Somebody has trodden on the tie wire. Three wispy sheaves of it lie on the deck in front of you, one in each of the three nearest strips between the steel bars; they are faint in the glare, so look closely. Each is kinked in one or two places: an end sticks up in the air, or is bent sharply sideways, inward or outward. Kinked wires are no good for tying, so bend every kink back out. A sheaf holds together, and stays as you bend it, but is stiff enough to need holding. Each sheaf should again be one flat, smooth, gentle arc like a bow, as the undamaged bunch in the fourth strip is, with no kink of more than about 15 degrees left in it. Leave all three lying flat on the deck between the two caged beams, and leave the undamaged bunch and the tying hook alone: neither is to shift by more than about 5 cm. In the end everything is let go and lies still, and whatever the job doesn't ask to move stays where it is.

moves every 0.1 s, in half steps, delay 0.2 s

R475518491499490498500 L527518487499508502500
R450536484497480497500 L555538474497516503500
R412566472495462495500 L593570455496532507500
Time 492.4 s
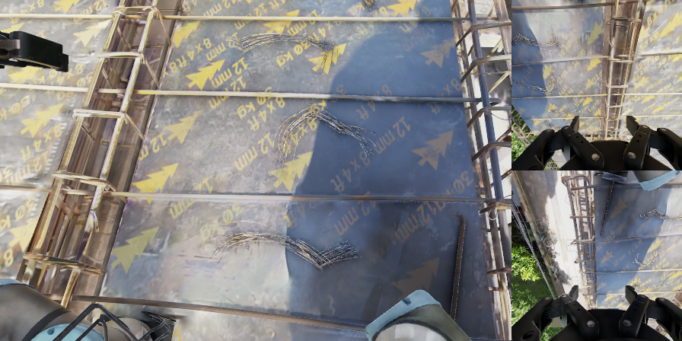C566 R603597307506589545401500514088 L420594331507587549401502512088

R384592462492446492500 L625596439493546511500
R367612457491430489500 L644616430492560514500
R356626452489418487500 L654630424491570518500
R354636451488408484493 L657640421488580520493
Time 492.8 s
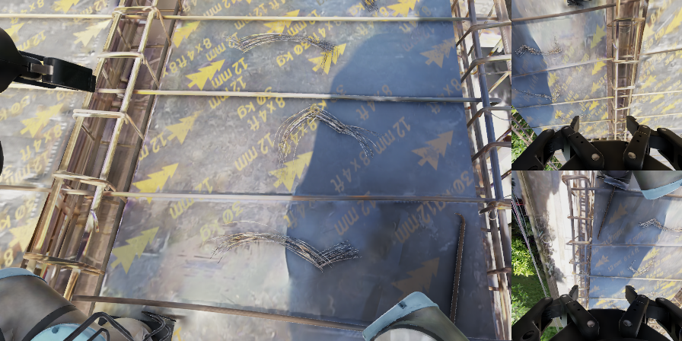C566 R594604305502590544400502500088 L430601327511588546403500524088

R354642449486402484493 L657648421488586522493
R356646450484396481481 L655652420488590522481
R359648448484392481481 L652656422488594522481
R362650450484388481472 L648658423488596522472
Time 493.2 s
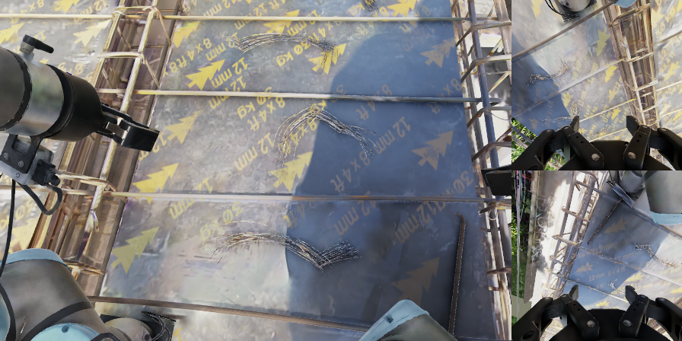C566 R576619299493592538407507464086 L448617318517591538415494553086

R366650451484386481476 L644658423485598523476
R370650452484386481473 L639658426485600523474
R374650453484386481481 L634656427485600523481
R378650454484386481485 L631656430485600523485
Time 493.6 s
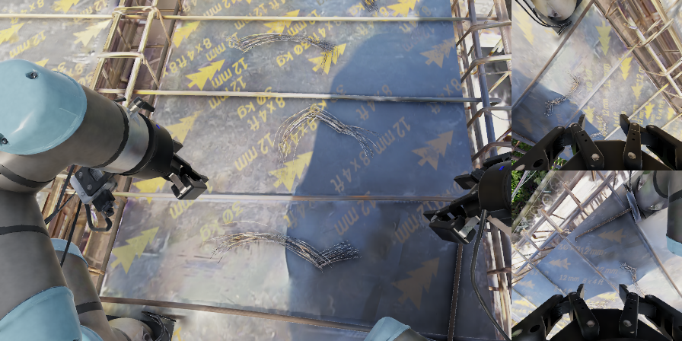C566 R560637293485595526433510426066 L467636309521595525444491582066

R380650454484384481492 L629656432485600523492
R384650455484386481495 L624656433485598523495
R388648456484388481500 L620654434487596523500
R402630463486404484500 L603636443488584520500
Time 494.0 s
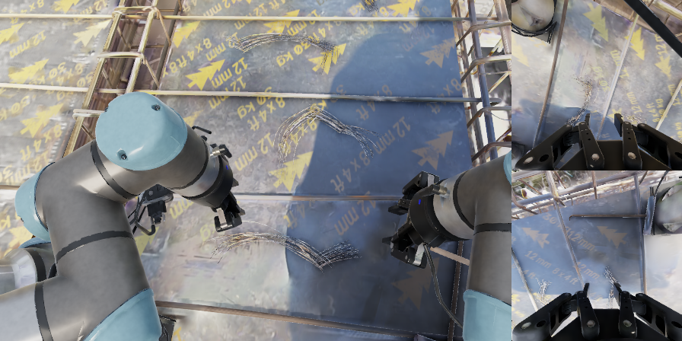C566 R545655288483598512476508403049 L483655301519598510483493598050

R416612466487420486500 L588618452489570516500
R442578476492444492500 L559582467493548511500
R463550484495466495500 L539552478496530507500
R480528490497480497500 L522526487497516503500
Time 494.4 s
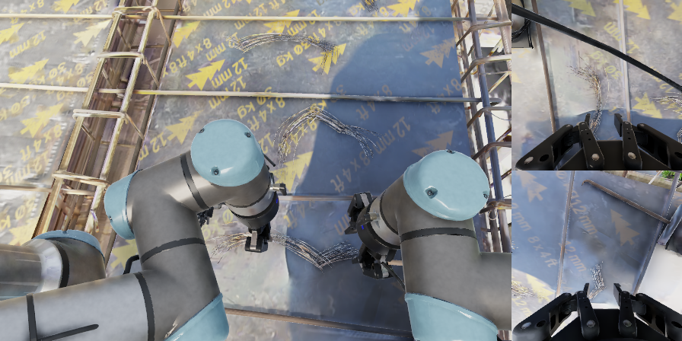C566 R533671284488599500518502402049 L496671294512599500519498598049

R491514495499490498500 L512512493499508502500
R496508499 L507504498
R498504499 L504502499
hold
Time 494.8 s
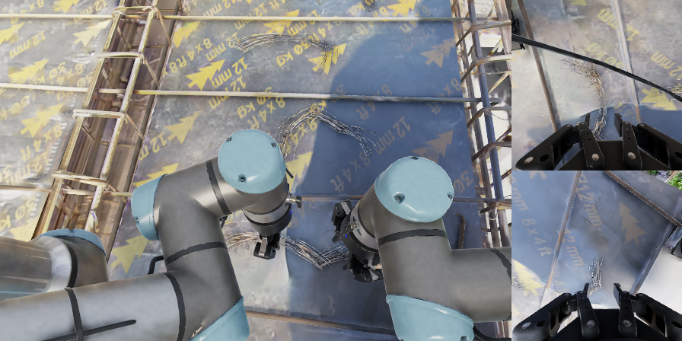C566 R529676282490599497529500404049 L499676292510599497528500596049

hold
hold
hold
hold
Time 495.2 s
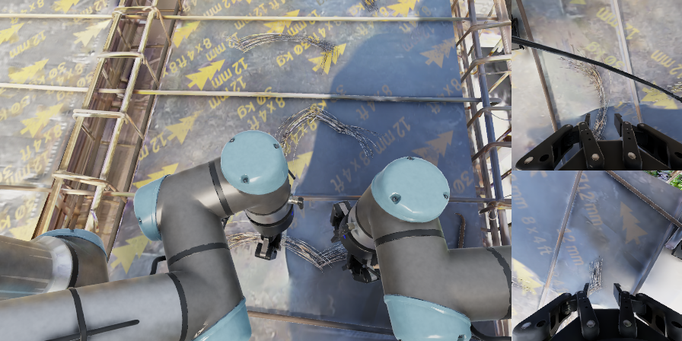C566 R529676282490599497530500404049 L500676291510599497529500596049

R501520502500504500500 L499520504
R501540504500506500500 L498540506
R503560505500506500500 L498560506500498500500
R503574505500506500500 L496574505
R501576504 L497578503
R501576502 L495576503
R499568502 L496568501
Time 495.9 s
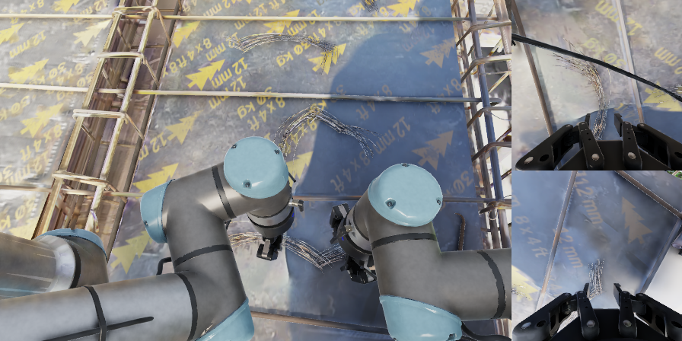C566 R529682283490599497528500404049 L500682292510599497529500596049

R500560500 L496562501
R500550500 L496552501
R500540500 L496544501
R500528500 L496530499
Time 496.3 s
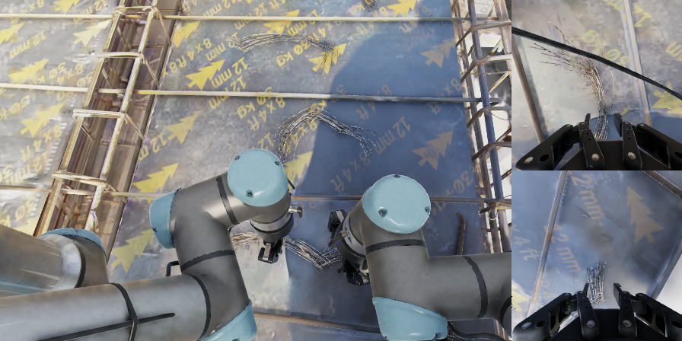C566 R529691283490599497527500404049 L501690292510599497528500596049

R500518500 L494520498
R500510500 L494512498
R500504500 L496506499
L496504499
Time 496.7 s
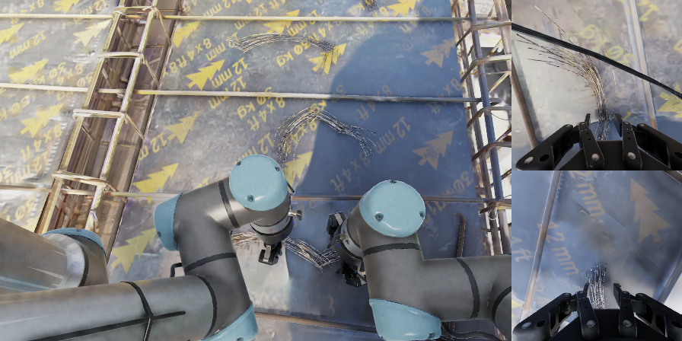C566 R529695283490599497527500404049 L500694292510599498528500596049

L496504499
L496502499
hold
hold
hold
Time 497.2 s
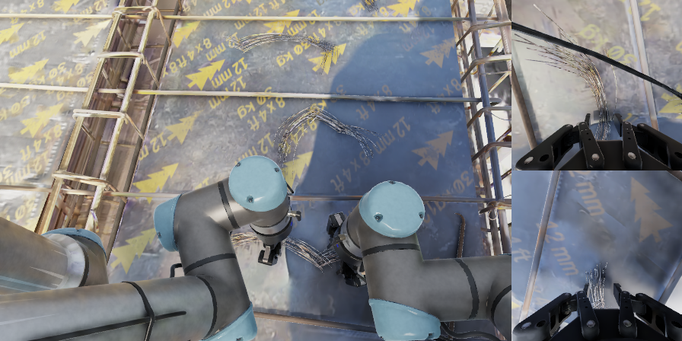C566 R529695283490599497527500404049 L500695292510599497528500596049

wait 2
R500500500500500500460 L499500502500500500460
R500498500500502500460 L499500502500500500460
R499500502500502500460 L501500502500500500460
hold
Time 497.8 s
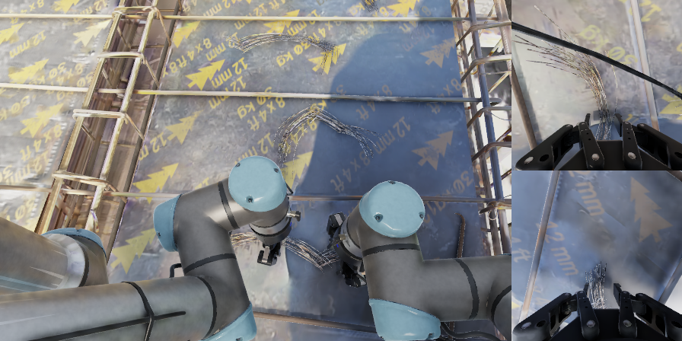C566 R529695283490599497526500404049 L500695292510600497528500596049

R499500502500500500460 L502500501500500500460
R499500502500500500473 L502502501500500500474
R504498499500512500487 L503498503500496500482
R506494500500526500487 L503496505500494500483
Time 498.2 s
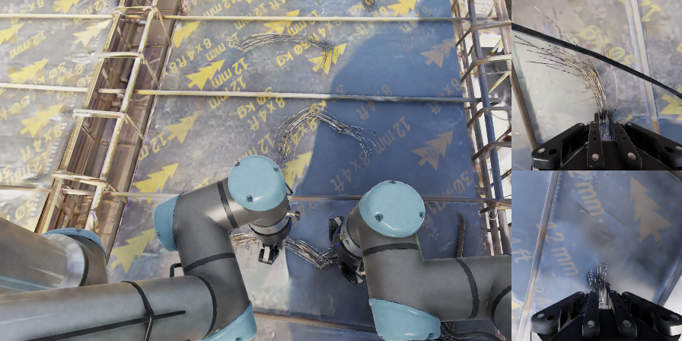C566 R529695283490599497526500403013 L500695292510599497528500596018

R508494500500544500487 L504494507500488500483
R511494499500558500490 L506494510500486500490
R511498499500566500490 L506496510500482500490
R511498499500572500490 L506498510500482500490
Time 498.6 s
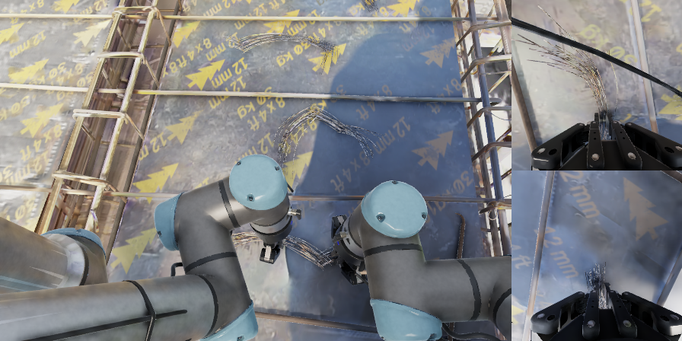C566 R530694283490599498517500401013 L500695293510599497526500597018

R511500499500574500490 L508498510500480500490
R509500498500574500490 L508500510500480500490
R506500500500574500490 L508500510501480498490
R506500500500574500490 L509500511501482498490
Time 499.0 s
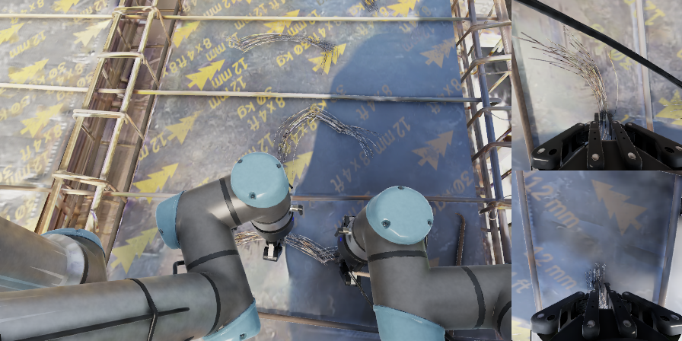C566 R531694283490600501488500401014 L501694294510600498519500598018

R504500501500576500490 L509498511501482498490
R501500502502576501490 L509498511500484500490
R501502504502576501490 L509500513500484500490
R499502504502576501490 L509500511500484500490
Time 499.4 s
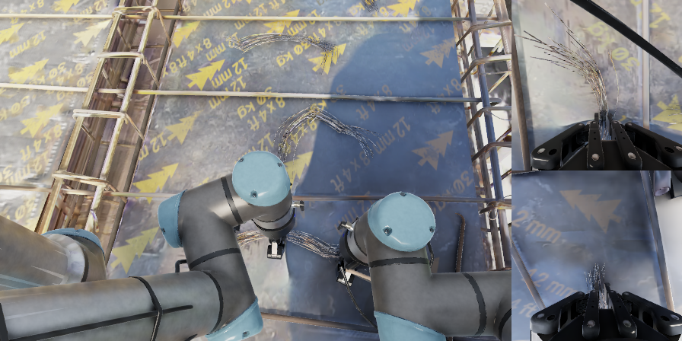C566 R532694283491600504458500409014 L502694295510599499511500599018

R496504505500570500490 L509502511500486500490
R496504505499564502490 L508504508500488500490
R497504503500546500490 L507502506500492500490
R498502501500528500490 L505502504
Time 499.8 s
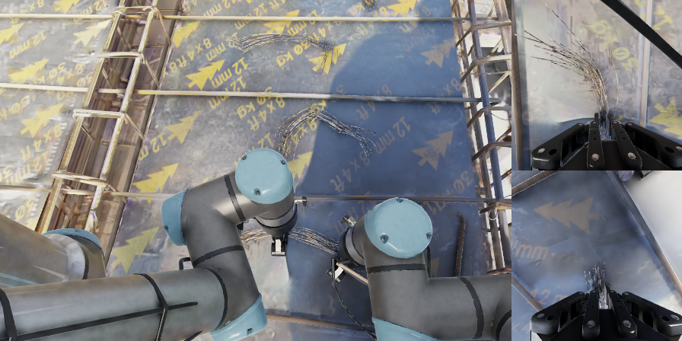C566 R532694284493600507432500427014 L502695297510600500505500600018

R498502501500516500490 L503500503
R498500499500508500490
hold
hold
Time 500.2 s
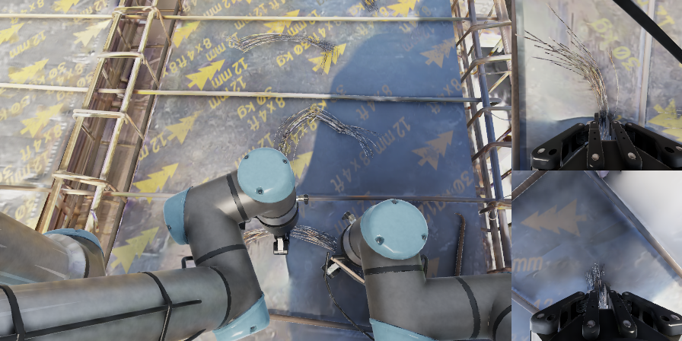C566 R532695284494600508421500438014 L503695297510600500503500600018

hold
hold
R500498500500498500526 L502498499501498498521
R500498500500498500526 L502496499501498498521
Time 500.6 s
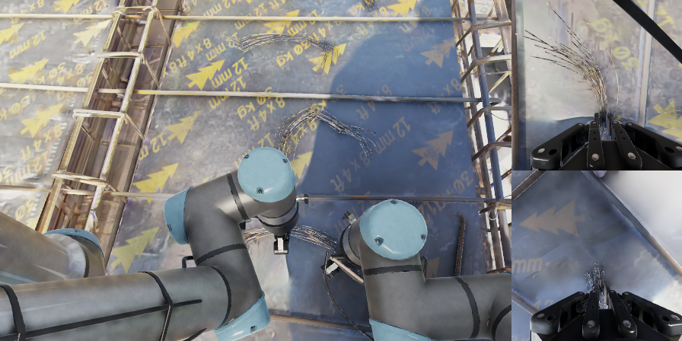C566 R532695284494600508420500440014 L503695298510600500502500600018

R500498500500498500526 L502498499501498498521
R498498499500498500526 L501498498501500498521
R496484501500498500524 L499470498500500500521
R495468503502500501509 L495442496500500500505
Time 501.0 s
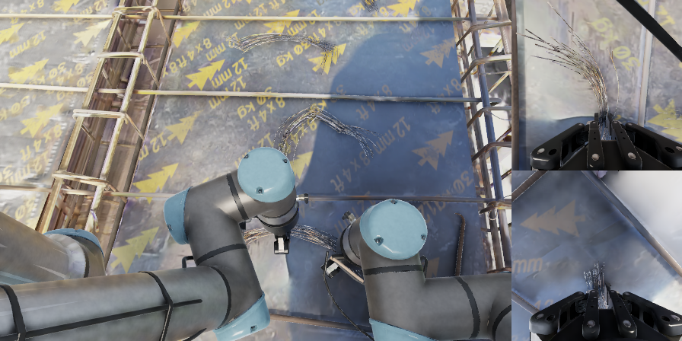C566 R532695284494600508420500439023 L503695298510599500502500600026

R474446511503482505500 L478400490500482500500
R457428521504464507500 L466364487501462498500
R431428533505440512505 L446364479501438498480
R412434542507424512506 L431374473501420496479
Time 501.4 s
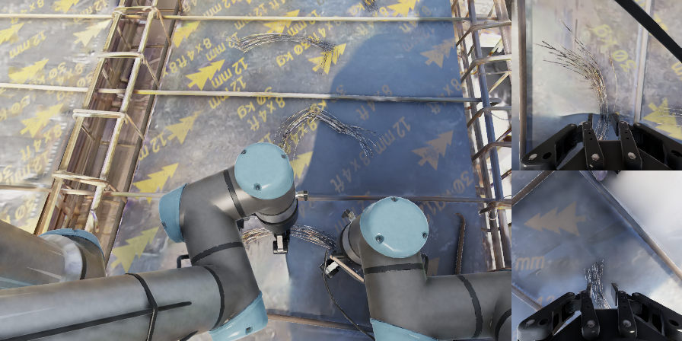C566 R531691285493599508422500438040 L502689297510599500499500600039

R398452547508412515509 L421402470501408496465
R389468550510406515509 L414428466501402496465
R389484548510406517507 L412458465501402496472
R391496549508408517500 L416478466501404496486
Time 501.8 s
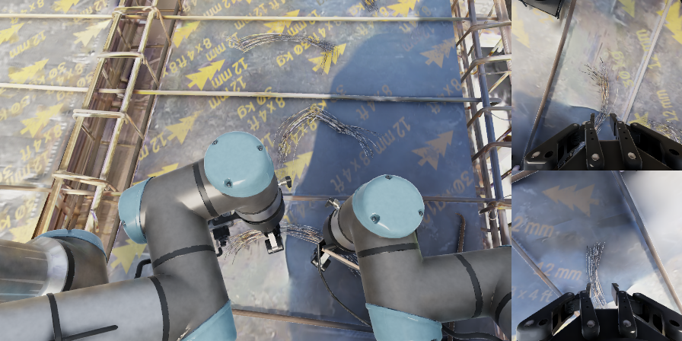C566 R521684289486599508443498418044 L495673295511599504469499595025

R408504541508422515500 L429494472501418496492
R424510533507434512500 L442506478501432498500
R450510524504456507500 L461508485501454498500
R469506514503472505500 L474508491500472500500
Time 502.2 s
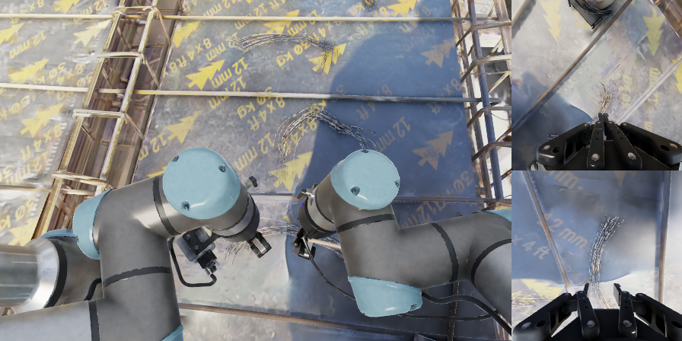C566 R509682295477597504477499403049 L486669291510599509435500576004

R483504508501484502500 L485506494500484500496
R493502504502492501500 L490504497500492500514
R495500503 L494502498
hold
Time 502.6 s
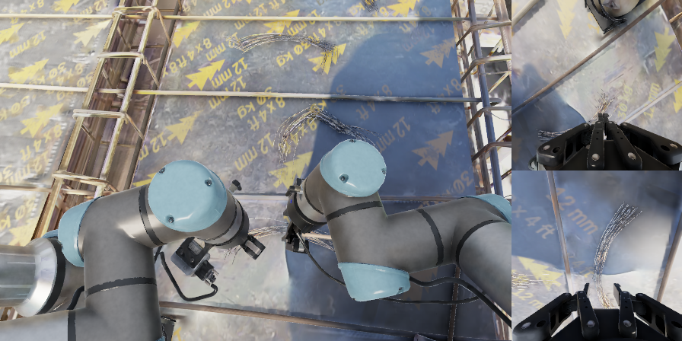C566 R504683297474597502491500400049 L482670289509599511424500565004

hold
L500500500500500500496
L500500500500500500486
L500500500500502500486
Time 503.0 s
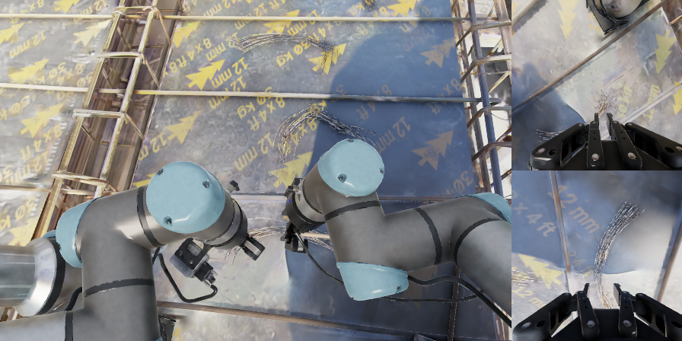C566 R503683297474597502493500400049 L481670289509599511423500564018

L500500500500502500486
L500500500500502500492
hold
hold
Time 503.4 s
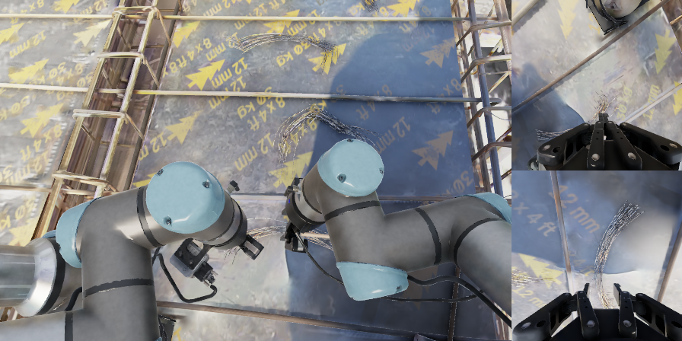C566 R503683297474597502493500400049 L481670289509599511423500564004

hold
R504516499500502500500 L502516501
R506530500500504500500 L503530503500502500496
R508544500 L503544503500502500514
R507554498 L503554503
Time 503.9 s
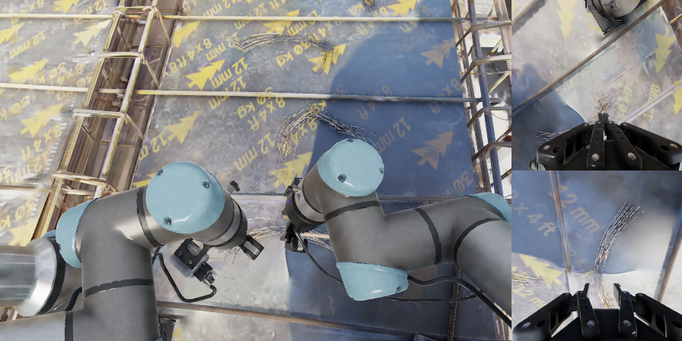C566 R503684298474597502492500400049 L481670289509599511424500565004

R505554497 L501552502
R502552499 L502550501
R502544499 L500542500500502500496
R502538499 L500536500500502500486
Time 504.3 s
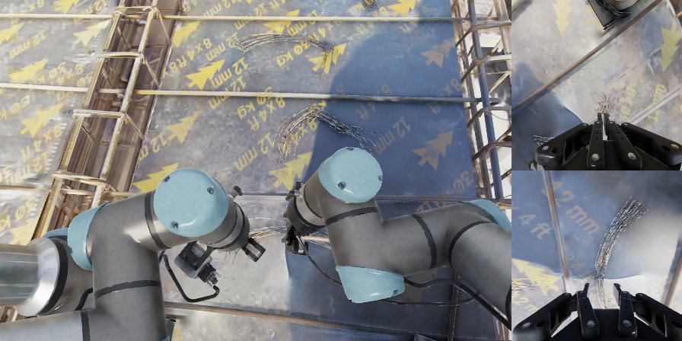C566 R504689298474597503491501400049 L482676290510599511425500566013

R502526499 L500526500499500502486
R501518498 L500516500499500502486
R501510498 L500510500499500502492
R501506498 L500504500
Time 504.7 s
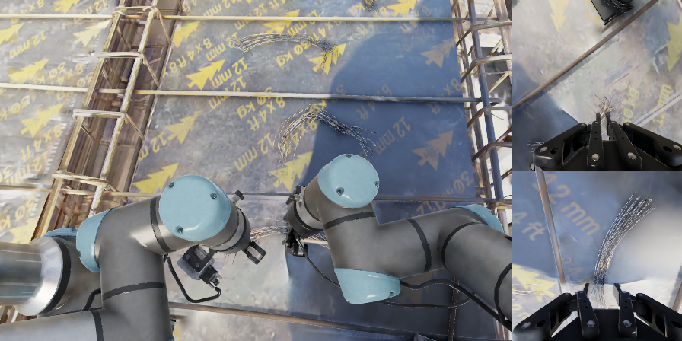C566 R504694298474597503491500400049 L482680290510599510425500566008

R501504498
R501504498
hold
hold
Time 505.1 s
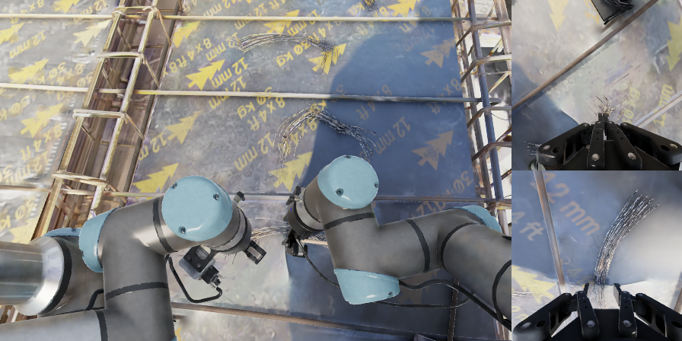C566 R504694298474597503491500400049 L482681290509599510425500566004

hold
hold
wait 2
R500500500500500500460
R500500500500500500460
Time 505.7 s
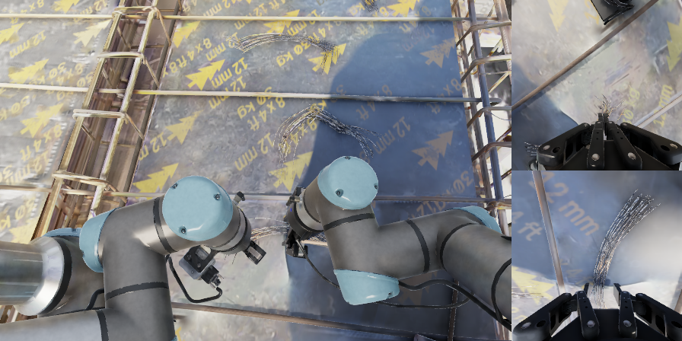C566 R504695297475597503491500400049 L482681290509599510425500566004

R500500500500500500460
hold
R500500500500500500460 L493506496
R500500500500500500473 L486512492
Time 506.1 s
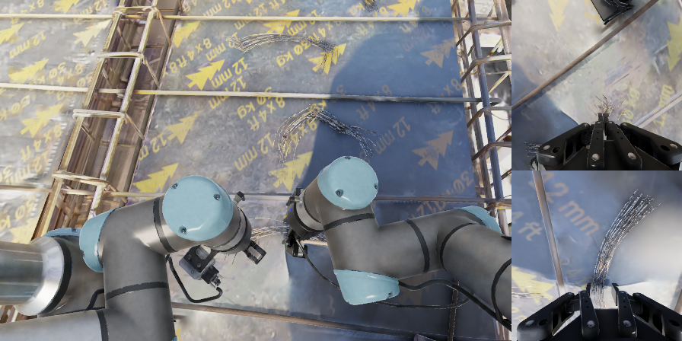C566 R504695297475597503491500400034 L482681290509599510425500566004

R500500500500500500483 L475522487
R500500500500500500483 L466532482
R500500500500500500483 L462538479
L464544482
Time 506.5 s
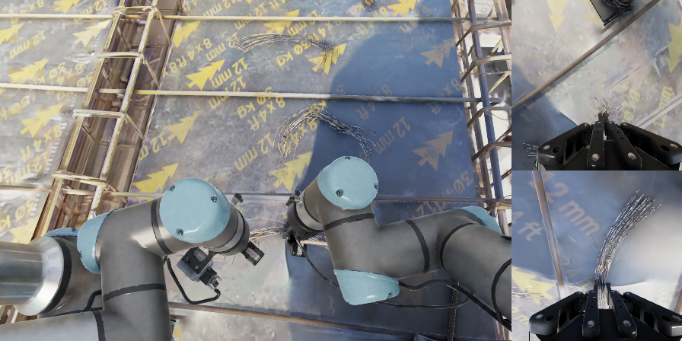C566 R504695297475597503491500400017 L481682289509599510425500566004

L467546483
L467548485
L474546489
L478542490
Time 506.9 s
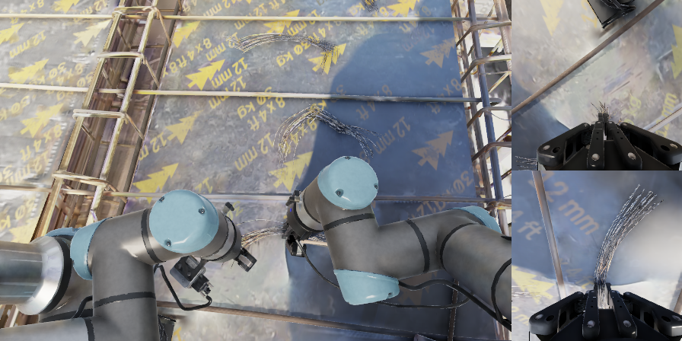C566 R504695297474597503491500400017 L477686287510599511425501566004

L484538491
L487532494
L491524495
L493516496
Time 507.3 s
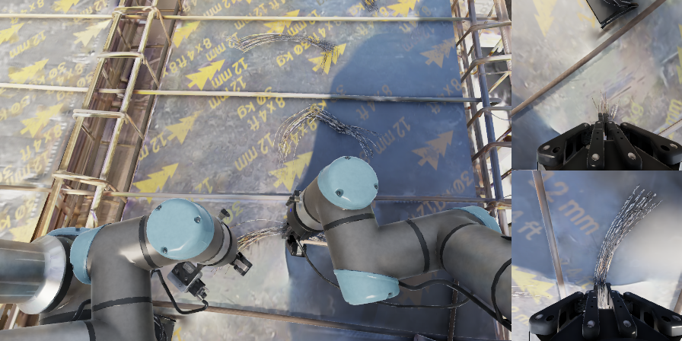C566 R504695297474597503491500400017 L475691286510599511425500566004

L495512496
L495508496
L494506498
L494506498
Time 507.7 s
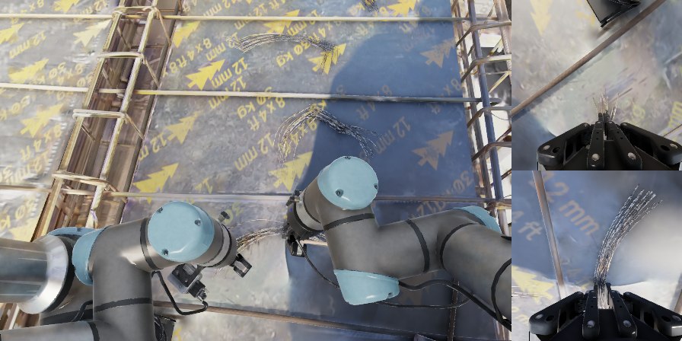C566 R504695297474597503491500400017 L475692286510599511425500566004

L494506498
L494506498
L494508498
L494510498
L494508498
L495510496
L495510496
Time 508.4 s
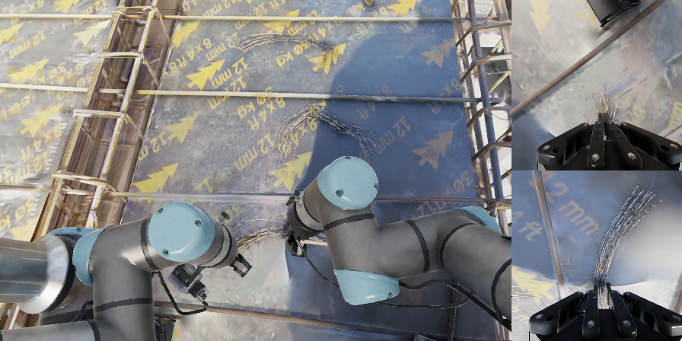C566 R504695297474597503491500400017 L475693286510599511425500566004

L495510496
L495510496
L494510498
L494510498
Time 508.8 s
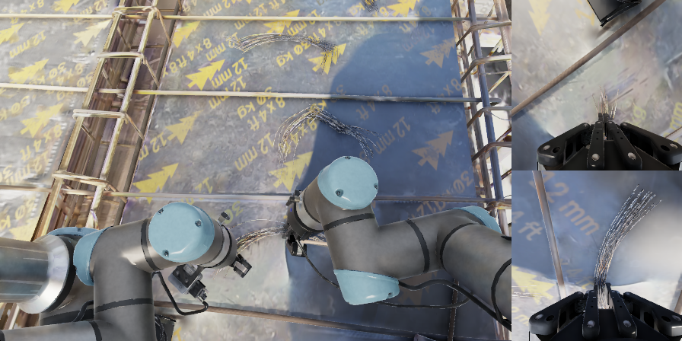C566 R504695297474597503491500400017 L475693286510599511425500566004

L496512499
L496512499
L500500500
hold
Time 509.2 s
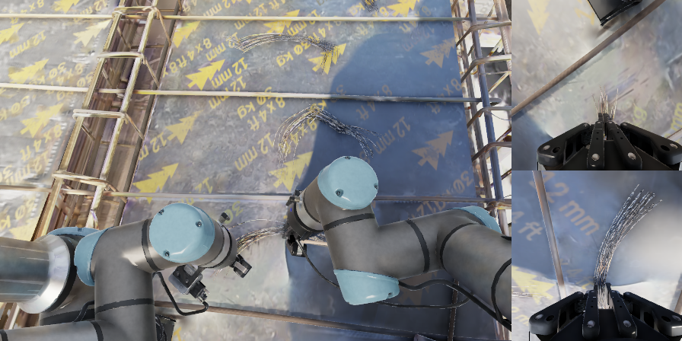C566 R504695297475597503491500400017 L475694286510599511425500566004

L500498500
hold
hold
hold
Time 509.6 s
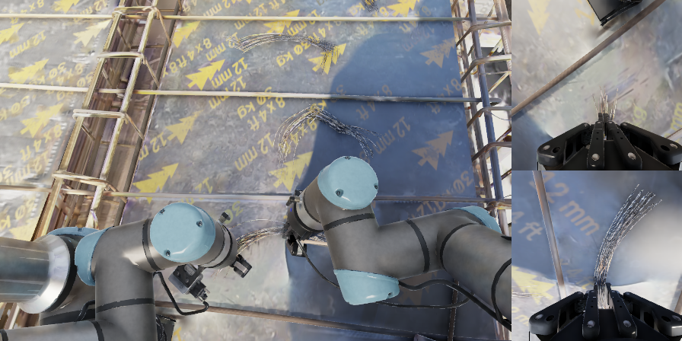C566 R504695297475597503491500400017 L475694286509599510425500566004

hold
hold
R500498500500500500522
R500498500500500500522
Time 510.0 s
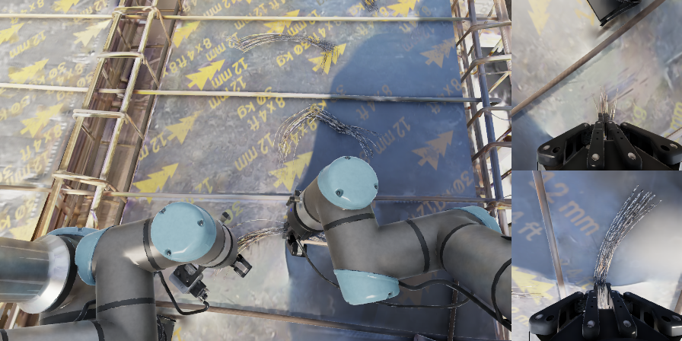C566 R504695297475597503491500400017 L475694286509599510425500566004

R500498500500500500522
R500498500500500500522
R501464502500500500522 L501486504
R503432505500500500507 L502470507
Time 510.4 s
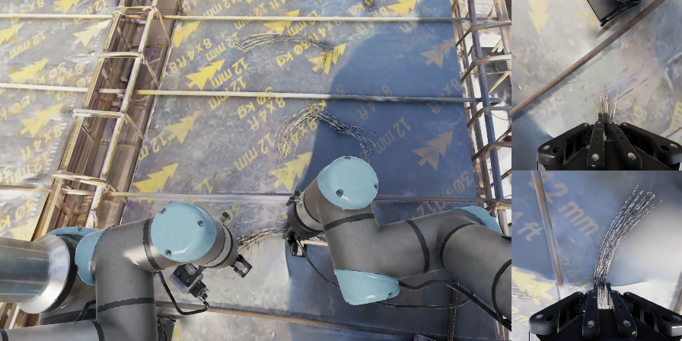C566 R504695297475597502491500400025 L475694286509599510425500566004

R514382518500506500500 L513446527
R523346529500510500500 L523426544
R542328551499524498500 L542416580501500498496
R559320566499534496500 L556414611501500498514
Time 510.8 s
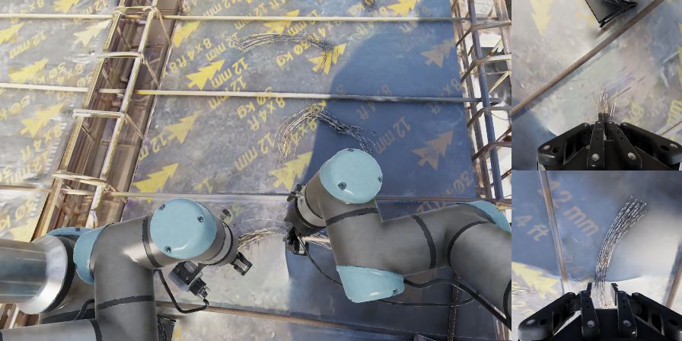C566 R505688298475597502490500400039 L475691287509599510425500566004

R575336583497544495488 L572422644501502498516
R586354594498550493488 L583432666501502498516
R592380602496554493475 L589446682501502498534
R597402608496556493475 L593458690501502498529
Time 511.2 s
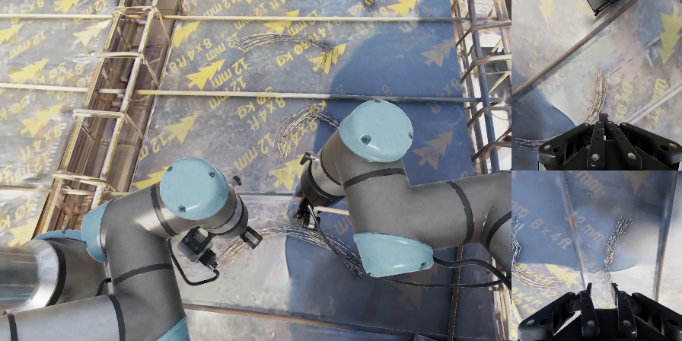C566 R511668305476597504478499402040 L482681299509599510425500566005

R600426613496558493471 L596470694501502498528
R601442615496558493478 L597478697501502498527
R603460616496558493482 L597488699502504499522
R603472616496558491490 L597494699502504501513
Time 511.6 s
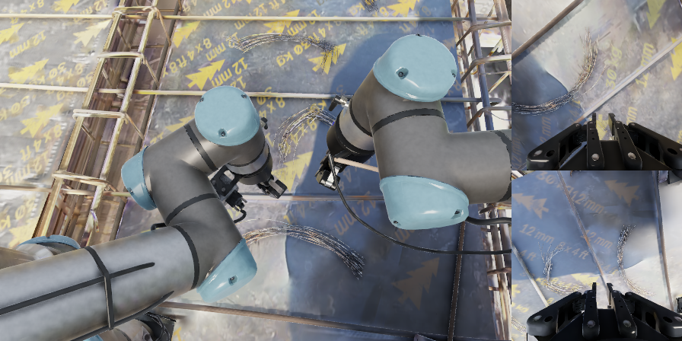C566 R522655318481598508456498410018 L493675321510599510426500567031

R600486613496558491494 L596504694502504501509
R598496610496558491500 L593510690
R584506594498550493500 L580516661
R571512580497544495500 L567518635
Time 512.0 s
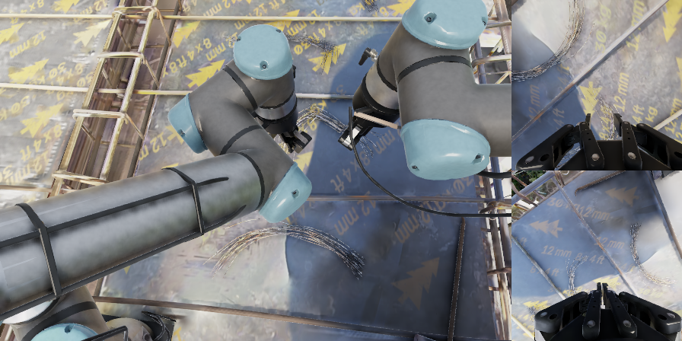C566 R534651331486599510436499424005 L505674344510599511427500568048

R549510555499530496496 L543516593
R532508536499518498514 L528512557
R517504521501510498500 L514508531
R509502513 L506504514
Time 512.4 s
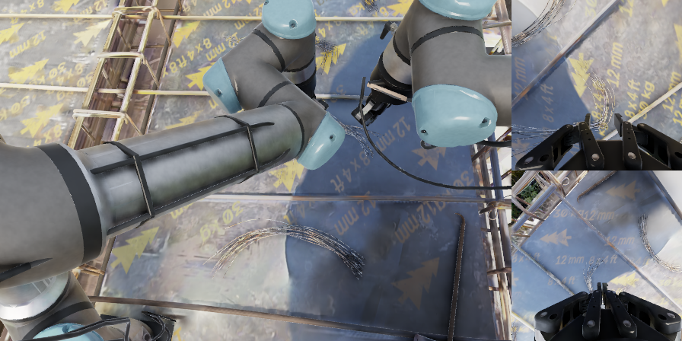C566 R543652341491599511422499437005 L513675361510599511427500569049

R504500507 L502502507
R503500505500502500496
R501500504500500500485
R501500502500500500486
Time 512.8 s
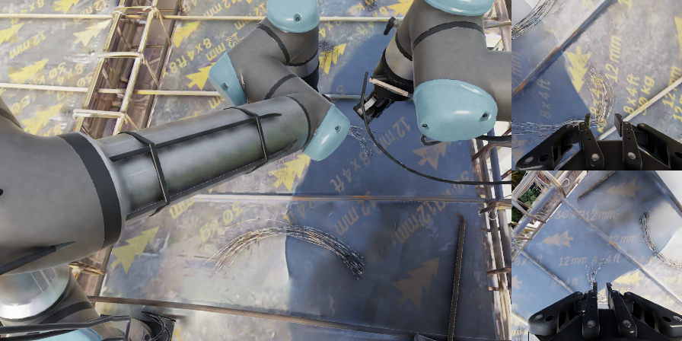C566 R545653343492599511421500439019 L515676364510599511427500569049

R500500500500500500486
R500500500500500500492
hold
hold
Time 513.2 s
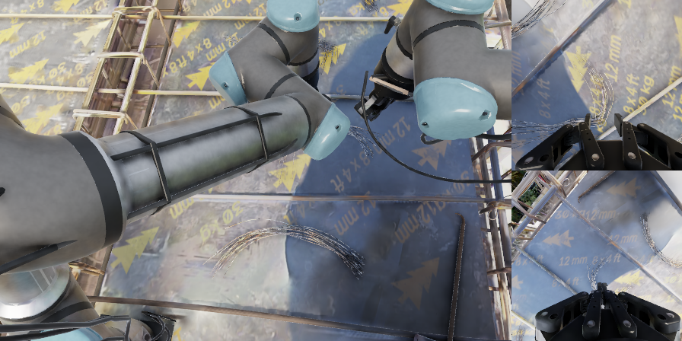C566 R545653343492599511420500440004 L515676364510599511427500569049

hold
R499518502 L500520500
R499538504 L502540501
R501558504500498500496 L502560501
R499574502500498500514 L502576501
R499578502 L502578499
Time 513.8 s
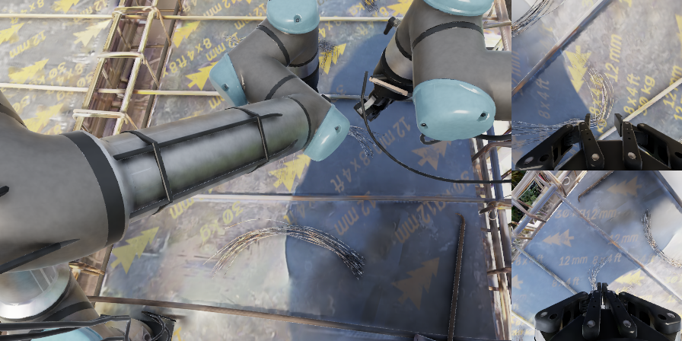C566 R545654344492599511420500440004 L515678364510599511427500569049

R500576500 L501576498
R500570500 L501568498
R501562498500498500496 L501562498
R501552498500500500486 L501550498
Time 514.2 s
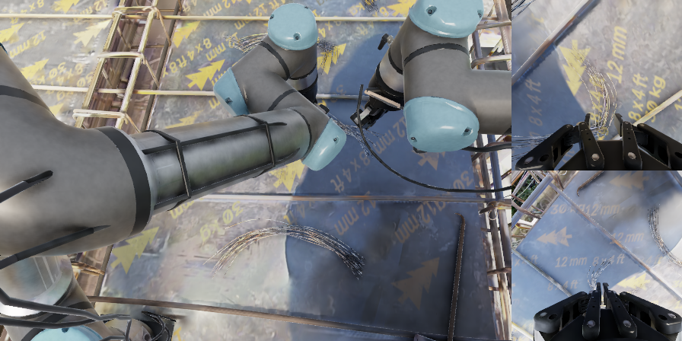C566 R545663344492599511421500439013 L515687364510599511427500569049

R499544498500500500486 L501542498
R499530498498500499486 L501530498
R499520498498500499492 L501520498
R499512498 L501512498
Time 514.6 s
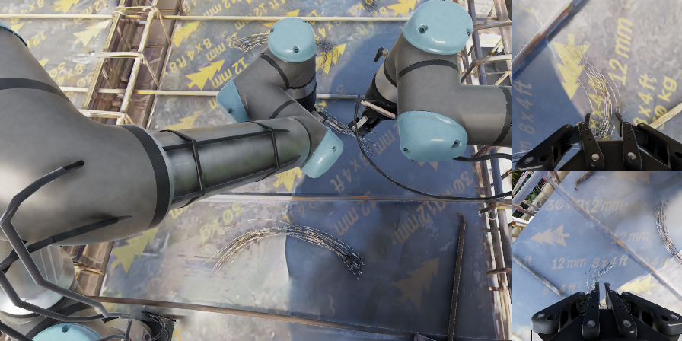C566 R545669344492599512421501439008 L515693364510599511427500569049

R499508498 L500508500
R499506498 L500504500
R499504498
R499502498
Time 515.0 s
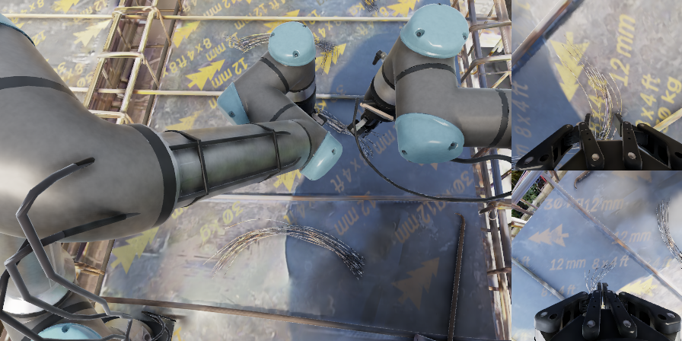C566 R545671344492599511421500439004 L515695364510599511427500569049

hold
hold
hold
L500498500500498500460
R501500498 L500496500500498500460
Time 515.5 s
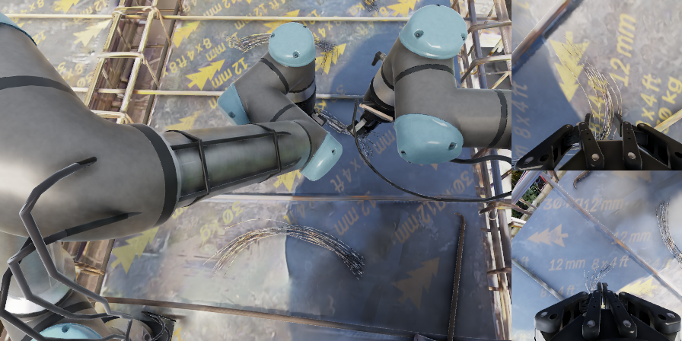C566 R545671344492599511421500439004 L515695364510599511427500569049

L502496501500498500460
hold
R505508495 L502496501501500498460
R511518491 L501496502501500498474
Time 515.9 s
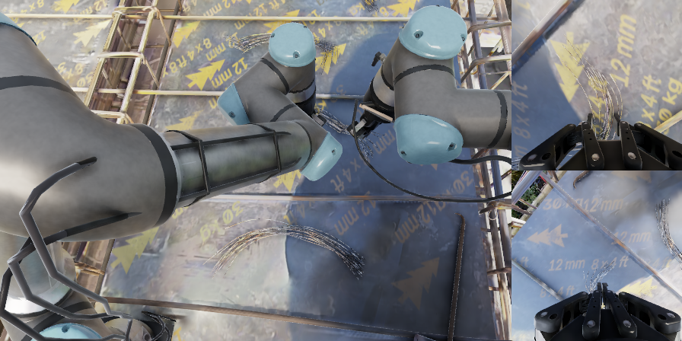C566 R545671344492599511421500439004 L515695364510599511427500568034

R519532483 L501498502501500498483
R527542478 L502498501500500500483
R529550477 L500500500500500500483
R530556475
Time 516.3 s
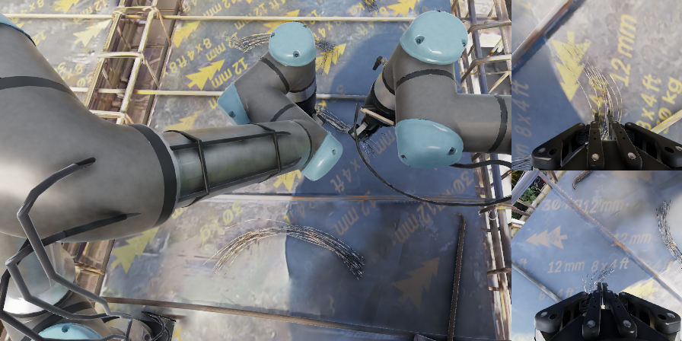C566 R546673343492599510421500439004 L515695364510599511427500568017

R529562477
R527566478
R522564481
R516562486
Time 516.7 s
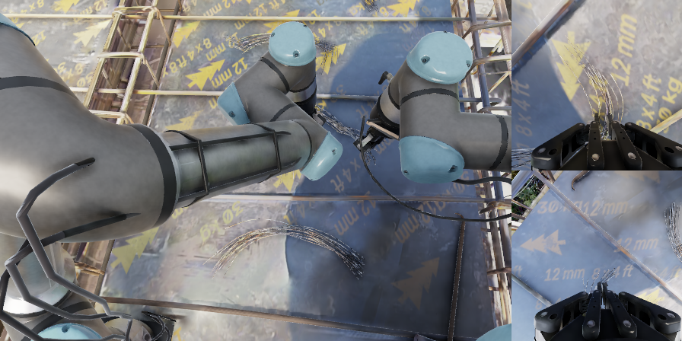C566 R549679340492599511421500439004 L515694364511599511427500568018

R511554489
R508550492
R506540493
R505534495
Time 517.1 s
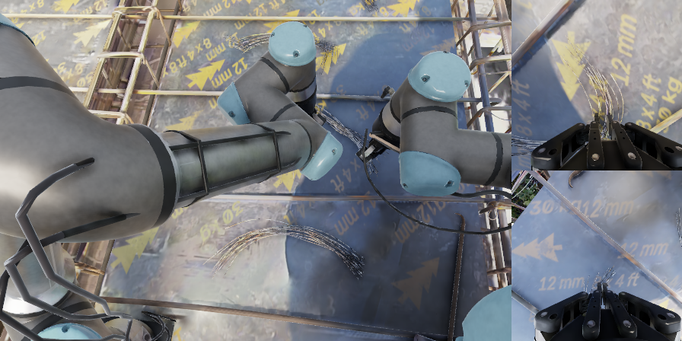C566 R551686338492599511421500439004 L515694364511599511427500568018

R503524497
R502516499
R500510500
R500506500
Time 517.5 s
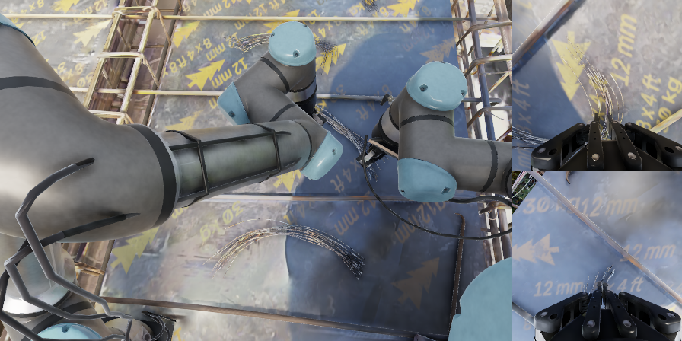C566 R552690337492599511421500439004 L515694364511599511427500568018

R500504500
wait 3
R500504500
R500506500
R500508500
R500508500
R500510500
R500510500
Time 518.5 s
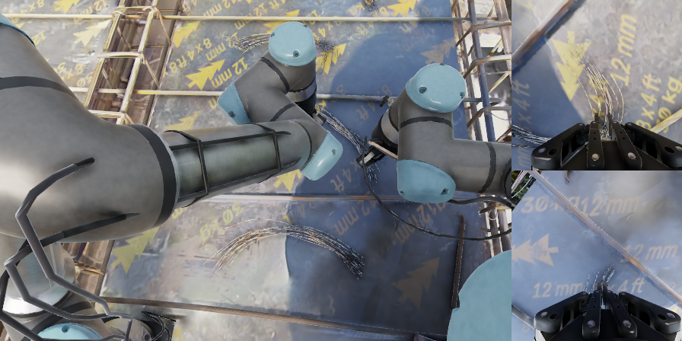C566 R552691337492599511421500439004 L515694364511599511427500568018

R500510500
R500508500
R500508500
R500508500
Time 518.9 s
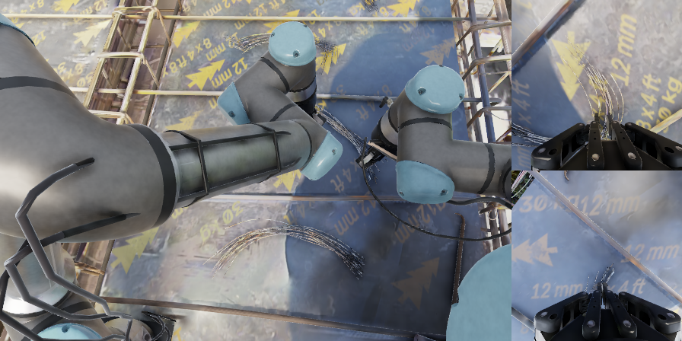C566 R552692337492599511421500439004 L515694364511599511427500568018

R500508500
R500510500
R500510500
R500510500
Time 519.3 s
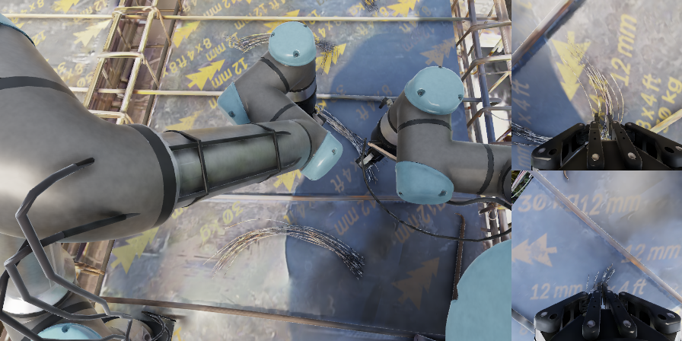C566 R552693337492599511421500439004 L515694364511599511427500568018

R500508500
R500508500
R500508500
R500508500
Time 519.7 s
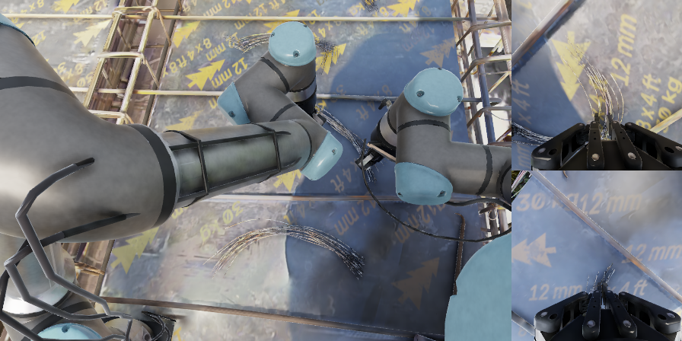C566 R552694337492599511421500439004 L515694364511599511427500568018

R500510500
R500510500
R500510500
R500500500
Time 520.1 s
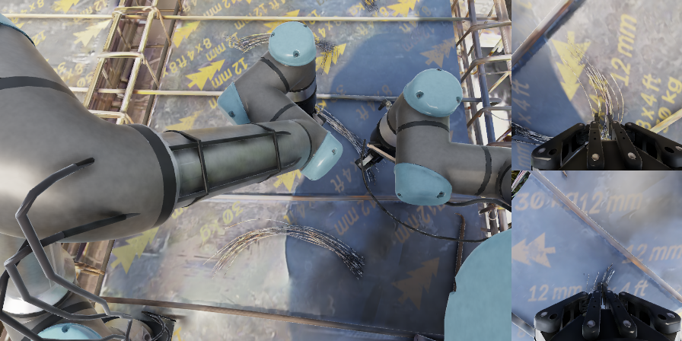C566 R552694337492599511421500439004 L515694364511599511427500568018

R500500500
R501498498
R501496498
R500494500
R502494501
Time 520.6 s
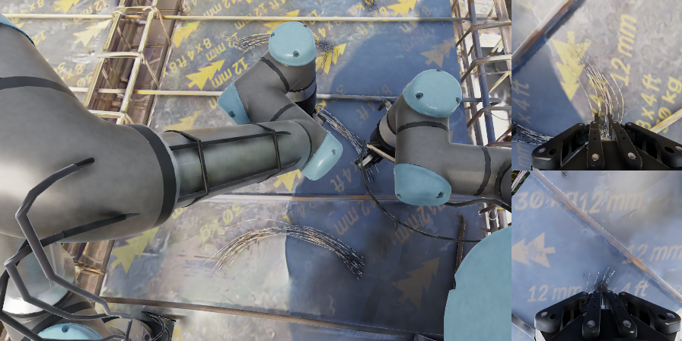C566 R552695337492599511421500439004 L515694364511599511427500568018

R501496502
hold
hold
hold
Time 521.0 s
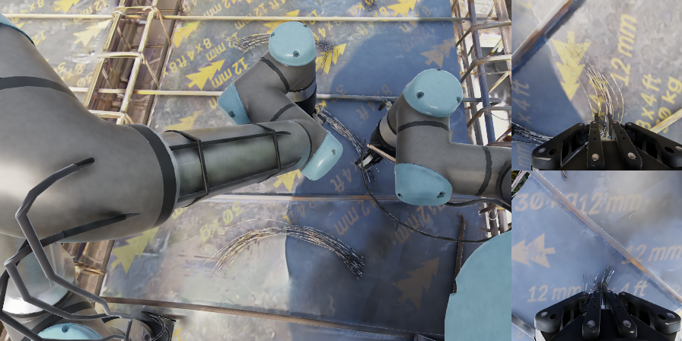C566 R552694337492599510421500439004 L515694364511599511427500568018

R501488502
R501480502
R494470513502500501540
R487464525504500501540
R473470553507500504540
R460476578511500507540
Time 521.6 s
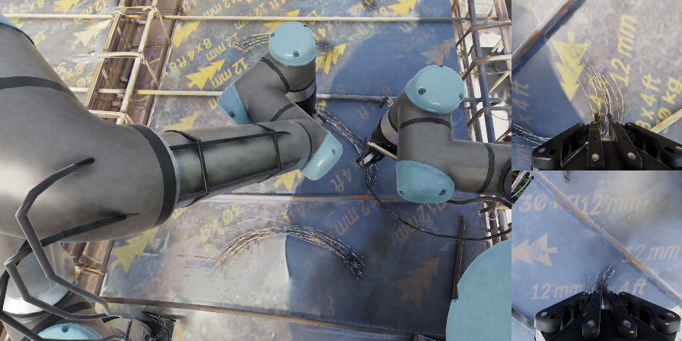C566 R552692338492599511421500439004 L515694364510599511427500568018

R454494591511500507537
R452510597512500508523
R463522575509500507509
R474530551507500504505
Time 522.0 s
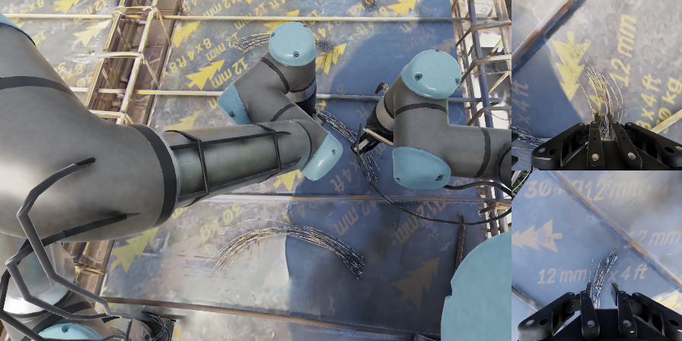C566 R548689346490598514421501439042 L515695364510599511427500568017

R484528529
R492526514
R496518505
R498512501
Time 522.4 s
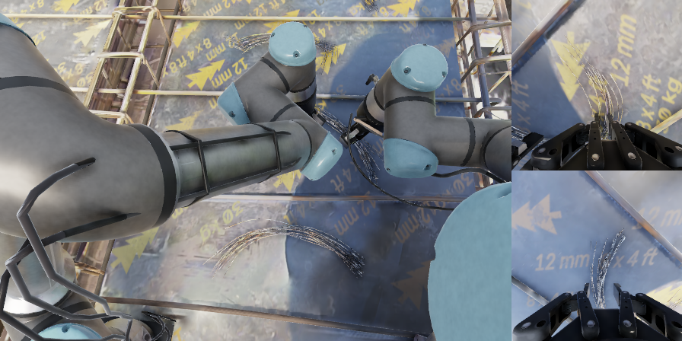C566 R545692353488598517421501439049 L515695364510599511427500568017

R498508499
R499506498
R497504497
R499504498
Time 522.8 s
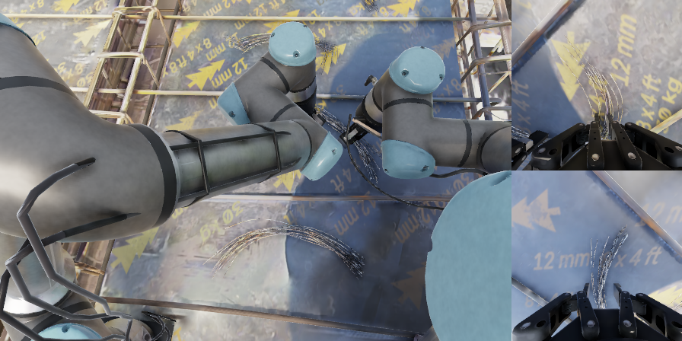C566 R545693354488598518421502439049 L515695364510599511427500568017

hold
hold
hold
hold
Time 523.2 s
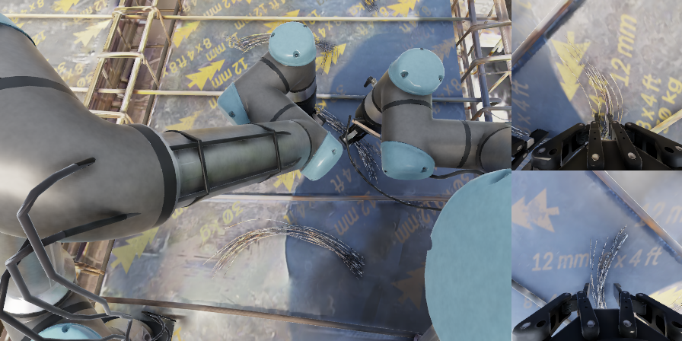C566 R545694354488598518421501439049 L515695364510599511427500568017

hold
R499500502501500502460
R499502502503500505460
R499504502505500505460
R501508502506500508490
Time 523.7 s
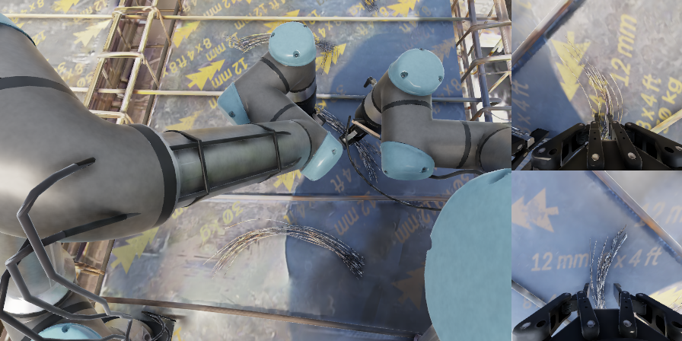C566 R544694354487598518421501439049 L515695364510599511427500568017

R502506501505500505460
R502506501505500505473
R501500498501492502486 L498496499500514500490
R504496499501484502486 L494492498500528500490
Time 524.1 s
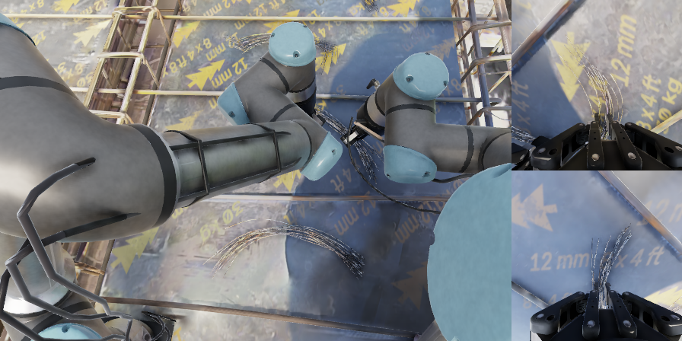C566 R545694354485597520421501439014 L515695364510599511427500568017

R509496498500474500486 L491492495500546500490
R513496499500468500490 L487492494500560500490
R518496501500464500490 L485494494500568500490
R518496503500460500490 L485496494500574500490
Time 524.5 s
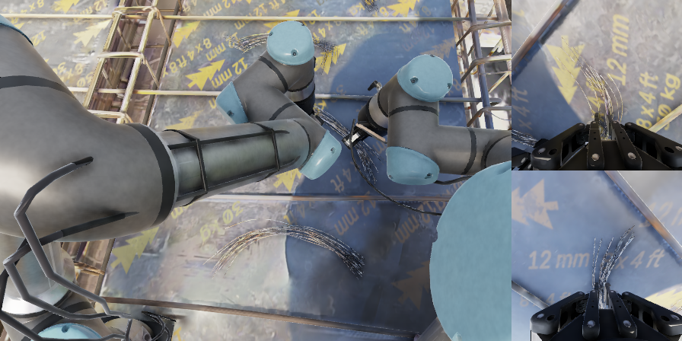C566 R545694353483596520424500434014 L515694364511599510434500575018

R517496505500460500490 L487496494501576498490
R517496505500460500490 L489496495501578498490
R515498504500464500490 L493498496501572498490
R513502504500468500490 L495500496501566498490
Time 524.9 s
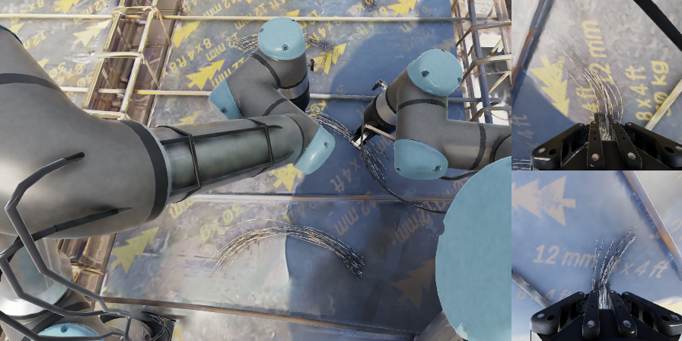C566 R547694353480597517436500423014 L512694363513599506459500591018

R511500505502478501490 L499500498501548498490
R507500504502486501490 L501500498501530498490
R505500504500492500490 L502500499500518500490
L502500499500508500490
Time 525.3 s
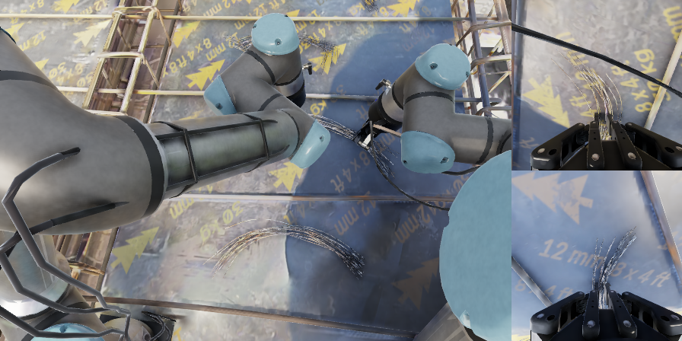C566 R548694354478596514447500415014 L511694363515599502484500599018

hold
hold
hold
L504500501
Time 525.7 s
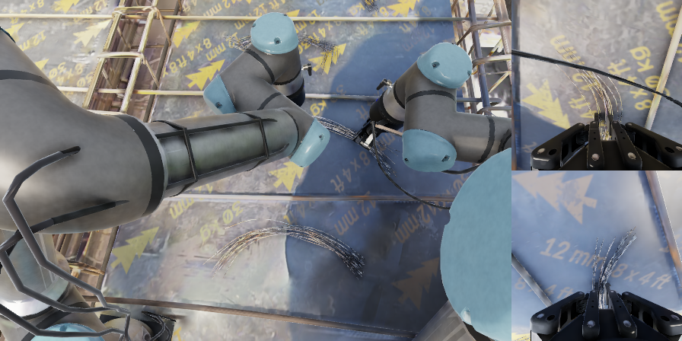C566 R548694354477596513449500414014 L511694363515599502489500599018

L504500501
R501498502501500498526 L504498501500502500521
R501496502500500500526 L504496499500502500521
R501496502502500501526 L504498499500500500521
R501498502502500501526 L502498499500500500521
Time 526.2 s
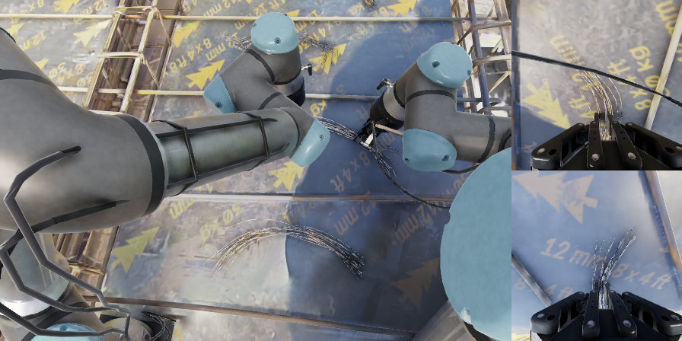C566 R549694354477596513449500414014 L511694363515599502490500599018

R498480506502500501524 L501466502500500500521
R497462510501500498509 L496434507500500500506
R483436533501496498500 L486388527500494500500
R472416557501494498500 L475352545501486498500
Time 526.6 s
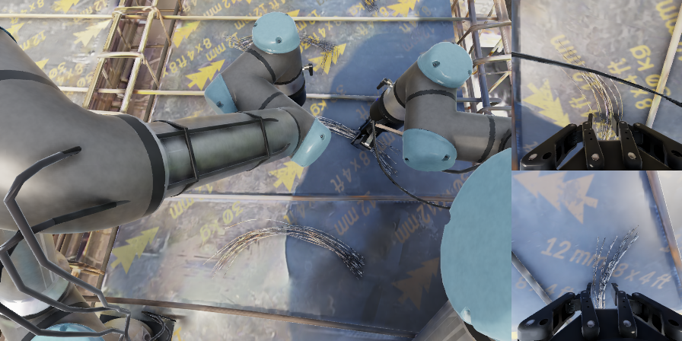C566 R548694354477596514449500414040 L512694362515599501490500600039

R449410594501488498500 L458340576501474498500
R434410625499482498500 L444340599500466500500
R419422652499478498500 L432360618500458500486
R408434668499474498500 L423378630500454500486
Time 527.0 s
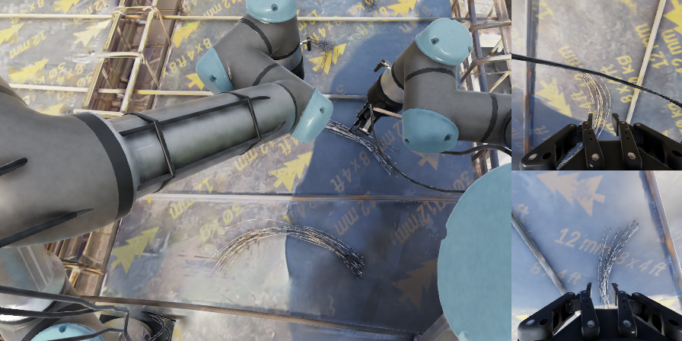C566 R545685360477596513451500413040 L509679367515599502485500599040

R403448679499474498507 L418402639500450500474
R400460682499472498507 L415422643500448500474
R397472685499472498509 L414446644499448502471
R396480687499472498509 L414458646499446502479
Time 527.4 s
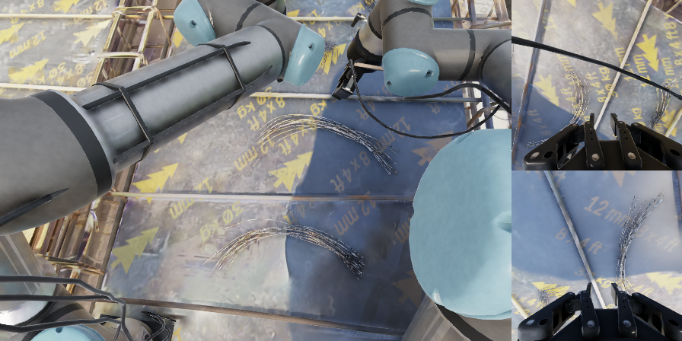C566 R535677380477597510460500408040 L501663382514599504467501595030

R396488687499472498507 L413472648499446502484
R396494687499472498500 L411482648500446500491
R397502683499472496500 L414492644500448500494
R401510678499472496500 L416502641500448500500
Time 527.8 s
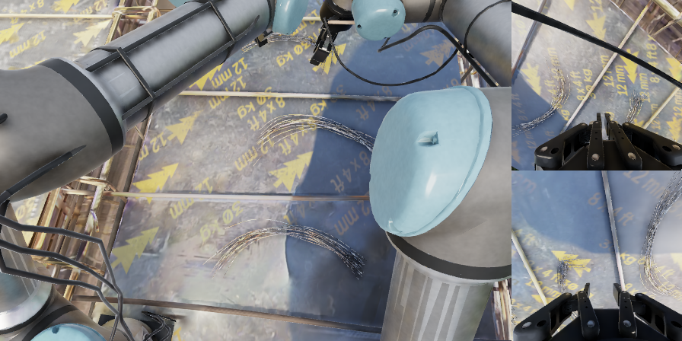C566 R523674403477597507471500404048 L491658400513599507447501585008

R415516649499476498500 L428510619500456500500
R429520623499480498500 L439514601499462502500
R451516580499486498500 L456514569499474502495
R470512548501492498500 L471510544499482502514
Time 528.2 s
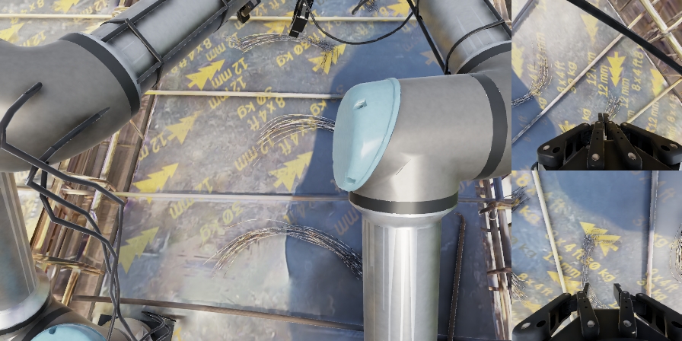C566 R511674425477597504482500402049 L482657416511599509431501572004

R483508524 L483506524500490500500
R493504511 L490504512
R496502505 L494502507
L497502503500498500496
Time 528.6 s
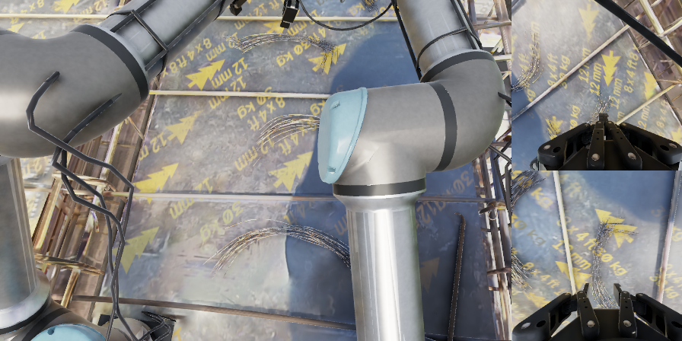C566 R507676432478597503486500401049 L478658423510599510425501566005

L497500503500500500486
L499500502500500500486
L500500500500500500486
L500500500500500500492
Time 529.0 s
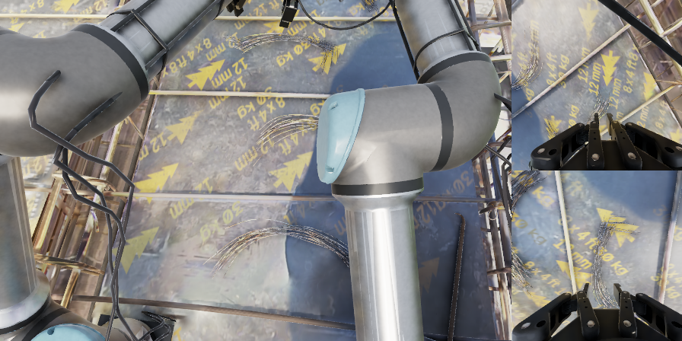C566 R507676433478598504486501401049 L477659423510599510424501565015

hold
hold
hold
R503520503 L501520502
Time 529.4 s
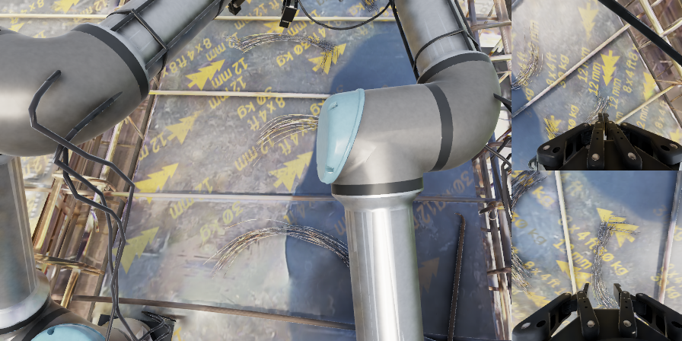C566 R507676433478598504486500401049 L477659423510599510424501565004

R504538507 L501540504
R506558510 L502562507
R508574510 L500576506
R506578508 L501578504
R505576505 L499578504
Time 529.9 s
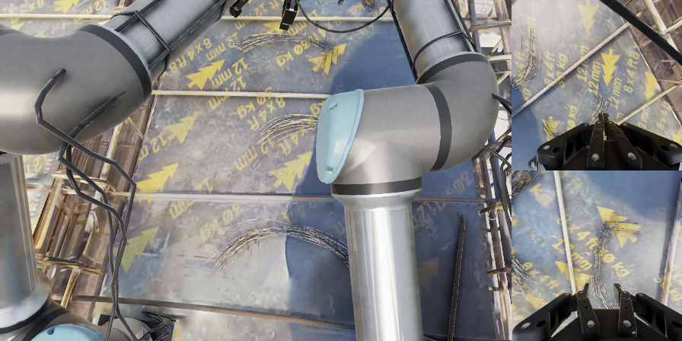C566 R507680433478598504486501401049 L478662424510599510424501565004

R503570503 L499570502
R504562501 L500562500
R502552501 L498552499
R502544501 L499542498
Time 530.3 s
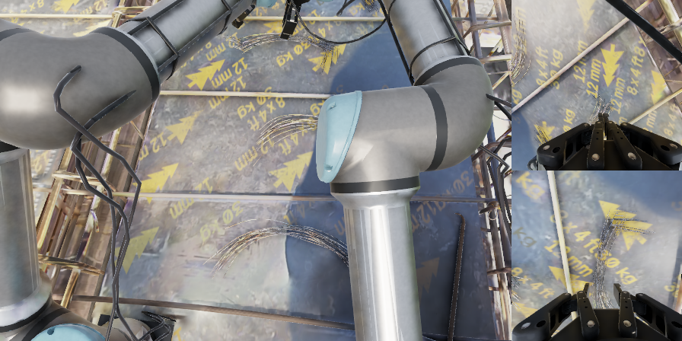C566 R507688434478598504486501401049 L478671425510599510424501565004

R502532501 L499530498
R502522501 L499520498
R502512501 L500512500
R502508501 L500508500
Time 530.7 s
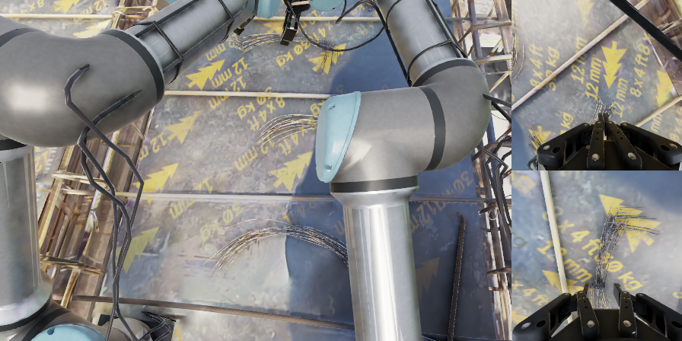C566 R507694434478598504486501401049 L478676425510599510424501565004

R502504501 L500504500
R502504501
hold
hold
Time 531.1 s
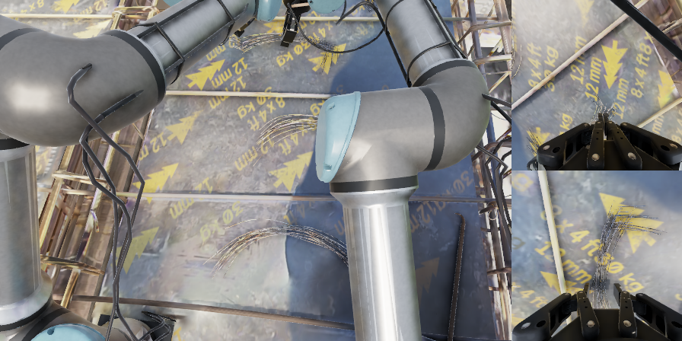C566 R507695434478598504486501401049 L478678425510599510424501565004

hold
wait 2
R500498500500500500460 L496498499
R500498500500500500460 L494498498
R500498500500500500460 L494500498
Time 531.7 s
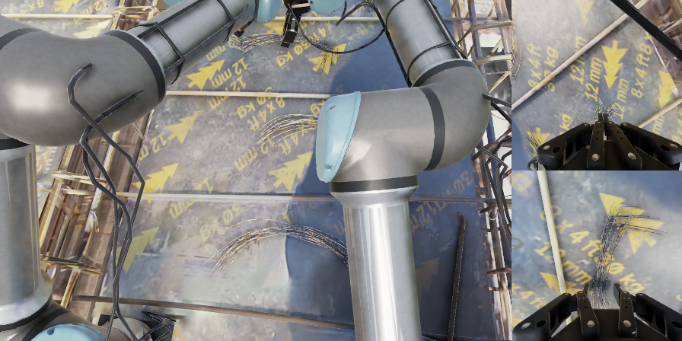C566 R508695434478598504486500401049 L477678424510599510424501565004

L495500496
R500498500500500500460 L489504495
R499498502500500500473 L484508491
R499498502500500500485 L473516486
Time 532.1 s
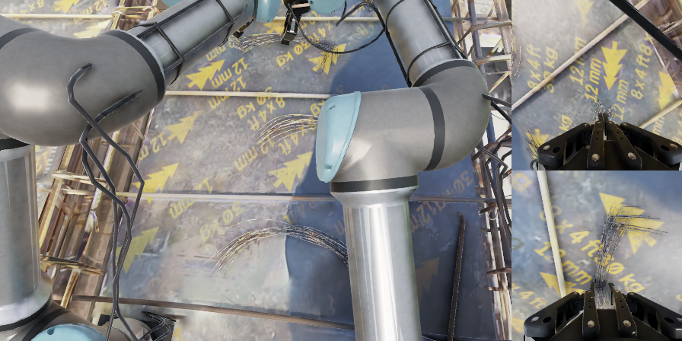C566 R508695434478598503486500401022 L477678424509599510424501565004

R499498502500500500485 L464522482
R499500502500500500485 L460530481
L456536480
L460544481
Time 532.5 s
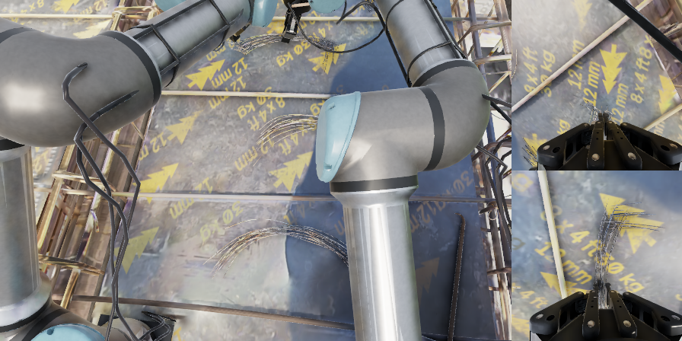C566 R507695434478598503486500401015 L474680423510599510424501565004

R504502501 L462550481
R502504499 L469550483
L480548488
L486544490
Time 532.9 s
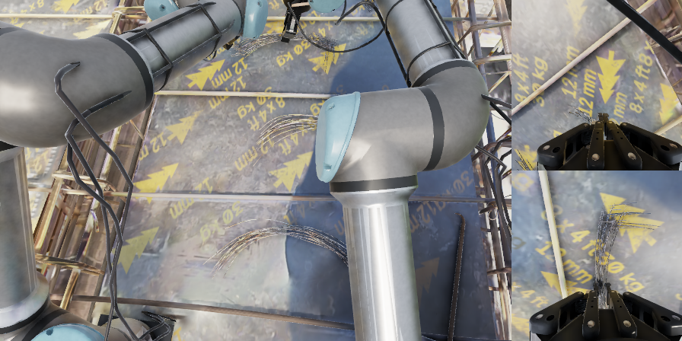C566 R507695434478598503486500401016 L469685420510599510424501565004

L488544492
L491538493
L493534494
L495524496
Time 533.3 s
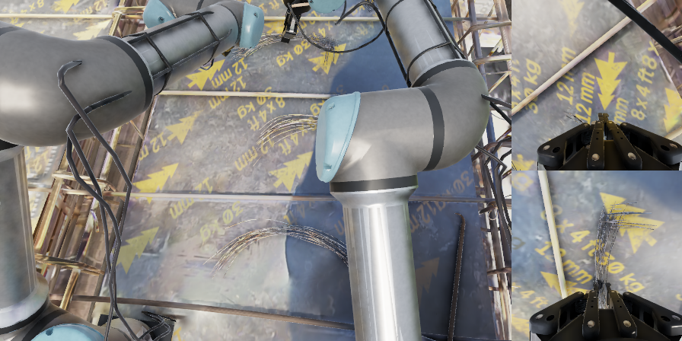C566 R507695434478597503486500401016 L467690420510599511424501565004

L497518497
L499512498
L499510498
L499508498
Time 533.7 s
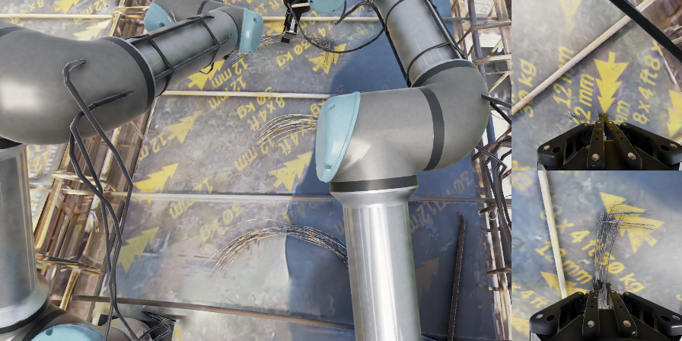C566 R507695434478597503486500401016 L467692419510599511424500565004

L499508498
L499506498
L499506498
L499508498
L499508498
L499510498
L499512498
L499512496
L499512496
L499514496
L499514496
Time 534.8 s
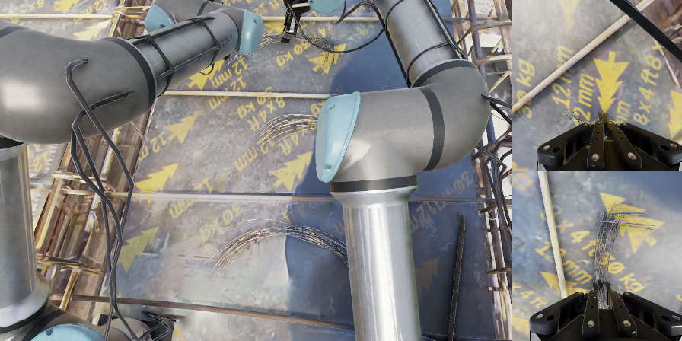C566 R507695434478597503486500401016 L467693419510599511424500565004

L499514496
L499514496
L499514496
L499514496
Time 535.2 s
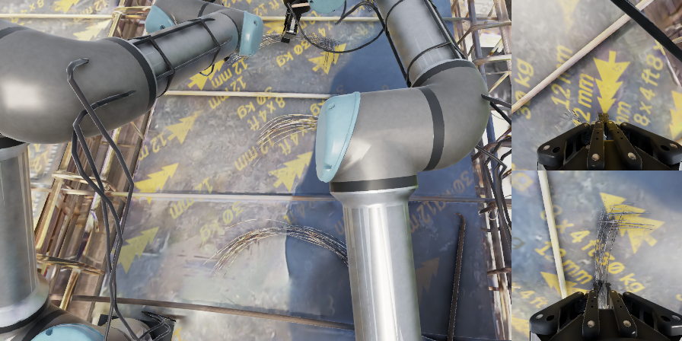C566 R507695434478598503486500401016 L467694419510599511424500565004

L499514496
L499514496
L499514496
L501514496
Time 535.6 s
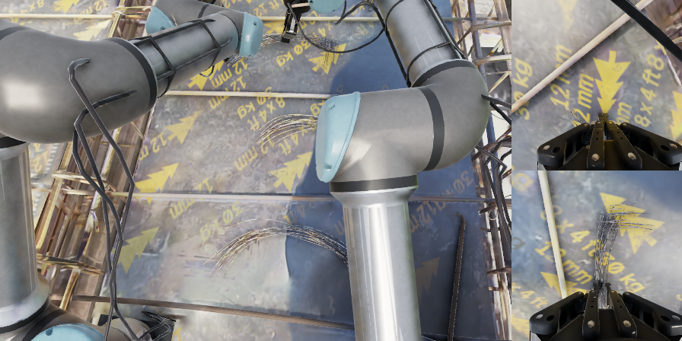C566 R507695434478598503486500401016 L467695419510599511424500565004

L501512496
L501512496
L501510496
L501508496
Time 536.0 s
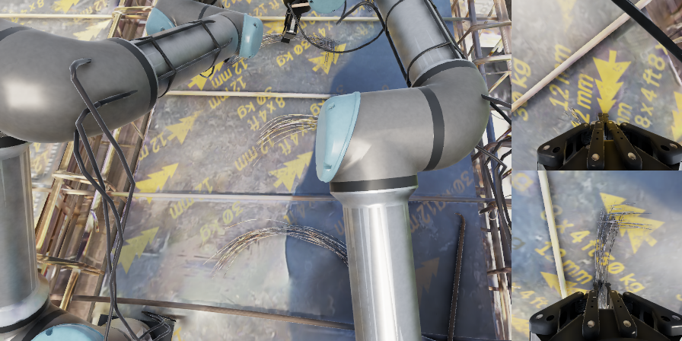C566 R507695434478598503486500401016 L467695419510599511424500565004

L501508496
L501508496
L501508496
L501508496
L501480496
L502452494
L513412489499494502496
L524376488500486500514
L537382485502478501500
L547400482502472499500
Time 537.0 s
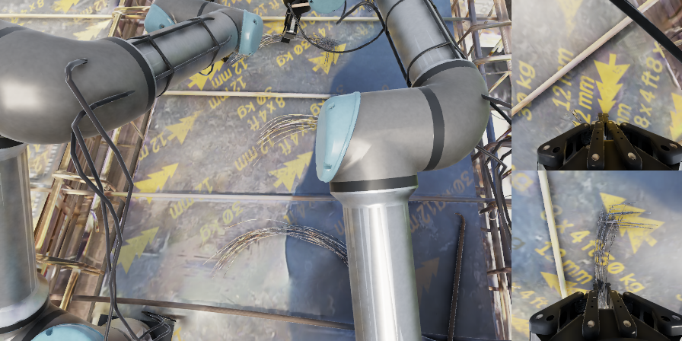C566 R507695434478598503486500401016 L466692418509599510424501565004

L538432483502476501500
L528458489500482500496
L516476494500490500486
L509486496500494500487
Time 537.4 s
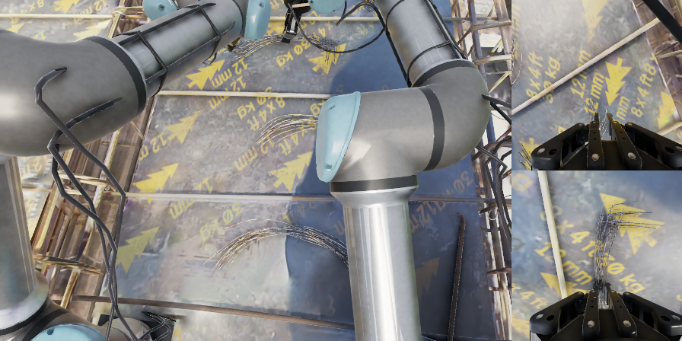C566 R508695434478598503486500401016 L471680416508599511418500557018

L506488500502498499487
L504490501502500499493
L504492501
hold
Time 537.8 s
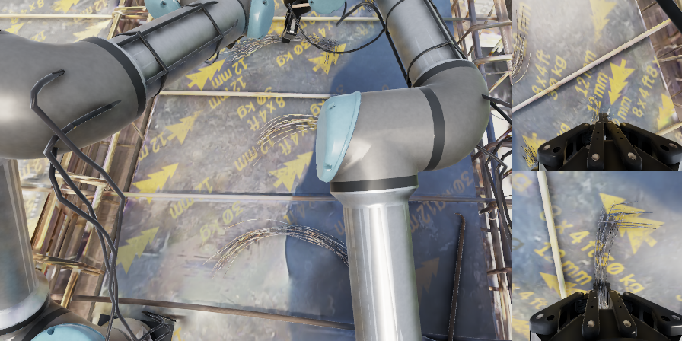C566 R508695434478598503486500401016 L472678416508599511416501554003

hold
hold
hold
hold
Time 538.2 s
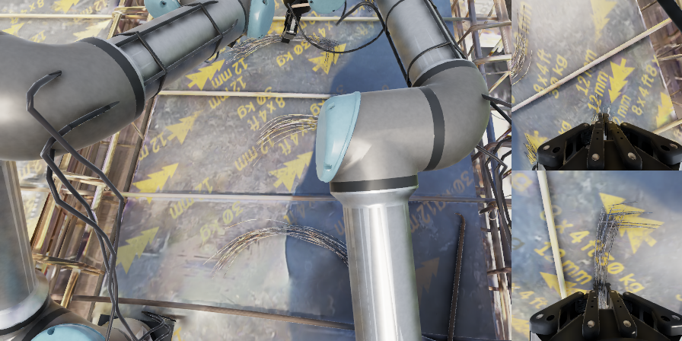C566 R507695434478598503486500401016 L473677416508599512416500554004

L505512505
L510522509500502500495
L507536506500504500514
L501548502
L491556495
L480562488
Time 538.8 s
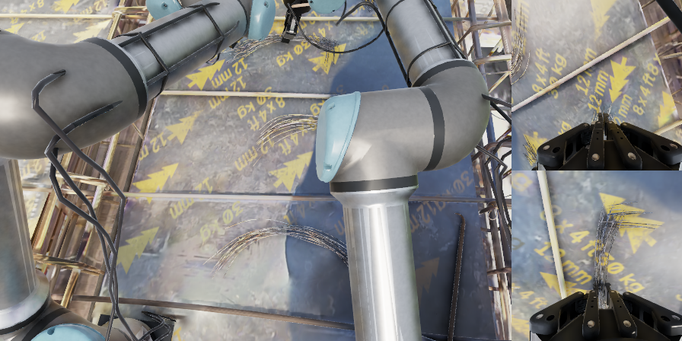C566 R507695434478598503486500401016 L473679416508599512417500555004

L477564485498500501496
L477562487498500501485
L480558488498500501486
L482558489498500501486
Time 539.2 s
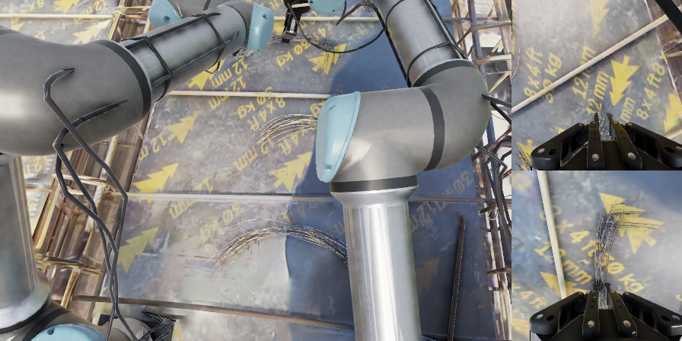C566 R507695434478598503486500401016 L472685416509599513417500556019

L489548493498500501488
L491544493498500501488
L495534495498500501489
L497526495
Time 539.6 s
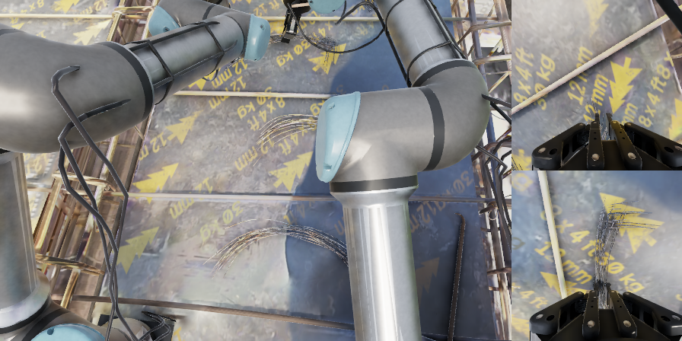C566 R507695434478598503486500401016 L470690415509599512417500556016

L497520495
L497516495
L499514496
L499514496
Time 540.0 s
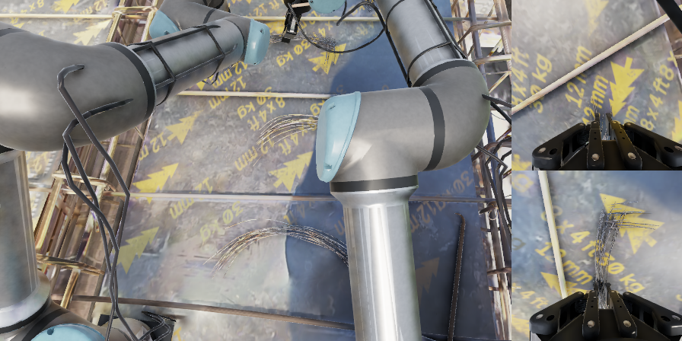C566 R508695434478598504486501401016 L470692415508599512417500556016

L499514496
L499512496
L499514496
L497516495
L497516495
L497518495
L497518495
L497518495
L497518495
L497518495
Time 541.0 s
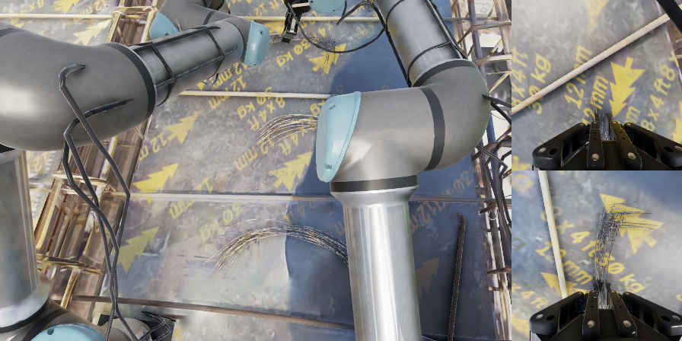C566 R508695434478598504486501401016 L470693415508599512417500556016

L497518495
L497518495
L497518495
L497518495
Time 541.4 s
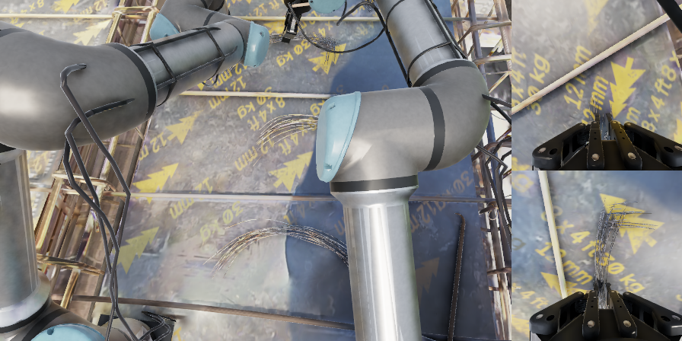C566 R508695434478598504486501401016 L470694415508599512417500556016

L497518495
L497518495
L499518496
L499518496
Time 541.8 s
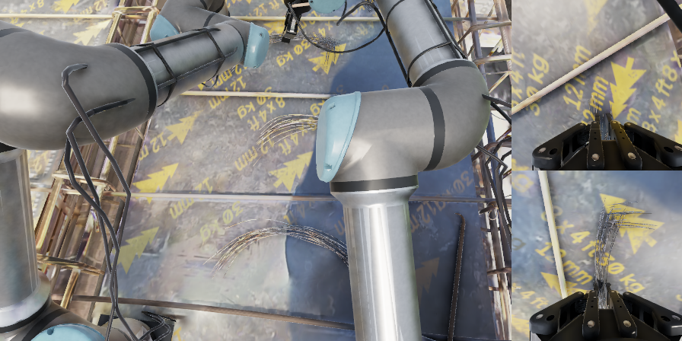C566 R508695434478598504486501401016 L470694415508599513417500556015

L499518496
L499518496
L499516496
L499514496
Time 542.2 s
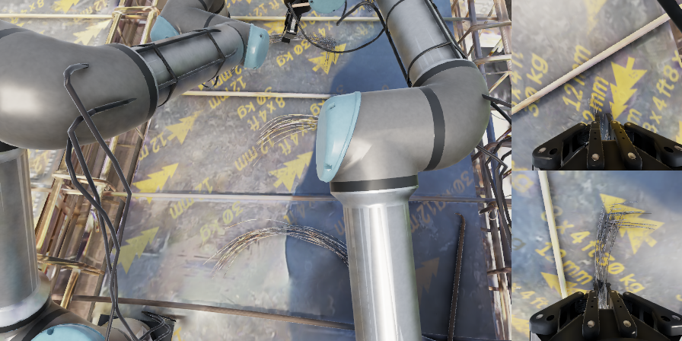C566 R508695434478598504486501401016 L470695415508599512417500556015

L499514496
L499512496
L499512496
L499512496
L499512496
L499512496
R498500499499500502524 L499506496498498499524
R498498499499500502524 L499502496498498499524
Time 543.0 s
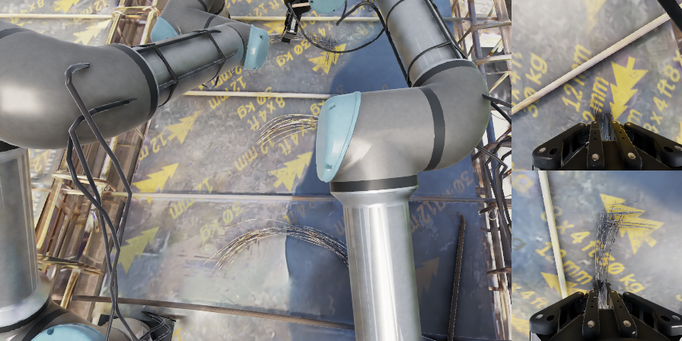C566 R508695434478598504486501401016 L469695415508599512417500556015

R498498499499500502524 L499498496498498499524
R498500499498500499524 L499496496498500501524
R505476495498508499523 L502472501498502501522
R513454491498516499508 L506446508500504500506
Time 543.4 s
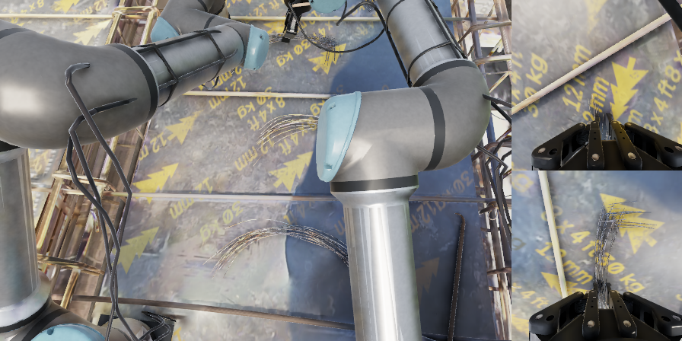C566 R508695434478597504486500401024 L470696414508599512417500556025

R524444480497542497500 L516434519500514500500
R537434473495566496500 L524430525500522500500
R546444467493586496500 L531440531500528500500
R554454463493600496500 L534448534500532500500
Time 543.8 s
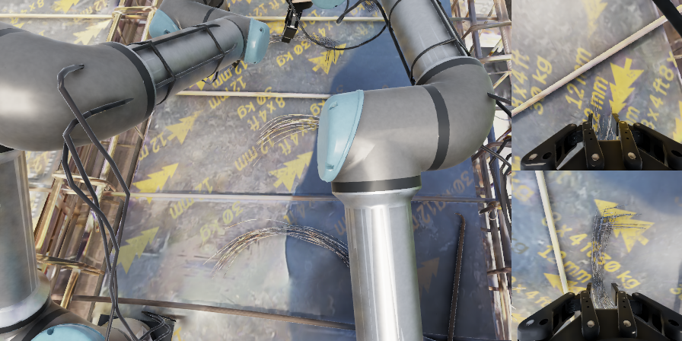C566 R509691433478598504479499402040 L470691415508599511419500558039

R556464462493606496505 L536460535500534500506
R559472460493610496505 L538474535500536500506
R559480458493612496508 L538482535500536500508
R559486458493612496508 L540488536500536500508
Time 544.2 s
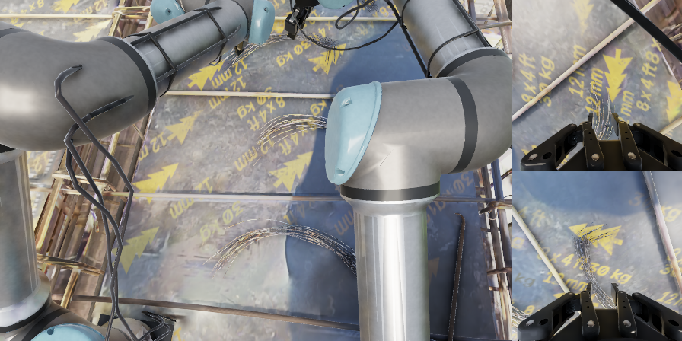C566 R515684429483598509443497418040 L474684419510599510427500568039

R559492458493612496507 L540494536500536500507
R559494458491612495500 L540498536500536500500
R560498456491612495500 L538502535500536500500
R560502456491612495500 L537504537500536500500
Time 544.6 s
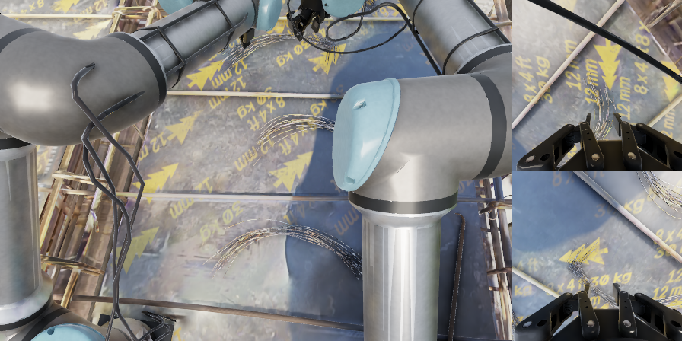C566 R521683425490599512412497453047 L479682423511599509438500578047

R557504458493610494500 L536508535500536500500
R557508460493606494500 L536512535500536500500
R547510465495592495500 L529514529500530500500
R539510471495576496500 L525514523500526500500
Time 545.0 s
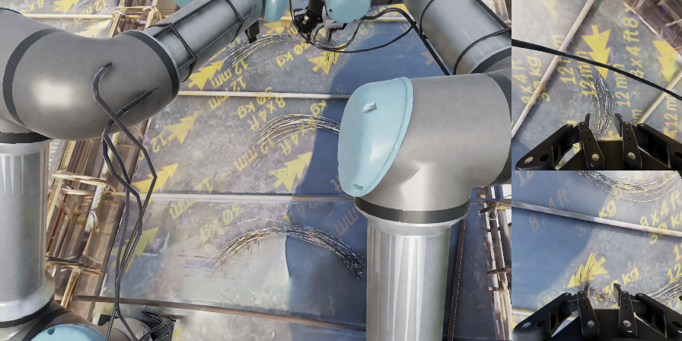C566 R528683420497599511400498498049 L483682427513599507451500587049

R526508480497552497500 L517512515500518500500
R518506488498532499500 L510510509498510499500
R510504492498518499500 L507508506
R505502495498508499500 L503506503
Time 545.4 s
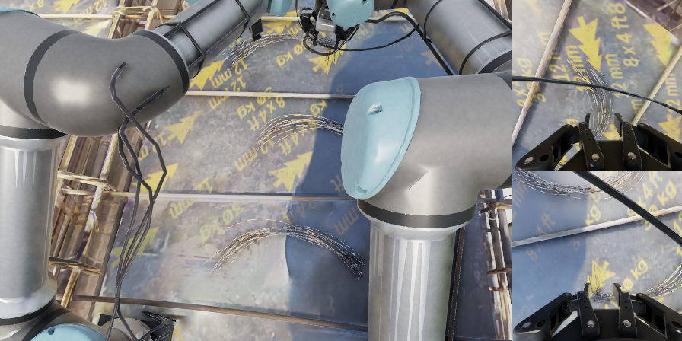C566 R533684417503600509405500530049 L486683430514599506461500592049

R503500497 L501506502
L499504502
L499504502
hold
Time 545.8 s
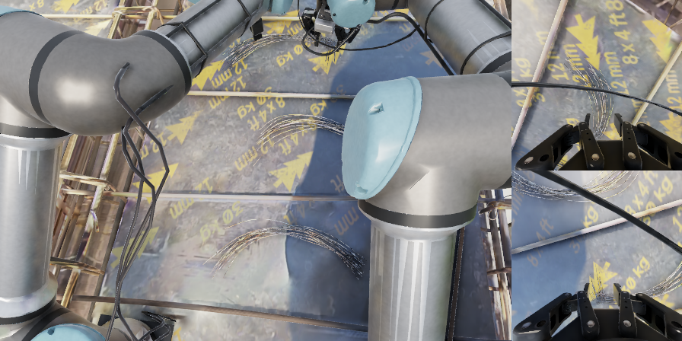C566 R534684416503600508407500536049 L487683431514599505462500593049

hold
hold
hold
hold
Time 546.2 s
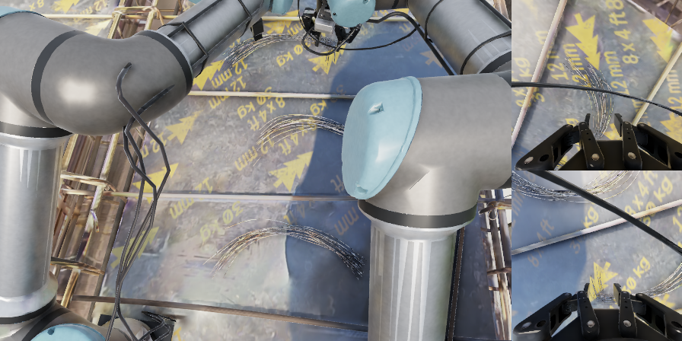C566 R534684416504600508407500536049 L487684431514599505462501593049

R501516502500494500500 L498514499
R501530504500488500500 L496530499502496501500
R502544507500486500500 L494544498
R501556504500488500500 L494554498
R501558502500492500500 L496554499
R500556500 L497550497
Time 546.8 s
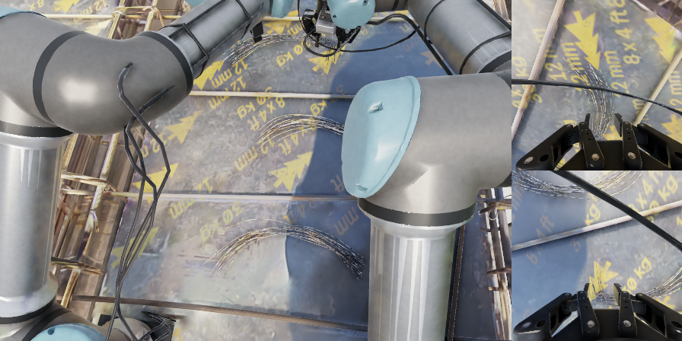C566 R534686416503600509405500532049 L487686431514599506461500592049

R501548498 L499544498
R501542498 L499536498
R499530498 L499526498
R499522498 L501518498
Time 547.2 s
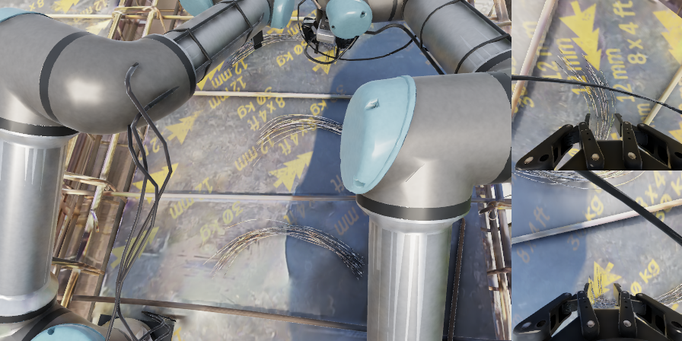C566 R535692417503600509405500530049 L486692431514599506461500592049

R499516498 L501510498
R499510498 L500506500
R499508498 L500504500
R499504498
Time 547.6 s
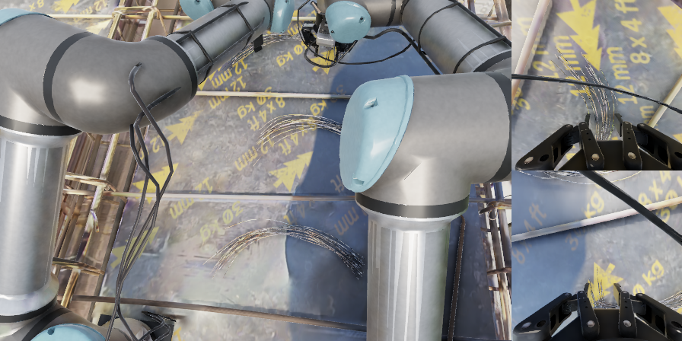C566 R535694417503600509404500530049 L486694431514599506461500592049

hold
hold
hold
hold
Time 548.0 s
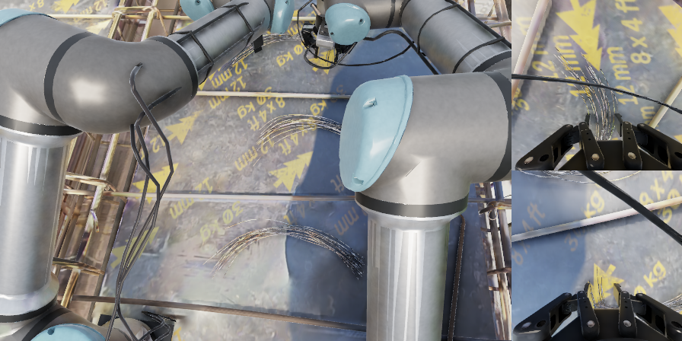C566 R535695417503600509405500530049 L486695431514599506461500592049

R500498500500500500460 L500500500500500500460
R500496500500502500460 L500498500500500500460
R500496500500502500460 L500498500500500500460
L502500501
R499496502500504500460 L502500501500500500460
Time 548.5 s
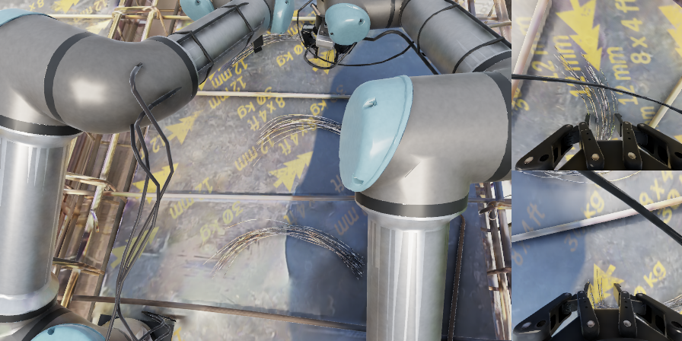C566 R534695416503600509405500530045 L486695431514599506461500592045

R499496502500502500473 L502500501500500500474
R502494501500488500485 L500496500500504500485
R504492495500474500485 L498494501500506500485
R507492491500454500485 L495494503500512500485
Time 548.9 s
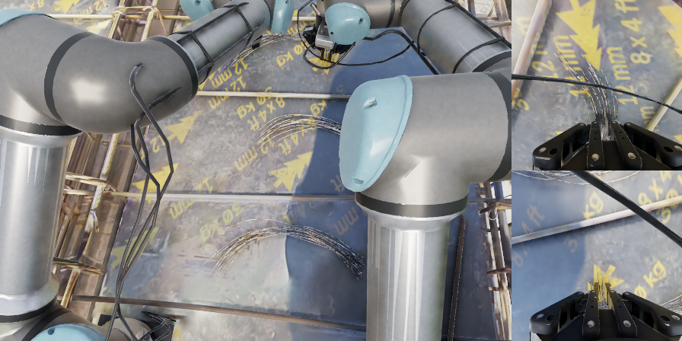C566 R535695416503600508405501531015 L486695431514599506461500592015

R510496486500440500490 L495494505500514500490
R512498487500432500490 L492496506500516500490
R513500485500426500490 L492498506498518499490
R514502487500424500490 L492500506498518499490
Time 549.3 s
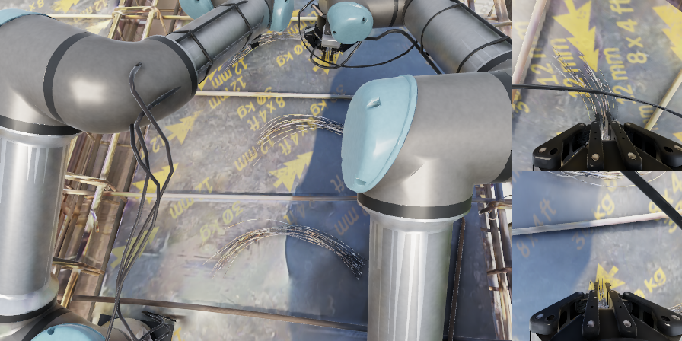C566 R535694416502600509401501516016 L486694431513599505464500593015

R513502489499422502490 L492500506500518500490
R513502491499422502490 L492500508500516500490
R513502491499422502490 L492500508501514498490
R512502493500422500490 L492500508501514498490
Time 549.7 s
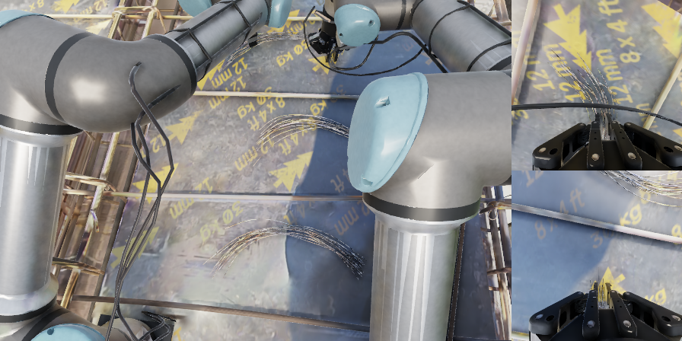C566 R537694414499600509401501485017 L484694432514599504471500596015

R512504495500422500490 L492500508501512498490
R511506497500428500490 L492502506500512500490
R509508498500434500490 L494504507500510500490
R506506500499452502490 L497504503500508500490
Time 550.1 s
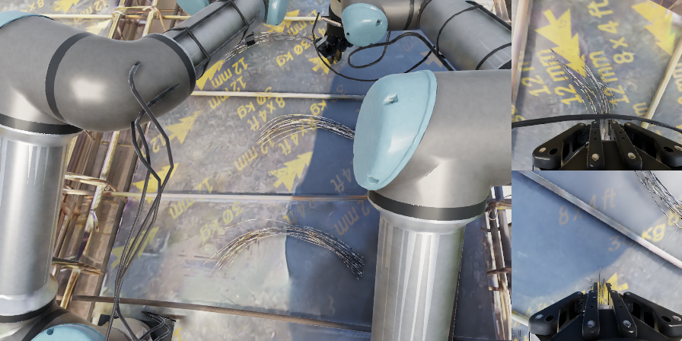C566 R539694414497600508411501454018 L483694433514599504476500597015

R502506499499468502490 L499504502
R500506500499482502490 L500502500
R500506500500492500490
R498506499
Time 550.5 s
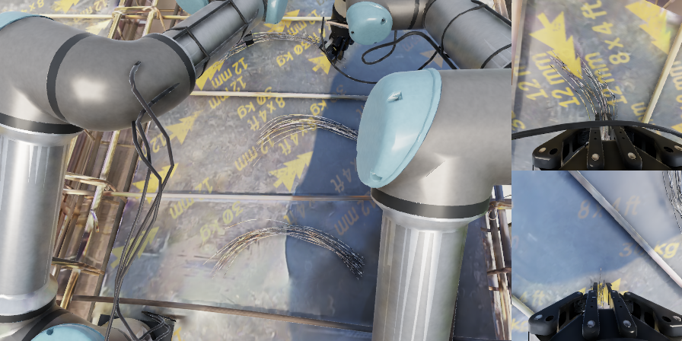C566 R540694413495600507423500436019 L483694434514599503480500598015

R498506499
R498506499
R498506499
R498504499500498500521 L502500501498500499524
R498504499500498500521 L502498501498500499524
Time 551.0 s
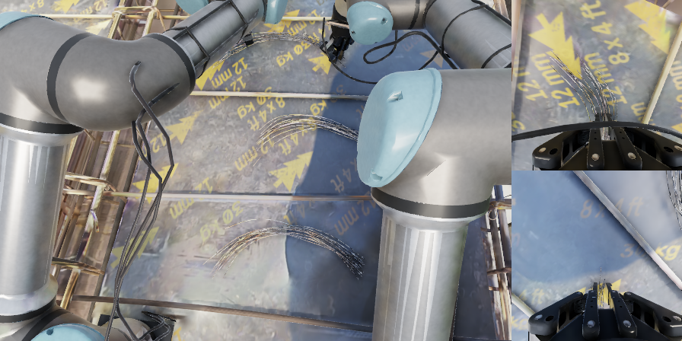C566 R540694413495600507425500434019 L482694434514599503480500598015

R498504499499498502521 L502498501498500499524
R498504499499498502521 L502498499501500498524
R491486504499498502521 L497470497501500498523
R488468507500496500506 L493444494500498500507
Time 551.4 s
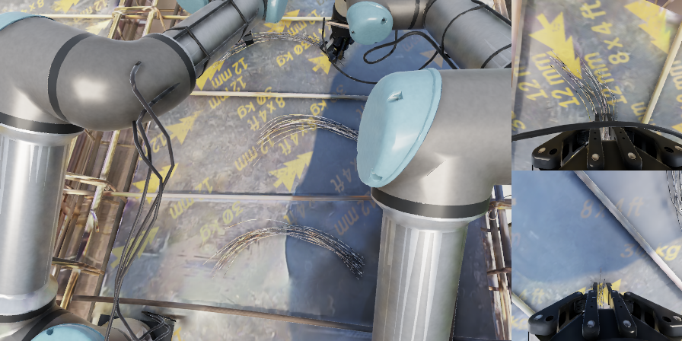C566 R540694413494600507425500434026 L483694434514599503480500598024

R450450530503476505500 L473412478500490500490
R413438551506458508500 L453388466500482500490
R376444572509440513509 L434396453500474500464
R350460585510426515509 L422412443500470500464
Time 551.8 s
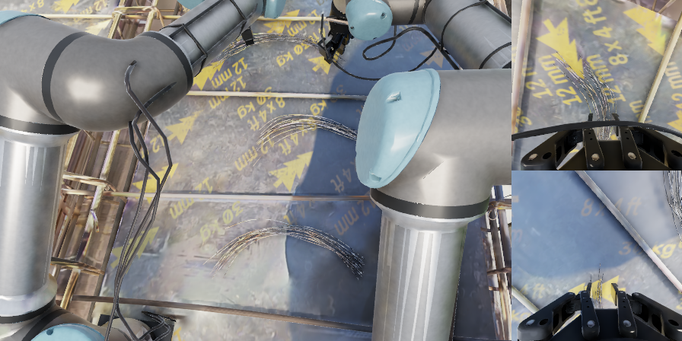C566 R537691415493600507427500432040 L482689433514599503479500598039

R340478591510422517509 L418440438500468500465
R336492592510420517509 L416460437500468500471
R358504577508430515506 L428480445500472500478
R383512563507440512500 L438492454499476502494
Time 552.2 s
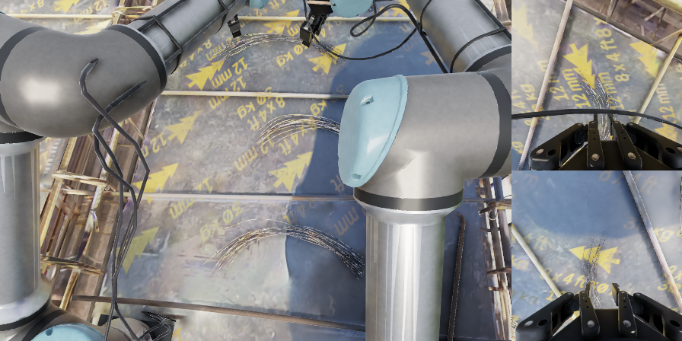C566 R521685425485599508449499414046 L474679427514599504468501595014

R420514540504460509500 L457498469500482500500
R452512524503474505500 L472500480502488501500
R474510511501486502500 L484498489502494501500
R488508505501494502500 L491498495
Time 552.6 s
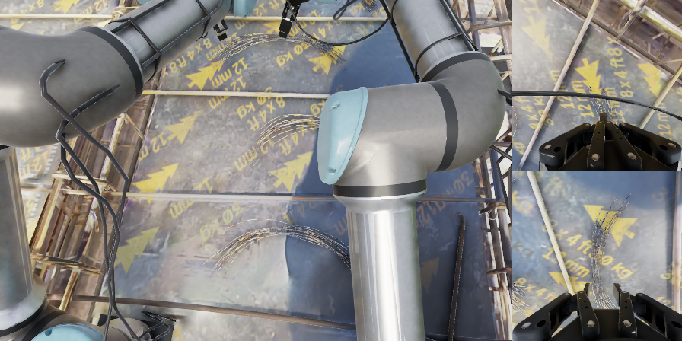C566 R506685433478597506472500404049 L466678421513599505459501591000

R493506502 L494496498
R498506501 L496496499
R498506501 L496496499
R500506500 L498496499
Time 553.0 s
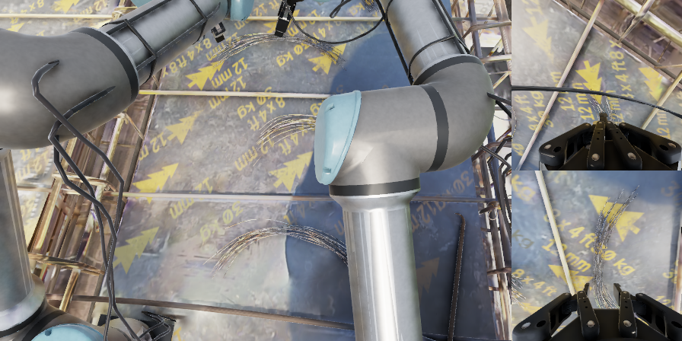C566 R504685434477597506476500403049 L465678420513599506457500590000

hold
hold
hold
hold
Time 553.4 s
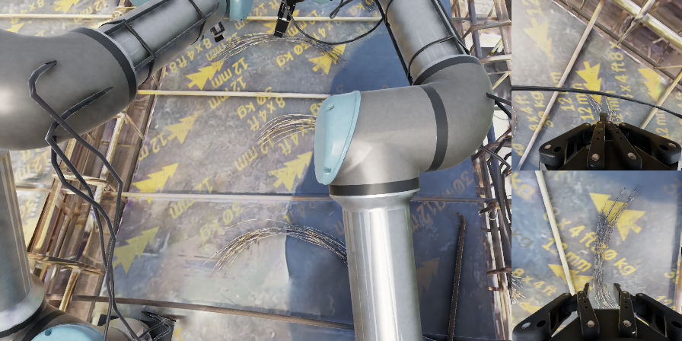C566 R504686434476597506477500403049 L465677420513599506457500590000

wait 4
R503512503500498500500 L503516503
R505528505 L505532504500498500500
R505540505 L505544504
R505550505 L505554504
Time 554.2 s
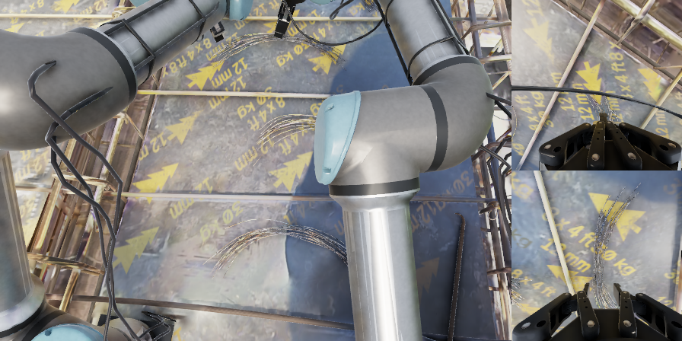C566 R504687434476597506476500403049 L465677420513599506457500590000

R503546505 L504552501
R501544502 L502546499
R500532500 L502534499
R500522500 L501524498
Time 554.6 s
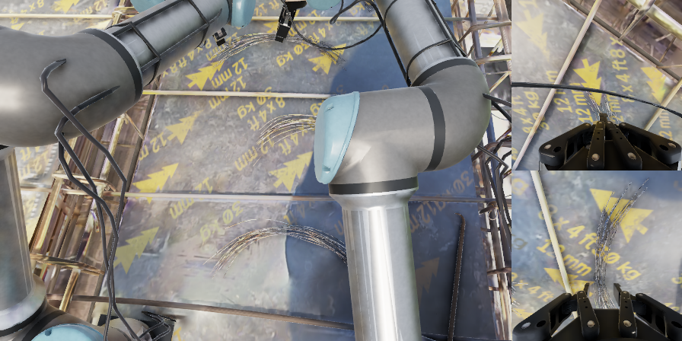C566 R504691435476597506477500403049 L465682421513599507456500590000

R500514500 L501516498
R500510500 L501512498
R500508500 L501510496
R500506500 L501508496
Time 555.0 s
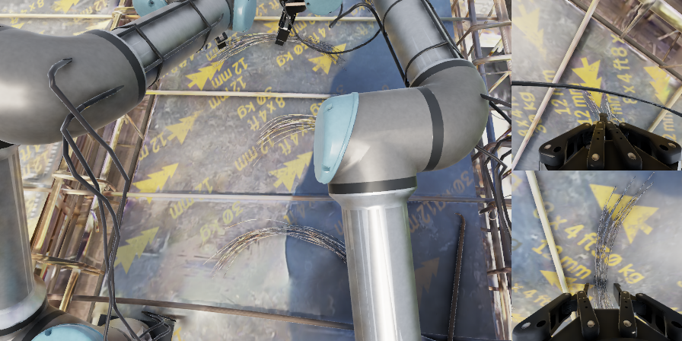C566 R504694435476597506477500403049 L465685421513599507456500590000

R500504500 L501506498
hold
hold
hold
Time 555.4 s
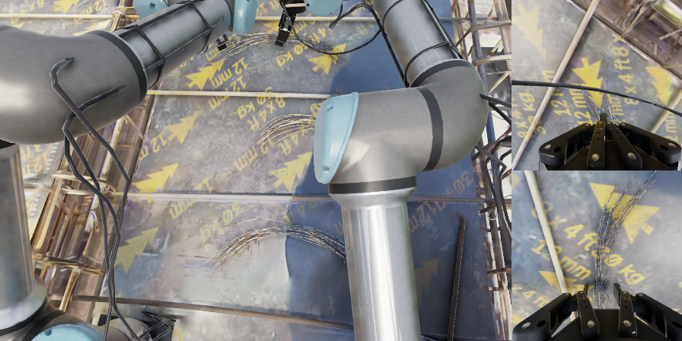C566 R504695435476597506477500403049 L465686421513599506456500590000

hold
hold
R500498500500500500460 L500500500
R500498500500500500460 L498504499
R500498500500500500460 L498508501
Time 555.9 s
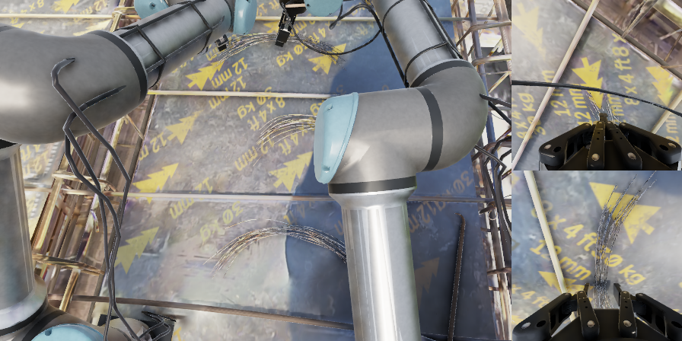C566 R504695435476597506477500403049 L465686420513599506456500590000

L496510501
R500500500500500500460 L496512501
R500500500501500498473 L496512501500502500500
R500500500501500498485 L496510501
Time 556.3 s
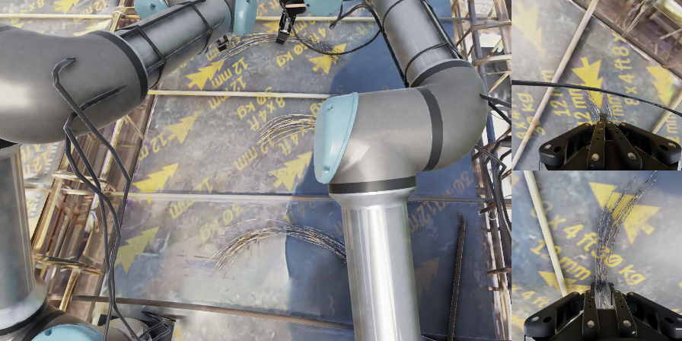C566 R504695435476597505477500403021 L465687421513599506456500590000

R500500500501500498485 L496508499
R499498502500500500485 L496506499
L498504499
hold
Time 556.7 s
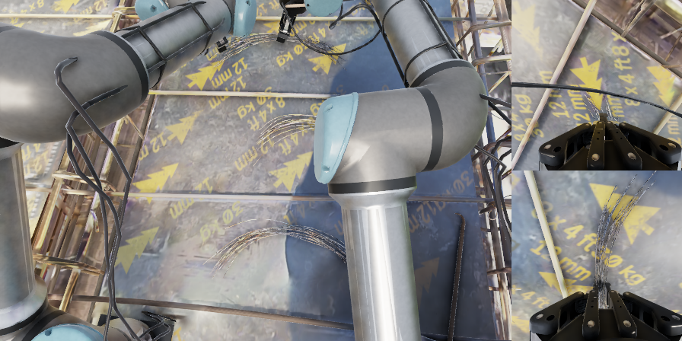C566 R504695435477597506477500403015 L465688421513599506457500590000

hold
hold
hold
hold
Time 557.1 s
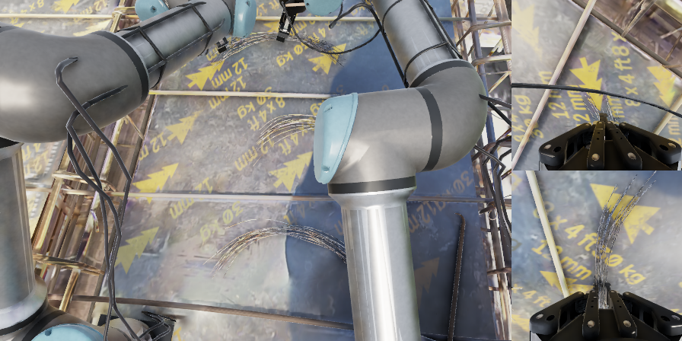C566 R504694435476597506477500403015 L465688421513599506457500590000

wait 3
R500502500 L500504500
L498508499
R500504500 L498514499
R500504500 L498518499
R500504500 L498518499
R501504498 L498518499
L498518499
L499518498
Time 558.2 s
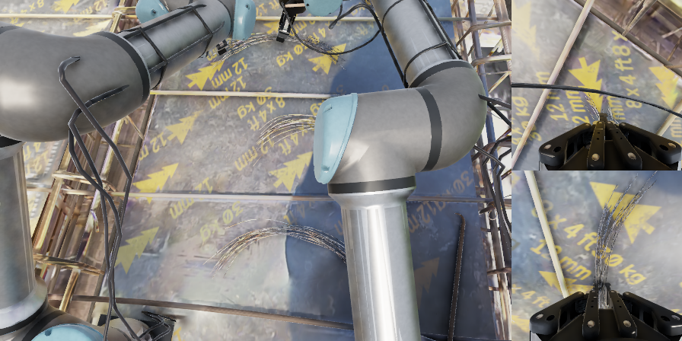C566 R504695435476597506477500403015 L465690421513599506457500590000

L499514498
L499514498
L497514497
L499512498
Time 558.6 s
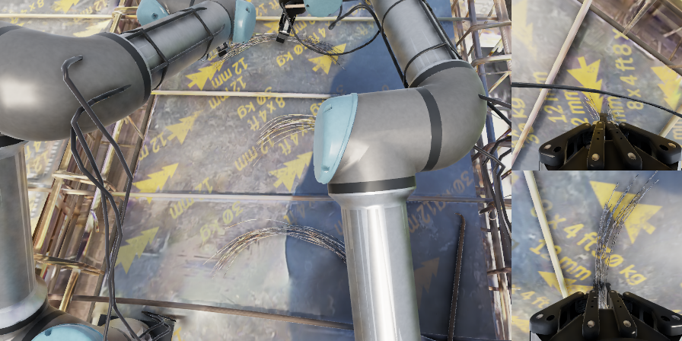C566 R504695435476597506477500403015 L465692421513599507457500590000

L499512498
L499512498
L499512498
L499514498
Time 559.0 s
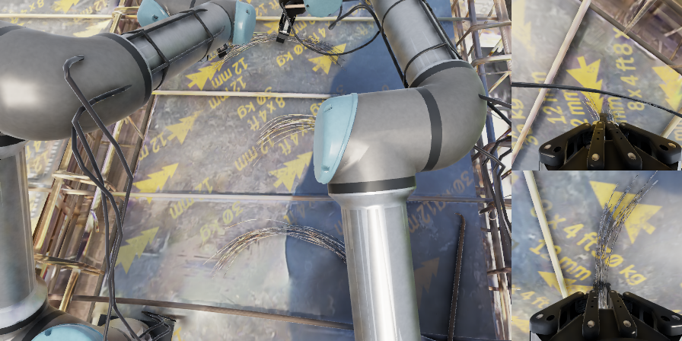C566 R504695435476597506477500403015 L465693421513599507457500590000

L499514498
L499512498
L499512498
L499512498
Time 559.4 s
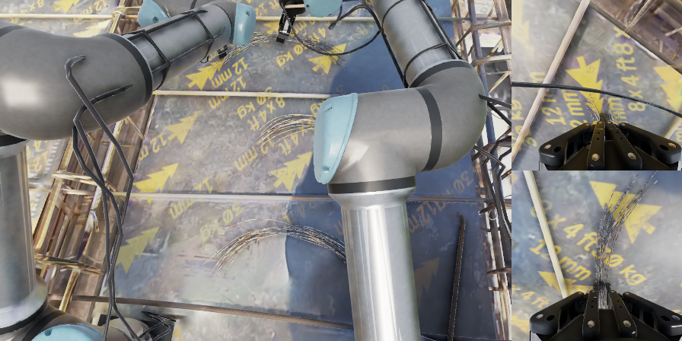C566 R504695435476597506477500403015 L464694421513599507457500590000

L499510498
L499510498
L499512498
L499510498
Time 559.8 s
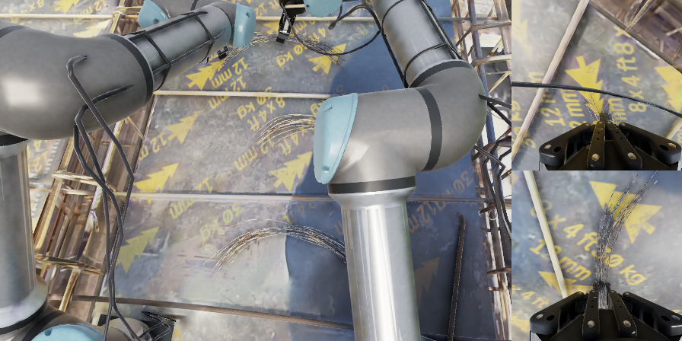C566 R504695435476597506477500403015 L464694421513599507457500590000

L499512498
R500500500 L500500500
hold
hold
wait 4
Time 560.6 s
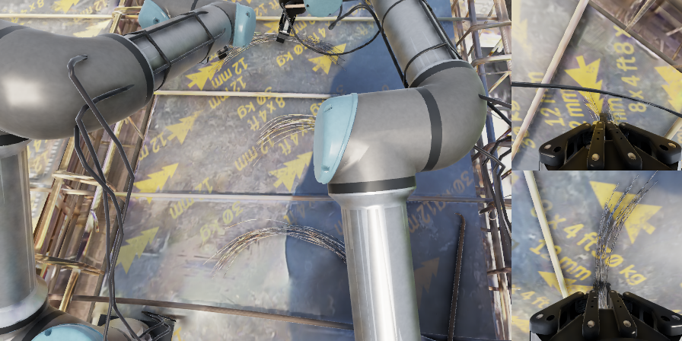C566 R504695435476597506477500403015 L464694421513599507457500590000

R500498500500500500524
R500496500500500500524
R500496500500500500524
R500496500500500500524
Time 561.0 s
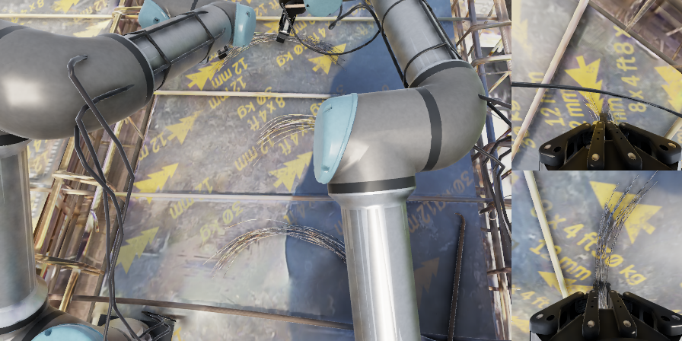C566 R504695435476597506477500403015 L464694421513599507457500590000

R501464496500500500524 L499470496
R504430493500500500508 L500436494
R515386467501500502500 L499392473501504498500
R528348445504500507500 L499352458503508497500
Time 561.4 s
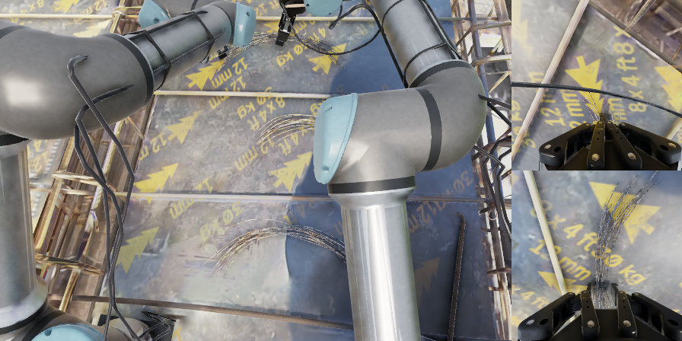C566 R504695435476597505477500403039 L464694420513599506457500590000

R544342408505500512500 L500342432504512495514
R558346381504500516500 L499346406504518495500
R569362355505502520505 L500362386502522494520
R576378336506502522505 L498378371502524494520
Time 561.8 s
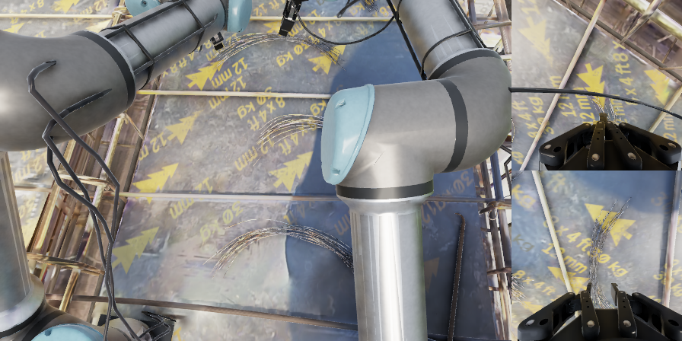C566 R507679429474596506477500403040 L464679416514599506459500591000

R582398323506502524510 L499398363502526492532
R585412314508502525510 L498412356502526492524
R588426309508502525511 L497426352502528492534
R589436305508502525508 L498434348502528492531
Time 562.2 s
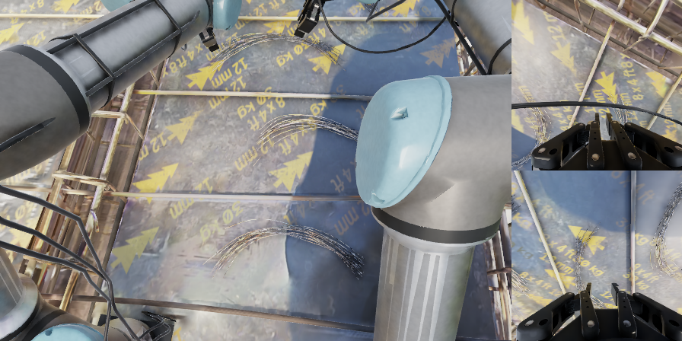C566 R516664411466594508476500403043 L464665401517598505468500595018

R590444303507502527506 L497442346502528492526
R590450301507502527500 L497448346502528492515
R589452307507502527500 L496452348502528492509
R586454310507502527500 L497454352502528492500
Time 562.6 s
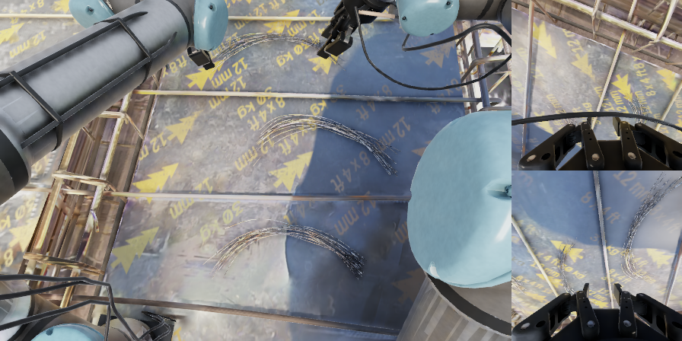C566 R527656388456589511476499403052 L463657384521598504479501598047

R572458337506500522500 L498456373502524492500
R560460365505500518500 L498460394502522494500
R538472407505500514500 L499470427501514496500
R524480442504500509500 L500478454501510496500
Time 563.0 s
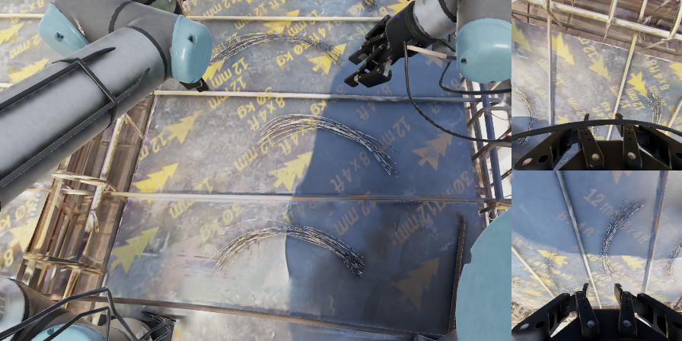C566 R538650366447584513475499403052 L463651366524597502490500600052

R511488468 L501486475
R505494483 L499492487
R502496492 L500494494
R499498496 L501496496
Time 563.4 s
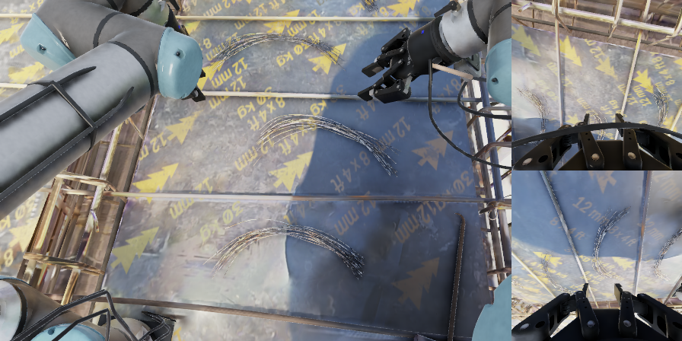C566 R542648357443581514475500403052 L463649360526597501495500600052

L501496498
hold
hold
hold
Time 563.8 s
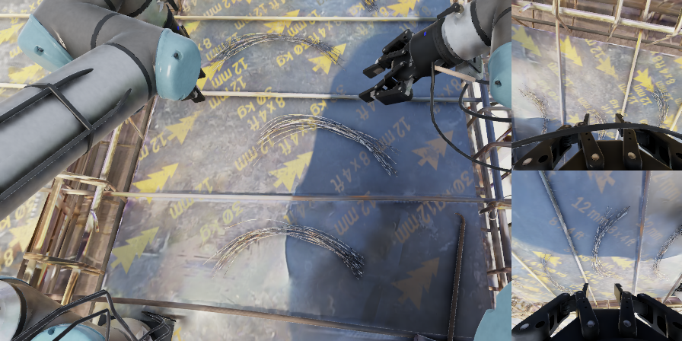C566 R542647356443581514475500403052 L463648359526596501496500600052

hold
hold
hold
hold
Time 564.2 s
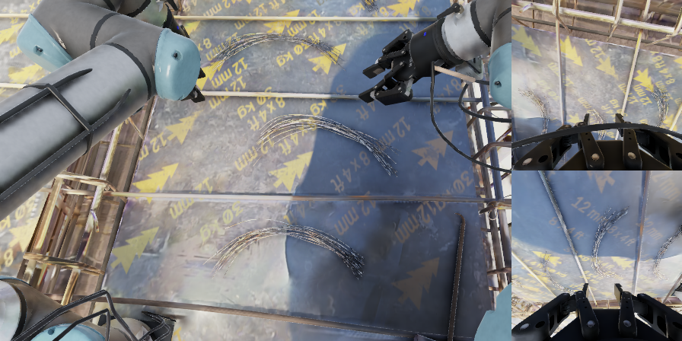C566 R542647356443581515475500403052 L463648359526596501496500600052

hold
hold
hold
hold
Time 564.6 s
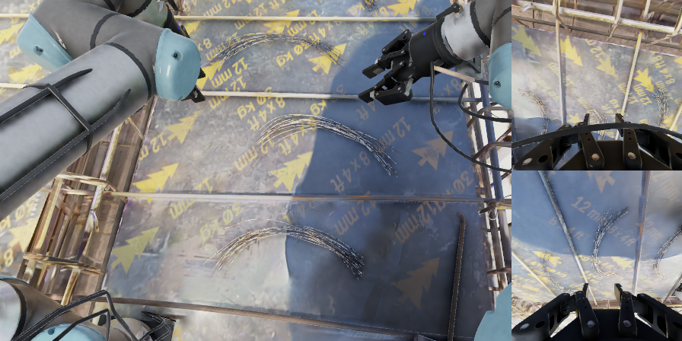C566 R542647356443581515475500403052 L463648359526596501496500600052

hold
hold
hold
hold
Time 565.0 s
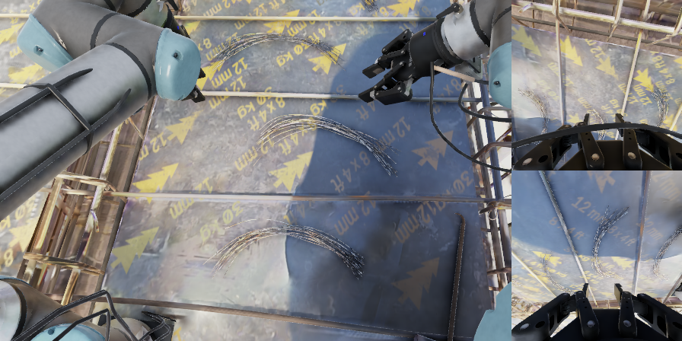C566 R542647356443581515475500403052 L463648359526596501496500600052

done
